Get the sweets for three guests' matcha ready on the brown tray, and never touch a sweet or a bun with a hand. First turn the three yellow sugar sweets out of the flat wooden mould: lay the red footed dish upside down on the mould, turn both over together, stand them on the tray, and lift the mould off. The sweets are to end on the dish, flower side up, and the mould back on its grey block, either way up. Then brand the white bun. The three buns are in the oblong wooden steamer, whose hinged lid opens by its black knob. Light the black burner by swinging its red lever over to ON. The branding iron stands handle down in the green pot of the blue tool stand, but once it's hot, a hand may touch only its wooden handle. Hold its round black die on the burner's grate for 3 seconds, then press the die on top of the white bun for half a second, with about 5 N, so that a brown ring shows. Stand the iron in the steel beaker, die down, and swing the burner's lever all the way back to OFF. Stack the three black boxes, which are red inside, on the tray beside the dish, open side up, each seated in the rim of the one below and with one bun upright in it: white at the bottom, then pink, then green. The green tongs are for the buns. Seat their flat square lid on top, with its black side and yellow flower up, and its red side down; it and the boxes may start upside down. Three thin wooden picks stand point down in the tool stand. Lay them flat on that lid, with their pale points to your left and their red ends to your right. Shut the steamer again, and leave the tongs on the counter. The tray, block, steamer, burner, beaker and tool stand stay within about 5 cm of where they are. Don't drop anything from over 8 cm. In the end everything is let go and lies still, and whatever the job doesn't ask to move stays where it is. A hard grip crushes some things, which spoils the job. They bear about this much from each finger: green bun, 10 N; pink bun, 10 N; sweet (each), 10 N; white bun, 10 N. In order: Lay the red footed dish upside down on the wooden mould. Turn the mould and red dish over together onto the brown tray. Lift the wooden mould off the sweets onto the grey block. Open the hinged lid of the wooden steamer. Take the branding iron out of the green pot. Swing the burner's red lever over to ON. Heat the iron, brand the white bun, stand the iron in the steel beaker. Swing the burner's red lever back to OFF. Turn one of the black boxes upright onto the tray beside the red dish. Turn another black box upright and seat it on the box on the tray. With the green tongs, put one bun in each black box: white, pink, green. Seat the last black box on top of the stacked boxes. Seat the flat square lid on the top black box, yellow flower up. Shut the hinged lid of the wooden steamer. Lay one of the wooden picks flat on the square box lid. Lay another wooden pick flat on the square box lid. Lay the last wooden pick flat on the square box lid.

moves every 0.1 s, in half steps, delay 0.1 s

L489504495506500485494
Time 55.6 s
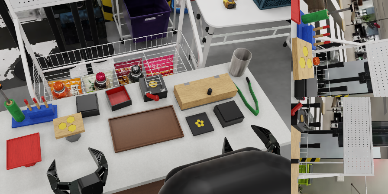C554 R566676355456495590590501544095e608664214 L446682338453514587588516545094e471681197

L478510489515500471494
L466516482517498465490e495478469
L464518481515498465492e479476471
L465514483516500467489
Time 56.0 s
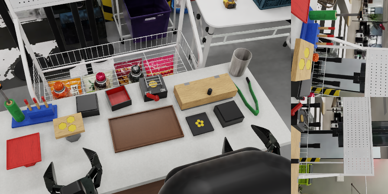C554 R566676355456495590590501544095e608664214 L444683337456514589589495545089e473679194

L468514482516500467492
L466518482514498467490e483480478
L466516482517498465493e468480480
L467516484516500467490
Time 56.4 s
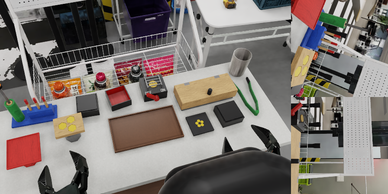C554 R566676355456495590590501544095e608664214 L437685334461513591584464541076e472675189

L468518482514500467492
L468514482514498467489e485484487
L468514482517498465492e477482487
L471516485516500467490
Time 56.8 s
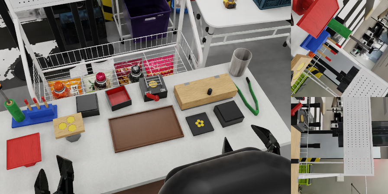C554 R566676355456495590590501544095e608664214 L431688331464512593571439535065e469672187

L470518483514500467493
L468514482517500465490
L466514482517498465492e480486490
L468514482516498467489e476484491
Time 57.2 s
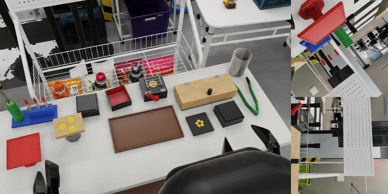C554 R566676355456495590590501544095e608664214 L426690328468509594553419526055e467670185

L473514486516502467492
L469516485515500465490
L469514485514500467493
L473512486515500471490
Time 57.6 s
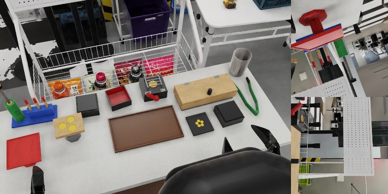C554 R566676355456495590590501544095e608664214 L420692325470505595529406515044e464668184

L477512487512500474492
L480510490508500479495
L489504495505500491500
L491504495505500491494
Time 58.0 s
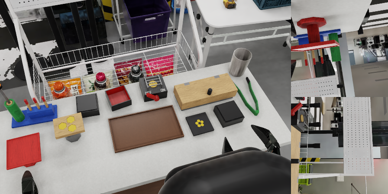C554 R566676355456495590590501544095e608664214 L417694323470503595513401507036e463668184

L490506493506502485494e486494498
L486506492507500483495e486494498
L486508492506500485500
L491506495505500489500
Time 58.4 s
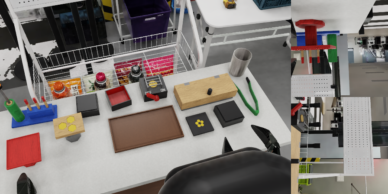C554 R566676355456495590590501544095e608664214 L414695322470501596503400501031e461667183

L494504498
hold
hold
hold
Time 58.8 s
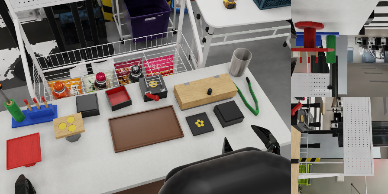C554 R566676355456495590590501544095e608664214 L413696322470500595499400500031e461667183

L494498519
L492498535
L491494537
L494498527
L494498521
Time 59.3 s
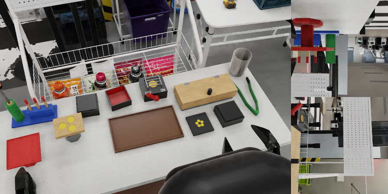C554 R566676355456495590590501544095e608664214 L412695327471500596499400500031e459670187

L492500519
L493500517
L495500515
L495500515
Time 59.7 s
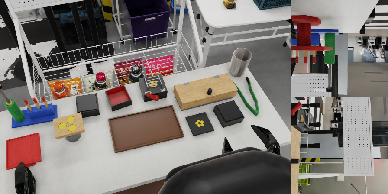C554 R566676355456495590590501544095e608664214 L411695330471500596499400500031e457672190

L496500513
L495500509
L498500508
L498500506500502500469
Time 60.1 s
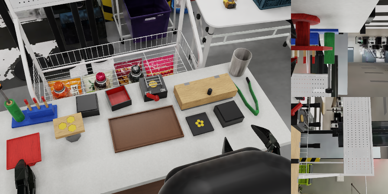C554 R566676355456495590590501544095e608664214 L410695333471500596499400500031e456673192

L499502504500502500469
L498500499500500500478
hold
hold
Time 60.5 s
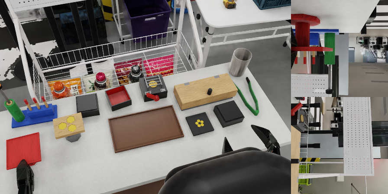C554 R566676355456495590590501544095e608664214 L410695334471500596499400500004e455673192

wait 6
L500456500506498502497
L500410500509498505497
L499428502495498546497
L500474500476498587497
L504502501467498599497
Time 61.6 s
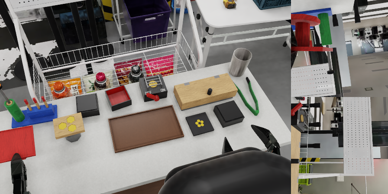C554 R566676355456495590590501544095e608664214 L409683333470495595523403502004e455672191

L504506501467496599497e485494500
L504506501468496599497e489496503
L500506500469496597497
L499502502468498599497
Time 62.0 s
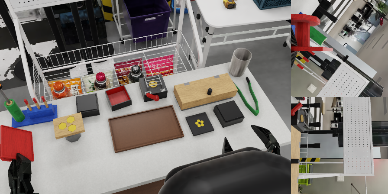C554 R566676355456495590590501544095e608664214 L410683333470496595582447523004e451669190

L500506500468496599497
L500506500468496599497
L500506500467496599497
L498504501466496600497
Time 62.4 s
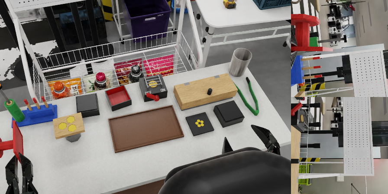C554 R566676355456495590590501544095e608664214 L410683333470495595595512530004e445666190

L501498502468498601497
L504498501468498601497e462464501
L504500501468498601497e463466506
L504500501468496599497
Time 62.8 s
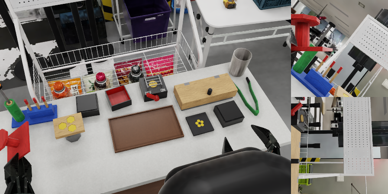C554 R566676355456495590590501544095e608664214 L409683333470496595550585519004e435657191

L506502502468496599497
L535502517482500555497
L560502530494502513497
L568494539
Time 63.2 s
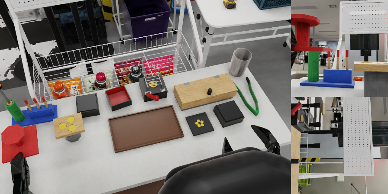C554 R566676355456495590590501544095e608664214 L413684335470497595499600503004e428654195

L566492538
L568492539
L566494538
L565492540
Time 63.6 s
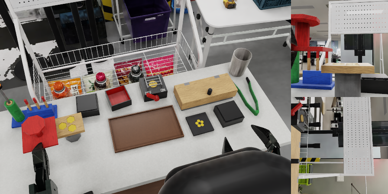C554 R566676355456495590590501544095e608664214 L425683342470497595499600503004e429662202

L562494537
L553496532
L539498524502498501497
L530502519
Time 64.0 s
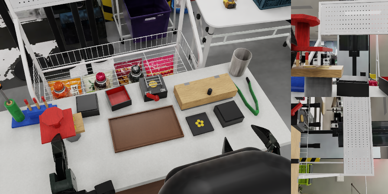C554 R566676355456495590590501544095e608664214 L437681349471496595499600504004e434672209

L526506518
L521506515
L510510507
L503516503
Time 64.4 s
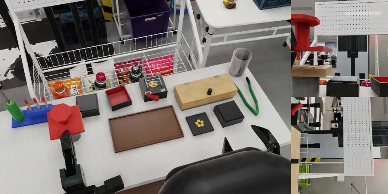C554 R566676355456495590590501544095e608664214 L442682352470496595499600504004e438677212

L501516502
L503516503
L503514503
L503516503
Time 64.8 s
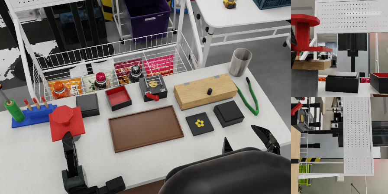C554 R566676355456495590590501544095e608664214 L442685352470496595499600504004e439678213

L501510502
L501504502
hold
hold
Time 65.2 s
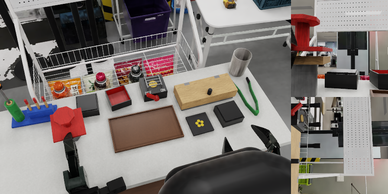C554 R566676355456495590590501544095e608664214 L442687352470496595499600504004e440678213

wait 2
L498506501498500499497
L498512501495500496497
L498510501
L498504501
L500506500
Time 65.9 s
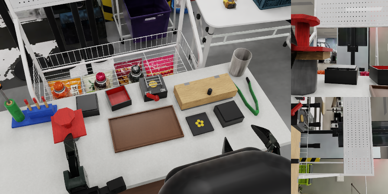C554 R566676355456495590590501544095e608664214 L442689352470499595501600501004e440678213

L498506499
hold
hold
hold
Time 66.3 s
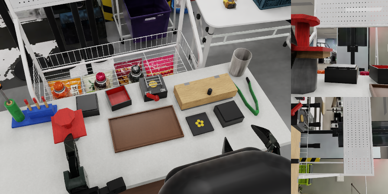C554 R566676355456495590590501544095e608664214 L442690353470498595501600502004e440678213

L500502500500500500535
L500502500500500500535
L500502500500500500529
L500500500500500500512
hold
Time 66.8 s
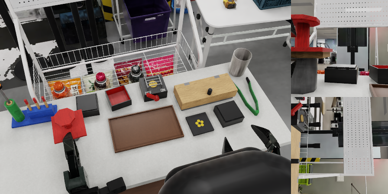C554 R566676355456495590590501544095e608664214 L442690353470498595500600502035e440678213

hold
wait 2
L499508502498500499500
L499514502496500501500
L499510502
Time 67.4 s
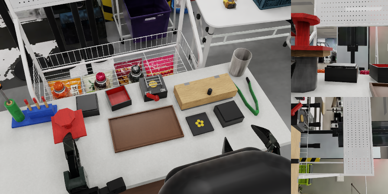C554 R566676355456495590590501544095e608664214 L442691353470499595501600501037e440678213

L500502508
L498500514
L498500514
L499500510
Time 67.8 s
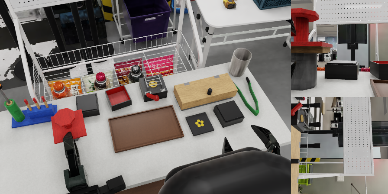C554 R566676355456495590590501544095e608664214 L442691354470500595500600500037e440679214

L498500508
L498500506500500500463
L499500504500500500463
L499498502500500500472
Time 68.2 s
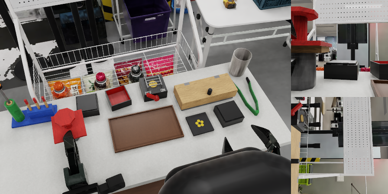C554 R566676355456495590590501544095e608664214 L441691355470500595500600500023e440679215

L502500501498500499484
L502502501498500499484
L500502500500500500484
hold
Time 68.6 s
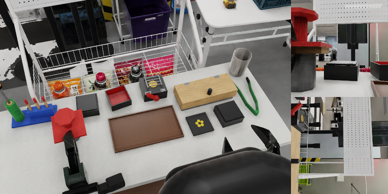C554 R566676355456495590590501544095e608664214 L441691356470500595500600500017e440679216

hold
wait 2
L504480499500502500490
L507458498
L524436488502510501490
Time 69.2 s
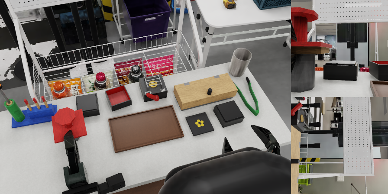C554 R566676355456495590590501544095e608664214 L442690356470501595501600499017e439679215

L539430480502516501490
L554426472502522501490
L564418467504524499490
L540446478511514455490
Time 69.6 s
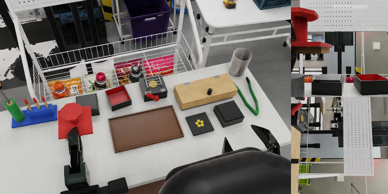C554 R566676355456495590590501544095e608664214 L451678351482502598501600498017e434673211

L513476491516504411490
L494482498518498397490
L490480499520496397490
L486482498520494397490
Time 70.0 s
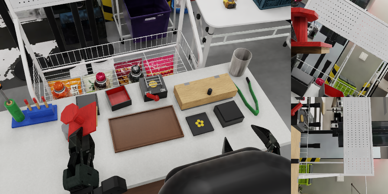C554 R566676355456495590590501544095e608664214 L456675350488502599559581505017e441674204

L484488497518494399490
L484490497516494398490
L486492498516496396490
L487494496516496396490
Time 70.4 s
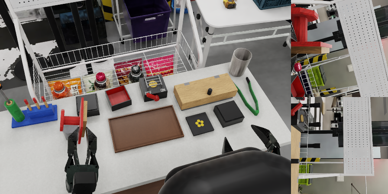C554 R566676355456495590590501544095e608664214 L456674350488501599598516512017e461681200

L485496495516496396490e562512504
L486496498516496396490e541506504
L488500499514496398490
L490498499514496398490
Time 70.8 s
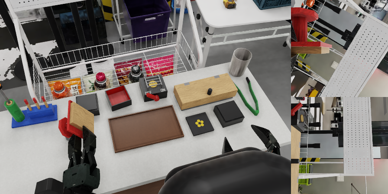C554 R566676355456495590590501544095e608664214 L455673350487500599585449511017e474684201

L490496499516496398490e533504508
L490496499516496398490e515500505
L496502499514500398490
L527506508507500442490
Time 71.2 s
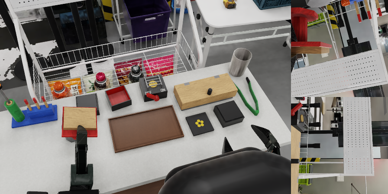C554 R566676355456495590590501544095e608664214 L455673350486500599515401502017e484685203

L549508519502498486490
L572508525e500504508
L547502516e480504503
L550502515500504500490
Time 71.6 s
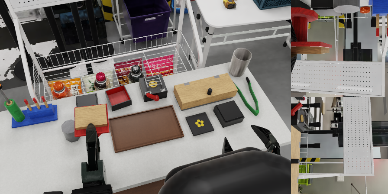C554 R566676355456495590590501544095e608664214 L463675353485500599499400500017e488685205

L557504519
L572508525
L543504517e477510514
L545506516501504498490e473510515
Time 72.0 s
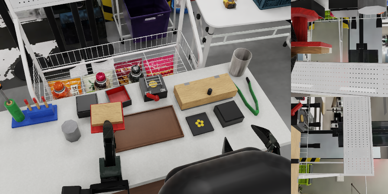C554 R566676355456495590590501544095e608664214 L474677357486500599500400500017e490686207

L555510518
L549508517
L528514510e478508517
L521524508e462510516
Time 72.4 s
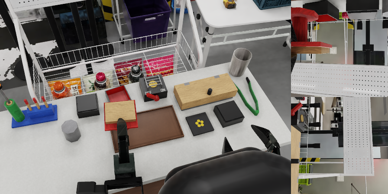C554 R566676355456495590590501544095e608664214 L483679359487500599499400500017e488688210

L519518506
L509518505
L499520502e464506508
L498526501e453506511
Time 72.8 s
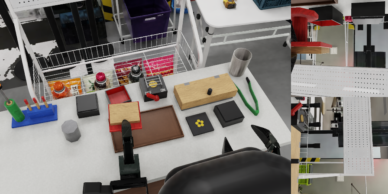C554 R566676355456495590590501544095e608664214 L486683360487500599499400500017e483689212

L504516501
L504512501
L499512502e465504513
L498514501e456504516
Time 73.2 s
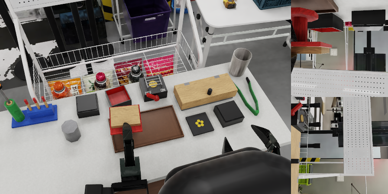C554 R566676355456495590590501544095e608664214 L486688360487500599499400500017e478690213

L502510501
L504508501
hold
Le483500508
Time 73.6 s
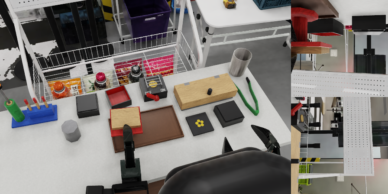C554 R566676355456495590590501544095e608664214 L486690361488500599499400500017e473690215

L496496501e484500506
hold
hold
hold
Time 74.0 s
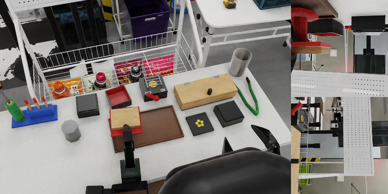C554 R566676355456495590590501544095e608664214 L486690361487500599499400500017e471690216

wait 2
L498504499
L499510498
L499514498
L499516498e473500507
L499516498e470500510
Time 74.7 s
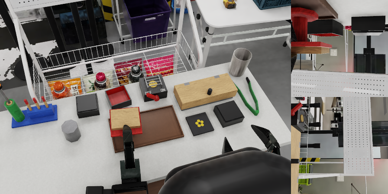C554 R566676355456495590590501544095e608664214 L486691360487500599499400500017e471690216

L504506499
L504502501
hold
hold
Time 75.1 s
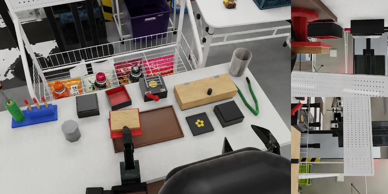C554 R566676355456495590590501544095e608664214 L486693360487500599499400500017e468690217

hold
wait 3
L500500500498502499520
L500500500498502499520
L501500498499500502517
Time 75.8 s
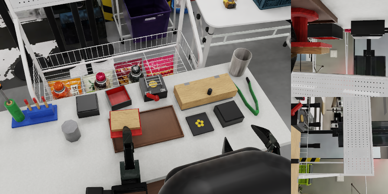C554 R566676355456495590590501544095e608664214 L486693360488500599499400500018e467690217

L500502500500500500507
hold
hold
hold
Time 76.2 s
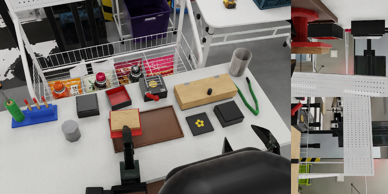C554 R566676355456495590590501544095e608664214 L486693360488500599499400500035e467690217

hold
L505498470
L507498440
L510504424499502502500
L509498448501510511500
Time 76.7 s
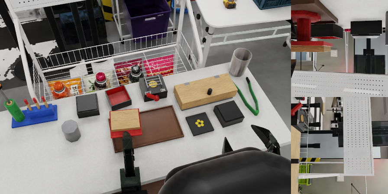C554 R566676355456495590590501544095e608664214 L487692353488500599500400500035e465688212

L506492473501518517500
L501482490503524524500
L499482496504526528500
L498478499506528529500
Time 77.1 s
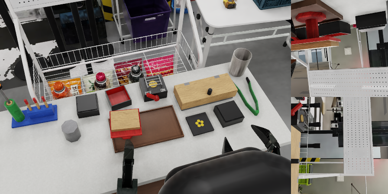C554 R566676355456495590590501544095e608664214 L488691348499499600511401499035e455683207

L500478500506528529500
L500476500506528529500
L500478500506528529500
L498476501506528529500
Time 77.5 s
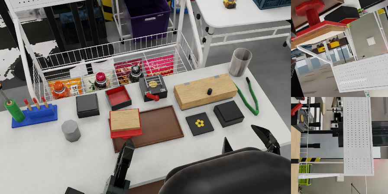C554 R566676355456495590590501544095e608664214 L489687347523498597532406490035e436673210

L499478502506528529500
L499476502506528529500
L499480502506528529500
L497480503508528529500
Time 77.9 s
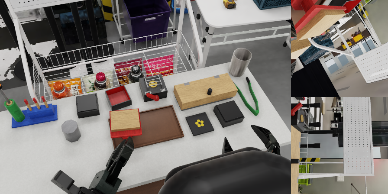C554 R566676355456495590590501544095e608664214 L489684347542501591547414479035e422662216

L496482505505528531500
L494484507505526531500
L495482509506526529500e471458529
L495488511506528529500
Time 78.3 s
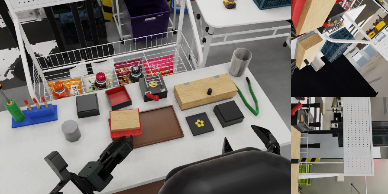C554 R566676355456495590590501544095e608664214 L489681347559509580558426465035e413652222

L492486512506528529500
L489488516506526529500
L491488516508526529500
L490488518508526529500
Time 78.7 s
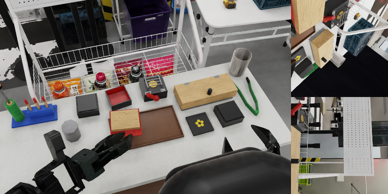C554 R566676355456495590590501544095e608664214 L489680348570518569563438452035e409647228

L493488517506526529500
L494490521506526529500
L494490521507528527500
L493490523505528526500
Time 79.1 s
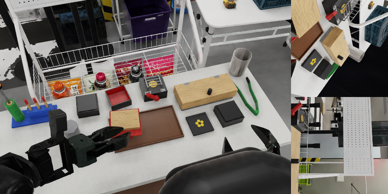C554 R566676355456495590590501544095e608664214 L488679351577532555563454438035e409647237

L493492525505526526500
L495494525507526527500
L496496526507528527500
L496496526505528526509
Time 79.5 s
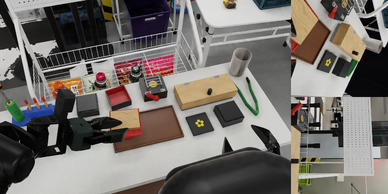C554 R566676355456495590590501544095e608664214 L486679355579546541557469424035e410648250

L496498526504528528509
L495500525504528528517
L497500524505528526513
L495502524504526528520
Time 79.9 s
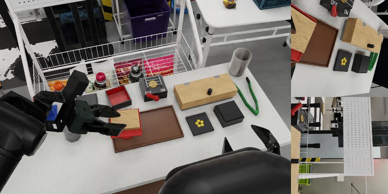C554 R566676355456495590590501544095e608664214 L484680360574563525544484411047e413644266

L495502524504528528514
L496502522505526525520
L496504520504522522515
L495504515503518518510
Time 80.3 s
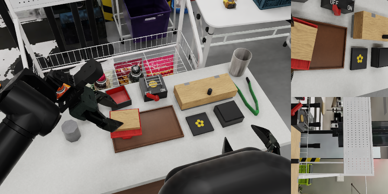C554 R566676355456495590590501544095e608664214 L483680364564575514529494404068e416638277

L498500514502516515515
L496502513501516517512
L498502514503518518509
L499502512502512513500
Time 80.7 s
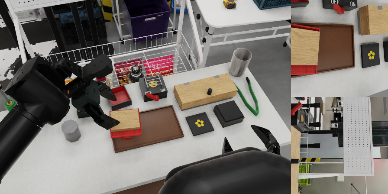C554 R566676355456495590590501544095e608664214 L482681367556583508517498402083e419634283

L498500506500506506500
hold
hold
hold
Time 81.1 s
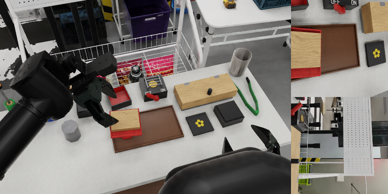C554 R566676355456495590590501544095e608664214 L482681368552585507514499401086e420632285

hold
L511522499
L519540499
L522546496
L518536495
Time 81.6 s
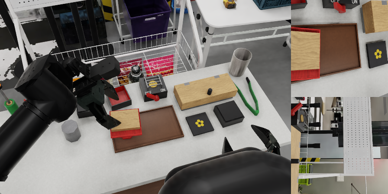C554 R566676355456495590590501544095e608664214 L483684369552585507514500401086e421634285

L511522497
L506520495
L505520497
L503522497
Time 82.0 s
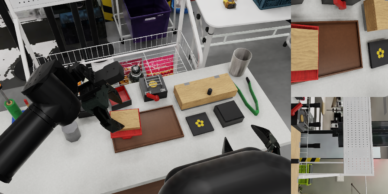C554 R566676355456495590590501544095e608664214 L485690368552585507513500401086e422636286

L502520499
L502518499
L502518499
L502516499
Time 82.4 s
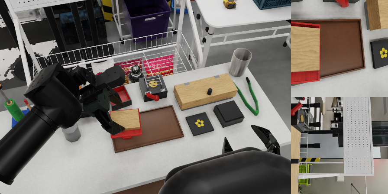C554 R566676355456495590590501544095e608664214 L486692368552585507513500401086e422638285

L501514498
L501508498501502498477
L501504498501500498477
L498504499498500499481
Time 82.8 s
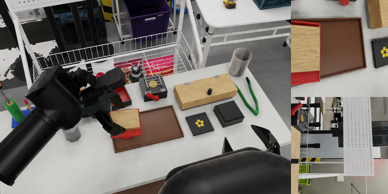C554 R566676355456495590590501544095e608664214 L486695368553585506512500401077e422638285

L498502499498500499492
L498502499500500500494
L499502498500500500494
L499502498500500500494
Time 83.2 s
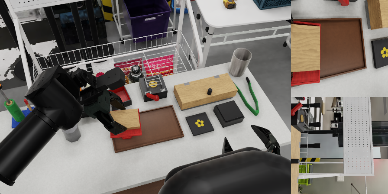C554 R566676355456495590590501544095e608664214 L486695368553585506512500401070e422639285

L501502498500500500504
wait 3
R495506530487504494489 L500490500
R489510559472506488489 L500478500
R489490543484504491490e554526549 L499478502
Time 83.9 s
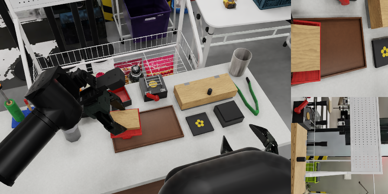C554 R566679359458504591591502542091e610667217 L486694368553585506512499401070e422638285

R489486543485504494484e563532569 L496466505
R485512556472504488488 L493456502
R489488545486502492491 L494462507
R490486547488504492485e517550605 L486476504502498501500
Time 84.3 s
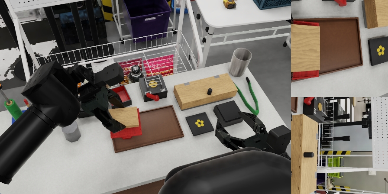C554 R564680369462521590592502539075e617676233 L485689367553585506512499401070e421636285

R491508560474508488488e497568658 L475486501
R490488547486504490491 L480486503
R492486541490504493485 L464492502502494499500
R493506544479504492488e451534636 L440496499502492499500
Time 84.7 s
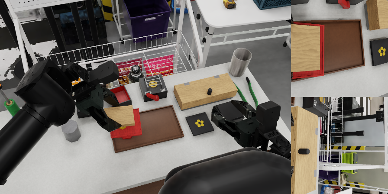C554 R562681378467536587594502535062e615686256 L482687367553585506514498401070e420635283

R492496554481506492491e439524649 L430500498502492501500
R500498556482508490486 L432500497500494500500
R492504554478506491488 L430500496502494501500
R496504555479506492491e523462628 L428502497502492501500
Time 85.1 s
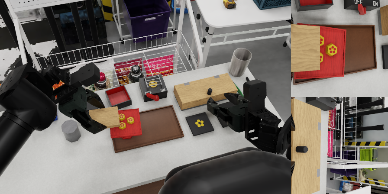C554 R560682386472549583595501532050e605691280 L470688366553585508517499402070e416634278

R504510537485504494500e539466578 L430502496500492500500
R504506520492502498500e536478534 L430502496500492500500
R501504504 L434500497502492501500
L458498500
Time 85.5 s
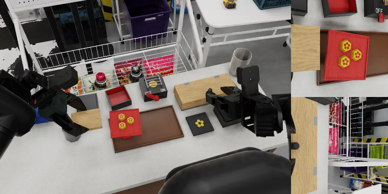C554 R560682393476557579596500529041e610685296 L456689364552585511522498403070e413634273

Re539484501 L468498501e497508491
Re551480503 L468498501502498499500
R504506499 L468498501
L473496500500496500500
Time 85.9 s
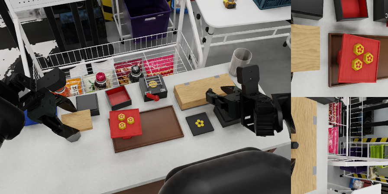C554 R560682393476557579596500529041e617683296 L448690363552585512525499403070e411635270

Re547476504 L479496502
Re559470505 L480496503
L480494503502498501500
L482494503
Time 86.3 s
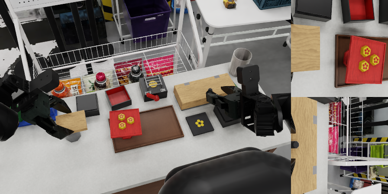C554 R560682393476557579596500529041e622680296 L444690363552585512526498404070e411635269

L482494503
Re536478504 L484496504502498499500
Re534478504 L491494503
L497496503
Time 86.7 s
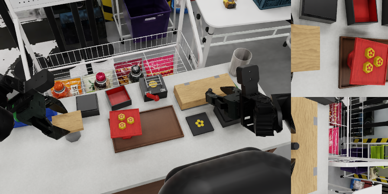C554 R560683393476557579596500529041e624679296 L441690363552585513527498404070e411634268

L499494504
L499494504
L499494504
L499494504
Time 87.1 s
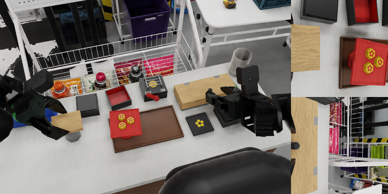C554 R560683393476557579596500529041e625678296 L441690363552584513528498404070e411634268

L499496502
L499496502
hold
hold
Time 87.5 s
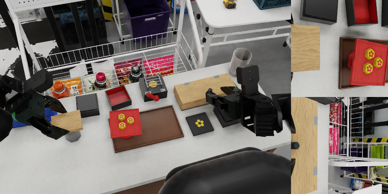C554 R560683393476557579596500529041e626678296 L441690363552584514528499404070e411634268

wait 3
L502508501
L502514501
L502516499
L502518499
L502520499
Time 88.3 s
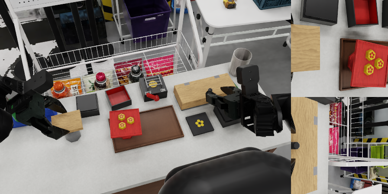C554 R560683393476557579596500529041e626678296 L441691363552584515528500404070e411635268

L503520497
L503518497
L502516499
L502512499
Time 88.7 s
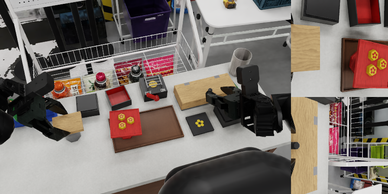C554 R560683393476557579596500529041e626678296 L441693363552584515528500404070e411636268

L502508499
L502506499
L502506499
L502506499
L502504499
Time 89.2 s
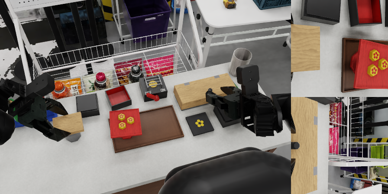C554 R560683393476557579596500529041e626678296 L441694363552584514528499404070e411636268

hold
hold
hold
L500502500499500502519
L500502500500500500518
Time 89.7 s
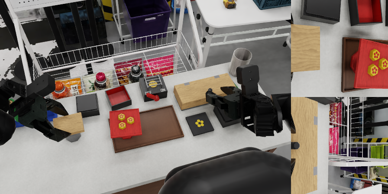C554 R560683393476557579596500529041e626678296 L441695363552584514528499404071e411636268

L502498499500502500516
L500498500500500500507
hold
hold
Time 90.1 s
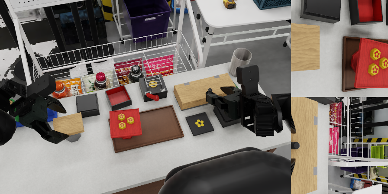C554 R560683393476557579596500529041e626678296 L441695363552585514527499404088e411636268

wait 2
R498512508 L500472500
R495522515 L500452500
R495528515 L499444502
R495524511 L498456501
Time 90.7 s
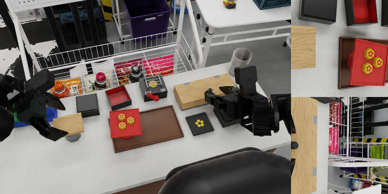C554 R559685395476557579596500530041e626678296 L441689363552585513527499404088e411634268

R496514507 L498476501
R498514508 L496490499
R497516512 L497498497
R497520512 L498500499
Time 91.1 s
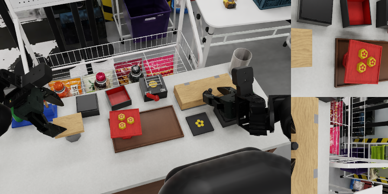C554 R559688397476557579596500530041e625678296 L441685363552585514527499404088e410633269

R497518510
R498516508
R498516508
R498514508
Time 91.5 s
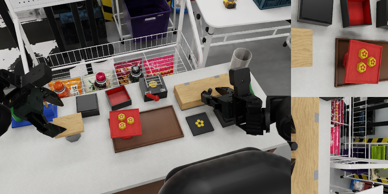C554 R558691398476557579596500530041e625678296 L441685363552585514527499404088e410633268

R498510506
R499506504
R499504504500500500468
R501502502500500500468
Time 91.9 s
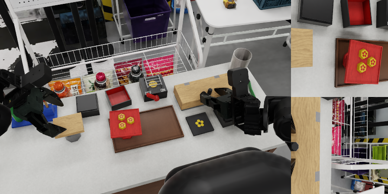C554 R557692399476557579595500530038e625678296 L441685363552585514528499404088e410633268

R501500502500502500475
R501500502500502500491
hold
hold
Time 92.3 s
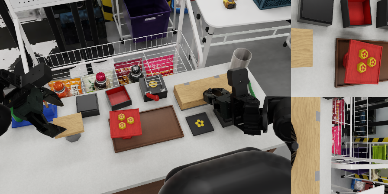C554 R558693399476557579596500529013e625679296 L441685363552585514528499404088e410633268

hold
R500500500500500500505
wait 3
R499494502496500499500 L485494502507488496500
R499488504492500498500 L472490504515474492500
R498484506492500498500 L461492499517466492492
R498482508492500498500 L468494497517468492492
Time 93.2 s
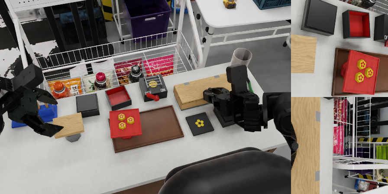C554 R558692399477560576596500529013e623678299 L437683365552581527540505408087e408632262

R499480510492500498500 L468494497517470492489
R499478512494500498500e505474539 L465494498515470492492
R499478512494500498500e513468539 L467494499515468492491
R500480513492500498500 L467494499517468492494
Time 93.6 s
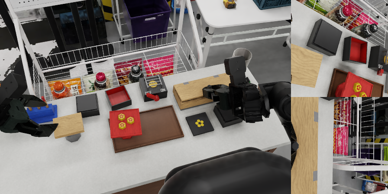C554 R557689400478565572595500530013e621675307 L430680366548573549561513421076e405631249

R500480515492502498500 L468494497515470492492
R500482515494502498500 L468494497515470492494
R500482515494500498500e517460534 L467494499517470492492
R502482513493500496500e525454535 L466496496517470492494
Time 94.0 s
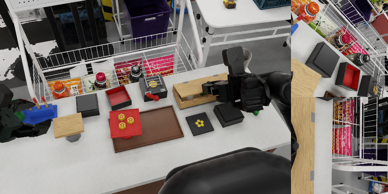C554 R556687402478570568596501530013e621670313 L423678367539563568578517440068e403627238

R504482516493502496500 L468496497515468492492
R501482517495502496500 L468496497515468492494
R501484517494502498500 L470498495515470492492
R502486515492502498500e514454529 L468500495515470490494
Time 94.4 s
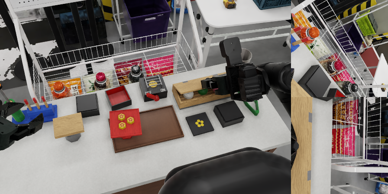C554 R555684404480574564595500530013e622663320 L415675367524551583591518463060e403623230

R501486517493502496500e518448530 L470500497515470490492
R503486518493500496500 L470502497513470491494
R503486518492500498500 L471500498515470492492
R503486518492502498500 L471496498515470490494
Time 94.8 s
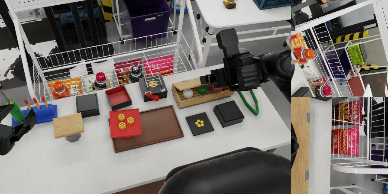C554 R554683406481579559595501530013e623655326 L407672368506539592598515487052e404620227

R503488520495502496500e503454526 L472500496515470490492
R501488519495502496500e507448525 L470498497515468490494
R504490514 L474500496513472491492
R505492510 L484500499511478493494
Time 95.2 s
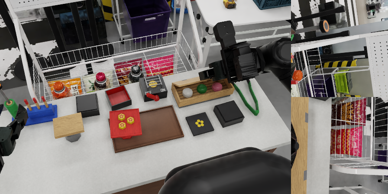C554 R554682409483582555595500530013e623648330 L400670368486527595599509512044e404621226

R505494506 L487500500511482493500
R505494504e516476501 L496504499506490495500
R505494504e520472502 L496506499503492497495
R506494502 L492500500506490495495
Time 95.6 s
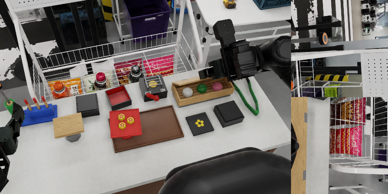C554 R554681410483582555596500529013e624646330 L396669368476522595597505523039e404624227

R500496500 L492502500508488494500
L490504499506486495500
L490504499506488495500
Re512478501 L498502501505494497500
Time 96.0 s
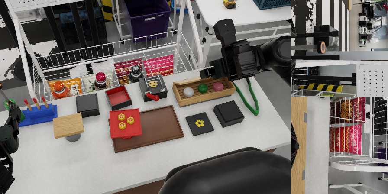C554 R555681410484582555596500529013e625645330 L394669368468518593595501532035e404626229

Re510480501 L500506500
L502506499
L501504498
L501504498
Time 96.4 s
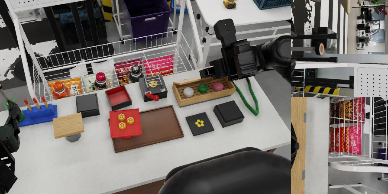C554 R555681410483582555596500529013e626643330 L393668368467517593594499534035e404627229

L501504498
hold
hold
hold
hold
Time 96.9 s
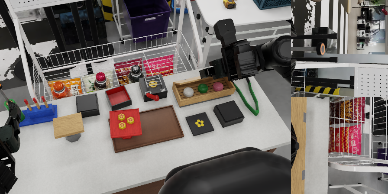C554 R555681410483582555596500529013e626643331 L393669368467517593594499534035e404627229

R500500500500500500518
R500500500500500500518
R502502501498500499514
R504506501498500499506
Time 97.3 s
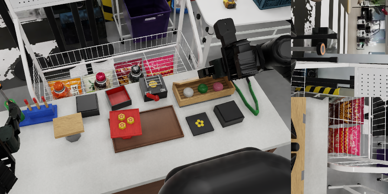C554 R554680410483582555596500529024e626642331 L393669368467517593594499534035e404627229

R504506501
R501506498
hold
hold
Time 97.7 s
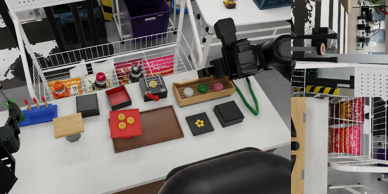C554 R554680410483582555596500529030e627642330 L393669368467517593594499534035e404627229

R507478477512502503500
R513454458523504507500
R511466455525502505500
R503492461519498506500
R504524464519498506500e553502447
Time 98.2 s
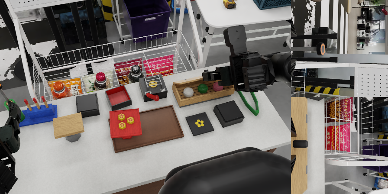C554 R557675404482573566596500527030e636644322 L393669368467517593594499534035e404627229

R508536465523500507500e556500437
R499544477517498505500
R492536498513498504500
R494524521512500503500
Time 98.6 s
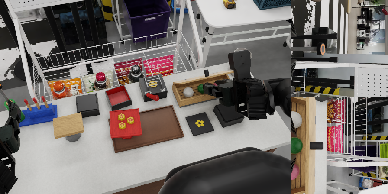C554 R558682400479562575596500527030e644645313 L393669368467517593594499534035e404627229

R490524526510500503500
R491504529505500504500
R492492521
R495476524
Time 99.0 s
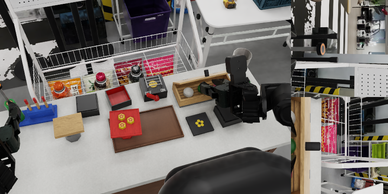C554 R556685404478558578596500528030e643648312 L393669368467517593594499534035e404627229

R493476523
R494476527
R494478527
R494482527
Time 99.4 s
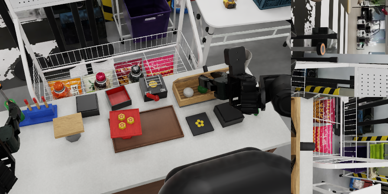C554 R555681409477558578596500528030e640649316 L393669368467517593594499534035e404627229

R493484529
R493486531
R493488531
R503488490490500497500
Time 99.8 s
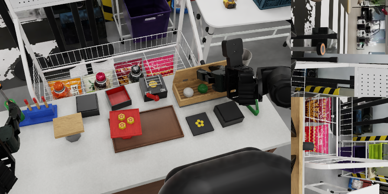C554 R553679414477558578596500528030e637648319 L393669368467517593594499534035e404627229

R514486452481500494500
R518478445481500492500
R516480455483500493500e503486505
R511486464487500496500
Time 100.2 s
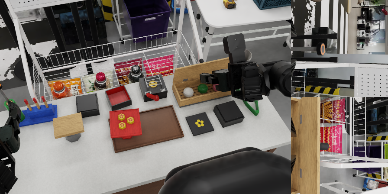C554 R555678407480568571596500527030e637646320 L393669368467517593594499534035e404627229

R505488483494500498500
R507492483494500498500
R508492479492500498500
R508492481494500498500
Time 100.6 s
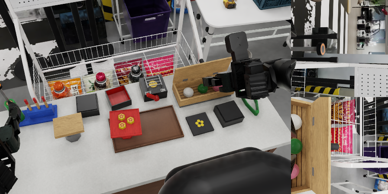C554 R557677401481574565596500528030e637644321 L393669368467517593594499534035e404627229

R505492485496500499500
R504494487496500499500e510474501
R503494488496500499500e512470503
R505492489497500497500
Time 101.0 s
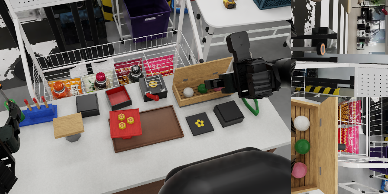C554 R558676397482577561596501528030e639641321 L393669368467517593594499534035e404627229

R504494487495500496500
R504496493
Re504490499
hold
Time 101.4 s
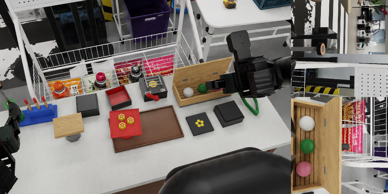C554 R559675394483579559596500528030e639639322 L393669368467517593594499534035e404627229

R501496502
hold
hold
R482482484503502503500 L495504517
R462466466 L490508535
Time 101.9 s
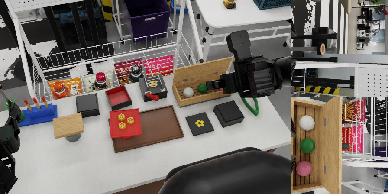C554 R559675394484579559596500527030e639638322 L393669368467517593594499534035e404627230

R449460454506500502500 L486504546
R462472468e494482513 L488498534
R458478467504500501500e491478516 L486498531
R456472466506502500500 L487502536
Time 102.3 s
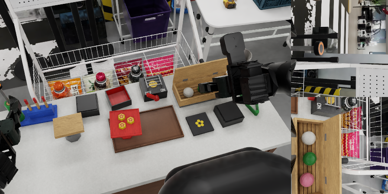C554 R551669388483577561597500526030e638638324 L391671374467518593594499534035e404632234

R447474461 L487500536
R443484468504500501500 L491498522
R440488478508502502500 L494496513
R432506484508500500500 L498496508500500500465
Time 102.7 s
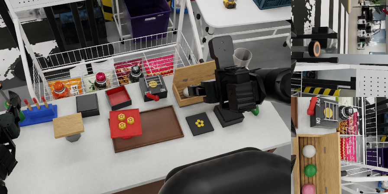C554 R542665382484575564597500524030e634632329 L389672380467517593594499534035e405635238

R433518495506502500500e449470537 L501496504500500500465
R438532506 L501496504500500500474
R442538518504502501500 L501496502500500500493
R449542518 L501496502500500500495
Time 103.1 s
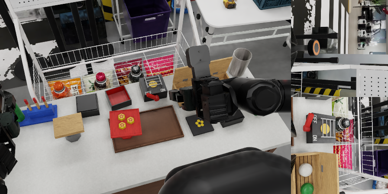C554 R527668381484571568597500522030e623628337 L389672380467518593594500534005e405636238

R451548519502502501500e453504519 L499496502500500500495
R453548526e453498519 L501496502500500500495
R457548527504502499500
R468534522
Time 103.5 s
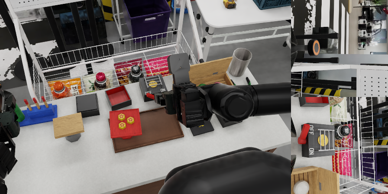C554 R518676385484570569598500522030e614630340 L389672381467518593594500534005e405636239

R473534515
R474528517e472494509
R477528514502502501500e472490509
R483518514
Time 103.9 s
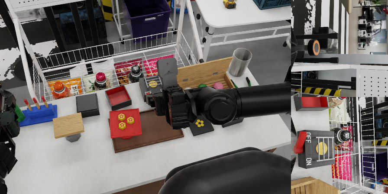C554 R511683389485569571598500521030e607632342 L389672381467518593594500534005e405636239

R485516510
R487514509
R490514505
R490512505e486486506
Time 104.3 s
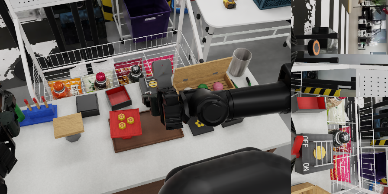C554 R509686390485568571598500520030e603631343 L389672381467518593594500534005e405636239

R490512505e484482506
R489508507
R493508504502500499500
R495504503
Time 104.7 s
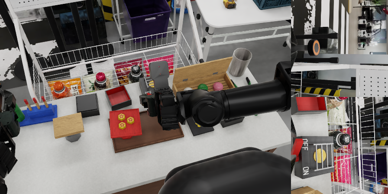C554 R506688392485568572598500520030e601630344 L389672381467518593594500534005e405636239

hold
hold
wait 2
R493518523 L500482500
R485534544 L500462500
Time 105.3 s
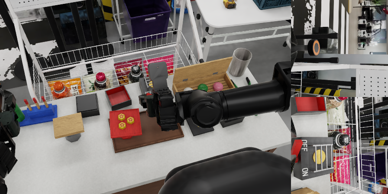C554 R506689392485568572598500520030e600630344 L389672381467518593594500534005e405636239

R494538534 L498434499
R500530515 L496424499
R499524504 L496430499
R505512504 L498432499
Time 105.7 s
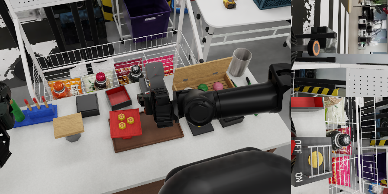C554 R504695398486568572598499520030e597632344 L389661381467518593594499534005e404631237

R512504503 L498430499
R515500505 L496428499
R522498504 L496434499
R533494508e530480498 L497440497
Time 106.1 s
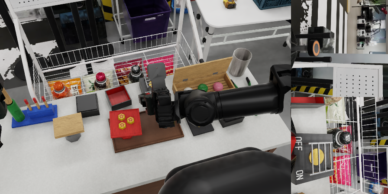C554 R506696398485568572598500520030e599632343 L389647381467518593594500534005e403627236

R527494506e523480501 L496458499
R527496506 L494482498
R531498507 L497504497
R527498508 L497504497
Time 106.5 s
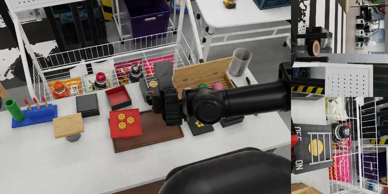C554 R511695400485568572598500520030e603630343 L389640381467517593594500534005e403625236

R520500504 L497504497
R520504504 L496504499
R520504504 L498504499
R518504503 L498504499
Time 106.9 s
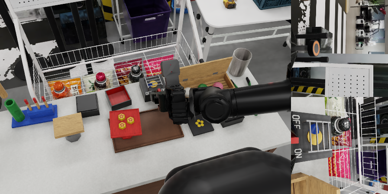C554 R515696401485568572598500520030e607629342 L389640381467518593594500534005e403625235

R516506503
R518506503
R516506503
R516508501
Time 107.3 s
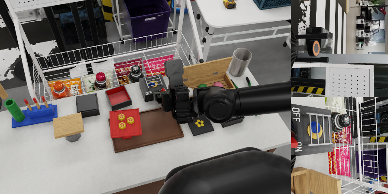C554 R518696402485568572598500520030e609629342 L389640381467518593594500534005e403625235

R516508501
R511506499
R506504500
R504504499
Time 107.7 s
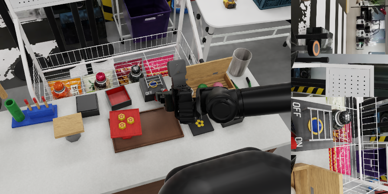C554 R520697402485568572598500520030e611629341 L389640381467518593594500534005e403625235

R504504499
R504504499
R504504499
R504504499
R504504499
R504502499
R504502499
R503478482499502504500 L523504501503500488495
R503454463498504508500 L548508502505498476495
R494440458499502510500 L562510504505500475495
R486444471500502521500 L570510504506500473495
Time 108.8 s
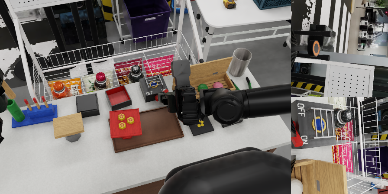C554 R522693397485569571598502518031e614628340 L394641381467519592593489535005e403626236

R487454480497506530500 L576514504505498468495
R491470487497506524500 L561512506503500476495
R489472488497506524500 L561510506505500476495
R489470488496508528500 L566508503507498469495
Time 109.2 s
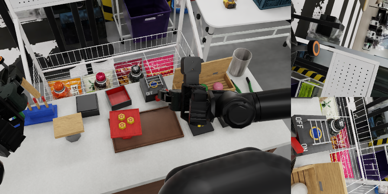C554 R521686394478567571598516515031e619628338 L405644381469522593589473536005e404628238

R492476491498506522500 L563510504505502475495
R488474490497506524500 L560510503505500476495
R488468490495508530500 L568512503505498470495
R492472491497506524500 L562510502503500476495
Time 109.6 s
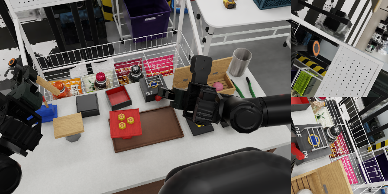C554 R520682392471565570594532509031e623630336 L415645382471523593582456537005e404632241

R493474489497506524506 L560510503505500475495e511540520
R491470489497508530506 L568510503507498469495e517552526
R492474491497506524505 L560510501505500475495
R492474491498506522500 L558504503505500476495
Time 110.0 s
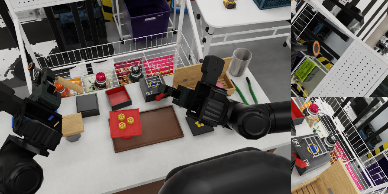C554 R519677390462561570586551502035e627633333 L429649383475526593569437536005e407641247

R490466491498508529500 L566506503507498471495
R492474491497506524500 L562508504505500475495
R492474491497508524500 L558512503504500474495
R492466491497510530500e506528487 L566508503507498471495
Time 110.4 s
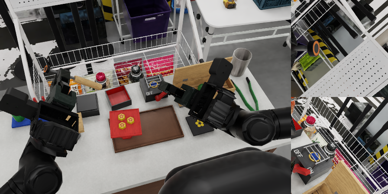C554 R518673388457556571577564496036e629636331 L440650383478527594556425535005e411649252

R493474489497506524500e506524487 L560508501505500476495
R495474490497506524506 L560512501504500474495
R492466491497508530506 L566508503507496469495e550562529
R494474492498506522505 L562510502505500475495e545554524
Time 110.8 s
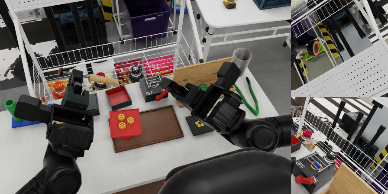C554 R517669387452550572565575491037e630640329 L449652384481527594543416533005e415656256

R494474492498506522500 L558512503504500474495
R492466491495508530500 L560506503507496469495
R493476489497506524500 L558510503503498476495
R491472489497506524500 L556514502503500476495
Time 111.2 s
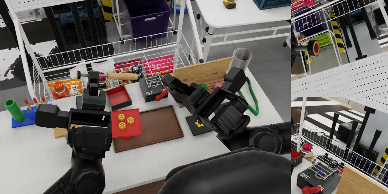C554 R516665385447543573549586485042e630644328 L463654384485527595523407530005e427668262

R491470489496508528500 L560508503507498471495
R491472489497506524500e490530491 L556512500503498476495e561544512
R492476491498506520506e490530491 L548510502502498480495e554536508
R495476494498506520506 L539506503504498480495
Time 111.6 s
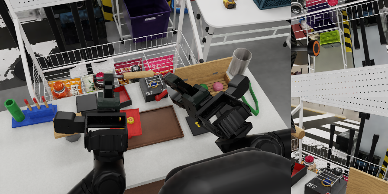C554 R515661383445537575536591481042e629648326 L473656384488526596508404527005e436675266

R494478492499504518505 L537506503503500482495
R495482494498504514500 L531506501502500486495
R495482496499502512500 L525504501503500488495
R496482499501502511500 L518502501502500492495
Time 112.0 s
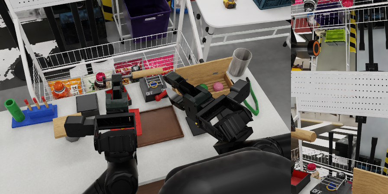C554 R515659382444533576525594478047e627652325 L480657385490526596496403526005e444680267

R497482497500504513500 L508502500
R495480494499504516500
R496478493499504518500
R495478494497506518500
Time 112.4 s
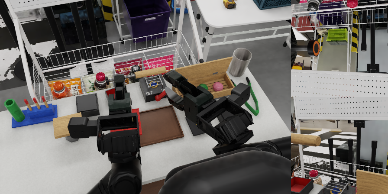C554 R515656381443528577515596477047e626655324 L482658385491525596493403525005e446681267

R495480494498504514500
R497486497500502508500e492518491
R500490500e496514493
R498494501
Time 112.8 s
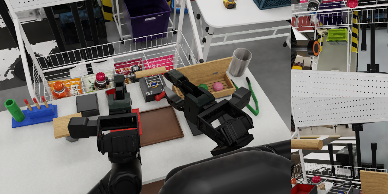C554 R514654380443525578508597475047e624658323 L482658385491525596493403525005e446681267

R499492504
R499492504
R499492502
R499496502
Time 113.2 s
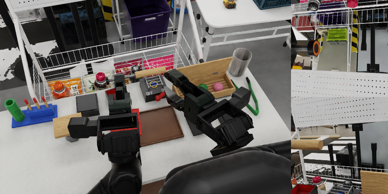C554 R514654380443525578508597475047e624658323 L482658385491525596493403525005e446681267

R499496502
hold
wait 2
R484504518
R472510531
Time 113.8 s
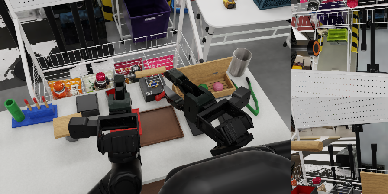C554 R514654380443524578507597475047e624658323 L482658385491525596493403525005e446681267

R473508536
R481506528
R485504523
R486504519
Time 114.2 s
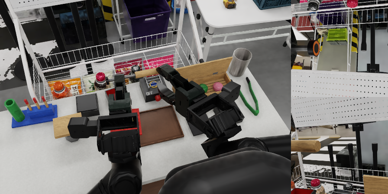C554 R509656387443524578507597475047e619660325 L482658385491525596493403525005e446681267

R489502516
R492502514
R492502512e488510497
R492502512e488512497
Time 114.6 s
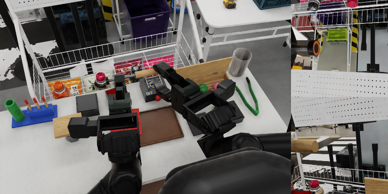C554 R506656390443524578507597475047e617660325 L482658385491525596493403525005e446681267

R493506510
R496504507
R496502505
R497500503500500500461
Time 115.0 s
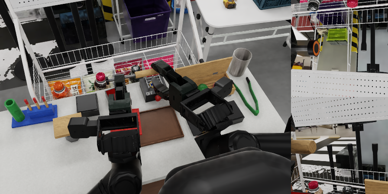C554 R505657391443524578507597475047e616662325 L482658385491525596493403525005e446681267

R498500501500500500461
R498500499500500500469
R500500500500500500487
R500500500500500500491
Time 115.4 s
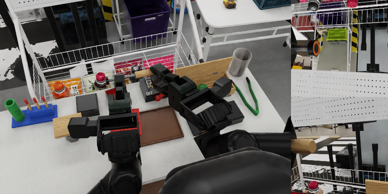C554 R505657392443524578507597475018e616662325 L482658385491525596493403525005e446681267

R500500500500500500491
R500500500500500500491
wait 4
L500500500500500500535
L500500500500500500535
L500502500500500500530
L500502500500500500513
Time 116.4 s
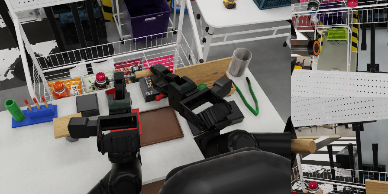C554 R505657392443524578507597475018e616662325 L482657385491525596493403525031e446681267

hold
hold
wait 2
L503494470
L505488441
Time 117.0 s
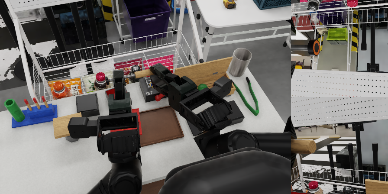C554 R505657392443524578507597475018e616662325 L482657384491525596493403525039e446681267

L508484431499502502500
L507496456499508512500
L502506478500514521500
R502498509508496486490 L498516491500518529500
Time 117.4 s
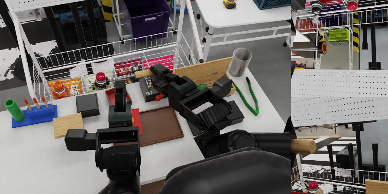C554 R505657392443524578507597475018e616661325 L484655374493525597499403525039e442680262

R502494515516492474490 L497518497499520533500
R504492522520492466490 L495516503500522535500
R503496520520490466490 L495512503502522536500e445462473
R504496520520490466490 L493514502500520535500e453462476
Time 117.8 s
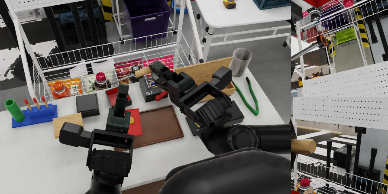C554 R505656394443526578523596485018e618656328 L484659374501525597521405524039e430674257

R506496521520492466490 L493516504499520533500
R504494520520490468490 L492512506500520534500
R504496520518490466490 L490512505502520534500
R508494523518492466490e511474505 L492514506500520535500
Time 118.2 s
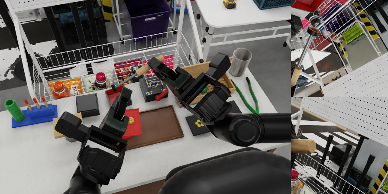C554 R505655398443528577548588503018e622647331 L484663374512527596550415518039e420664252

R504492522520490466490e509478505 L492518506498520535500
R508494523520492468490 L492514506500520534500
R508492523520492468490 L490516505500520534500
R506496521518490466490 L490516505500520535500
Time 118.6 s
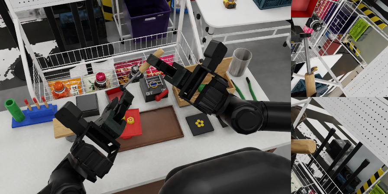C554 R505653401445530578566573519018e623642333 L484666375520531593571430508039e414656251

R508494523518492466490 L490516505500520535500
R508492523520492466490 L491514508500520534500
R506494521520490466490 L491516508500520534500
R508494523518492466490 L489514507502520536496
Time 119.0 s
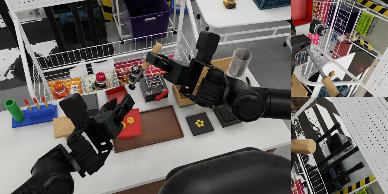C554 R506652405446532578579551533018e624635335 L484670375526537589586449496039e411649252

R506494523518492468490 L489514507500520535500
R504492522520490468490e494482507 L491514508500520534500e497488516
R503494520520490466490e492484506 L491514508500520534500e501490517
R503492520520492468490 L494512507501520532500
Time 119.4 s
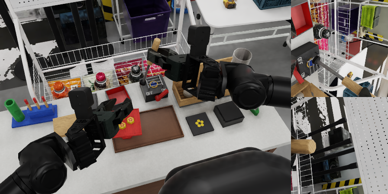C554 R507651409449534579586525545018e623629336 L483675376530544584594471482036e410645255

R501494519517492470490 L493508508502520534500
R500508513510494480490 L496508507501514525500
R502514507505496489490 L498504506500508515500
R501522502502498494490 L497504503501506511500
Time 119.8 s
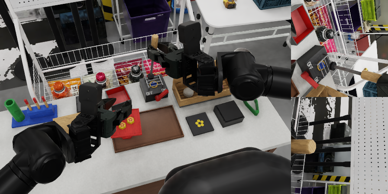C554 R507651412451534580586505551018e621626338 L482677376531550581595490470036e410643259

R501518502503500497490 L497502503501506511500
R501518502503500497490 L497502503500506508500
R500520500501498496490 L498502506502506509500
R499516502501498496490 L496502505502504509500
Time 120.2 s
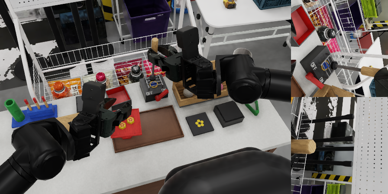C554 R507654413451534580586502551018e621627338 L482678377531552580594496466036e410642261

R500512500
R501506498
hold
hold
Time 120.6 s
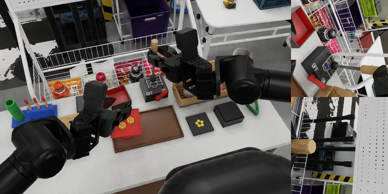C554 R507656413451534580585500552018e621627338 L482678377531553579594499465036e410642262

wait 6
R502502501
R506506500502500501490
R506508500
R502510499
R498508499
R500510500
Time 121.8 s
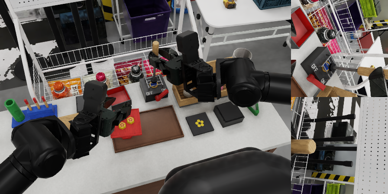C554 R508657413451534581585500552018e622628337 L482678377530553579594499465036e410642262

R500508500
R500504500
R500504500
R500504500
R500504500
R500506500
R500504500
R500504500
R500504500
R500504500
R500504500
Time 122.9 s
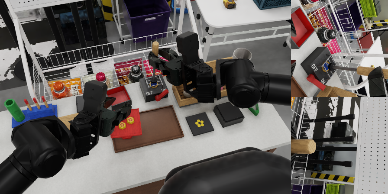C554 R508658413451533581585500552018e622628337 L482678377530553579594499465036e410642262

R500504500
R500504500
hold
R500504500
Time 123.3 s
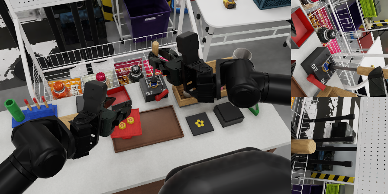C554 R508658413451533581585500552018e622628337 L482678377530553579594499465036e410642262

hold
R500504500
R500504500
R500504500
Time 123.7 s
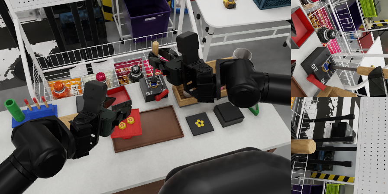C554 R508658413451533581585500552018e622628337 L482678377530553579594499465036e410642262

R500504500
R500504500
R501504498
R501504498
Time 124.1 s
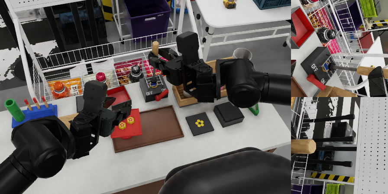C554 R508658413451533581585500552018e622628337 L482678377530553579594499465036e410642262

R501504498
hold
hold
hold
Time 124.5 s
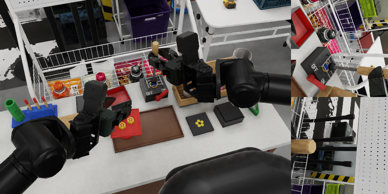C554 R508658413451533581585500552018e622628337 L482678377530553579594499465036e410642262

hold
hold
hold
hold
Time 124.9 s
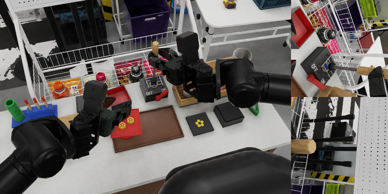C554 R508658413451533581585500552018e622628337 L482678377530553579594499465036e410642262

hold
hold
hold
hold
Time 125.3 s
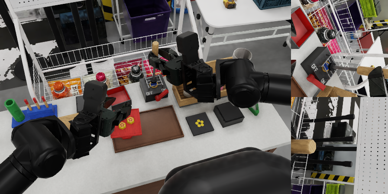C554 R508658413451533581585500552018e622628337 L482678377530553579594499465036e410642262

hold
hold
hold
hold
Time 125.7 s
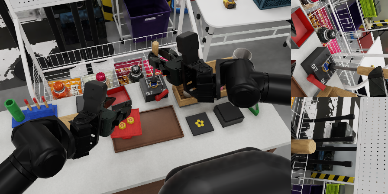C554 R508658413451533581585500552018e622628337 L482678377530553579594499465036e410642262

hold
hold
R503482497
R506460493
R519450485
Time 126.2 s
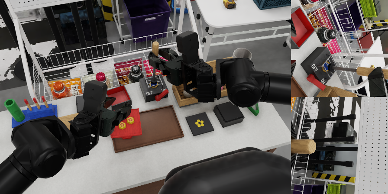C554 R508658412451534580585500552018e622628337 L482678377530553579594499465036e410642262

R528446481
R543456469
R547456460
R550454458
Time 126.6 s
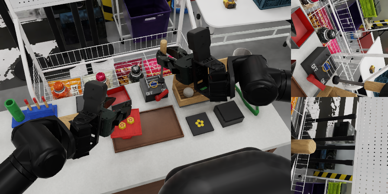C554 R514652408451535580585500552018e628624334 L482678377530553579594499465036e410642262

R549462462
R551466469
R547480481
R542488494e535504467
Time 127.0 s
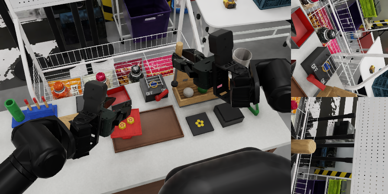C554 R525647401451535580586500552018e639622326 L482678377530553579594499465036e410642262

R547506512e531510465
R549520523
R539516522
R531516522
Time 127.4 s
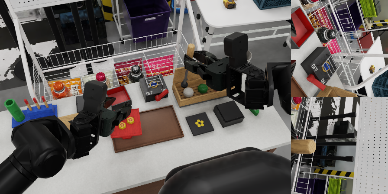C554 R535650402451534580585500553018e646623319 L482678377530553579594499465036e410642262

R524518518
R524518518
R512512510
R506510508
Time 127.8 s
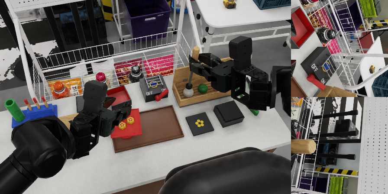C554 R539655404451534580585500552018e648624317 L482678377530553579594499465036e410642262

R505512506
R505508506
R503504505
R503504505
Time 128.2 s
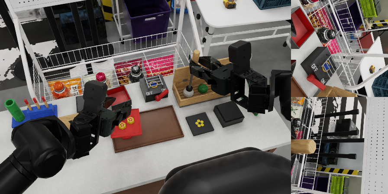C554 R539659405451534580585500552018e648625316 L482678377530553579594499465036e410642262

R503504505
R501502504
R501496504
R499490504
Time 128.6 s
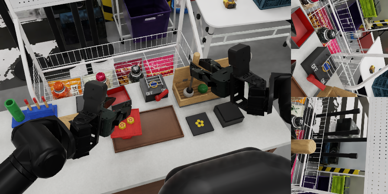C554 R540662405451535580585500552018e648625316 L482678377530553579594499465036e410642262

R499488504
R499488504
R499488504
R499490504
R499492502
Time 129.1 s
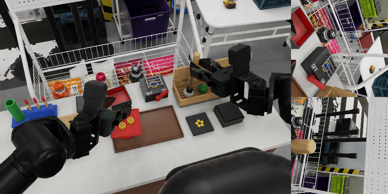C554 R540662405451534580585500552018e648626316 L482678377530553579594499465036e410642262

R499494502
R499496502
hold
hold
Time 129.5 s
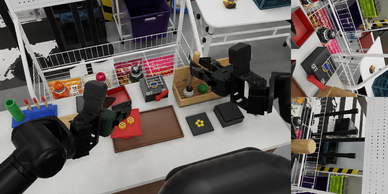C554 R540661406451533580585500552018e648626316 L482678377530553579594499465036e410642262

hold
R500502500
R499506502
R499510502
R500514500
R501516498
R501516498
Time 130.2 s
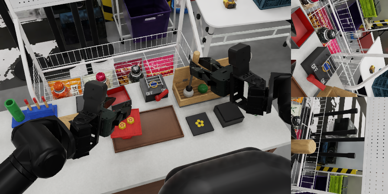C554 R540662406451533581585500552018e648626316 L482678377530553579594499465036e410642262

R501512498
R501506498
R501506498
R501506498
R501506498
R501506498
R501506498
R501504498
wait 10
R500472500 L526508512498498501500
R500442500 L551516524495496503500
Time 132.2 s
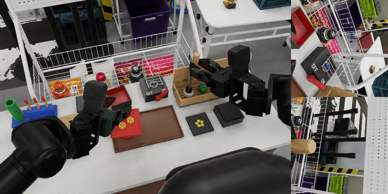C554 R540663406451534580585500552018e648626316 L482678378530553579594500465036e411642263

R499416502 L569518527494496500500
R502406507506502502490 L564518530493496502500
R507414504 L564518530493496502500
R509418505 L564518530493494502500
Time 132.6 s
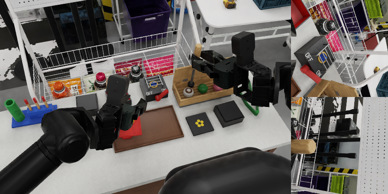C554 R540653405451536580585501552018e648623316 L493681382527556578595499468036e418647274

R515426505506504502490 L564520530493494502500
R522432504506506502490 L564520530494496500500
R525438501504506501490 L562518529494496500500e564524550
R535436500504506501490 L560520530493494502500e571522548
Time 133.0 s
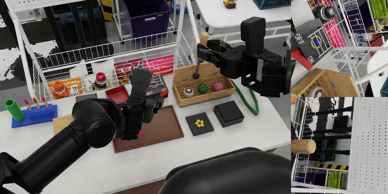C554 R544641405453535581587500550018e650619314 L508685389523560576596499472036e431650288

R544436500504508501490 L564520530493494502500
R549436502506510502490 L560522528493494502500
R552438499506510502490 L537512517
R561440499504510501490 L510504507
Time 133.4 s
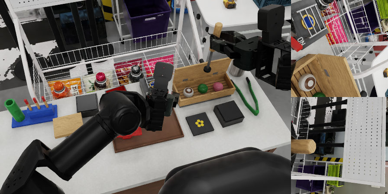C554 R552632405458535584589501545018e653616310 L520689395519564575597500475036e443653296

R562440502504512501490 L495500503
R564448511506512502490
R564456517506512502490
R563470525504514501490
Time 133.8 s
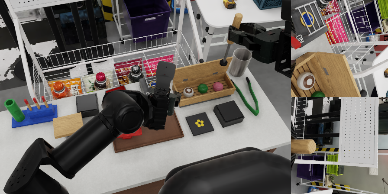C554 R563625404463535586592500539018e656614304 L520689395519564574597500476036e445653297

R558478530504514501490
R556494542502514501490
R556506550502512501490
R533506535502508501490
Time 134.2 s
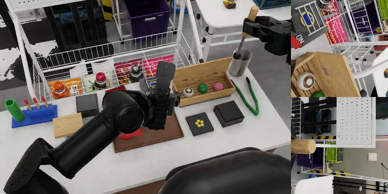C554 R575624411472535589595500530018e657614301 L520689395519564574597500476036e445653297

R527510535504508501490
R529518548504508501490 Le493490502
R536530554502510501490 Le493488502
R535526556502510501490
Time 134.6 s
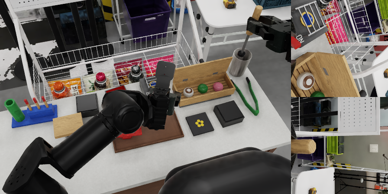C554 R582629420477534591597500525018e657615302 L520689395519564574597499476036e444652297

R533528556501508502490
R530524553501508502490
R521512535502508501490
R514504529504506501490
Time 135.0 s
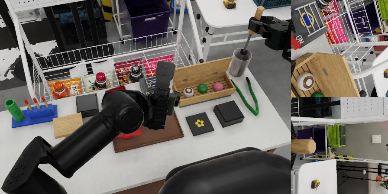C554 R588637429482535592598500519018e655617306 L520689395519564574597500476036e444652297

R516504530504504501490
R519508528
R513500525504504501490e493516510
R511496520504504501490e493516510
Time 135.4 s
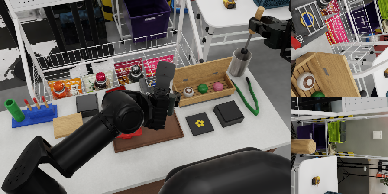C554 R590640433484535592598500518018e654617308 L520689395519564574597500476036e444652297

R508498517
R510496515502504501490
R508492515
R506492514
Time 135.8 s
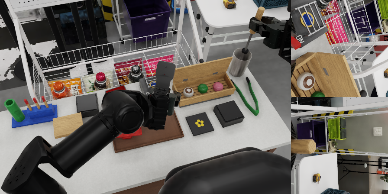C554 R592643436486535593599500515018e653620309 L520689395519564574597500476036e444652297

R508492515
R503490511 Le495490503
R502486507 Le495490503
R501484504
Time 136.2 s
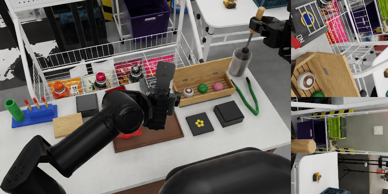C554 R593644438486535593599500515018e653620310 L520689395519564574597499476036e444651298

R501484504
R501484504
R501484504
R501486504
R499490502
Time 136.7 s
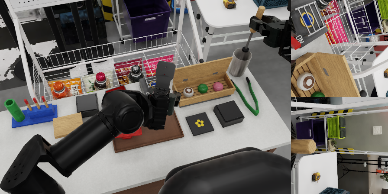C554 R593643439486534593599500515018e653620310 L520689395519564574597500476036e443650298

R500496500
hold
hold
hold
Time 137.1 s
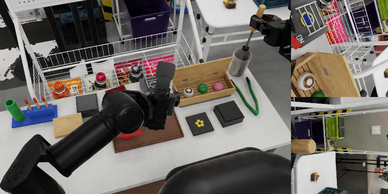C554 R593642439486534593599500515018e653620310 L520689395519564574597500476036e443650298

R500528500
R500560500
R501570496
R501568496
R501566498
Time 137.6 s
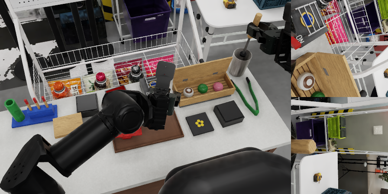C554 R593651439486533593599500515018e653622310 L520689395519564574597500476036e443650298

R499570496
R501556498
R502546501
R502546499
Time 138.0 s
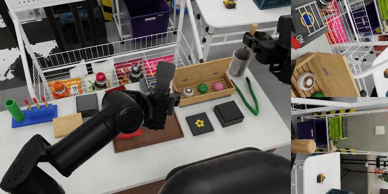C554 R593660439486533593599500515018e652625310 L520689395519564574597500476036e443650298

R502538499
R502530501
R502526501
R502518499
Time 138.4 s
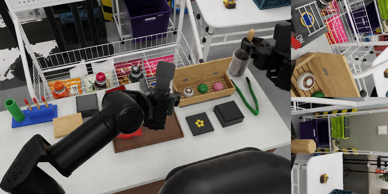C554 R593667439486533593599500515018e652627311 L520689395519564574597500476036e443650298

R502518499
R501518498
R501522498
R500522500
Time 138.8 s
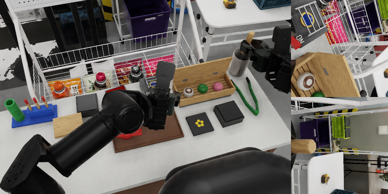C554 R593670439486533593599500515018e651627311 L520689395519564574597500476036e443650298

R502516501
R502510499
R502506499
R502506499
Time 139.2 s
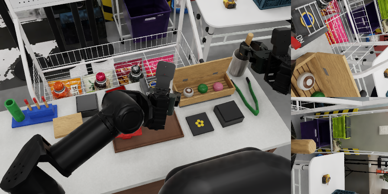C554 R593671439486533593599500515018e651628311 L520689395519564574597500476036e443650298

R502506499
R502506499
R502506499
hold
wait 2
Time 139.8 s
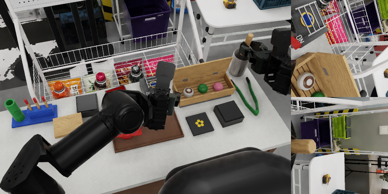C554 R593672439486533593599500515018e651628311 L520689395519564574597500476036e443650298

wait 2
R502502501500502500533
R502502501500502500533
R498500499500500500528
R496496501499500502511
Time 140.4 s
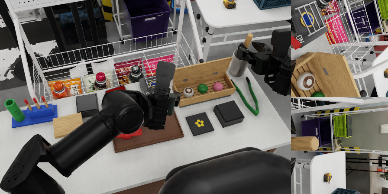C554 R594673439487534593599500514043e651628311 L520689395519564574597500476036e443650298

R496496501
R496494501
R498496501
hold
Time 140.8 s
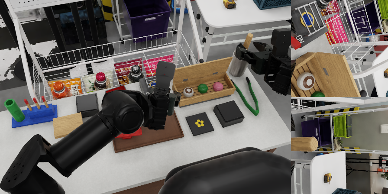C554 R593672439487534593599500514049e651628311 L520689395519564574597500476036e443650298

R502488471 L493518523
R508478444 L489534545
R508484459 L490528533
R502486457 L497524512
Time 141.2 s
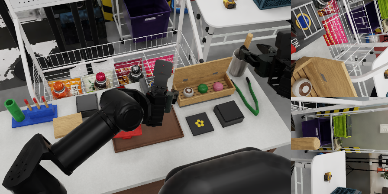C554 R594670433487534593599500514049e654625307 L519693400519564574597499476036e444650298

R507482442 L501528504
R506488458 L500526500
R499502483 L493514496
R501504496 L487502496
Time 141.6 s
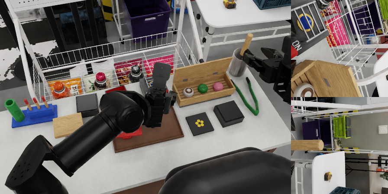C554 R595666425487533593599500514049e657621302 L518697401519564575597500476036e445651298

R502502499 L471498491
R502502499 L462496489
R502502499 L455500489
R502502499 L460502488
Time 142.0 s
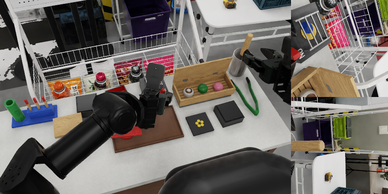C554 R595667425486534593599501514049e657621302 L514696400519564575597499476036e441651296

L478504491
L481506492
L479508492
L481506494
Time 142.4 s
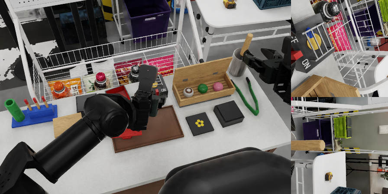C554 R595667425487534593599500514049e657621301 L508696398519564575597499476036e437650293

L485506495
L485506495
L482508497
L484508497
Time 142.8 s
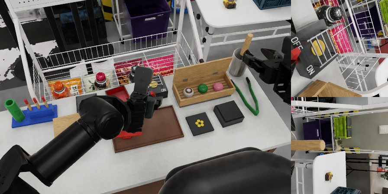C554 R595667425487534593599500514049e657621301 L505696397519564574597499476036e435650292

L485508495
L485508495
L488506497
L492504498
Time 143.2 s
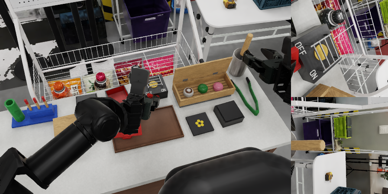C554 R595667425487534593599501514049e657621301 L503697396519564575597499476036e433650290

L496504499
L496506499
L496506499
L496506499
L496506499
L496504499
L496504499
L505478483
L515452465
L510448472499498498500
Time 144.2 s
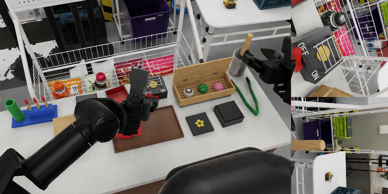C554 R595667425487534593599501514049e657621301 L502696394518565574597500477036e432650289

L497456489499496498500
L461470497496490501500
L441470501494488500500
L436472506494486498500
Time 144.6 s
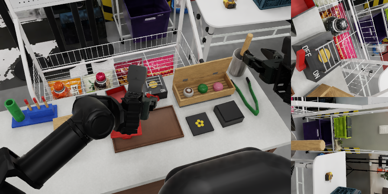C554 R595667425487534593599501514049e657621301 L500690390515567573598499481036e430648289

L434476505494484498500
L432482503492484500500
L427484506492484500500e490492493
L456486508496490499500e495500494
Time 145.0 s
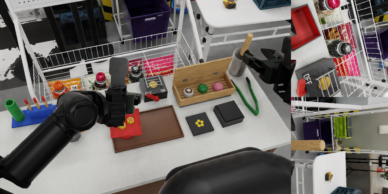C554 R595667425487534593599501514049e657621301 L484687390506572569600498493036e426645287

L457498504496490499500
L444508500492488500500
L429508502492484500500
L432510505494484500508
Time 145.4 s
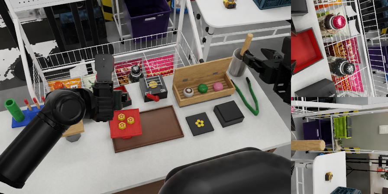C554 R595667425487534593599501514049e657621301 L475688390501575566600498500036e425644285

L434516503494484498508
L447516503494488498506
L455516503494490498524
L462516501494492498523
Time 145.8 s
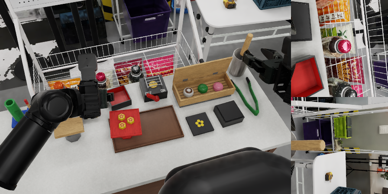C554 R595667425487534593599501514049e657621301 L460692390494579562599499511045e423643283

L464512502496492499518
L480504503498496499507
L487504502498496499523
L485504502498496499522e504506501
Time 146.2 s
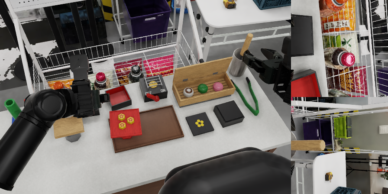C554 R595667425487534593599501514049e657621301 L454694390491580559599499516065e422643283

L484504504498496499518
L491504503499496498508
L494502505
L493502504499498498500
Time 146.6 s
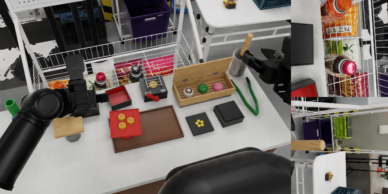C554 R595667425487534593599501514049e657621301 L450696390489581557598500519087e422644283

L491502503
L494500505500498500500
L499496504
L503496503
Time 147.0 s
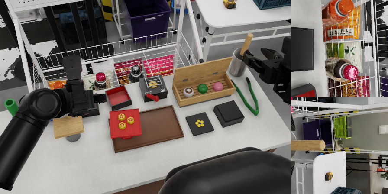C554 R595667425487534593599501514049e657621301 L448698390488582556598500521087e422644283

L505494504
L505494504
L505496504
L505496504
L505496504
L505496504
L504496501
hold
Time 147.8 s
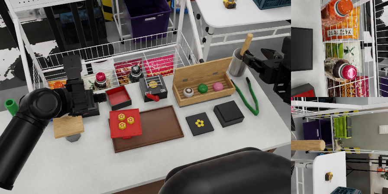C554 R595667425487534593599501514049e657621301 L448697391488582556598500521087e422644283

hold
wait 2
L498518508
L496532513
L499540510
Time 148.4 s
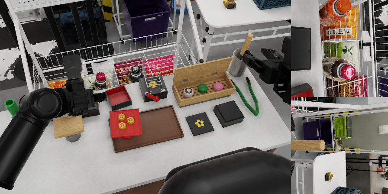C554 R595667425487534593599501514049e657621301 L448698392488581557598500521087e423644283

L501532504
L499526502
L499524502
L501522502
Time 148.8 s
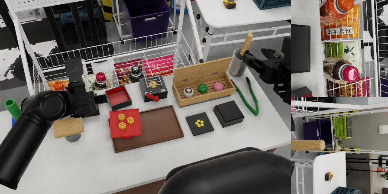C554 R595667425487534593599501514049e657621301 L448703393488581557598500521087e424645284

L502520501
L502520501
L500520500
L502516501
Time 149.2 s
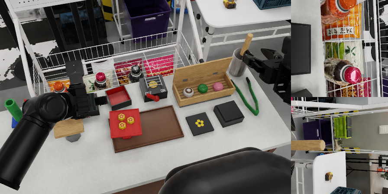C554 R595667425487534593599501514049e657621301 L448706394488582557598500521087e425646284

L500514500
L502510499498500499481
L501508498498500499481
L502506499500500500484
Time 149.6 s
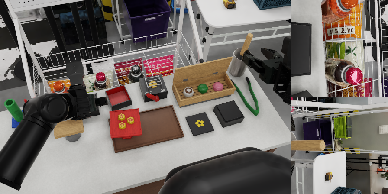C554 R595667425487534593599501514049e657621301 L448708394488582556598499521080e425647284

L501504498500500500493
L501504496498500499493
L501504496498500499493
L501504498
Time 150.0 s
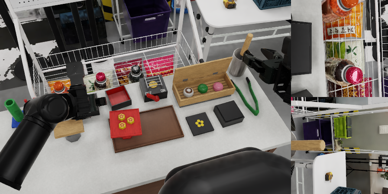C554 R595667425487534593599501514049e657621301 L448708394489582556598499521076e425647284

L501504498
L501504498
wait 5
R475494484502488509500 L501474498
R453486467501476519500 L501444498
R464492473499482516500 L498440506
R464492473500484515508 L499430512
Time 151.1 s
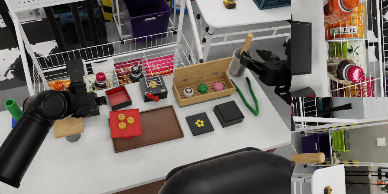C554 R590665421475532592597508523049e659620299 L448703393489583555598500521076e425645285

R451490467501478519508 L503426505503498497490
R460490472499482516506 L503426509506498495490
R459490469499480518506 L512436508504496487490
R445484461499474523505 L522440504502492478490
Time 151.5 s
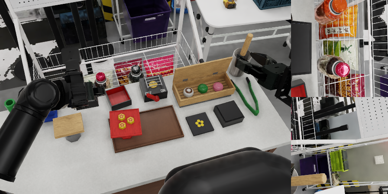C554 R582663416462529588592518534056e660618296 L449693394490583556598498522076e424642286

R464492473500484515500 L512452508503492484490
R462492472500484515505 L519456508504492480490
R448486464499476523500 L534450506503488470490
R464492473499482516500 L523460507502492478490e504508501
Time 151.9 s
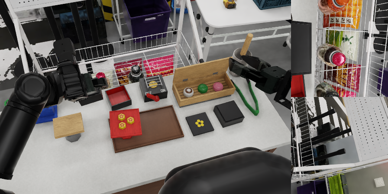C554 R573660410446522581583530547061e660617295 L453685394499584555595484526076e424640286

R466492475500482515505 L524464505502492480490e504510501
R450486464500476521500 L536458504502488471490
R464492475499484516500 L525462505504492478490
R462494474499482516505 L528462504502492478490
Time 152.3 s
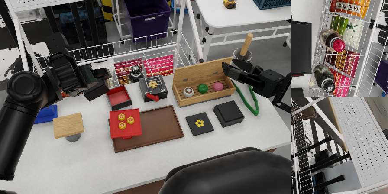C554 R564657403431513571569541560066e660618295 L459678394510583556588467534076e424642286

R448486466501476523500 L535456502501488469490
R463494477500484515500 L527464502502492478490
R464494475500482515505 L527466500502492478490
R450484464499474523500 L538458499503490470490
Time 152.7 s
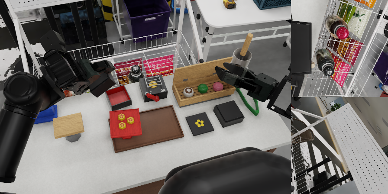C554 R555655396420503560553549569070e659621298 L466672394521580557578452539076e425644285

R462492474499482516500 L527464500502492478490
R465492477500484515505 L528466496502492478490e493504489
R451486467500476521505 L540458493503490470490e492508485
R462492474499482516500 L525470493502492480490
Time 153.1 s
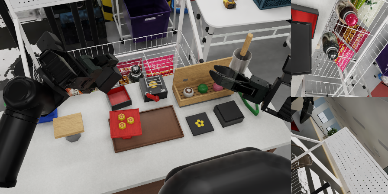C554 R546652390412491547535555576075e657624301 L472665394532574559565438544076e424647283

R463494477499484516505 L528472491502492480490
R451486467500476521500 L534464489502488471490
R460492473500482515500 L528470490502492478490
R465492477500482515505e483538516 L531472486502494478490
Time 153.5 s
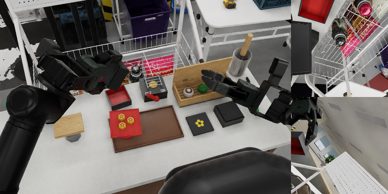C554 R537649383408480533516558580080e653630307 L479660392539568562551428547076e424651280

R452486465499476523505e472552523 L540464485503490470490
R462494474499482516500 L531472486502492478490
R463492477499482516505 L534474483502492478490
R453482467500476521500 L542466479503490470490
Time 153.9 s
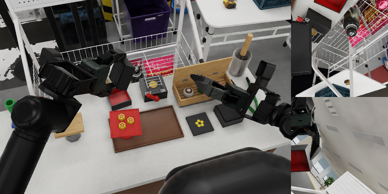C554 R530647377407468521498559580085e649638311 L485656389546561565535421550076e425656277

R460488473499482516500 L535474479502494478490
R463488477501484517505 L533476479502492478490
R453484467500476521505 L541470475502488471490
R462490474500482515500 L536478477502494480490
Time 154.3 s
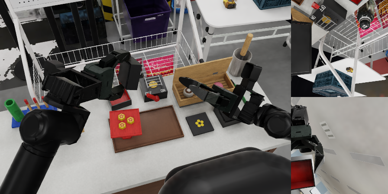C554 R523645372410458509481558579088e644643315 L491652386551553568519416551076e427661274

R487498496501496504500 L537476475502494478490
L541468473501488467490
L552470465502490465490
L543472469502490471490
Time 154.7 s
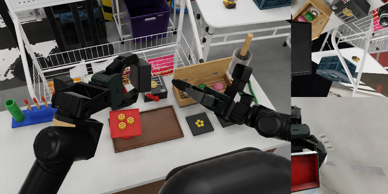C554 R518643369412452502471556578092e639647318 L500648380556541572496414552076e432669270

L532476476502492478490
L519484485502496486490
L514488488501496490490
L514484489501494488490
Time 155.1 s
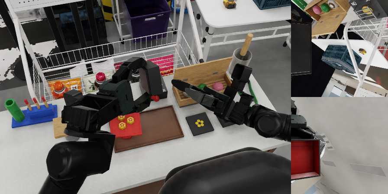C554 R518643369412452502471556578092e639647318 L506645376557533575482416551076e438675267

L519484487501496488490
L515488490501498490490
L513486491502498492490
L511488491502498492490
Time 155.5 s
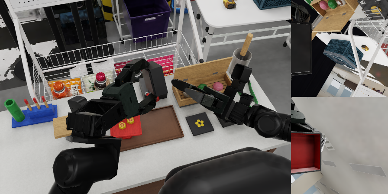C554 R518643369412452502471556578092e639647318 L509644374557529577475417550076e441678266

L511488491501496490490
L511490493500496492490
L508490494
L503492497
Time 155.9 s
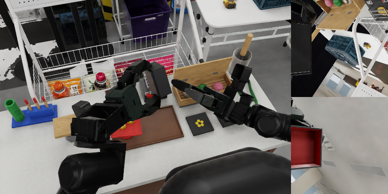C554 R518643369412452502471556578092e639647318 L511643373557526578470419550076e444680266

L498494499
L498494499
L500494500
L500492500
L498494499
L498494499
hold
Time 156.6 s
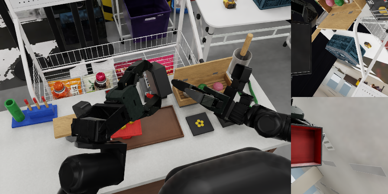C554 R518643369412452502471556578092e639647318 L511642373557525578469419549076e444680266

hold
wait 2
R479488500
R463478499
R459472496499500502500
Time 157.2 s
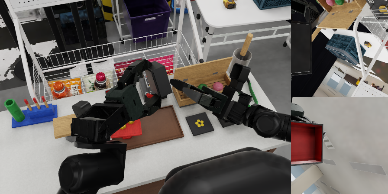C554 R516643369412452503472557577092e639648318 L511642373557525578469418549076e444680266

R471478498
R478480498
R482480499
R482482497
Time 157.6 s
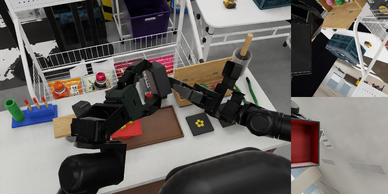C554 R510640369412452504472557577092e636649320 L511642373557525578469418549076e444680266

R484486497
R486486498
R488488499
R490488499
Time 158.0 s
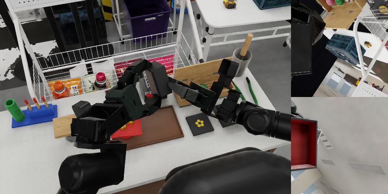C554 R506638369412452504472557577092e634649322 L511642373557525578469419549076e444680266

R490490499
R492490500
R496494499500500500476
R500496500500500500476
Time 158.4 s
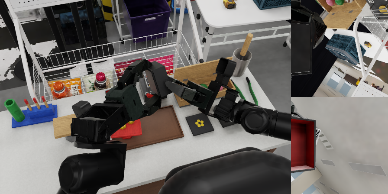C554 R505637369413452504472557577092e633650322 L511642373557525578469419549076e444680266

R501496498502500501479
R500496500500500500490
R500496500500500500493 L504502499
R500498500500500500493 L504502499
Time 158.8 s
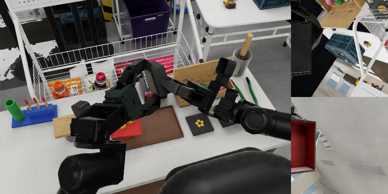C554 R505636369413452504472557577076e633650322 L510642373557525578469419549076e444680266

R500498500500500500493 L504502499
L504502499
L504502499
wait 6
L502502499500502500517
L502502499500502500517
L500502500500500500514
L495502503500498500507
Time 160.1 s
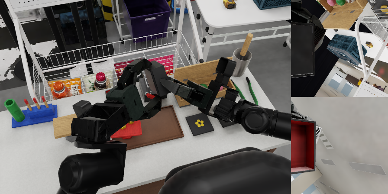C554 R504636369412452504472557577076e633650322 L512642372558525578470418549087e444680266

L495502503
L496500501
hold
hold
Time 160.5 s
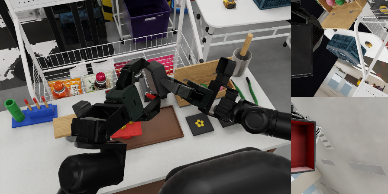C554 R505636369412452504472557577076e633650322 L511642372558525578469418549092e443680265

L482492478
L464484454
L454478443
L468484459
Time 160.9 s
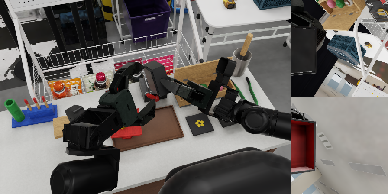C554 R505636369412452504472557577076e633650322 L507640367558525578470418549092e441680261

L467484463502504515500
L459482456502508528500
R503516503498508485490 L453470461508508536500e451464498
R507534506496516472490 L457472469508510538500e451458504
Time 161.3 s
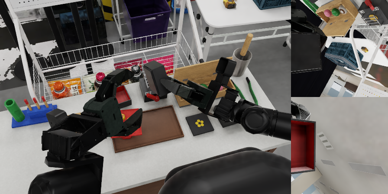C554 R504637369412453505474558577076e634649322 L499638358557532575482415550092e434676257

R511542505496520465490 L460472472507510540500
R506542500496518465490 L458472473507508540500
R509540498495518467490 L460476473508510538500
R509540498495518467490 L459476475508510538500
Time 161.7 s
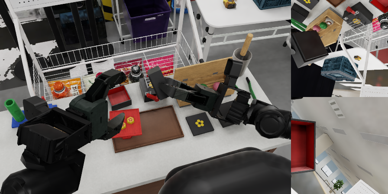C554 R506644371405473518497563578076e640643319 L493634352553544573507412548092e425668258

R509544498493518467490 L456482479507510540500e444430483
R508540500495518467490 L458484479507510540500e444426477
R508542500496518465490 L453490484507508540500
R508540500496518465490 L456494487507510540500
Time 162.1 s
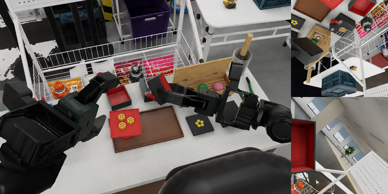C554 R508654373406500534526563573076e646638316 L484631347544555571538417541092e414654254

R508540500495518467490 L454502493505510539500
R508540500495518467490 L453508496505510539500e467432465
R510540501495518467490 L451518502505510539500e466428459
R506538500495518467490 L446528507505510539500
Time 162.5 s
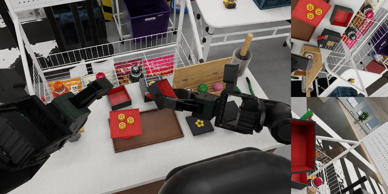C554 R510663375415524547552556565076e646635316 L475633345533563570562430534092e408644250

R504538499495518467490 L447538516504510537500
R504538499495516467490e472520525 L448546522504508537500
R502522499496510480490e481518513 L468530516501506523500e490466485
R504522499497510482490 L471532514502506521500e490464485
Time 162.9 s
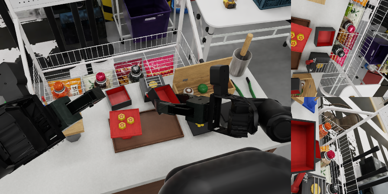C554 R512670375429544556571544556076e641637320 L465640348521568570580447527092e406638246

R510534503497514474490 L454542522504508530500
R501526498497510480490 L466538517501506523500
R503526503496512480490 L468534518501506523500
R511536505494516471490 L462542522504510530500
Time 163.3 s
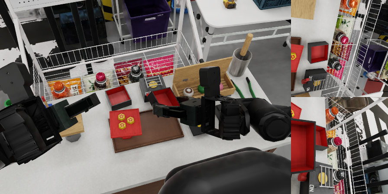C554 R513675376442554560581534548076e636639325 L458647351512570571590462523092e405634245

R505526504498510479490 L470534518502508521500e499494502
R505526504497510480490 L470534518502506521500e500496500
R513538506496516472490 L456542522505508531500
R503528503496512478490 L470536516501506523500
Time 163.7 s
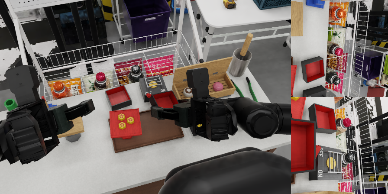C554 R515680377455563563589522540076e629641329 L451653355504569572596476517092e405634246

R505540506496512480490 L471538514499506523495
R512554508497516474490 L464542523504508528495
R508550502496512478490 L470536516502508521500
R503542503497506489490 L491522503500504508500
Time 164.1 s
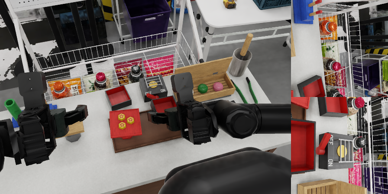C554 R516689377475572565595506529076e618644334 L443662360493567574599497511088e405636247

R505540504500504494490 L498504501
R504544499
R505536497497502495490e495498503
R504528499e494492507
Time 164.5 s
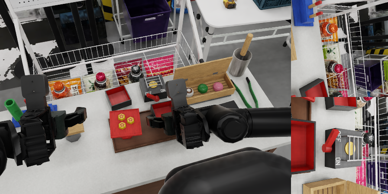C554 R517697378480573566596502527076e615647334 L442664360493567574599499510087e405636247

R501518502
R504520501
R504520501501502498490
R502522499
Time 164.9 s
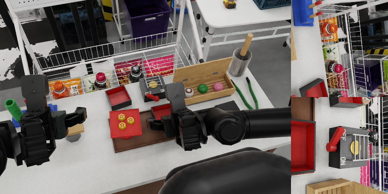C554 R517700378481573565596502527076e615646335 L442664360493567574599499510087e405636247

R502520499499502496490e492494506
R504516499e496488507
R501504502
R502504501
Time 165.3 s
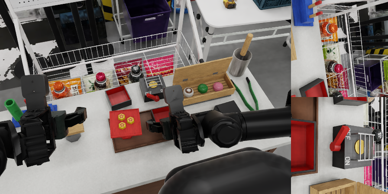C554 R517703378483573566597500526076e613646336 L442664360493567574599499510087e405636247

hold
R502504499
R502502501
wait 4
R501506498
R500512500
R500518500
R500514500
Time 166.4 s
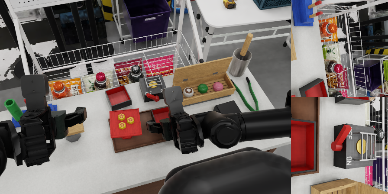C554 R517704378483573566597499526076e613646336 L442664360493567574599499510087e405636247

R501510498
R500508500e501490504
R500506500e500488506
hold
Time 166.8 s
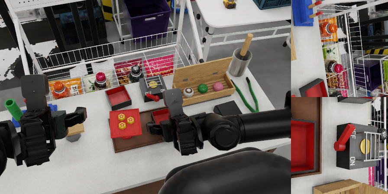C554 R517706378483574566597499526076e613646336 L442664360493567574599499510087e405636247

hold
hold
hold
R500502500498500499514
R501502498498500499513
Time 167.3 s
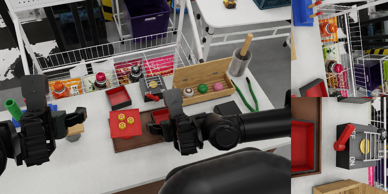C554 R517706378483574565597500526076e613645336 L442664360493567574599499510087e405636247

R500500500500500500511
R498500499500498500505
hold
hold
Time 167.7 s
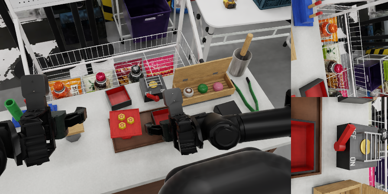C554 R517707378483574565597500526088e613645336 L442664360493567574599499510087e405636247

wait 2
R504464501
R504430501
R508432507
R518462503
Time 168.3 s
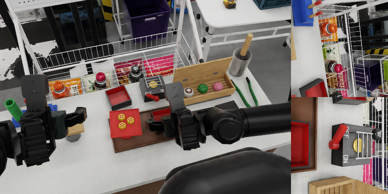C554 R518699378483574565597499526088e615642337 L442664360493567574599499510087e405636247

R547486504
R563490506502498501500
R557498506
R553498503
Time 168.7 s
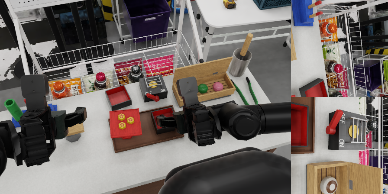C554 R527696379483574565596499527088e624638334 L442664360493567574599499510087e405636247

R564500502499496502500e562472466
R575502506e571468458
R547500504
R543500502
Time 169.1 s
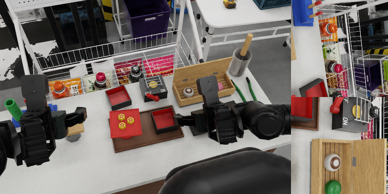C554 R539696380481574565596500528088e635633328 L442664360493567574599499510087e405636247

R558500503500496500500
R577502508
R547500504
R545500503500498500500
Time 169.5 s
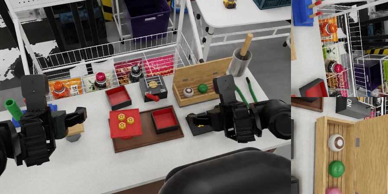C554 R551696381480574564596500529088e645629319 L442664360493567574599499510087e405636247

R558500503
R573502507501498498500
R547500504
R539500503
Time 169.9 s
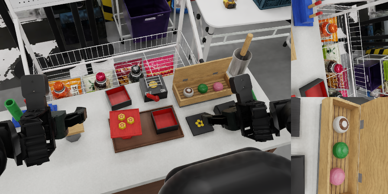C554 R562697382479574564595500531088e652625311 L442664360493567574599499510087e405636247

R534500504
R536500504
R529500502
R524500503
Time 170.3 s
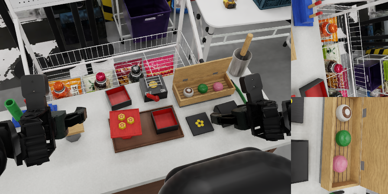C554 R568697382479574564595500532088e655623306 L442664360493567574599499510087e405636247

R520500504
R518500503500498500500
R518500503
R517498505
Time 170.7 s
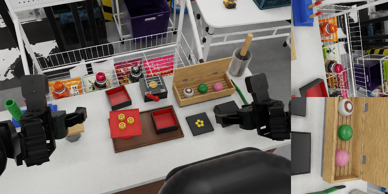C554 R573697382478574563595500533088e657621302 L442664360493567574599499510087e405636247

R517498505
R513498504
R507498504
hold
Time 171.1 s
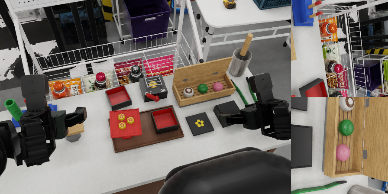C554 R575697382478574563595500533088e658621301 L442664360493567574599499510087e405636247

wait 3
R497516510
R495530515
R495538511
R498524508
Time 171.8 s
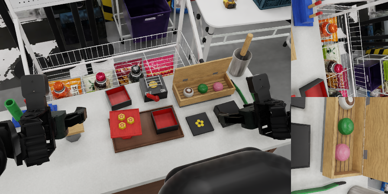C554 R575700385478574564595499533088e657622302 L442664360493567574599499510087e405636247

R496520505
R496520505
R498522501
R498518501
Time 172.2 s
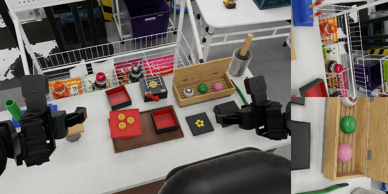C554 R574704386478574564595499532088e656623304 L442664360493567574599499510087e405636247

R498518501
R498516501
R498514499
R498510499
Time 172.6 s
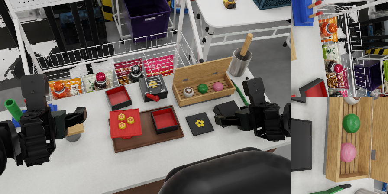C554 R574707387479574564595499532088e655624305 L442664360493567574599499510087e405636247

R498508499500500500480
R498504499500500500480
R499504498500500500483
R499504498498500499493
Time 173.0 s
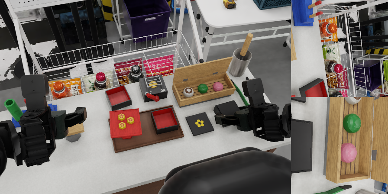C554 R574707387478574564595499532075e655625306 L442664360493567574599499510087e405636247

R499504498498500501493
R499502498500500500493
R499502498
R499502496
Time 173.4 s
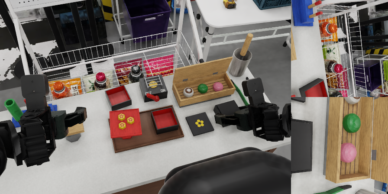C554 R574707387478574564595500532076e655625306 L442664360493567574599499510087e405636247

R499502496
R499502498
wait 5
R501472498 L515496500505508489500
R501442498 L529490502513514479500
R500436508 L517494499511510484500
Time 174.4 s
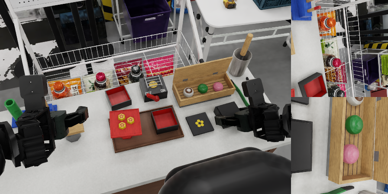C554 R574706385479575563595500532076e655624305 L445662361500564577600493506087e405635244

R496430513503500503490 L520498496509510484500
R494426505 L530492498513514479500
R496432513 L518496497508510486500
R484450506500504508490 L522498496509512484500
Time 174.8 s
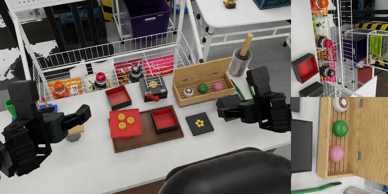C554 R573694386478575562595501533076e656621304 L449660361515556581598480496087e404629235

R473454500496506513490 L534492500514516475500
R454446501495508517490 L528496496513514477500
R438448496491510522490 L526502495510514480500
R443454496494508521490 L522504496509512484500
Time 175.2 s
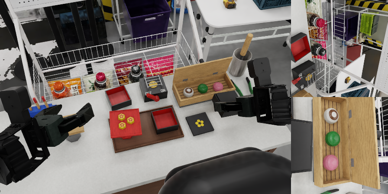C554 R566687384474577559595512527076e655620305 L456657361532544584592466483087e404620229

R445456496494508521490 L520502497510510482500
R440454493491510524490 L521500498510512480500
R441454495491508522490 L521502498507512483500
R443454496492508521490 L521500500510510482500
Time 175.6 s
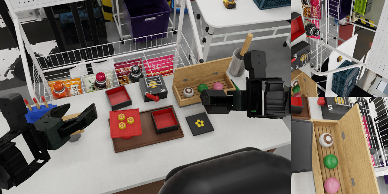C554 R556681381466577555594527521076e654620309 L461655361543533584586457473087e404617227

R439452494491510522490 L525494501513512479500
R442454493491510522490 L521500498510512482500
R442456493491510522490e483518522 L521498500510510482500
R438454492491510524490e481520523 L523494501511512478500
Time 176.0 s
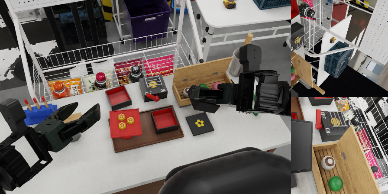C554 R543673378457575550589544510076e650621314 L466653361555519581576449460087e404623228

R445462490489508522490 L521498500510512480500
R446460492489508524490 L520496502510512480500
R442454493488512528490 L527492502513514477500
R454464495492508521490 L520496502510510482500
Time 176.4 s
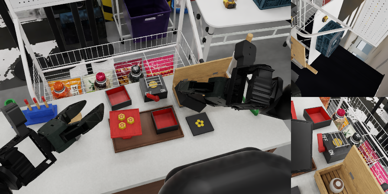C554 R531667376448572546581558499076e646625318 L471651360565503576563442448087e405633230

R454464493491508522490 L522494502510512480500
R446458492485514529490 L531488501516516475500e525582520
R438454490484514533490 L535490502517518472500e534592527
R440454491483512535490e473536519 L532488503517516472500
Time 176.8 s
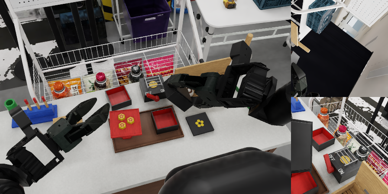C554 R521660373440567543569571486076e642627322 L478648360572485568548439436087e409647234

R448458493483514535490e473542515 L532488503517516472504
R450460493483514535490 L535488502515518471500
R450462492484514533490 L534488504515518471500
R454460495484514533490 L534488504517518472500
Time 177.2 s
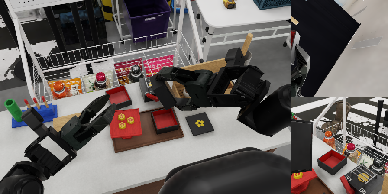C554 R510654371429557541548582470076e636635326 L485645360574462555526440424090e416661240

R454462493484514533490e456570508 L520496504510510482500
R459462496484514533490e448584501 L507504504
R476478495487508521490
R483478501490508518490
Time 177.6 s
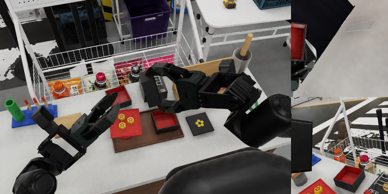C554 R501649369421546541527586456076e628647327 L488644360573452548515443419091e421667245

R478472504492510521490
R473476498490508520490e453564490
R487482500494506513490e462556487
R491488502495506511490
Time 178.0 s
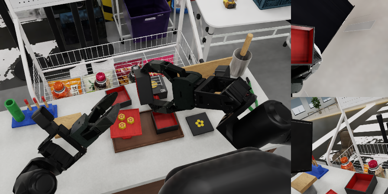C554 R496645368419540543516585451076e622654327 L488644360573451548515443419091e421667245

R493482508497506512490
R489480503496506513490
R490484505495506511490e471530491
R489482501495506511490e469530491
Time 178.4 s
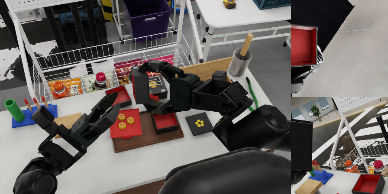C554 R494644368417536543508584446076e618660325 L488644360573451548515443419091e421667245

R491486503495506511490
R496486507498504508490
R500488506
R504490507
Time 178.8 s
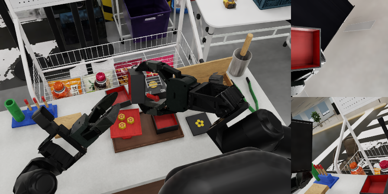C554 R491643367416532544502582443076e612665324 L488644360573451548515443419091e421668245

R504492507
R504492507
R504492507
R502494507
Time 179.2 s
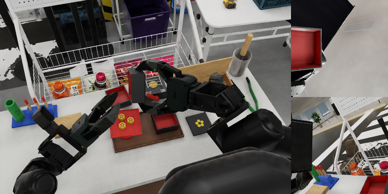C554 R492642367416532544501582443076e612665324 L488644360573451548515443419091e421668245

R503496505
R501498502
hold
hold
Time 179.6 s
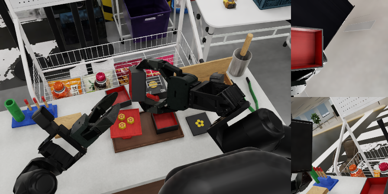C554 R492642368416532545501582443076e612665324 L488644360573451548515443419091e422668246

hold
L517488511
L531480522
L535474521
L525478514499502502500
L520482510
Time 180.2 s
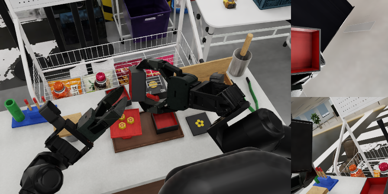C554 R492642368416532545501582443076e612665324 L493642364573452549516442420091e423669249

L518482510
L519486508
L515488506
L513488506
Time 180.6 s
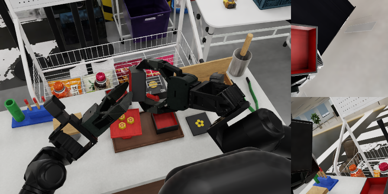C554 R492642368416532545501582443076e612665324 L496639366573452549516442420091e424669252

L513488506
L511490505
L510492503
L508494502
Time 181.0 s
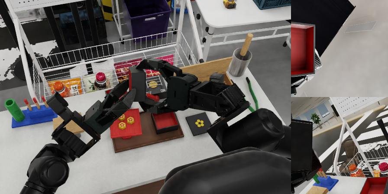C554 R492642368416532545501582443076e612665324 L498638367573452549515442420091e425670253

L506496502500500500477
L504496501500500500477
L502496499500500500481
L502496501500500500491
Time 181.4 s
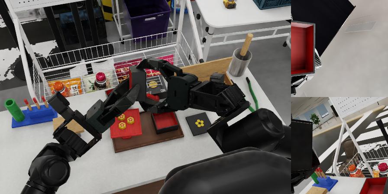C554 R492642368417532545500582443076e612665324 L499637368573452549515442420076e425670254

L502498501500500500493
L500498500500500500493
L500498500500500500493
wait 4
R499500498500500500517
R499500498500500500517
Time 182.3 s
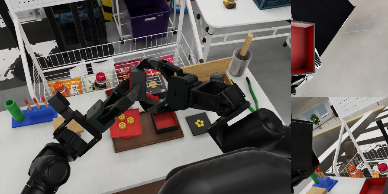C554 R492642368417531545500582443076e613665324 L499637368573452549516442420076e425670254

R499500498500500500515
R501500502500500500508
hold
R501500504
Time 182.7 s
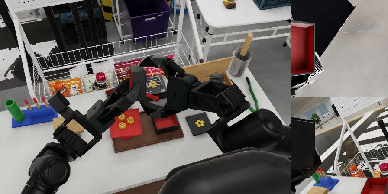C554 R492641367416531545501582443092e612665324 L499637368573452549516442420076e425670254

R501502504
hold
R527490487
R552482474
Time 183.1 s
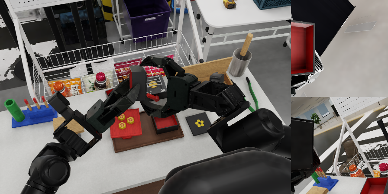C554 R493641367416532545501582443093e613665324 L499637368573452549515442420076e425670254

R562476466
R538484476e521510479
R531492488502500499500e515512479
R531500488503498497500
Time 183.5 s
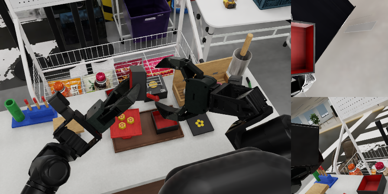C554 R502638363417532545501582443093e621664320 L499637368573452549515442420076e425670253

R549514504511498484500 L482508497492492512490
R556530515516496475500 L464518496485484523490
R560536522518496474495e565478463 L456520493486484527490
R562542525517498472495e560480459 L463522491486486525490
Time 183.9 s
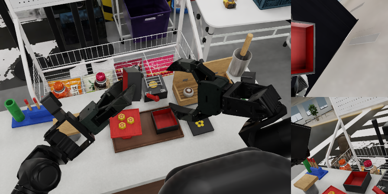C554 R512641364419537546512586451092e630661315 L494639368574463557527439425076e420665249

R546534520513498479500 L473514494489488517490
R546530520515498479495 L473516494489488517490
R554538522516496475500 L468520495485486521490
R546532520513498479500 L470514495489488517490
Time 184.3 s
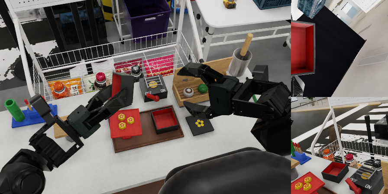C554 R522648368425545549528588461087e641656308 L488643367572480567543438435076e414657242

R546532520513498479500e535470473 L475514493490490518490
R554536522518496476500e541462468 L468522495485488521490
R548532521513498479500 L470516495489488517490
R547534518513498479495 L471514493490488520490
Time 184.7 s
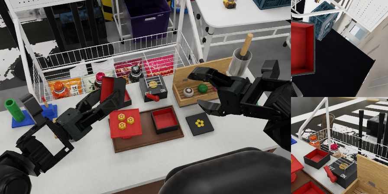C554 R532655372432551552542586471086e649648303 L481645366567495574556439444076e409648237

R552536522516496475495 L466520494487486521490
R546534520513498479500 L472514496489490517490e490466485
R547532518513498479495 L475516495489490517490
R553538518516496475500 L466518494487486521490
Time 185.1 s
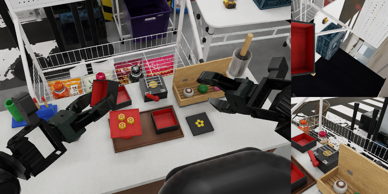C554 R541661376439555557555581481081e655639298 L475648365561510579569443454076e406639234

R547532518513498479500e513488479 L470514495488488519490
R547536518513498479500 L473516494488488519490
R552536522516496475500 L466516496487486521490
R545534516510498480500 L472510496490490518490
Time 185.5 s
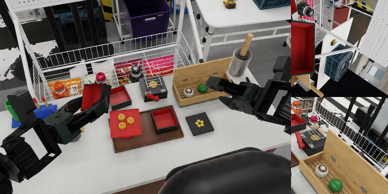C554 R551667380447558562568572491078e658636294 L469652364550525583580450467076e404632232

R547532516512498481495 L470510495490490518490
R554536520516496475495 L464514496487486521490
R545532517510498480495 L470508497490488518490
R545532517512498481495 L471508498490488518490
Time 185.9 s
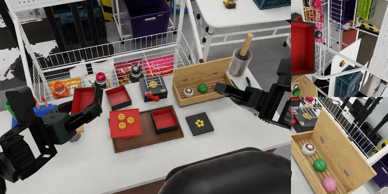C554 R561674384455559567579561500075e659638289 L462655363539539584589459478076e404628231

R553536520518496476500 L464514496487486521490
R545534516512498481500 L474508496491490516490
R545530516510498480500 L473508498491490516490
R553534520516496475500 L465516498487486521490
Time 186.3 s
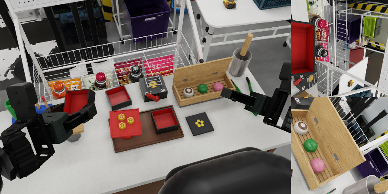C554 R570680388462558572587548507071e659640285 L456658362526550583595471488076e404629233

R545532517512498481500 L473510500491488516490
R544534515510498480494 L473508500491490516490
R553536520516496475494 L463514497485486521490
R546534514512498481495 L473508500489488516490
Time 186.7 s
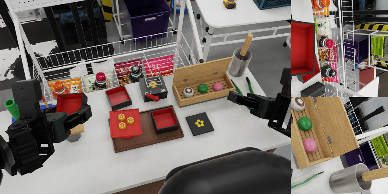C554 R580685392470555578594532514069e660640282 L449661361510560580599484499076e404632238

R544534513510498482500 L475508501491490516490
R545532517513496479500 L468514497489488517490
R546536514510498480500 L473514498489488516490
R525522505505500491500 L485508500495494509490
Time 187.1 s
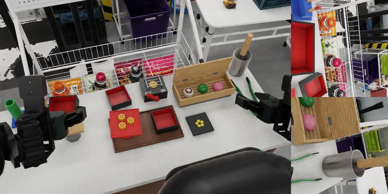C554 R589691396476551582597516518065e660641279 L443663360496566575600497509076e405635245

R519518506504500493495 L498504501
R521516508507498490495
R521520506505498489500
R517516505504498493500
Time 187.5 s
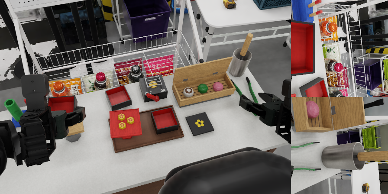C554 R594694397479549585598508520062e660641278 L442663360493567574600499510076e405635247

R513512504502500494500
R514512502502500494500
R512510503504498495500
R512512503504498495500
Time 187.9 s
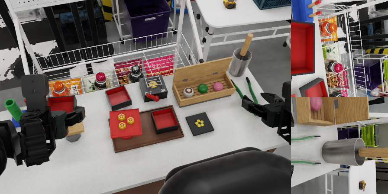C554 R597696398481547586598503520061e660641278 L442663360493567574600499510076e405635247

R512512503502500494500
R506508500
hold
hold
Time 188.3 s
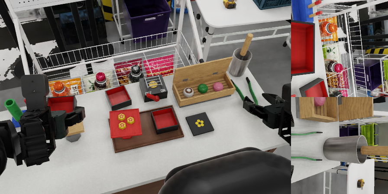C554 R599698399482547586598500521061e660641278 L442664360493567574600499510076e405635247

hold
R499514512
R496526522
R498528522
R499520518
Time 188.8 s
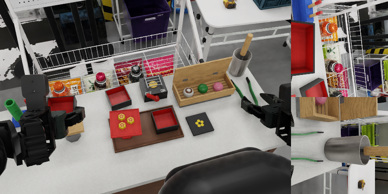C554 R598701401482547586598500521061e660641282 L442664360493567574599499510076e405635247

R499518512
R500516506
R499516502
R499516502
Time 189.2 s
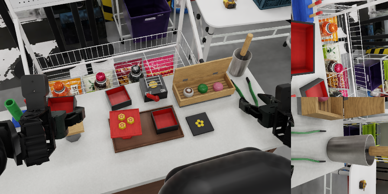C554 R598705403482547586598499521061e659642285 L442664360493567574599499510076e405635247

R499516502
R499510502
R500508500
R500508500
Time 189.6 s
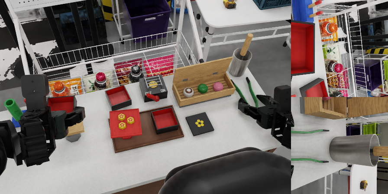C554 R598707404482547587598499521061e658643285 L442664360493567574599499510076e405635247

R500506500500502500476
R500502500500502500476
R498502499499500502481
R499502498499500502493
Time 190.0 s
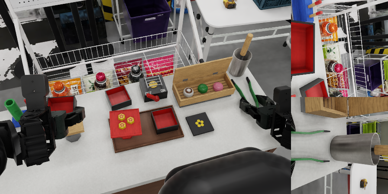C554 R598707404483547587598499520043e658644285 L442664360493567574599499510076e405635247

hold
hold
hold
R499502498500500500506
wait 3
R497462497
R495424494498500499500
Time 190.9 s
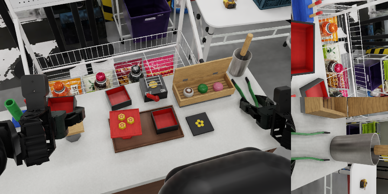C554 R598707403483547587598500519041e658643284 L442664360493567574599499510076e405635247

R485406494497496497500
R478422483495496496500
R465422463487496496500
R453412448480496496500
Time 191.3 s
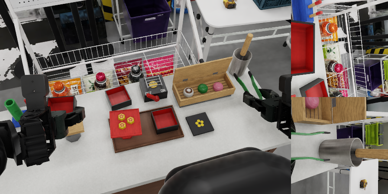C554 R596693399483553583598500520041e661636284 L442664360493567574599499510076e405635247

R441400445479496494500
R441402445479494492500
R440414455481494492500
R442430464479496492500
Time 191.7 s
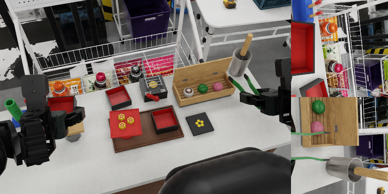C554 R585677387484568571598500522041e660628290 L442664360493567574599499510076e405635247

R440450478479496494500
R441462495481496494500
R438482505479498494500
R432490511478498491500
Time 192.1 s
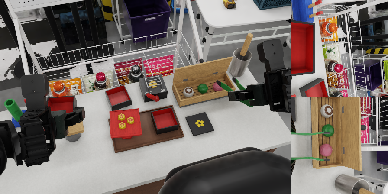C554 R572670381485581557597500525041e654610305 L442664360493567574599499510076e405635247

R432504517478498491500
R436512527481498494500
R442516527483500495500
R465506521490500497500
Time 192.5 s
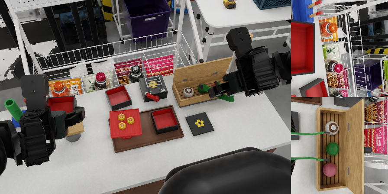C554 R559672383489590542596500527041e639593320 L442664360493567574599499510076e405635247

R472506519492500498500
R470510516490500497500
R466508517492498498500
R472504517494498498500
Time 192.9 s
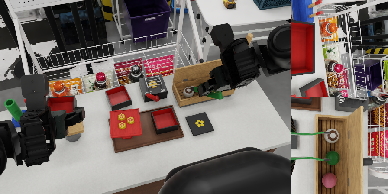C554 R552675385490593535596500527041e629588327 L442664360493567574599499510076e405635247

R478504512496500499500
R480502511496500499500
R483500509
R482498511498498499500e486510512
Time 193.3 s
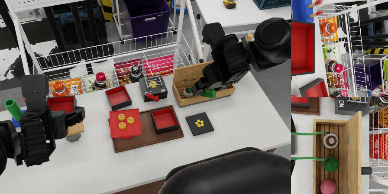C554 R549677387492595531596500527041e623587330 L442664360493567574599499510075e405635247

R483500509e485514514
R483502509496500501500
R488498507
R492494506
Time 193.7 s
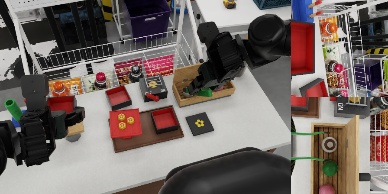C554 R547678387492596528596500527041e620589333 L442664360493567574599499510075e405635247

R495494503
R495494503
R495494503
R495494503
R495496503
R498496501
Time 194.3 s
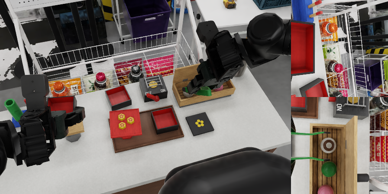C554 R546678388492596528596500527041e619589333 L442664360493567574599499510075e405635247

hold
hold
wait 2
R498514506496500499500
R497524512494500498500
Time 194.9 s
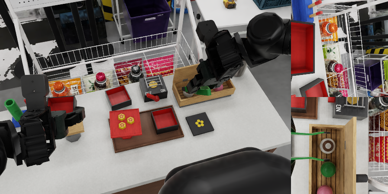C554 R546678388492596528596500528041e619589333 L442664360493567574599499510075e405635247

R497526512492500498500
R500522506
R501520502
R502520501
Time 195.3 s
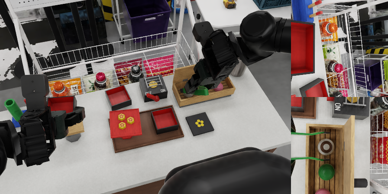C554 R545682390492597525596501528041e615590335 L442664360493567574599499510075e405635247

R502516501e502520507
R502516499e504522507
R502516499
R500516500
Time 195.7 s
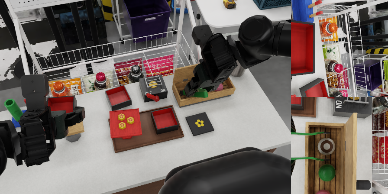C554 R545684390493597525596500528041e616593336 L442664360493567574599499510075e405635247

R501510498498500499490
R501504498
R500502500500500500487
R500502500500500500490
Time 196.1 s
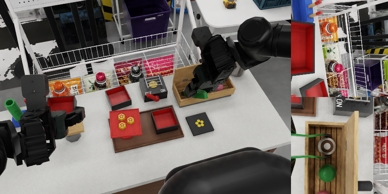C554 R545686390493597524596500528036e616594337 L442664360493567574599499510075e405635247

R501502498500500500492
R501502498500500500494
R501502498500500500494
R501502498498500499494
R501502498498500499504
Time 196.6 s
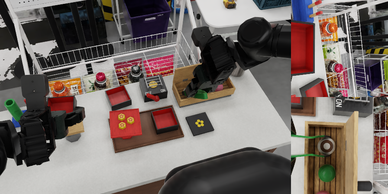C554 R545686390493597525596500528033e616594337 L442664360493567574599499510075e405635247

hold
hold
hold
R500472500
R500444500
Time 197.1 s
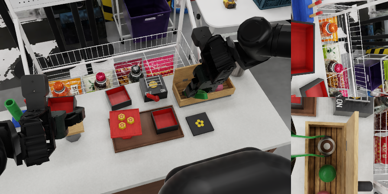C554 R545686390493597524596500528033e615593337 L442664360493567574599499510075e405635247

R494434507
R486446504
R464458496
R442460491e471494508
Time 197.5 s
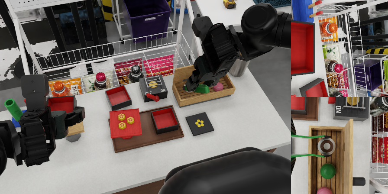C554 R543676389493597523596500528033e614590336 L442664360493567574599499510075e405635247

R456472495e483504509
R461484491501502502500
R455486483
R451490462
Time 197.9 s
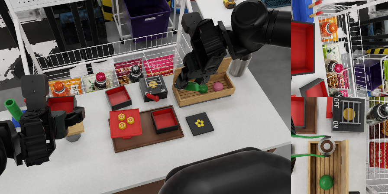C554 R535672387493597524596500527033e610589337 L442664360493567574599499510075e405635247

R463498456
R471508443e509520505
R473514436e512528508
R478520433499500502500
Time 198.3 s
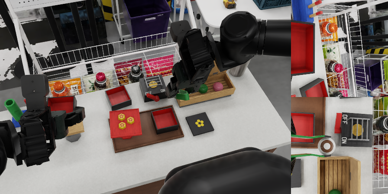C554 R527673377493597524596500527033e609590338 L442664360493567574599499510075e405635247

R486510456
R489506466
R491506468e505520506
R489508466e504524507
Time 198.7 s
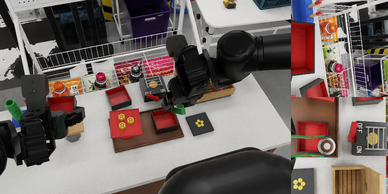C554 R525676368493597525596500527033e610592338 L442664360493567574599499510075e405635247

R490508472
R492502479
R494500486
R494500486
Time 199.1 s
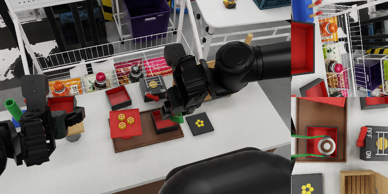C554 R523677363493597524596500527033e610595339 L442664360493567574599499510075e405635247

R494500486e500518506
R494500486e500520506
R493502488
R495498494
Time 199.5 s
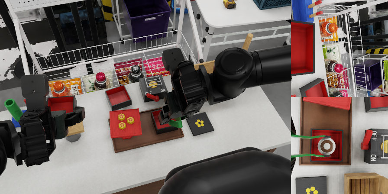C554 R522678360493597524596500527033e610597340 L442664360493567574599499510075e405635247

hold
hold
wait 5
R500516506
R499530512
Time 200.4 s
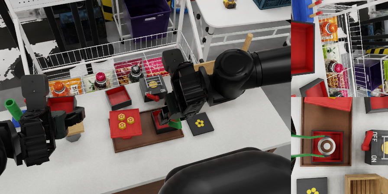C554 R522678359493597524596500527033e610598340 L442664360493567574599499510075e405635247

R502530509
R501524504
R501524502
R502524501
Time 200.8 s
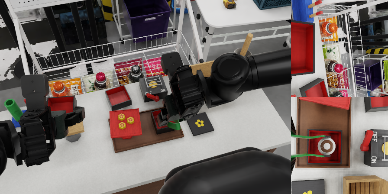C554 R521683361492597525596500527033e609599341 L442664360493567574599499510075e405635247

R502520501e501522504
R502516501e503522505
R502516501
R501514502
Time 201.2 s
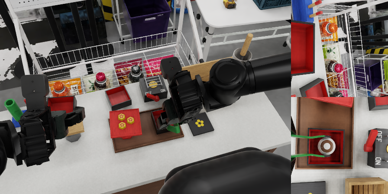C554 R521687361493597525596500528033e609603342 L442664360493567574599499510075e405635247

R501514502
R502510501
R502506501
R502504501
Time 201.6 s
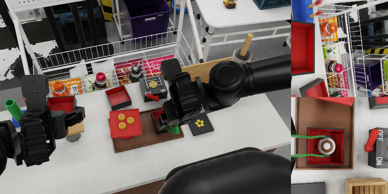C554 R521688361493597525596500527033e609604342 L442664360493567574599499510075e405635247

R502504501
R502504501
hold
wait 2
R502500501500502500514
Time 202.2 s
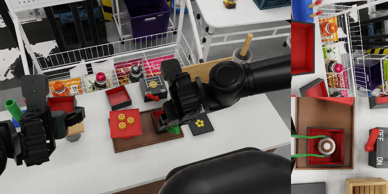C554 R521689361493597524596500527033e609604342 L442664360493567574599499510075e405635247

R502500501500502500506
hold
hold
hold
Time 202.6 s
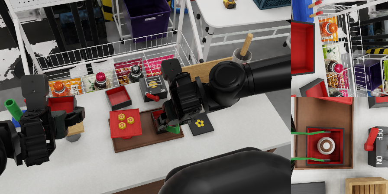C554 R521689361493597525596500526042e609604342 L442664360493567574599499510075e405636247

hold
R500482500500500500506 L528494490498498499490
R500462500 L556486481
R495448503 L577482479501500498490
R499460504 L573482480500498500490
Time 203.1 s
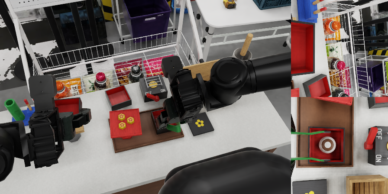C554 R522685361493597524597500526042e609603341 L448663357491568573599500512075e406637250

R504472507 L577484479
R506478508 L577484479499500498490
R522478517 L577490481e511494547
R539482524 L579494486498500499490e503462547
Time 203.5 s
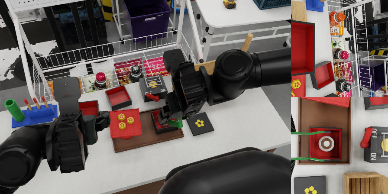C554 R523680361493597524596500527042e611600340 L462660353490569572599499515075e409639258

R544484528 L575496485498498501490
R552486530 L572500490
R558484536 L567506493499500502490
R564484538 L564510494498498501490e516420557
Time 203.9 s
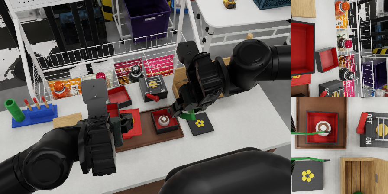C554 R533677366493597524596500527042e619600337 L476660351489570570598498517075e410630267

R537488523 L541506495
R539488524 L538510499
R552486530 L549518504500498500490
R565484540 L562524504e541444564
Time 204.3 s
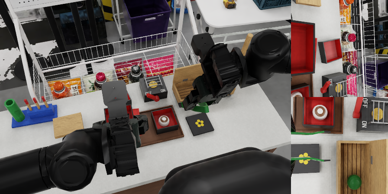C554 R543675371493597524596500527042e626601333 L485662351487571569598498519075e413620276

R537490523 L537514503
R538492526e517488486 L536520506497500503490
R551492532e520488483 L550530515e549480558
R563488542502500501500 L558538517498498501490
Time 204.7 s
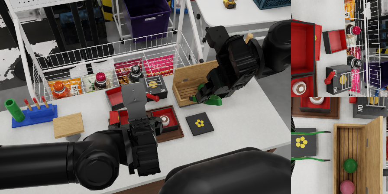C554 R553673377493597524596500527042e631600330 L494667352487572568598499520075e420614286

R555496541 L550542521
R552502543 L549546525498498499490
R552506543 L547552524496496499490e559496549
R551514546 L545552526e564490546
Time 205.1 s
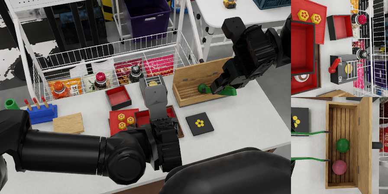C554 R563673384492597525596500528042e635601327 L503674356486572567598499522075e430614297

R550520550 L540548528
R546520547 L536546527499498502490
R528512531 L526532516
R509502513 L523526513e542482521
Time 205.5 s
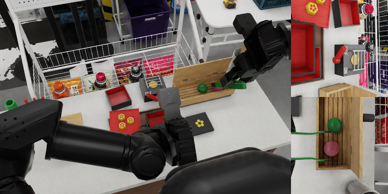C554 R573676393492597524596501527042e635602328 L512684361485573566597499524075e441614304

R499498504 L523524515498498499490e544474519
R498498501 L518520516
R497498503 L514516515
R497498503 L514516510
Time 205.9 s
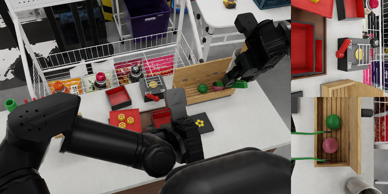C554 R574677394493597524596501527042e635603328 L516689364484574565597500525075e449612308

R498496501 L512514508e526488510
L511512505e527484508
L508506507
L508508507500498500490
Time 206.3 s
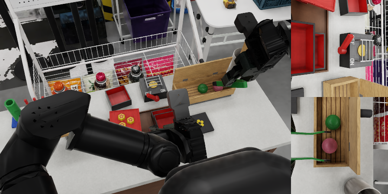C554 R574677394492597524596501527042e635603328 L519692365484574565597499525075e452612310

L510508507
L507506504
L506502502e510492503
L504500499e508492502
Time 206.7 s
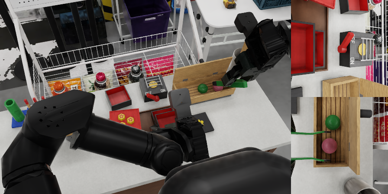C554 R574677394492597525596501527042e635603328 L519694366483575564597499526075e454612310

L502496501
hold
hold
L496502522
L491506539
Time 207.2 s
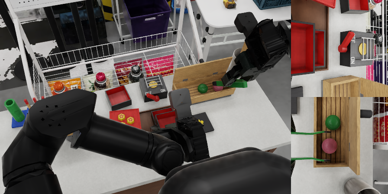C554 R574677394492597525596501527042e635603328 L520694366484575565597499525075e455611310

L485506544
L490504528
L491506522
L492508521
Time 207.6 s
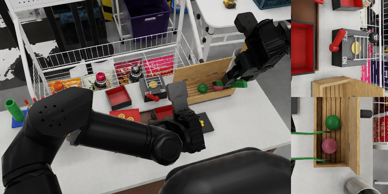C554 R574677394492597525596501527042e635603328 L518694373484574565597499525075e455611310

L492508519
L494508515
L494508515502500501490e496516501
L495508509e496518501
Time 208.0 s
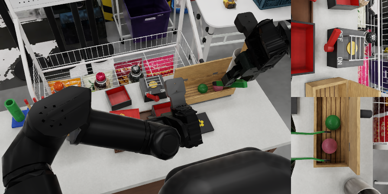C554 R574677394492597525596501527042e635603328 L517695376484574565597499525075e455612310

L498510501
L499506502
L499508502
L500508500
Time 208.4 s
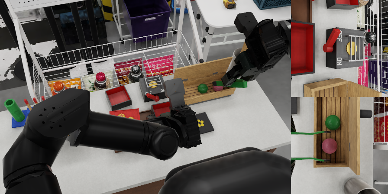C554 R574677394492597525596501527042e635603328 L517696378483574566597499525075e454614310

L501510498
L501510498
L501508498
L501506498
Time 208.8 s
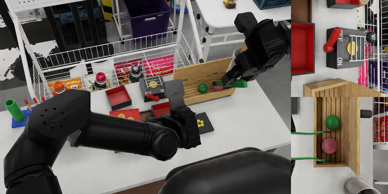C554 R574677394492597525596501527042e635603328 L517698378483573566597499525075e454615310

hold
hold
L500502500498500499514
L500502500498500499513
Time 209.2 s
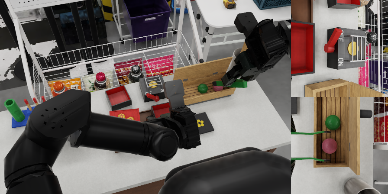C554 R574677394492597525596501527042e635603328 L517698378483574566597499525076e454615310

L500502500500500500511
L500500500500500500505
hold
hold
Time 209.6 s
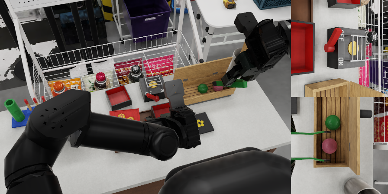C554 R574677394492597525596501527042e635603328 L517698378484574565597499525088e454614310

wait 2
R498518508498498499500 L498472499
R495536515496498499500 L494444498
R499540512 L485440502
R502534507 L476458497
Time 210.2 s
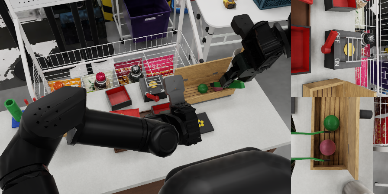C554 R573680396492597524596501529042e633603330 L516694377483574565597500525088e453612310

R503526503 L455472491502502501500
R502520501 L439472486504504501500
R502516501 L436476485
R502512501498502499490 L436478483502504501500
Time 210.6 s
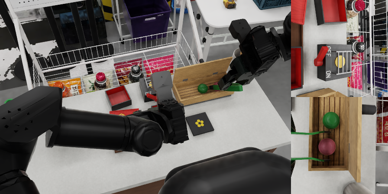C554 R573685397493597523596500528042e632605331 L508686376484573566597499524088e444607305

R502506501 L434476484504506501500
R502504501500502500486 L430476483
R504504501500500500489 L432476482502504501500
R504504501500500500491 L432474484
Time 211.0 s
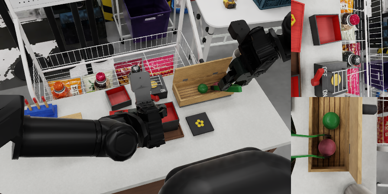C554 R573686396493597523596501528036e632605331 L495682373486572568598499521088e432603296

R504502501500502500494 L430476483504504501500
R504502501501502498494 L432476484e441504430
R502502499500500500494 L430478481502502501500e443510427
R501502498500500500504 L434474484502504499500
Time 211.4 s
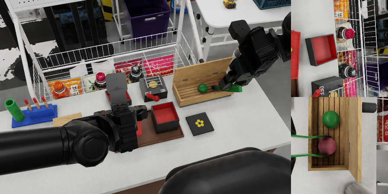C554 R573686397493597523596500528033e632605331 L479677369487571570598500518088e419601282

L434472484
L429472485504502501500
L431474486504504501500
L430476483
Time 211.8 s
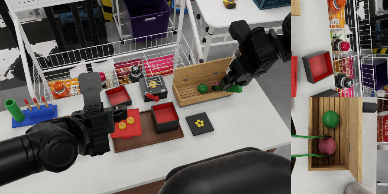C554 R573686397493597523596500528033e632605331 L466672366490570571599499515088e410602267

L429474485504502499500e471524422
L435474487e477528429
L457484491502500499500
L466486494
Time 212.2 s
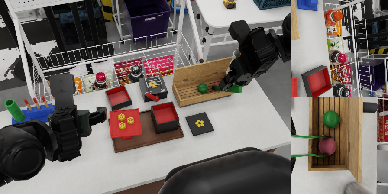C554 R573686397493597523596500528033e632605331 L454668363491569572599499513088e406605254

L466484496502502501500
L464484496
L471486498
L478488498504500501500
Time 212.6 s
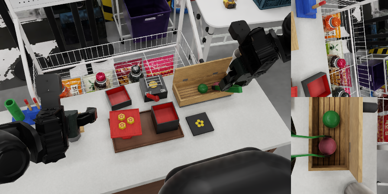C554 R573686397493597523596500528033e632605331 L448666361492568573599499511088e404607247

L482490499
L485494495
L486492498
L484492499
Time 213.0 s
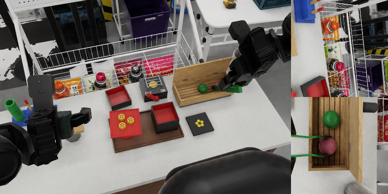C554 R573686397493597523596500528033e632605331 L444665360492568573599500511088e404608244

L484492499502502501500
L490494499
L494494500
L498496501
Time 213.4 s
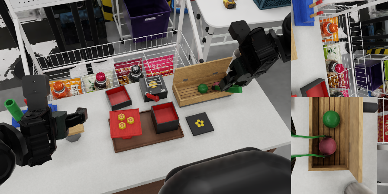C554 R573686396493597523596500528033e632605331 L442664360493567574599500510088e404609242

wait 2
R500470500
R500442500
R496432505
R492444500
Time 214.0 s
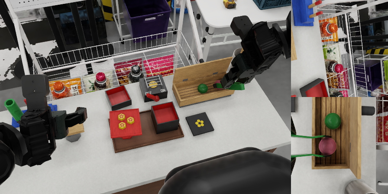C554 R573680396493597522596501527033e632603330 L442664360493567574599500510088e404609242

R473450473
R456452451
R448460445
R452468450
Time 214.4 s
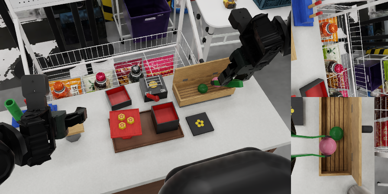C554 R567670389493597522596500527033e633599329 L442664360493567574599500510088e404609242

R459476461
R454484464e488472499
R442490462e478468504
R446492465501500498500
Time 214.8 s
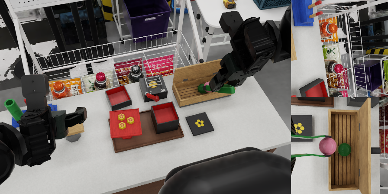C554 R558667380493597522596501527033e632596328 L442664360493567574599500510088e404609242

R447498468
R441502468
R434504464
R453502476
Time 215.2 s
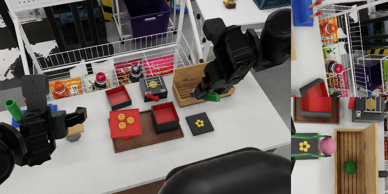C554 R547667373494597522597500526033e626592330 L442664360493567574599500510088e404609242

R455502476
R443504473
R436504464
R453502476
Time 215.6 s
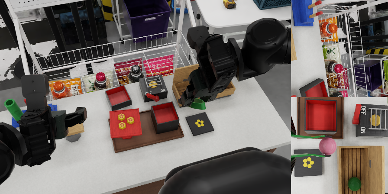C554 R538668369494597522597500526033e621591333 L442664360493567574599500510088e404609242

R461502478
R462500480
R464500481
R470500487
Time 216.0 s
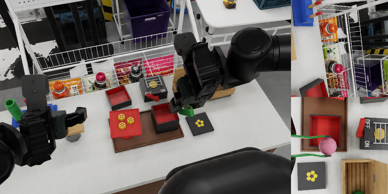C554 R529670363494597522597500526033e615594337 L442664360493567574599500510088e404609242

R476500489
R480498490
R481498492
R483498493
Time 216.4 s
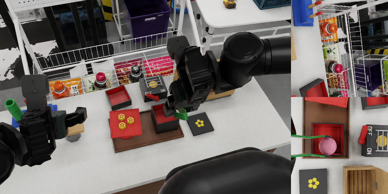C554 R525670361494597522597500526033e612595338 L442664360493567574599500510088e404609242

R483498493
R483496493
R487496496
R492496498
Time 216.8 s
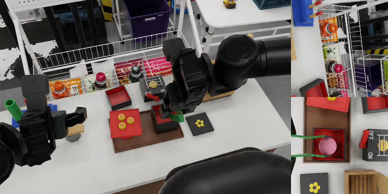C554 R522670360494597522596500526033e610595339 L442664360493567574599500510088e404609242

R496496501
R496496501
R496496501
R496496501
R498496501
hold
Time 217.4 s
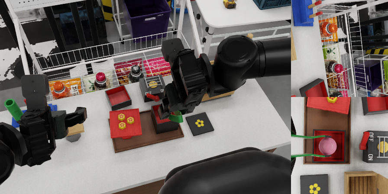C554 R522670359494597522596500527033e610595339 L442664360493567574599500510088e404609242

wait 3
R498516506
R499530512
R500532506500502500500
R502526501
R501524496
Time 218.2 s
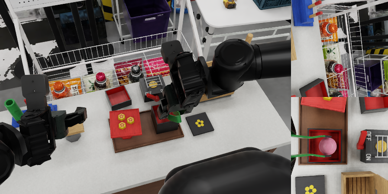C554 R521674362494597524597500526033e609597340 L442664360493567574599500510088e404609242

R502524494
R501520496
R501518496
R501518496
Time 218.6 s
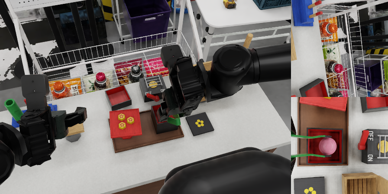C554 R521677362493597524597500526033e609598340 L442664360493567574599500510088e404609242

R501518496e503518505
R502518494e503520505
R502510494
R502504499
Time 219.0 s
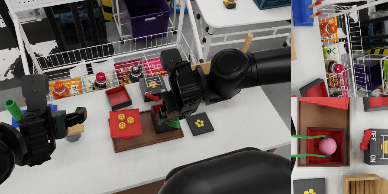C554 R521680361494597524597500526033e609601341 L442664360493567574599500510088e404609242

hold
hold
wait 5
R501500498498500499514
R501500498498500499506
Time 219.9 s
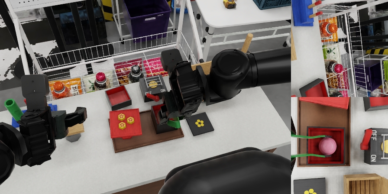C554 R521681361494597523597500526034e609601341 L442664360493567574599500510088e404609242

hold
hold
hold
hold
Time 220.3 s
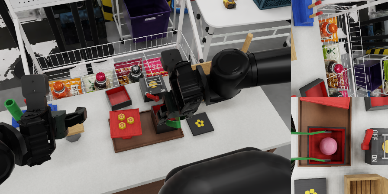C554 R521681361494597523597500526042e609601341 L442664360493567574599500510088e404609243

R498480499500500500506 L517516520496496499500
R498462499 L533532537492490498500
R497454503 L541544539490492497500
R501466504 L539546539492492498500
R505474506 L540546541492490500500
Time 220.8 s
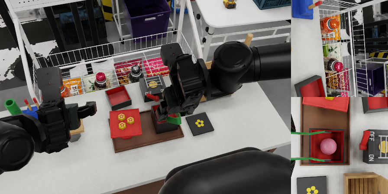C554 R521675361494597522597500526042e609599340 L448668367490569571599498516088e406605255

R506480508 L539546537490492499500
R516488517 L539544539492492500500
R528496525 L539542545492490498500e533514579
R531498528 L541542539492492498500e533520572
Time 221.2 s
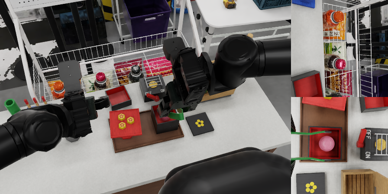C554 R523672362494597522596500526042e610598340 L454675374486573567597499522088e411603268

R540504533 L538540541492492498500
R550506542 L542542542492492498500
R555508548500500500500 L539540543492492498500
R555510548 L538540541492490498500
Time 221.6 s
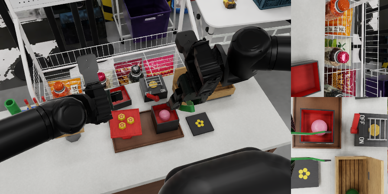C554 R532672370494597523596500527042e617599338 L463684384483577562596498529088e419606284

R557510546 L539540543492490500500
R556510544e525496487 L540540541492492500500
R555510546e522494488 L537540542494490498500e554536551
R557506548500500500500 L537540542494490498500e555540548
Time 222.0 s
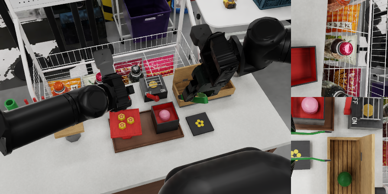C554 R542674377493597522596500527042e622600336 L469690391480580557594499534088e429609295

R553506545 L539540537492492498500
R533504529 L524526524494494498500
R527506521 L508512509
R525506520 L502506501
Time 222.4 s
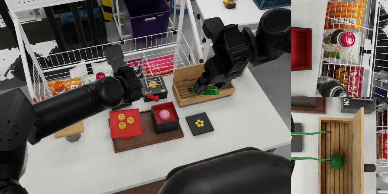C554 R551675386493597522596500528042e625601334 L475696399477582553592499540088e438615303

R529506523 L505504497
R522504517 L505504497
R519504514 L505504497
R516504511 L505504497
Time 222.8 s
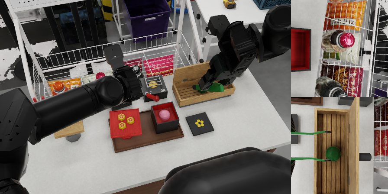C554 R556676390493597522596500528042e626601334 L475696399477582553591499541088e439615303

R516504511 L505504497
R514504510
R514504510500500500500
R512504508
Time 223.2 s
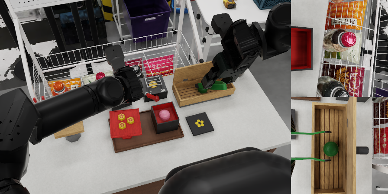C554 R558676392493597523596500528042e626602334 L476697399477582552592500540088e439615303

R509502505
R504502501
hold
hold
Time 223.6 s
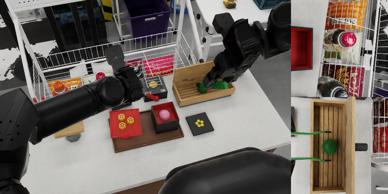C554 R559677392493597523596500528042e626602334 L476697399477582552592500540088e439615303

L498518506
L495532511
L490536512
L491526510
L494520507
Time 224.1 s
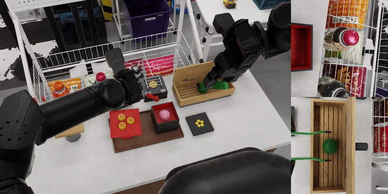C554 R559677392493597522596500528042e627602334 L476702401478582552592499540088e440618304

L494520505
L495518503
L495516503
L494516505e498520499
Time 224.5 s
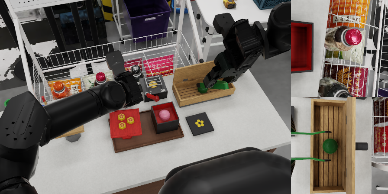C554 R559677393493597522596500528042e627602334 L475705401478582552592499540088e441620305

L494514505e499520498
L496512501
L493506502
L495504503500500500480
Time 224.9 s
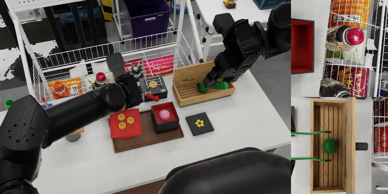C554 R559677392493597522596500528042e627602334 L475708402478582552592500540088e442622305

L495502503500500500480
L496500501500500500483
L498500499500500500493
L496500499500500500493
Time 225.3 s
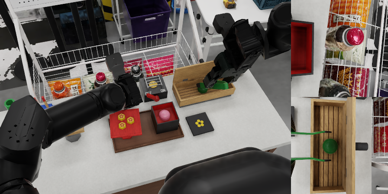C554 R559677392493597522596500528042e627602334 L475708402478582552592499540076e442622305

L496500499500500500493
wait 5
L500468500
L500434500
L507420506
L513428506
L535444494502504501490
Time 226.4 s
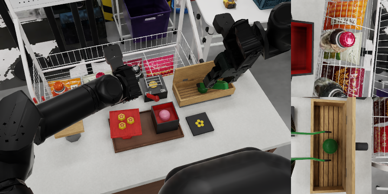C554 R559677392493597522596500528042e627602334 L475698401477583552592500540076e440618304

L553446489502508501490e502492501
L568454483502510499490e505498504
L572460482501508496490
L565466480501506498490
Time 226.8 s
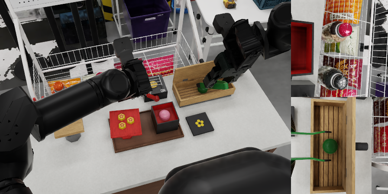C554 R559677392493597522596500528042e627602334 L482689399479582553593500537076e440615304

L564468475502506499490
L565476465502508501490
L550484473500506500490
L547490468501504498490
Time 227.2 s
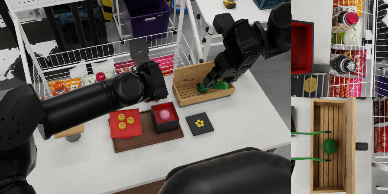C554 R559677392493597522596500528042e627602334 L495685392481582554595500532076e442614305

L548494458502504499490
L557498448501506498490
L553502447501506498490
L556502446
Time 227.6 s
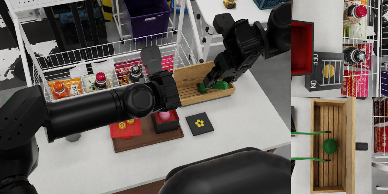C554 R559677392493597522596500528042e627602334 L503684384483582554595500530076e443614305

L556506446500506500490e518486510
L542504463e519476508
L529498473
L526498474500502500490
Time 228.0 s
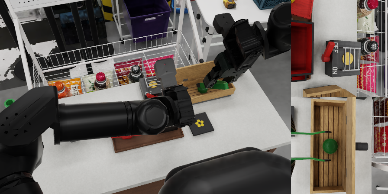C554 R559677392493597522596500528042e627602334 L512685375485582555596500528076e445613306

L529500473
L523500478e515476505
L522500482501502498490e515470505
L514496488
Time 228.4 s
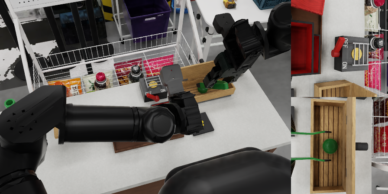C554 R559677392493597522596500528042e627602334 L516686370485583554596499527076e447611307

L512498489
L514498489502502501490
L515498490e516476503
L514500489e518472503
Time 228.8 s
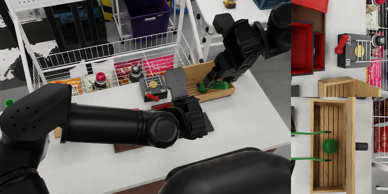C554 R559677392493597522596500528042e627602334 L518686367486583555597499526076e449609308

L507496496
L504498499
L504498499
L504498501
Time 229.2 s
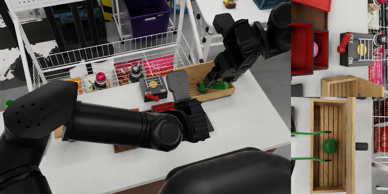C554 R559677392493597522596500528042e627602334 L519686366486582555597500526076e451606308

L504498501
hold
hold
hold
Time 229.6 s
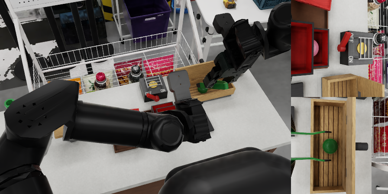C554 R559677392493597522596500528042e627602334 L520686366486582555597500526076e451606308

hold
L494504521
L489508538
L486510542
L491508524
L493510517
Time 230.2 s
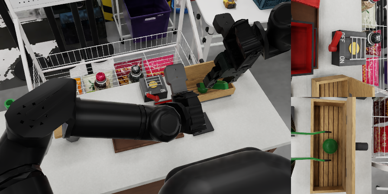C554 R559677392493597522596500528042e627602334 L518686372486582556597499526076e451606308

L495512517
L493512517
L494510513
L497510512
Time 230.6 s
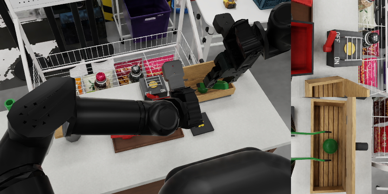C554 R559677392493597522596500528042e627602334 L517687377486582556597499526076e452606309

L498510508
L499510502
L499510498
L501512496
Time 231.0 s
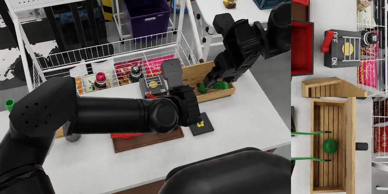C554 R559677392493597522596500528042e627602334 L516688378486582556597499526076e452607309

L501512498
L501512498
L501510498
L501508498
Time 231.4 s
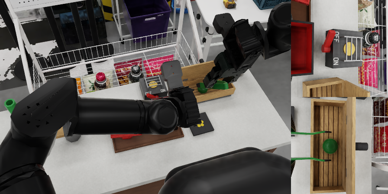C554 R559677392493597522596500528042e627602334 L516690378486582555597499526076e452607309

L501506498
L501504498
L501504498
hold
hold
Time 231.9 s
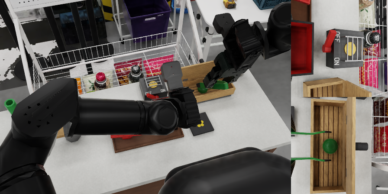C554 R559677392493597522596500528042e627602334 L516690378486582555597499526076e452608309

hold
hold
L500500500500500500514
L500500500500500500513
L500500500498500499511
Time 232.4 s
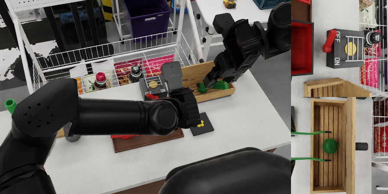C554 R559677392493597522596500528042e627602334 L517690378486582555597499526076e452608309

L500500500498500499505
hold
hold
hold
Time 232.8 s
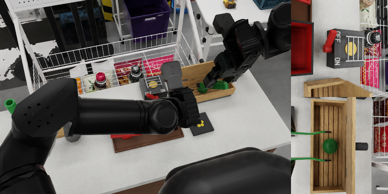C554 R559677392493597522596500528042e626602334 L517690378486582555597499526088e452607309

hold
R500516508 L496472501
R497534516 L492444500502500501500
R497538512 L479442506508500500500
R496532505 L470462504508500500500
R499522502 L447478503512500503500
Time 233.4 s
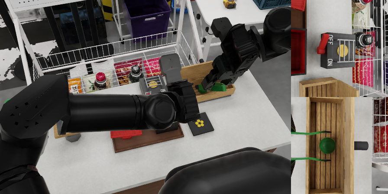C554 R559682395493597523596500528042e625604335 L514682378486581557597499525088e449604307

R498518499 L431482507515500505500
R498514499 L424490504515500505500
R498510499 L449494502510500503500
R498504499498498499490 L450494500510500503500
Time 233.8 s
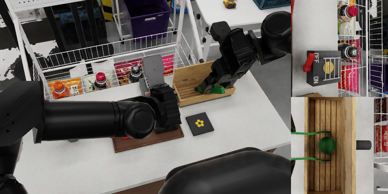C554 R559686395493597523596500527042e625605335 L502679379484575564597499525088e440602302

L439488503513502504500
R498500499500500500486 L422492502515500505500
R498500499500500500489 L448494499510500503500
R499500498500500500491 L447500497508500502500
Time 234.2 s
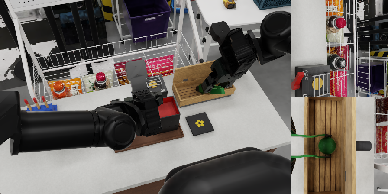C554 R559686395493597522596500528036e625605335 L492677380483568571597499524088e432602296

R500500500500500500494 L437494500512502503500
R500500500500500500494 L420500497512498503500
R500500500500500500494 L447500497508500502500e462518466
R500500500500500500504 L447504495508500502500e461524461
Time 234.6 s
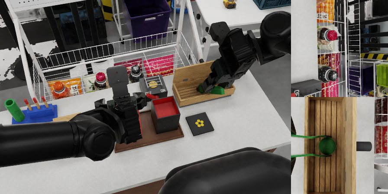C554 R559686395493597522596500528033e625605335 L478676381482562576597499524088e423603288

L439506494508500502500
L423512492508498502500
L448508493506500502500
L448510491506500502484
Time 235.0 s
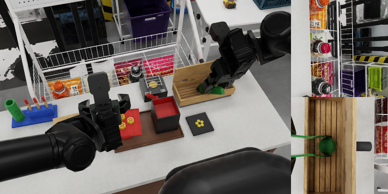C554 R559686395493597522596500528033e625605335 L466677380481557580597499523088e416607280

L440508493508502502484
L422514489508498502486
L446508492506498502493e476524455
L446510492504500501480e476526453
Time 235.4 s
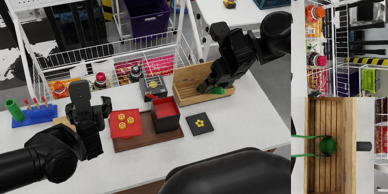C554 R559686395493597522596500528033e625605335 L456678379482552583597499522073e411609272

L437510496508500500481
L419512493508498502485
L446514492504498501494
L443510494506498502480
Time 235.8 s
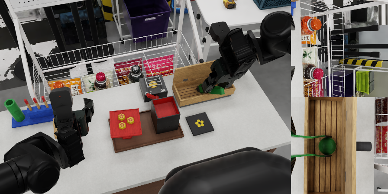C554 R559686395493597522596500528033e625605335 L443680378481548586598499522054e406614261

L437506494508500502481
L422516489506498502485
L446512492506498502494e492522462
L452510494504498501480e495520469
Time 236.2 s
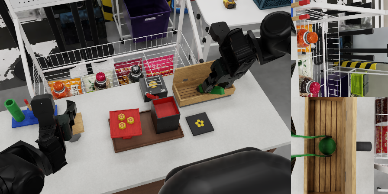C554 R559686395493597522596500528033e625605335 L431681377481543588598499521036e404616254

L460508494504500499481
L457504496504498501485
L466506494504498501494
L472506496
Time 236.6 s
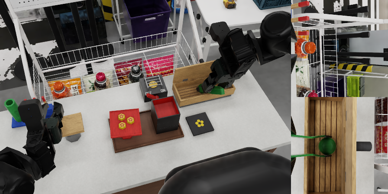C554 R559686395493597522596500528033e625605335 L424682377481540590598499521018e404619249

L476508495
L480504496
L482504497502500501500
L482504497
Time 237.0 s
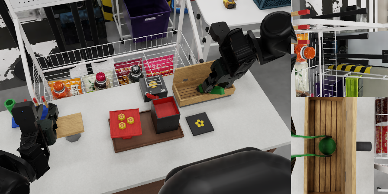C554 R559686395493597522596500528033e625605335 L420683376481539590598499521017e403620247

L480506496502498501500
L486504498
L492504498
L497502497
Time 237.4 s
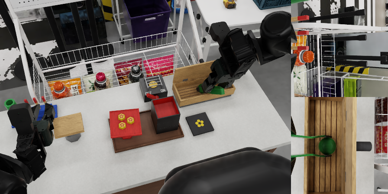C554 R559686395493597522596500528033e625605335 L418683376480538590598499522017e403620246

L497502497
hold
hold
hold
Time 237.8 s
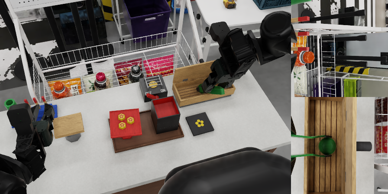C554 R559686395493597522596500528033e625605335 L417683376480538590598499522017e403620246

R500472500
R500442500
R495434503
R490446497
R471450477
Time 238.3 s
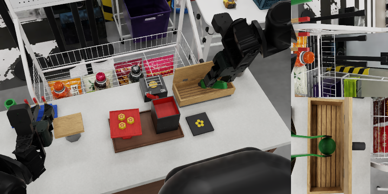C554 R559677394493597522596500527033e625602335 L417683376480538590598499522017e403620246

R451448460
R433444445
R429442437500500500500
R432454440
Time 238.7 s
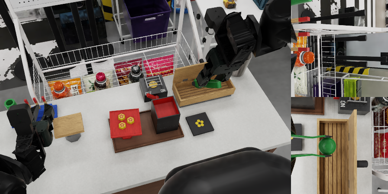C554 R551668387494597521596500527033e624598334 L417683376480538590598499522017e403620246

R441468447e486518512
R451478454e487554521
R448492451
R444498450
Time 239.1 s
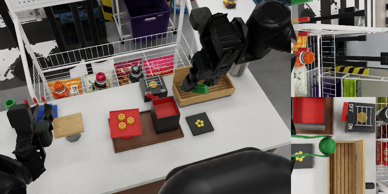C554 R539660376494597522596500526033e620601337 L417683376480538590598499522017e403620246

R444498448500500500500
R468498468
R474500474
R474502476
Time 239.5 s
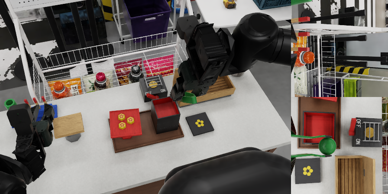C554 R531660368494597522597500526033e616605339 L417683376480538590598499522017e403620246

R471504472
R477502479
R482502484
R485502487
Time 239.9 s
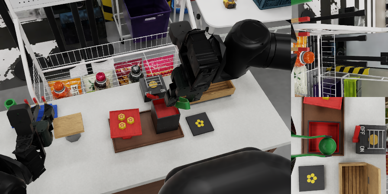C554 R525661363494597522597500526033e613604340 L417683376480538590598499522017e403620246

R487502488
R487502488
R487502488
R487502488
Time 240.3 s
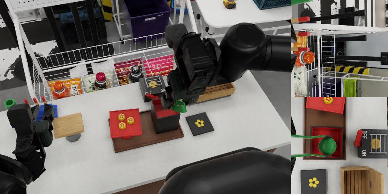C554 R523661361494597522597500526033e611604341 L417683376480538590598499522017e403620246

R492502491
R497500497
hold
hold
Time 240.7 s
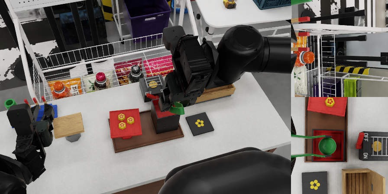C554 R522662360494597522597500526033e610604341 L417683376480538590598499522017e403620246

hold
R497516503
R496530507
R498528506
R499520504e501478496
R499518502e502472494
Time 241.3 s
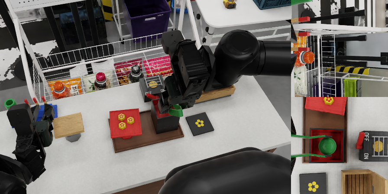C554 R521666361494598521597500526033e610605342 L417683376480538590598499522017e403620246

R503516503
R500516500
R498512499
R498512499
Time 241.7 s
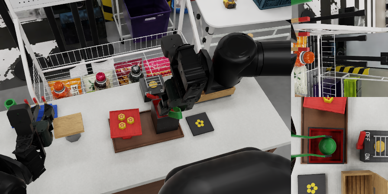C554 R521669362494597522597500526033e610602341 L417683376480538590598499522017e403620246

R499514498e501486498
R501516498e501484496
R500504500
R500500500
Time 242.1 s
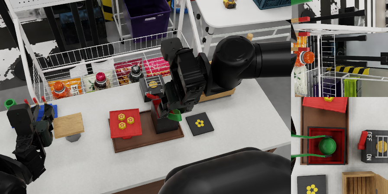C554 R521672361494597521597500526033e609601341 L417683376480538590598499522017e403620246

hold
hold
hold
R500500500502502501514
R500500500500502500506
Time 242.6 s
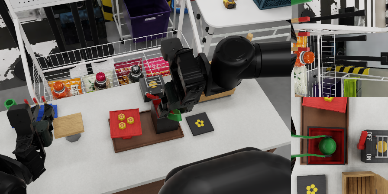C554 R521672361494597522597500526034e609601341 L417683376480538590598499522017e403620246

hold
hold
hold
hold
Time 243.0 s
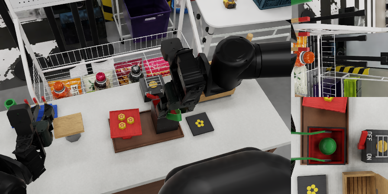C554 R521672361494597522597500525042e609601341 L417683376480538590598499522017e403620246

R500472500500500500506
R500444500
R501444504503500503500
R508468502
R538490505510500503500
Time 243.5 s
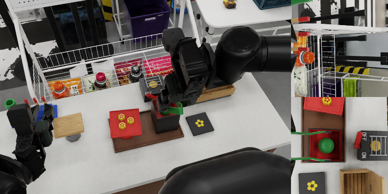C554 R522664362494597523597500525042e611600340 L417683376480538590598499522017e403620246

R560502509515500505500
R550506507512500503500e556482473
R549508504512500503500e553478468
R561506512518502503500
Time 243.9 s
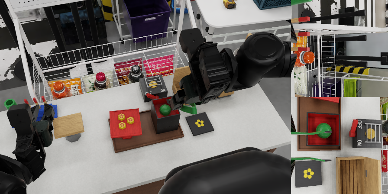C554 R532664364492595531597500525042e622601336 L417683376480538590598499522017e403620246

R574512511518502503500
R544508500510500503500
R543510504510500503500
R556512515515500505500e558508453
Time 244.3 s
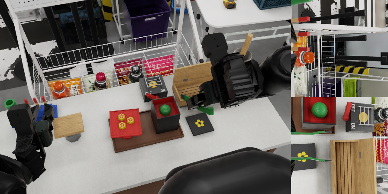C554 R543665367490590541597500524042e634602329 L417683376480538590598499522017e403620246

R571518515516500503500e570516439
R544510505510500501500
R541514508510500503500
R553518520515500505500
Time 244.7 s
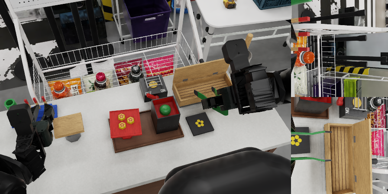C554 R554667370488585551597499523042e644605320 L417683376480538590598499522017e403620246

R567526522515502505500
R539518509508500502500
R537522515508500502500
R546526528513500504500
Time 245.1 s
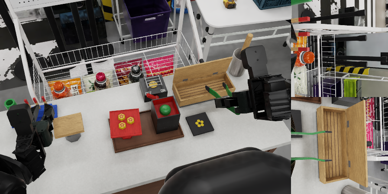C554 R564670375487580559597499523042e652612310 L417683376480538590598499522017e403620246

R560536528513502504500
R535522515508500502500
R532526518506500502500
R540530535512500503500
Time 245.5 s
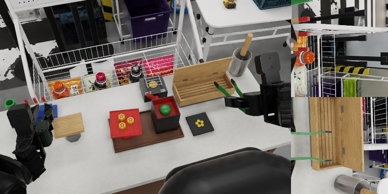C554 R573675381485574566597500523042e658617301 L417683376480538590598499522017e403620246

R555542539512504503500
R535526523508504502500
R534526525508502502500
R539530537512500503500
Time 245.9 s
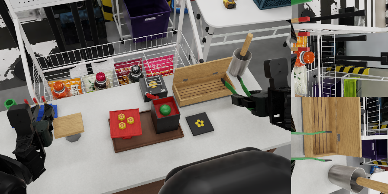C554 R580680387484567572597499522042e660620295 L417683376480538590598499522017e403620246

R555542541512504503500
R536528525508504502500
R536530525508502502500
R539532537512500503500
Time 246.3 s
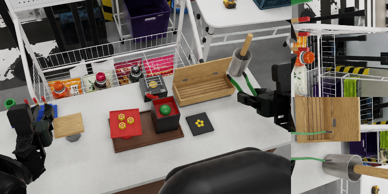C554 R588686395483561578598499522042e661622291 L417683376480538590598499522017e403620246

R554542537510504503500
R541542529508504502500
R531544522506502502500
R516532511
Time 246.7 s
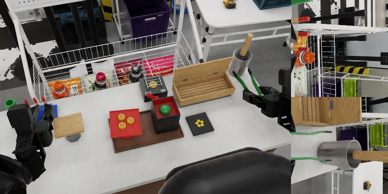C554 R595691401483555582598500521042e661623290 L417683376480538590598499522017e403620246

R511528505
R503526503502500501500
R504530501
R502526499
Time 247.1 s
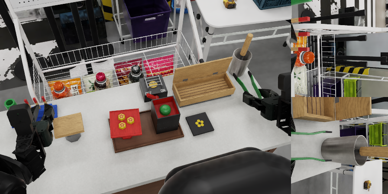C554 R597698403483553583598500521042e660623293 L417683376480538590598499522017e403620246

R502518501
R502518501
R502516501
R502518501
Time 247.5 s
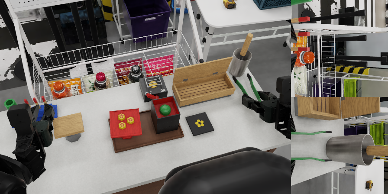C554 R598701403483553583598500520042e660623295 L417683376480538590598499522017e403620246

R500514500
R500508500
hold
hold
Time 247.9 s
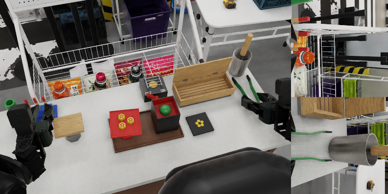C554 R598703403483553583598500521042e659623296 L417683376480538590598499522017e403620246

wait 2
R500508500
R499514502498500499500
R500514500
R500510500
R500512500
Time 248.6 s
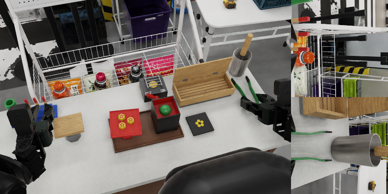C554 R598705403483554582598500521042e659623298 L417683376480538590598499522017e403620246

R500506500
hold
hold
hold
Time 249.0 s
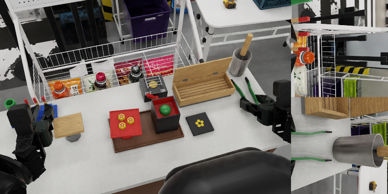C554 R597707403483554582598500521042e658623299 L417683376480538590598499522017e403620246

R502500501498502499514
R502500501498502499511
R498498499500500500508
hold
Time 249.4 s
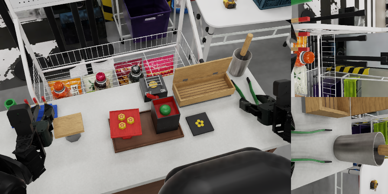C554 R598707403484555582598500520051e658623299 L417683376480538590598499522017e403620246

hold
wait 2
R502460494
R504420487
R492424491
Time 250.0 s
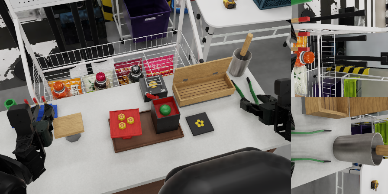C554 R598705402484556582598499520053e659623297 L417683376480538590598499522017e403620246

R482458490500498500500
R461490476494496498505
R443498468492496498505
R447502474494496498500
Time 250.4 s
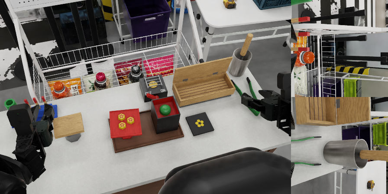C554 R594695399484557581598499520055e661623291 L417683376480538590598499522017e403620246

R447502474494496498509
R443508468492496498508
R428508462490494499506
R457506475494496500500
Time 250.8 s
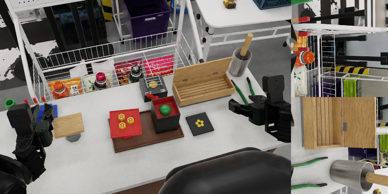C554 R583696393483561577597499522063e659622297 L417683376480538590598499522017e403620246

R455506474494496498508
R446510469492496498508
R428508462490494497507
R459506475494496498500
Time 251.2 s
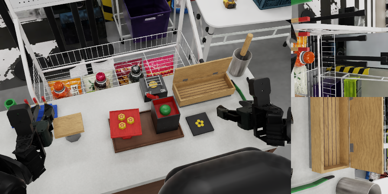C554 R573697387482565574597499524070e656621305 L417683376480538590598499522017e403620246

R455506474494496498509
R446508469492498498508
R432508463492494500506
R457504477494496500500
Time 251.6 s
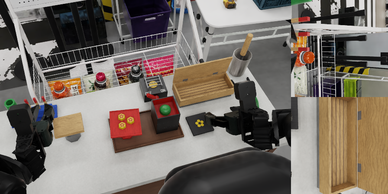C554 R563698381481569570597499526078e651619313 L417683376480538590598499522017e403620246

R466504482494496498508
R467502484496498499508
R466502482496498499507
R474504484
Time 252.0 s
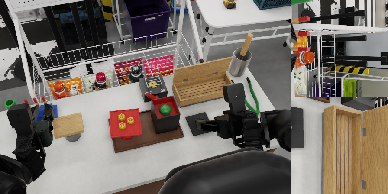C554 R556699378481572567596500528085e646619319 L417683376480538590598499522017e403620246

R476502489498498499500
R482504490
R484502491498498499500
R486502492
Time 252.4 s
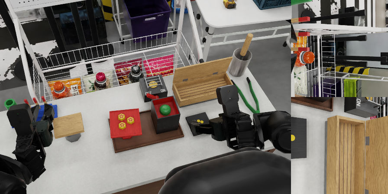C554 R552699375481573566596500528087e643619323 L417683376480538590598499522017e403620246

R484500491498498499500
R484502491
R489502495
R497502497
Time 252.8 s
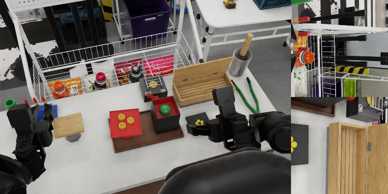C554 R549699374480574565596500529087e641618325 L417683376480538590598499522017e403620246

Re497490503
Re497490503
hold
hold
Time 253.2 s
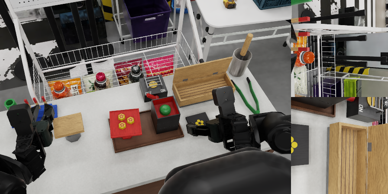C554 R549700374481574565596500529087e640617325 L417683376480538590598499522017e403620246

hold
hold
hold
hold
hold
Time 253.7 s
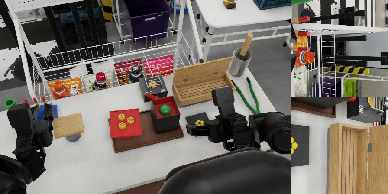C554 R549700374480574565596500529087e640618325 L417683376480538590598499522017e403620246

R496516507
R494530515
R499536516
R502524513
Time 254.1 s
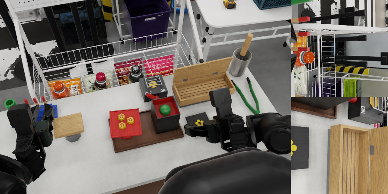C554 R548703375480574565595500530087e638618327 L417683376480538590598499522017e403620246

R503520509
R502520507
R503520505
R502518507
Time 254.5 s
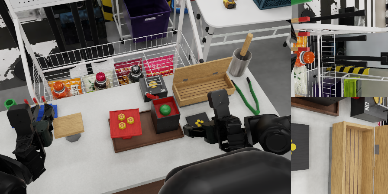C554 R548706377480574565596500530087e637620328 L417683376480538590598499522017e403620246

R502516507
R503514505
R501512504
R501510504
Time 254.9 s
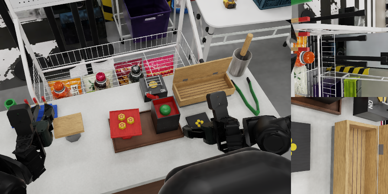C554 R547710377480574565596500530087e636621329 L417683376480538590598499522017e403620246

R503506503498500499481
R503504503498500499481
R505500504501500498484
R505500504501502498492
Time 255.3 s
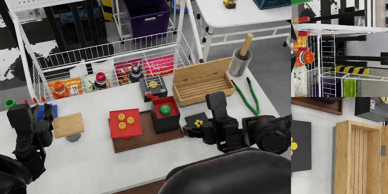C554 R547711377480574564595500530076e635621329 L417683376480538590598499522017e403620246

R503500503500502500493
R501500502500500500493
hold
hold
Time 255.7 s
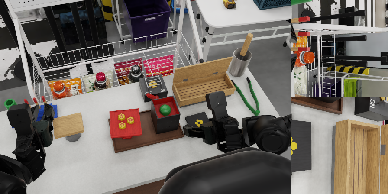C554 R547710378480574564595500530075e635621329 L417683376480538590598499522017e403620246

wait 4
R500470500
R500438500
R496420501
R500424500
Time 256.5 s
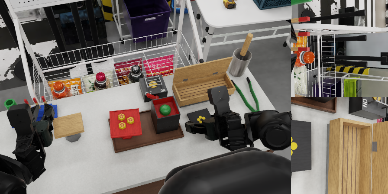C554 R549703378481575564596499529075e638618327 L417683376480538590598499522017e403620246

R520426504
R535422508501502502490
R539420508
R536420506
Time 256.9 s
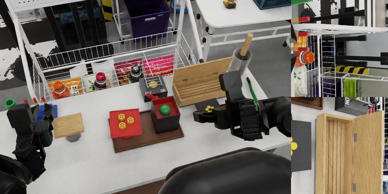C554 R554689379482575564596500528075e645613320 L417683376480538590598499522017e403620246

R516438503502500501490
R494456498
R469476486502500501490
R451482483
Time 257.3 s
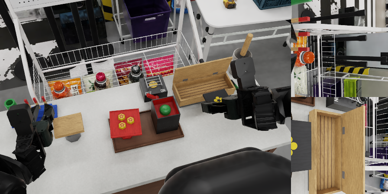C554 R557678380482574565596500527075e648611316 L417683376480538590598499522017e403620246

R433496474
R428502475
R425508471498500499490
R427508472
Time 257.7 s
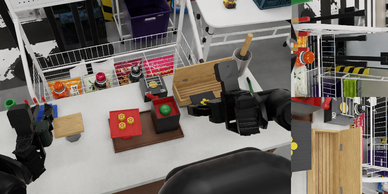C554 R545677376483574565597499526075e639607325 L417683376480538590598499522017e403620246

R424506473
R433506478e424480544
R456504485499500502504e446478528
R465504490500500500490
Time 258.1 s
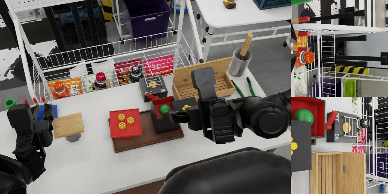C554 R532679371483574565597500526075e625605335 L417683376480538590598499522017e403620246

R464504487500500500493
R464502487500500500493
R472502490500500500493
R477502493e464480508
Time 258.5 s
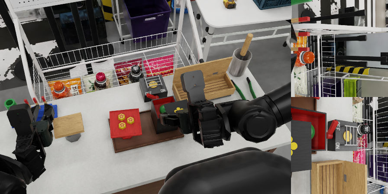C554 R526679369484574565597499525075e617603339 L417683376480538590598499522017e403620246

R481502492e467474507
R483498495
R483502493
R485502495
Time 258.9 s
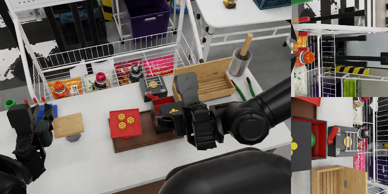C554 R522680368483574565597499525075e611600340 L417683376480538590598499522017e403620246

R485502495e472480502
R488500497e477480501
R494498498
hold
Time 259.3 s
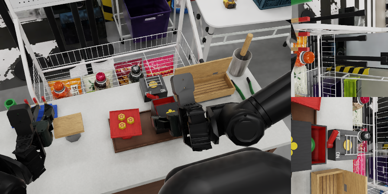C554 R520680368483574565597500525075e608598341 L417683376480538590598499522017e403620246

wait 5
R494504519
R489508536500502500490
R491508543
R493506525
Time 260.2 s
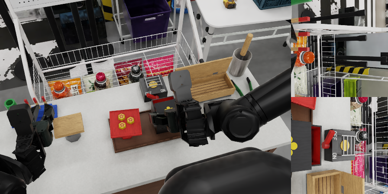C554 R519681371483574565597500525075e607598341 L417683376480538590598499522017e403620246

R496504522e487490500
R494506521e487488500
R495504524502502501490
R497506518
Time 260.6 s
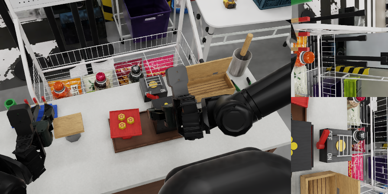C554 R517682376484574565597500524075e605597341 L417683376480538590598499522017e403620246

R495506515
R497502512502500501504
R498504506500500500490
R499506502500500500493
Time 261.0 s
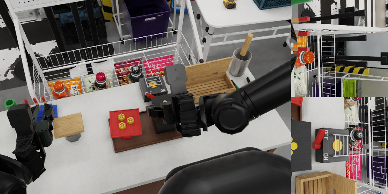C554 R517683378484574566597500524075e604597341 L417683376480538590598499522017e403620246

R499508502500500500493
R500508500500500500493
R501506502
R499506502
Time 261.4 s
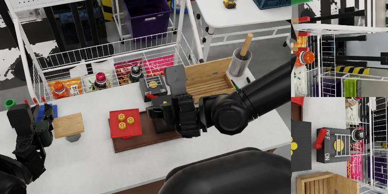C554 R517684378484574565597500524075e603598342 L417683376480538590598499522017e403620246

R499504502
hold
hold
hold
R500502500500500500514
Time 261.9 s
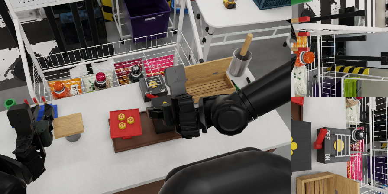C554 R517685378484574565597500524075e603598342 L417683376480538590598499522017e403620246

R500502500500500500513
R500500500500500500511
R500500500500500500505
hold
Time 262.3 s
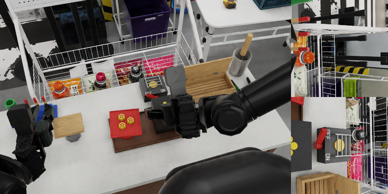C554 R517685378484574565597500524087e603598342 L417683376480538590598499522017e403620246

hold
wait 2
R503472503
R505444504
R511440512499500502500
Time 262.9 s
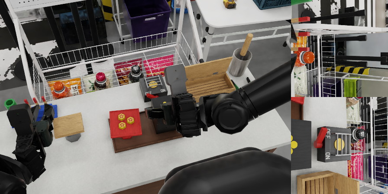C554 R517684378484575565597499524088e604597341 L417683376480538590598499522017e403620246

R519462514496500499500
R540478527492500498489
R551478540492498500489
R558482544492500500490
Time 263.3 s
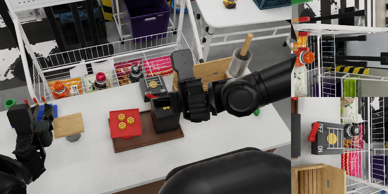C554 R521676381484577562597500525087e611592338 L417683376480538590598499522017e403620246

R558482542490500497481
R560482543490500497485
R561480547490502497489
R540490528494502498500
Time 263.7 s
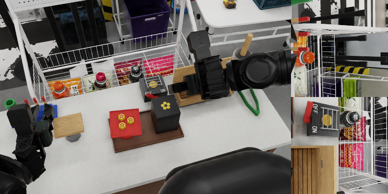C554 R534672390485582556596500526066e621591333 L417683376480538590598499522017e403620246

R539486530494500498485
R551488532490498497485
R559480547492502498488
R539488530494502498495
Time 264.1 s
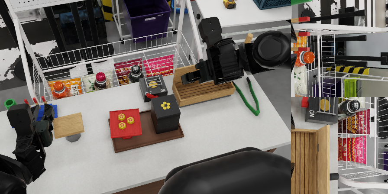C554 R543670396486585551596500527052e625590330 L417683376480538590598499522017e403620246

R532490524494500498485
R532492520494500498486
R533490522496502499489
R526494516496500501495
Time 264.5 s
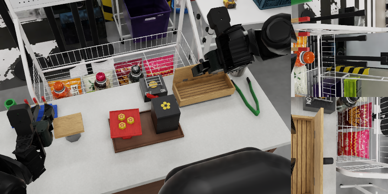C554 R549668401487587548596499527040e626589329 L417683376480538590598499522017e403620246

R521494515
R517494513
R516496511498500499500
R516498509
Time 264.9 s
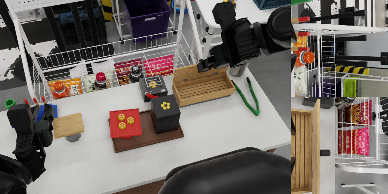C554 R553667404487588546596500528035e626589329 L417683376480538590598499522017e403620246

R516496509498500499500
R512496508
R508496507
R504498501
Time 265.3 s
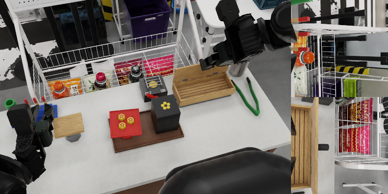C554 R555667405487588545596500528035e626589329 L417683376480538590598499522017e403620246

hold
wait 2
R494502527494500498500
R485506556490500497500
R484506575491502495500
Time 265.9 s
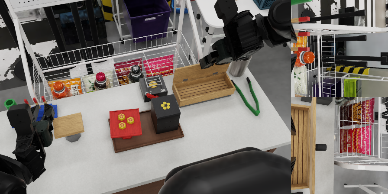C554 R554667408487590542596500529035e622588331 L417683376480538590598499522017e403620246

R493502552494504498500
R494504542496504499500
R491512539494500498500
R491530529
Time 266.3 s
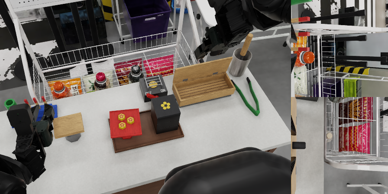C554 R552668418489592538596500528035e609589337 L417683376480538590598499522017e403620246

R501544519
R501546502
R500538494
R504522480
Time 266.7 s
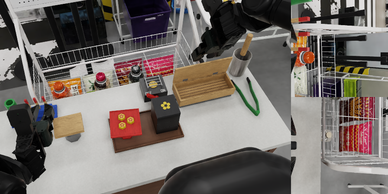C554 R551675422490592537596499528035e605592339 L417683376480538590598499522017e403620246

R509512471
R510506465502500501500
R508508461504500501500
R508512459504500501500
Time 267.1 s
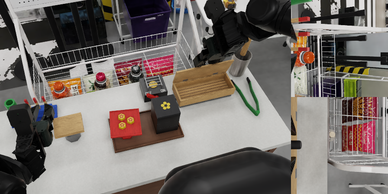C554 R553678417490592538596499527035e611592338 L417683376480538590598499522017e403620246

R508514461504498501500
R507518462505498504500
R507522462
R506526464504500501500
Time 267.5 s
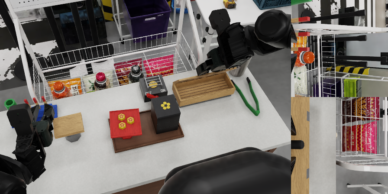C554 R555681410488590542596500527035e621593334 L417683376480538590598499522017e403620246

R505526470506500502500
R504532472504498501500
R504536472504498501500
R502534478
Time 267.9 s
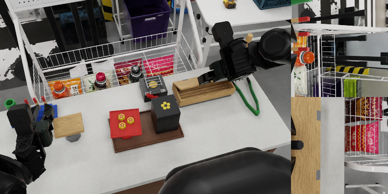C554 R556685405487588545596500527035e627596332 L417683376480538590598499522017e403620246

R503532482502500501500
R501524488
R503516490502500501500
R502512494
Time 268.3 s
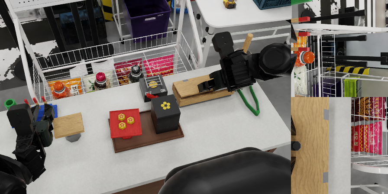C554 R557691402487587547596500528035e630599331 L417683376480538590598499522017e403620246

R501516496
R501518496502500501500
R502518494
R500518492
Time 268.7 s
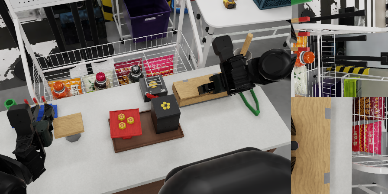C554 R557693402487586549596499528035e630601331 L417683376480538590598499522017e403620246

R499512496501500502500
R499506498
R501504496
R501504496
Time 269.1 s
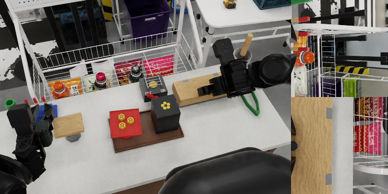C554 R557695402486586550596500528035e631602330 L417683376480538590598499522017e403620246

R501504496
R501504496
R501504496
R501504496
R501504496
R502482492 L498506514
R503466488 L496510526
R501456496 L496512528
R498458501 L495510524
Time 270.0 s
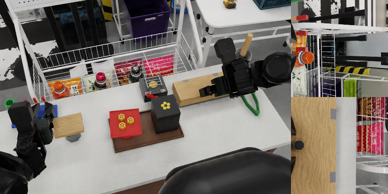C554 R558692399486586548596500528035e633601329 L417685379480538590598499522017e404620249

R498462501 L497508518
R498468501 L499504516
R498472501 L498504514
R498474501 L499504512
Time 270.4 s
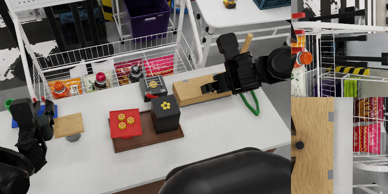C554 R558687398486586548596500528035e634599327 L416686382480538590598499522017e404620253

R497474503 L499504510
R497474503 L501504511
R498480506 L501502511
R498486506 L501502511
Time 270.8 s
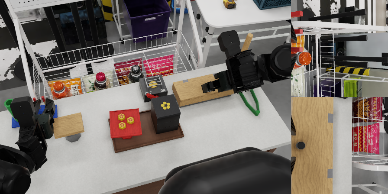C554 R558684397486586548596500528035e635598327 L415687384480538590598499522017e405620255

R498490508 L500500506502502501483
R496490507 L501500502500502500483
R496490507 L500502500500500500489
R496490507 L498502499500500500495
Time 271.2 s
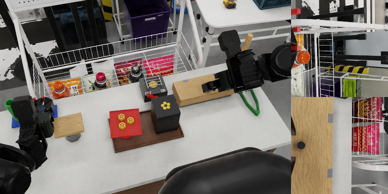C554 R558684397486586548596500528035e635598327 L416687385481537591598499521005e405620256

R498492506 L498502499500500500495
R499494504 L500502500500500500495
R499496504
hold
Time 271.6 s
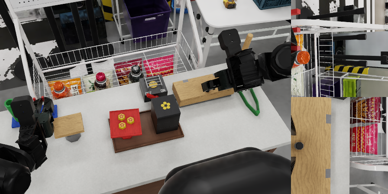C554 R558683398486586549596500528035e635598326 L416687385481537591598499521005e405620256

hold
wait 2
R469476493494492513500 L500482500
R439452486489484524500 L500462500
R431438488489482530500 L499438502
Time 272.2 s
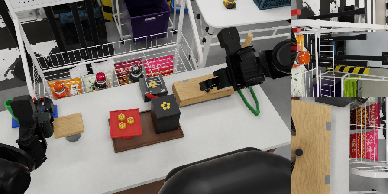C554 R553680397478586546595507531035e635597326 L416686384481538590598500521005e405620255

R431440486489482530500 L499424504
R432442484489482530500 L505420504505500504495
R431440486489482530500 L510418501506500508495
R437448488490484528500 L521432498510504515495
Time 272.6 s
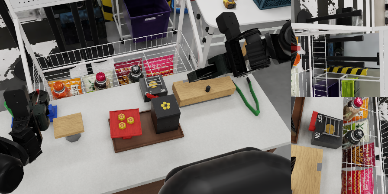C554 R540669394457583536587528541035e634595326 L415676384480538590598501522005e404617251

R445454488491484524500 L526442495514504523495
R457468489490488518500 L525466493511504520495
R457466491490488518495 L528466491513504520495e498512491
R450462487489486522495 L528462491514504523495e498512493
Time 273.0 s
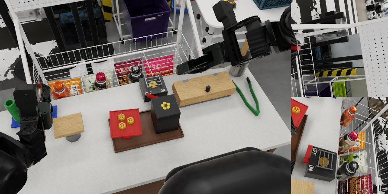C554 R528659391439575525575545548035e631594328 L419666383477529593597513520005e404616249

R457466489492490519500 L528472491511504518495
R457466489492490519500 L528470491511504520495
R450460485491486522500 L531468488512504524495
R457466489492488521500 L530472490510504522495
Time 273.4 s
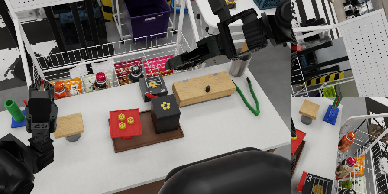C554 R517650388425565513561561551031e627594331 L424659381475515596594529520005e404617249

R459468492490488518500 L531472493510504522495
R451462488489486522500 L533466493513506525495
R455464491492488519500 L531470493511506520495
R459468492492488519500 L531474493511504520495
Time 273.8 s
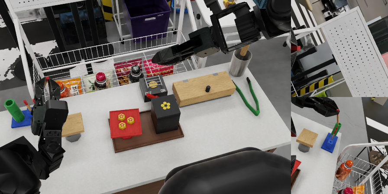C554 R507641385415553501545572553031e621594334 L429653379476503597588542521005e404617250

R450462487491486522500 L540468493513504525495
R457468491492488519500 L537474494510504522495
R457468491490488518495 L538478492510504522495
R451460490489488522495 L543472494513506525495
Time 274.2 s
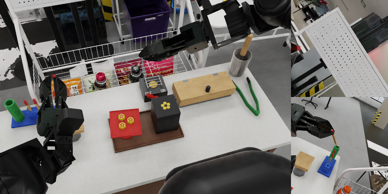C554 R498635383409541492531579552031e615595337 L435649378477493597582553523005e404617252

R457466491492488519500 L543478496510506522495
R482486497495494509500 L548480493512504524495
L561472493516506532495e508508529
R502504501 L575476495515508534495e509512538
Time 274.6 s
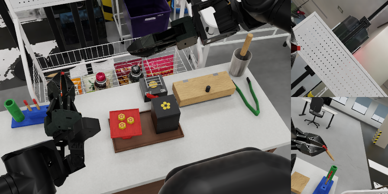C554 R490628381406529483517585550027e608597340 L444643377483479596569567527005e405616257

R502504501 L574476497516506530495
L554484499509504517495
L554488499509504519495
L565482498513504527495
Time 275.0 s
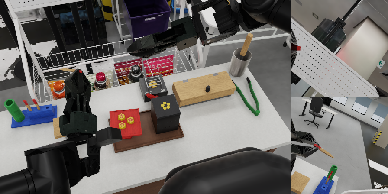C554 R490628381406529483517585550026e608597340 L456640376491468594556576532005e408618265

L559488499511506520495e512520529
L557488498511504520495e512530524
L563486498513502525495
L559484499511506520495
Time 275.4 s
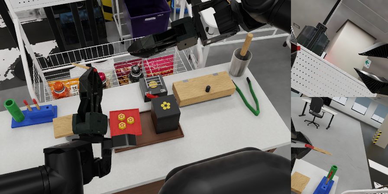C554 R490628381406529483517585549026e608597340 L465638376498460592545582536005e410620271

L554486499509506519495
L554486499510502522495e514524523
L557484498513504520495e515532521
L530494498505502510495
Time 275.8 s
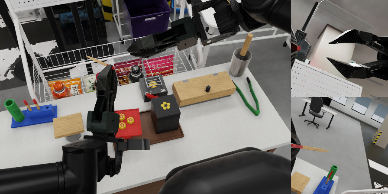C554 R490628381406529483518585549026e608597340 L479635376509453588531585543005e414622279

L525494499503502509495
L527488500505502510495
L530488498507502511495e507518506
L523488499506502508495e502522501
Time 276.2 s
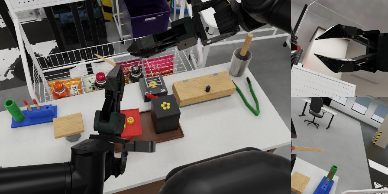C554 R490628381406529483518585549026e608597340 L484634375514451586524586545005e416624281

L515496500503500505495
L515492500503502505495
L519492499505502506495
L516492501504500507495e503510503
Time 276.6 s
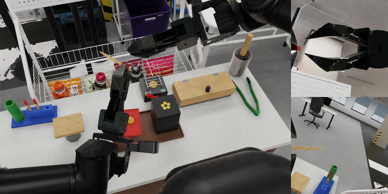C554 R490628381406529483518585549026e608597340 L488634375517450585521586547005e417627282

L515492500505500506495e502514501
L507494498
L502494499
L502494501
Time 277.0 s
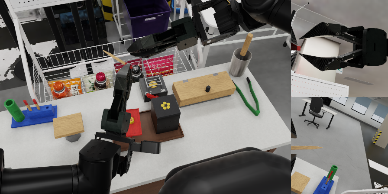C554 R490628381406529483518585549026e608597340 L490633375518449584518586549005e418629283

L502494501
L502494501
L502494501
L502496501
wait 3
R486504498
R475508495
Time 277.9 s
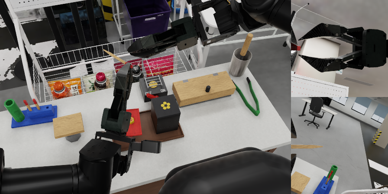C554 R490628382406529483518585549026e607597340 L490633375518448584518585549005e418629283

R471510493
R475508493
R477506493
R479504494
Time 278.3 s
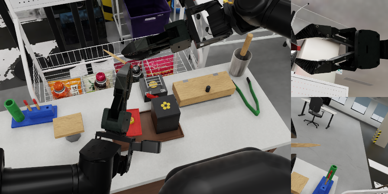C554 R486630381406529483518585549026e605598341 L490633375518448584518585549005e418629283

R481504492
R481502494
R483502495
R487500496
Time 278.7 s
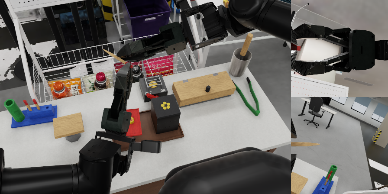C554 R483632380406530483518585549026e604598342 L490633375518448583518585549005e418629283

R490498499
R490496497502500501474
R492496498502500501474
R495496496502498501482
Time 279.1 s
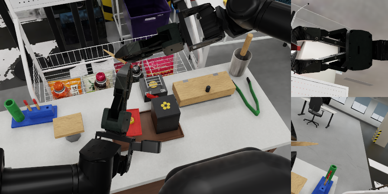C554 R482632380406530483518585549012e603598342 L490633375518448584518585549005e418629283

R499500498502498501495
R499500498500500500495
R499500498500500500495
hold
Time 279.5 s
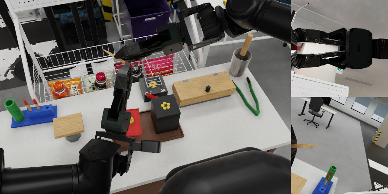C554 R482632380406529483518585550006e603598342 L490633376518448584518585549005e418629283

hold
hold
hold
L501500498500502500514
L501500498500502500512
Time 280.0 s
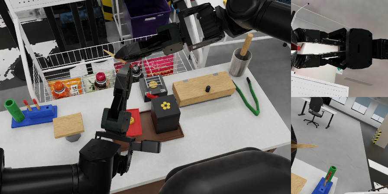C554 R482632380406529483518585550006e603598342 L490633375518448584518585549005e418629283

L500500500498500499509
L495504503
L496504501
L496504501
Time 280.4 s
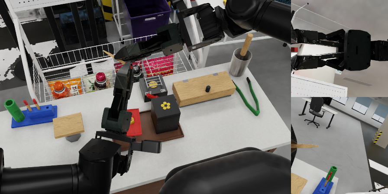C554 R481632380406530483518585550006e603598342 L490632375519448583519585549015e418628283

hold
R517498505507496498495 L492514485
R534500506512492495495 L484526470497500495500
R539504508521488494495 L467536478492498485500
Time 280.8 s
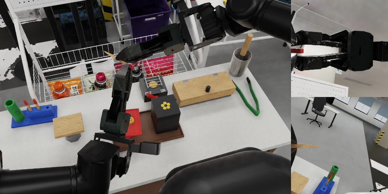C554 R483632379407531481517583553006e603598342 L489633373518448584519585548015e417629281

R538512505529482492495 L457536491487496475500
R535514500531480493495 L442534499484496468500e480540448
R532512499529480492495 L437536500483496466500e479540444
R520506497518488495495 L456526501490496478500
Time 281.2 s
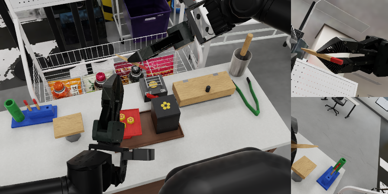C554 R491636380412541477514569571006e604595341 L480641372508454589534585541015e413634273

R519508499518488495495 L460522503492496479500
R530522498528482491495 L447530503486494471500
R521512500518488495495 L458524502489496480500
R521516498516488494495 L460520501492496479500e491514466
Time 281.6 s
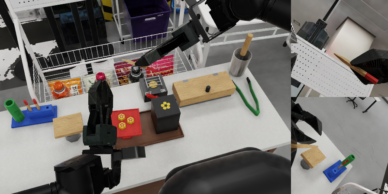C554 R495638380416549476510557581006e604593340 L471646372499461592546581535015e411637267

R530530498526482491495 L445532502486496471500e490514457
R521518498518488495495 L456524501489496480500
R520524496518486497495 L456522501489496480500
R531540501525482493495 L447532503486496469500
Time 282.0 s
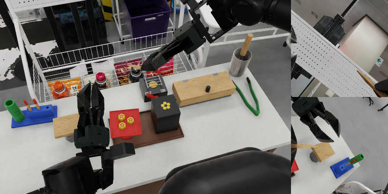C554 R500643380421556475503544590006e607592339 L462651372491470595559575530015e409638260

R521528498516488494495 L458522502491496481500
R520532496518488495495 L460524503491496481500
R530548498528482491495 L447534503486496471500
R524538497516488494495 L456522501489494480500
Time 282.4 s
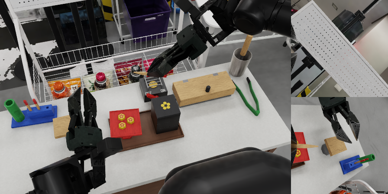C554 R504649381425562476496531595006e609593338 L455656373485478597570567526015e407638256

R521536494516486494495 L456520501489496480500
R530552498526482491495 L447530503486496471500
R522540496516488494495 L454522501491494481500
R520538496516488494495 L460522501491496481500
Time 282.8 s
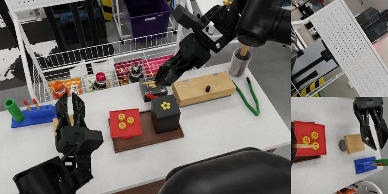C554 R509660380432571479485514598006e613594338 L444663373479492597581554522015e406635250

R529554500525484493495 L448534501486496471500
R522542496516488494495 L454520501491496481500
R512544495507494498495 L460516503492496483500
R509560498507494498495 L455528503487496473500
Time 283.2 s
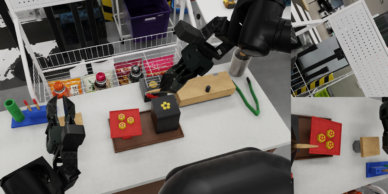C554 R513668381436575484477502597006e616596337 L436668373477503597589542520015e405633245

R511560497505496497495 L454522501490496478500
R507528498 L452524500490496478500
L443534502486494471500
L454520501491494481500
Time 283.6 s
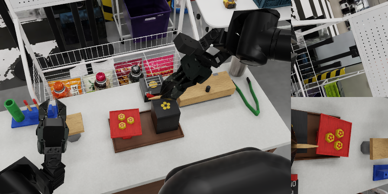C554 R514676380437576484475499597006e616598338 L427674374477517596595526519015e404632242

L462514503492496483500
L462520503490498478500
L451516502491496481500
L472506502497498491500
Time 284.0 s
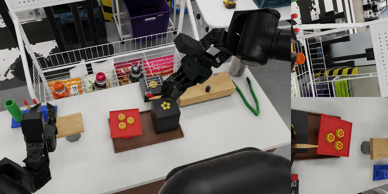C554 R514676380437576484475499597006e617599338 L421679374478526594597515519015e404630240

L479504502496498493500
L479508502495498488500
L474506503497496491500
L479504502496498493500
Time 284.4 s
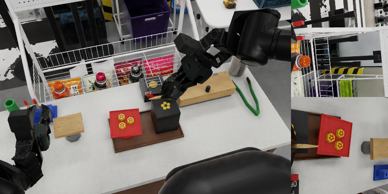C554 R514676380437576484475499597006e617599338 L415681374479533592598506520015e404629238

L484504504496498493500
L480502503498498493500
L485504502498500493500
L483504501498498493500
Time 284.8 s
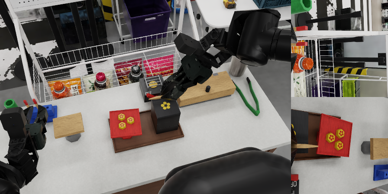C554 R514676380437576484475499597006e617599338 L412683374480536591598501521015e404628238

L487502500
L494500500
hold
hold
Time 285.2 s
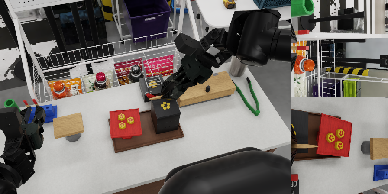C554 R514676380437576484475499597006e617599338 L411684374480537591598499522015e404628238

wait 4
R500506500 L498504514
R500512500 L495510525
R502514499 L498510527500502500500
R502508501 L498510520
R500504500 L499508518
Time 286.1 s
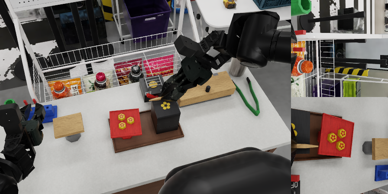C554 R515678380437576485475499597006e617599338 L409685378480537591598499522015e404630241

R500504500 L501506517
R500506500 L501506517
R500506500 L502506515500502500500
L503504511
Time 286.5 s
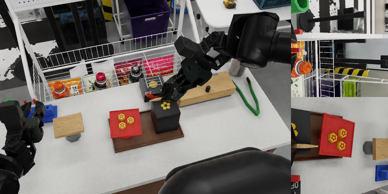C554 R515678380437576485475499597006e617600338 L409686381481537591598499521015e404631244

L500504508
L502504509
L504502507500502500484
L505500504500502500484
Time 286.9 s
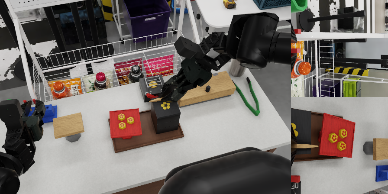C554 R515679380437576484475499597006e617600338 L408687382481537591598499521015e404631245

L504500501499500502490
L504500501499500502495
L504500501500500500495
L504500501500502500495
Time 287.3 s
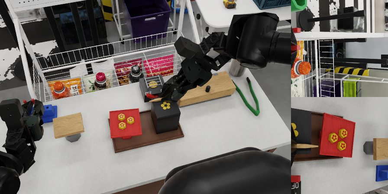C554 R515679380437576484475499597006e617600338 L408687382481537591598500521005e404631245

hold
hold
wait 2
R500500500500498500514
R500500500500498500507
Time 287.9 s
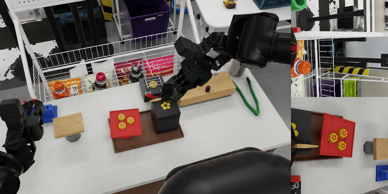C554 R515679380437576484475499597006e617600338 L408687383481537591598500520005e404631245

R500500500498500499505
hold
hold
hold
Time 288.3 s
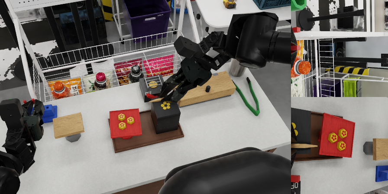C554 R515679380438576484475500597013e616599338 L408687383481537591598500520005e404631245

R504464501 L502480501
R508430502498502501500 L502460501
R494422505488510505500 L496440501
R485440502479516506500 L494432500
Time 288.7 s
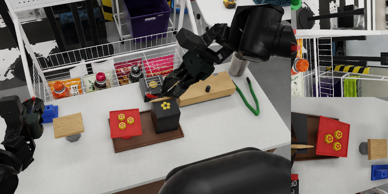C554 R515673380438576483475501597013e617597337 L409684383482538591598500519005e404630245

R478452504474518509500 L496432499503498503495
R473450507472520510500 L502434501503498505495
R471454506470522510500 L520450497506500514495
R470452504470520510500 L534458498512502522495
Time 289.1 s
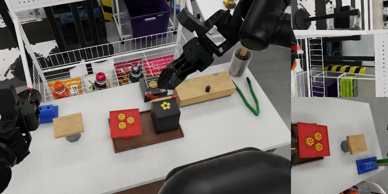C554 R511661380430567477489521597013e614595338 L411670383481536591598503520005e403627243

R472454504471520508505 L552472493515504527495
R474454505471522508505 L561478491516504532495
R473454507470522510506 L571480492515504534495
R473454507470520510500 L571480492515504534495
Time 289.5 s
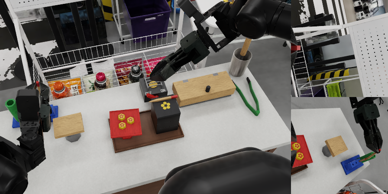C554 R505651380422557475501542591016e610594339 L421662382476520595596522519005e404628244

R472454504470520510500 L569480491515506534495
R472454504470522510500 L567482491515506534495
R474456505471522508500 L565480490515504534495e508530521
R472456504471520508500 L567480491515504534495e510532524
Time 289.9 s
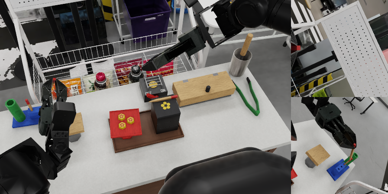C554 R499642381414546476511562578019e608594339 L435656381477502597588544520005e405631249

R472452504470520510506 L565476492518504532495
R474454505470520510506 L567478493518504532495
R474456503470520510506 L567480493515504534495
R474456503468522509500 L567478493515504534495
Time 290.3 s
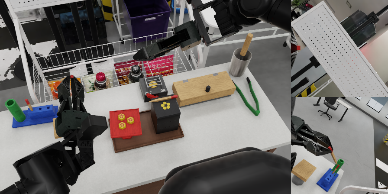C554 R493633381408534480516579560023e607595340 L449650379482484597575562524005e407636255

R487474502482512505500 L566474495517504534495
R500494500 L566476495517506534495
L565474492515504534495
L565474492516504536495
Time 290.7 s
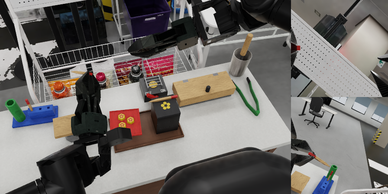C554 R491628382406530483518585550025e607595340 L461645378490470595561574530005e409638261

L569472493516506536495
L564476494515504534495e516512530
L560476495516504532495e516510530
L550484494513502527495
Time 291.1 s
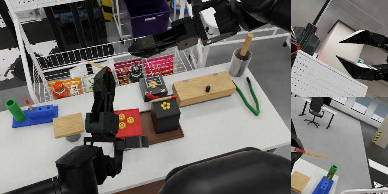C554 R491628382406530483518585550025e607595340 L476638377504456590539584539005e412640269

L538488497510502522495
L521492500505502512495
L515496500503500509495
L517492499505500512495
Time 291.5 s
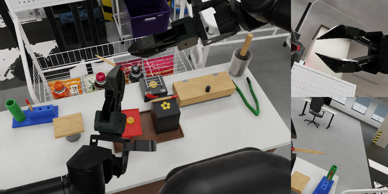C554 R491628382406530483518585550025e607595340 L483635376512452587529585543005e414639273

L520492497505502510495
L515494498506500508495
L513496500504500507495
L510496501504500507495
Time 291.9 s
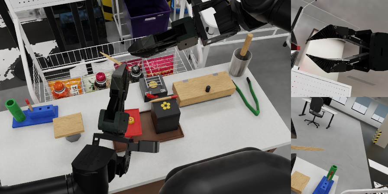C554 R491628382406530483518585550025e607595340 L487633375516450585523586546005e415638275

L508496500503500509495
L510498501503500509495
L504498499
hold
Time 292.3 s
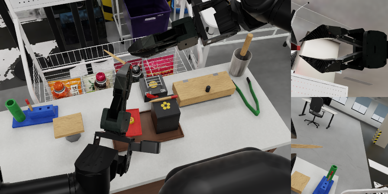C554 R491628382406530483518585550025e607595340 L490632375519449584519586548005e416637277

hold
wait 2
R484504497
R473508494
R471512491498502499500
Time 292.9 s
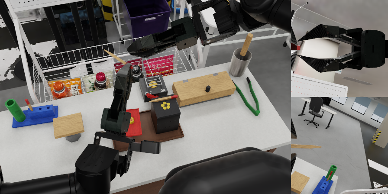C554 R490628382406529483518585550025e607595340 L490633375519449584519586548005e416637277

R476510495
R480508496
R482508497
R484506497
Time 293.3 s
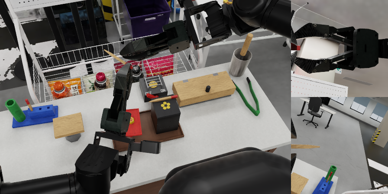C554 R485630380406529484518585549025e605596341 L490633375519449584518586548005e416637277

R482506497
R485506495
R488506499
R490504499
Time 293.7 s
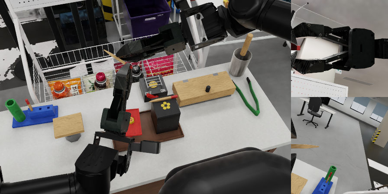C554 R483631380406529484518585549025e604596341 L490633375519449584518586548005e416637277

R492502500501500498475
R496500501501502498475
R498500501500502500482
R500500500500500500495
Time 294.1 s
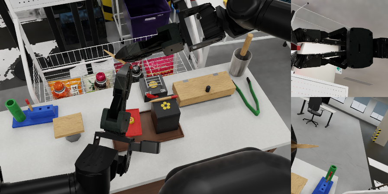C554 R482631380406530484519585549006e603596341 L490632375519448584518585549005e416637277

R499500502500500500495
R499500502500500500495
hold
hold
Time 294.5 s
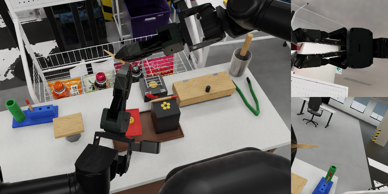C554 R482631380406530484519585549006e603596341 L490632375519448584518585549005e416637277

hold
hold
L502500501500500500514
L502500501500500500512
L502500501500500500510
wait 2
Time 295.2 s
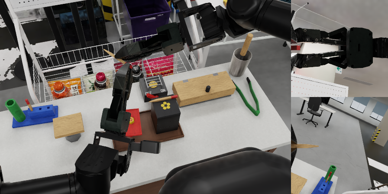C554 R482631380406530484519585549006e603596341 L490633375519449584518586549015e416637277

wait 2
R517502499507496498495 L492512485499500498500
R534502500511492497495 L484524470497500495500
R542504498521486494495 L466534475492498485500
R538512497529480492495 L451536488487498475500
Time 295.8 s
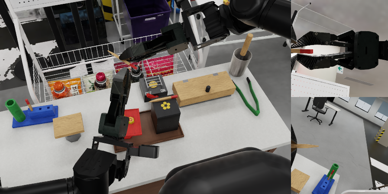C554 R486633379407533482518581555006e604595341 L487635372517449584521586547016e415639274

R535512496531480493495 L438534496486496469500
R533514495529480492495 L434534499484496468500
R521506494518488495495 L454522499490496478500
R519508493518488495495 L452520498492496479500
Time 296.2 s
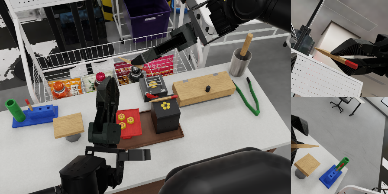C554 R493636379413543477514567573006e606593340 L476642372506456590537584539016e412641266

R529520492525482493495 L444530500486496471500
R523512494518486495495 L452524500489496480500
R523518494518488495495 L454520499492496479500
R529528494525482493495 L442532499486496471500
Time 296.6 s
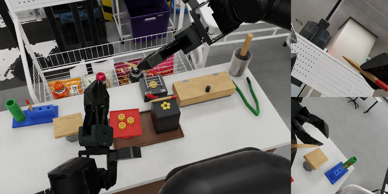C554 R497639378417550475508555583006e608591338 L467647372497463593550580534016e410641260

R523520492518486495495 L452522500489496480500
R521524494519488493495 L454520501491496481500e493502467
R529536494526484491495 L444532500488496471500e491500460
R521528492518486495495 L451526498489496480500
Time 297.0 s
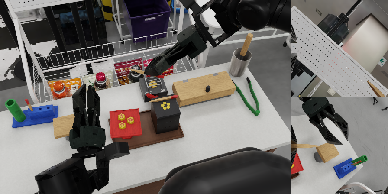C554 R502645377422558476502540592006e610591337 L458653372489472595563572528016e408640255

R521534492518486495495 L452522498489496480500
R529548494525482493495 L442530499486496471500
R523538492516486494495 L452522500491496481500
R524538490518486495495 L452522500491496481500
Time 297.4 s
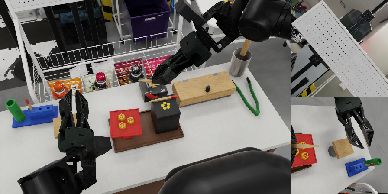C554 R507652377427565477493527596006e614592337 L449658372483483597573564524016e406639249

R529550494527482493495 L444532500486496471500
R523540492516488494495 L451520498489496480500
R520540489516488494495 L452520498491496481500
R529552494525484493495 L444530500488496471500
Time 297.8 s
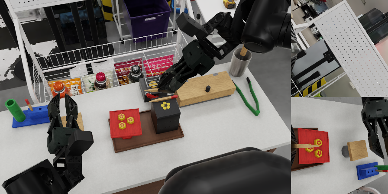C554 R512661375433572480483512598006e618593336 L439663372479494598583552521016e405636244

R523542492516488494495 L451522498489496480500
R511544493509492497495 L452518498491496481500
R509560498509494498495 L448528499489496474500
R510558495 L448522499491496481500
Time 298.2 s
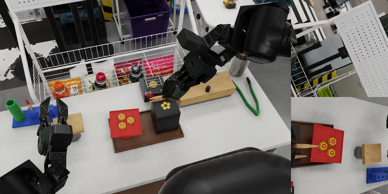C554 R515670375437576484475500597006e620595335 L430669372477507597591538518016e404633240

R505526497 L449524497490496478500
L440530499486496471500
L448518499489496482500
L452512500492494483500
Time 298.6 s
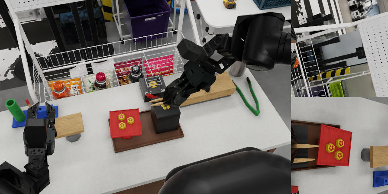C554 R516676374438576483475500597006e620597336 L421675372478519596596524517016e404631237

L456518501490496478500
L450518500491496481500
L466504500497496491500
L473506498496496493500
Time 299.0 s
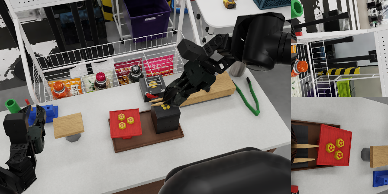C554 R516676374437576484475500597006e620597336 L413679372479529593598512518016e404629235

L477506499495498490500
L471506500497498491500
L475504501498498493500
L480504498498498493500
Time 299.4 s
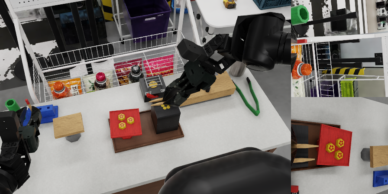C554 R516676374437576484475500597006e620597336 L408682372480534592598505519016e404628235

L482502499498498493500
L482502499497498495500
L481504501497498495500
L485502500
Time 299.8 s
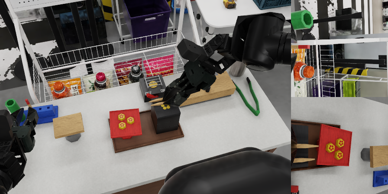C554 R516676374437576484475500597006e620597336 L405683372481537591598500520016e404628234

L490498499
L496498499
L496498499
L496498499
L496498499
L496498499
hold
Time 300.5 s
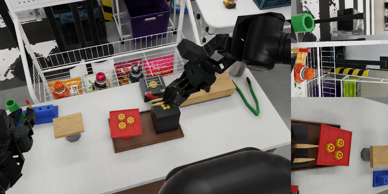C554 R516676374437576484475500597006e620597336 L404684372481537591598500520016e404628234

hold
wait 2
R502508501502500499495 L498506514498500499500
R502514501 L496510526
R501514498 L502510530
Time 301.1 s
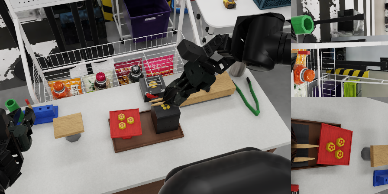C554 R516676375438577485475499597006e620597336 L403684374481538591598500521016e404628235

R502512499 L501508523
R502508501 L501506519
R502506501 L501506517500502500500
R502506501 L501506517
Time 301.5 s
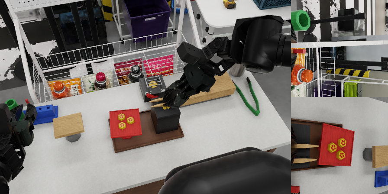C554 R516678374438577484475499597006e620598336 L403686378481538591598500521016e404630240

R500506500 L501506517
R502506501 L504504514
R502504501 L503502511
L502502509
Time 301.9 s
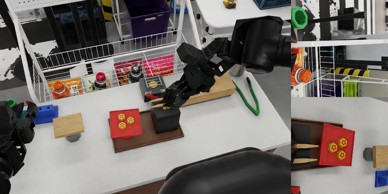C554 R516678374438577485475499597006e620598336 L402687380481538591598500520016e404632242

L503502505500502500484
L505500504500502500484
L503500503500500500489
L504502501500500500495
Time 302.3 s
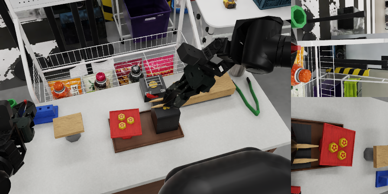C554 R516679374438577485475499597006e620598336 L402687381482538591598500520006e404632242

L504502501501500498495
L504500501501500498495
hold
hold
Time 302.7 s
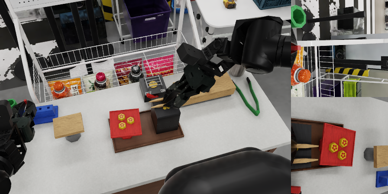C554 R516679374438577485475499597006e620598336 L402687381482537591598499520006e404632242

hold
hold
R500500500500500500514
R500500500500500500507
R500500500500500500505
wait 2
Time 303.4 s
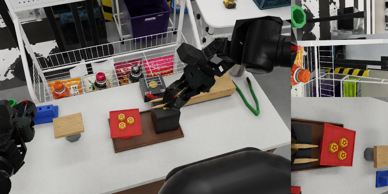C554 R516679374438577485475499597013e620598336 L402687381482537591598499520006e404632242

hold
R504464501498500499500 L500482500
R508430502496502501500 L500462500
R495422511490510505500 L496438501
R484440512481516507500 L491426502
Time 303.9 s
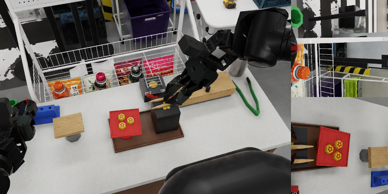C554 R517671374437576483476503597013e620595335 L404683381483539591598498519006e404631242

R476454510473518507500 L494426500503500505495
R469452512472520510500 L498430499504500507495
R471454512470522510500 L515444498508500515495
R473456513470522510500 L532454497512500522495
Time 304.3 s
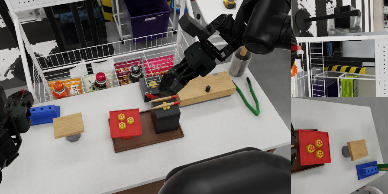C554 R512661376430568477488521597013e617593336 L405671381482536591598502519006e403627240

R471454512471520508505 L552466494514502529495
R474456511471520508505 L561474493516504532495
R481470507484514506500 L545488497511504520495
R483474509484514506500 L543486496511504520495
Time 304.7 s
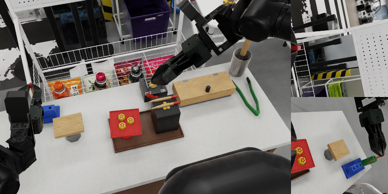C554 R506652377423558474500540592016e613593337 L415664381478523595597519518006e404628240

R475464505475518507500 L550474494514502529495
R483472508482512505500 L545484497509502519495
R485472508482512505500 L543488496508502521495
R477464508474518509500 L549476496514502531495
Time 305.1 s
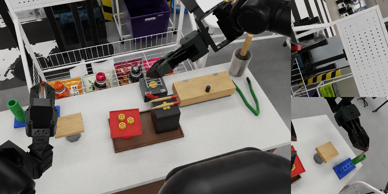C554 R503647378419552475506551586017e611593338 L424660380478513597594530518006e404630242

R481472507482514505500 L545488497509504519495
R484474506482512505506 L541486495510504522495e505522510
R475462505475516507506 L548474493516502532495e508526517
R483472508482512505500 L541484495509502519495
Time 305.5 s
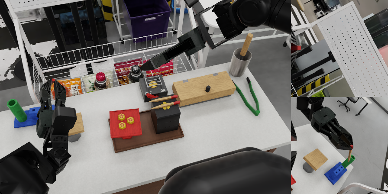C554 R498640379413543476512566574020e609593339 L434655379479498598585548520006e405634246

R483472508482512505500 L540484497509502519495
R477464508475518507500 L549474496516502530495
R484474504484512506500 L545482497511502520495
R484474504482512505500 L540482497510502522495
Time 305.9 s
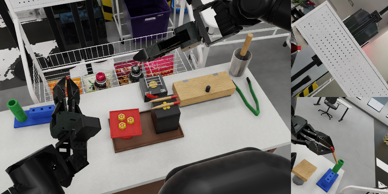C554 R494634381409536479516577562022e607593339 L445652379482487597577560522006e406637250

R477464506473518507500 L551470496516502532495
R486474506482512505500 L540482497511502520495
R498496501496502501500 L540482497511502520495
L551472496516502530495
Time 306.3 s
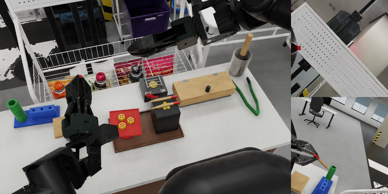C554 R490628382406530483518585550022e607594339 L453648378486478597569568525006e408640254

L542480498510502522495
L540480497510502522495
L551470496516502530495e514518523
L540482497511502520495e512516516
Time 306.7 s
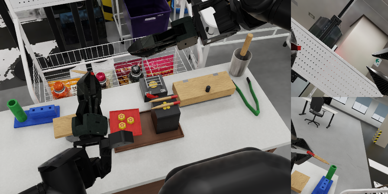C554 R491628382406530483518585550022e607594340 L464643377494466594554578532006e410642260

L538486497508502521495
L551474496516502532495
L542480498511502520495
L535484500509502519495
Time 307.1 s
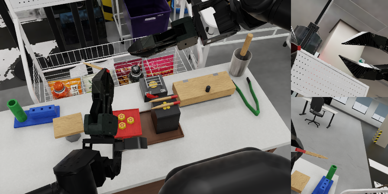C554 R491628382406530483518585550022e607594340 L474639376503458591541583538006e412644265

L538478499512502524495
L540480497512502522495
L519490499507500512495
L514492502505500512495
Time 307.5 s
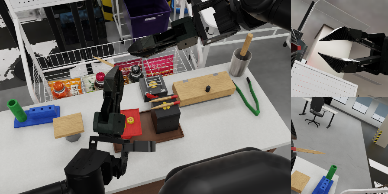C554 R491628382406530483518585550022e607594340 L483636375511453588531585542006e414644270

L516488501507500512495
L516488501507500512495
L512490501505498510495
L508490502505498510495e505504506
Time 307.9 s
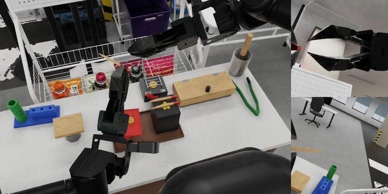C554 R491628382406530483518585550022e607594340 L486634375515451586526586545006e415643272

L510492501506500508495
L506496502504500507495
L508494500504500507495
L504492501504498507495
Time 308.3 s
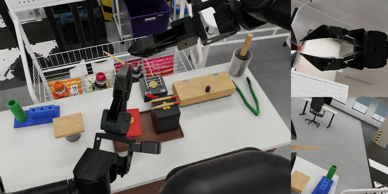C554 R491628382406530483518585550022e607594340 L490633375518449584521586547006e416644273

L499496502
L495498503
L493496502
L493496502
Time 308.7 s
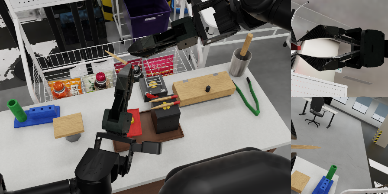C554 R491628382406530483518585550022e607594340 L491633375519449584519586548006e416643274

L496496501
L496498501
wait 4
R485504495
R475508495498502499500
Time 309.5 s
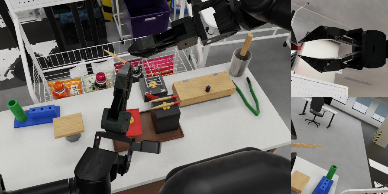C554 R490629382406530483518585550022e606594340 L490632375519449584518586548006e416643274

R471508491
R477506493
R481504494
R483504495
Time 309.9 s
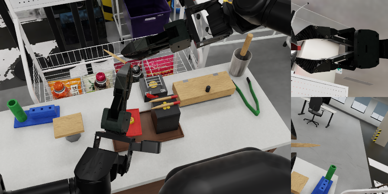C554 R486630381406530484519585549022e604594340 L490632375519449584518586548006e416643274

R483504495
R483504495
R488502497
R490502497
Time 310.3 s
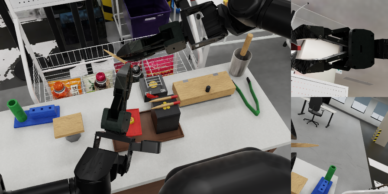C554 R483631380406530484519585549022e603595341 L490632375519449584518586548006e416643274

R490502497
R492500498500500500478
R496498499500500500478
R498498499500500500485
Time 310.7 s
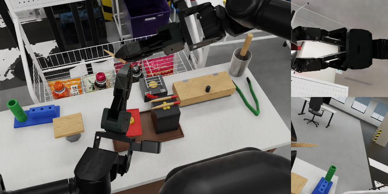C554 R482631380406530483519585549011e602595341 L490632375519449584518586548006e416643274

R498500499500500500495
R498500499500500500495
R500500500500500500495
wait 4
L500500500501500498514
L500500500501500498512
L502502501500500500509
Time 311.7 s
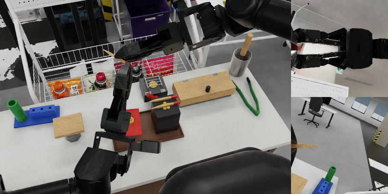C554 R482631380406530483518585549006e602595341 L490632375518448584518585549007e416643274

L502504501
L502504501
hold
hold
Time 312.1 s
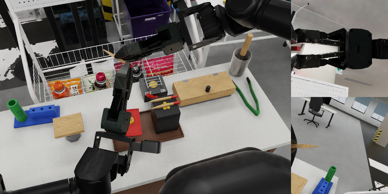C554 R482631380406530483519585549006e602595341 L490632375519448584518585549015e416643273

R520500502504498499495 L492512485499500498500
R541500504509494498495 L486522471
R560506501520488496495 L466528473493500488500
R565516498528482491495 L453524484489502480500
R564516494529480492495 L438520492489500474508
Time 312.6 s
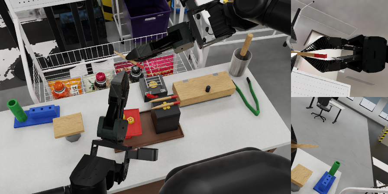C554 R491634380408535481518579559006e606594340 L486636371516450585524586546015e414644269

R561516493528480491495 L429520493488500471508
R540508493518486497495 L449514495491500481507
R536510492518486497495 L447512495491500481508
R546522493525484493495 L439518494489500474507
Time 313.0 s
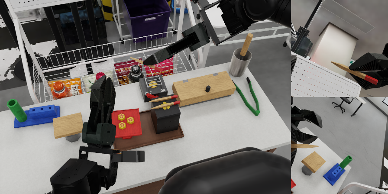C554 R502637379413544476513566574006e611592338 L474640370508455589539584539023e410643259

R537512494520488496495 L445512494493498481505
R531516488520486496495 L447514495491500481508
R535526487525482493495 L437520494487500473506
R526520489518486495495 L445514496491498481505e492494462
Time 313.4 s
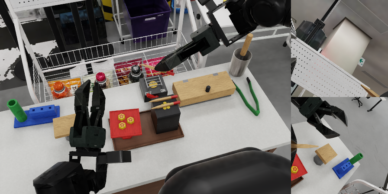C554 R510642378418552476508552585006e616592336 L463644369501461592553579532031e407640252

R519522487518486495495 L449512495493500481507e494494463
R521532485525482495495 L437520496489500474506
R517524486518486495495 L445516496491498481505
R512532481518486495495 L476504497498498493500
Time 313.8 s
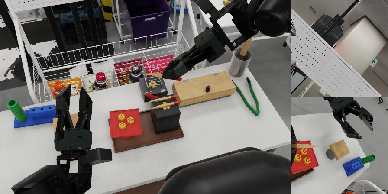C554 R514648377423559476500539592006e620592334 L452648368495468595565571527038e406638244

R513542479527480493495 L496500499
R512554474530478490495
R506554473532478491495
R503556470531476493495
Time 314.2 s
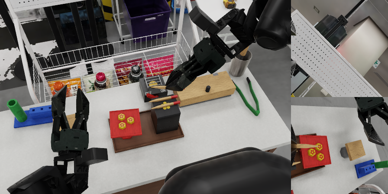C554 R517657374430569479490520598006e623593333 L450648368494469595566570527039e405637243

R502552471527478493495
R502536480516486494495
R502530486507494496495
R500528492504496499495
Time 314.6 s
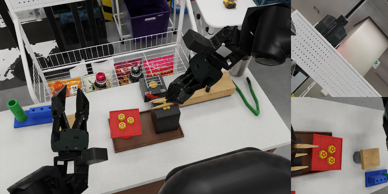C554 R518667370436575483479504598006e624594332 L450648368494469595566570527039e405637243

R500528492504496499495
R501524496
R500518494502498501495
R501516496502498501495
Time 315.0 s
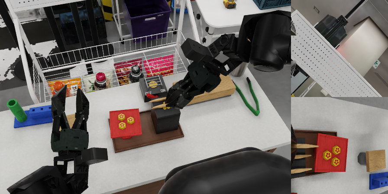C554 R518672369437576484477501597006e624595333 L450648368494469595566570527039e405637243

R501514496502496499495
R501514496
R498516493
R497512495
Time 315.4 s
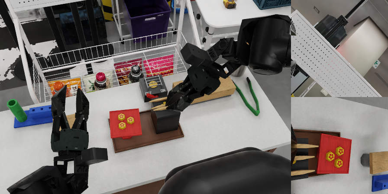C554 R518675369438577484475500597006e624596333 L450648368494469595566570527039e405637243

R499504496
hold
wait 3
R499506498
R498512499502498501495
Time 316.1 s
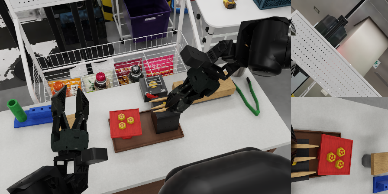C554 R518676369438577484475500597006e624596333 L450648368494469595566570527039e405637243

R500514500
R501512498
R498512499
R499508498
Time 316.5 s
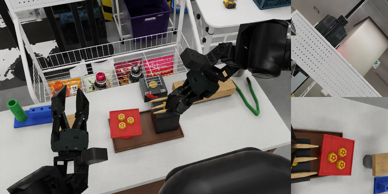C554 R518678369438577484474499597006e624597334 L450648368494469595566570527039e405637243

R500504500
hold
hold
R500500500500500500514
R500500500500500500507
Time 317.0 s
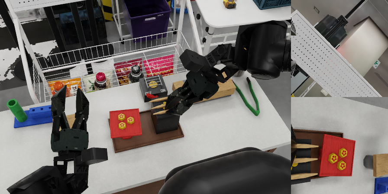C554 R518679368438577484474499597006e624597334 L450648368494469595566570527039e405637243

R500500500500500500505
hold
hold
hold
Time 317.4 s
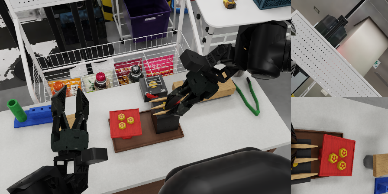C554 R518679368438577484474500597013e624597334 L450648368494469595566570527039e405637243

R508466502
R513434504
R528426512
R540442514
R563442519500502500521
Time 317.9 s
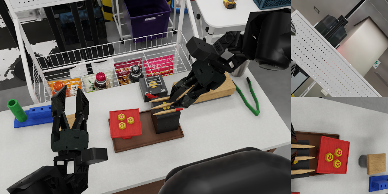C554 R522668369438577483473500596013e627594330 L450648368494469595566570527039e405637243

R581434524500502500521
R586426532502502501533
R585428531502502501523
R550456521502504501515
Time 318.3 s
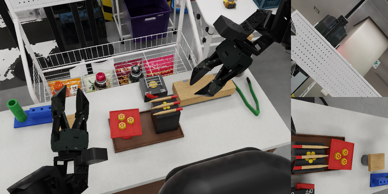C554 R538655373438577483473500596040e635592324 L450648368494469595566570527039e405637243

R516486509500504500506
hold
hold
hold
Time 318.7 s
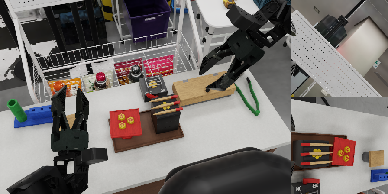C554 R542651375438577484475499597050e638592322 L450648368494469595566570527039e405637243

hold
hold
hold
hold
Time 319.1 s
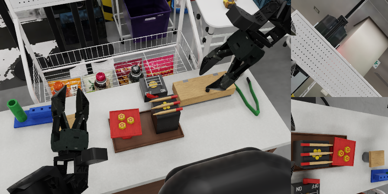C554 R542651375438577484475500597050e638592322 L450648368494469595566570527039e405637243

hold
hold
hold
hold
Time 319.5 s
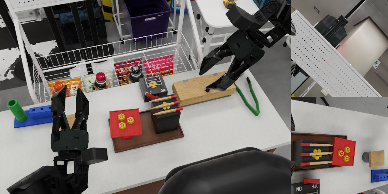C554 R542651375438577484475500597050e638592322 L450648368494469595566570527039e405637243

hold
hold
hold
hold
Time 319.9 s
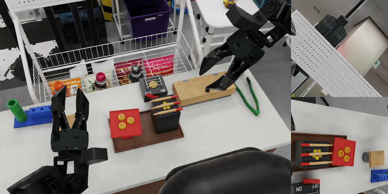C554 R542651375438577484475500597050e638592322 L450648368494469595566570527039e405637243

done
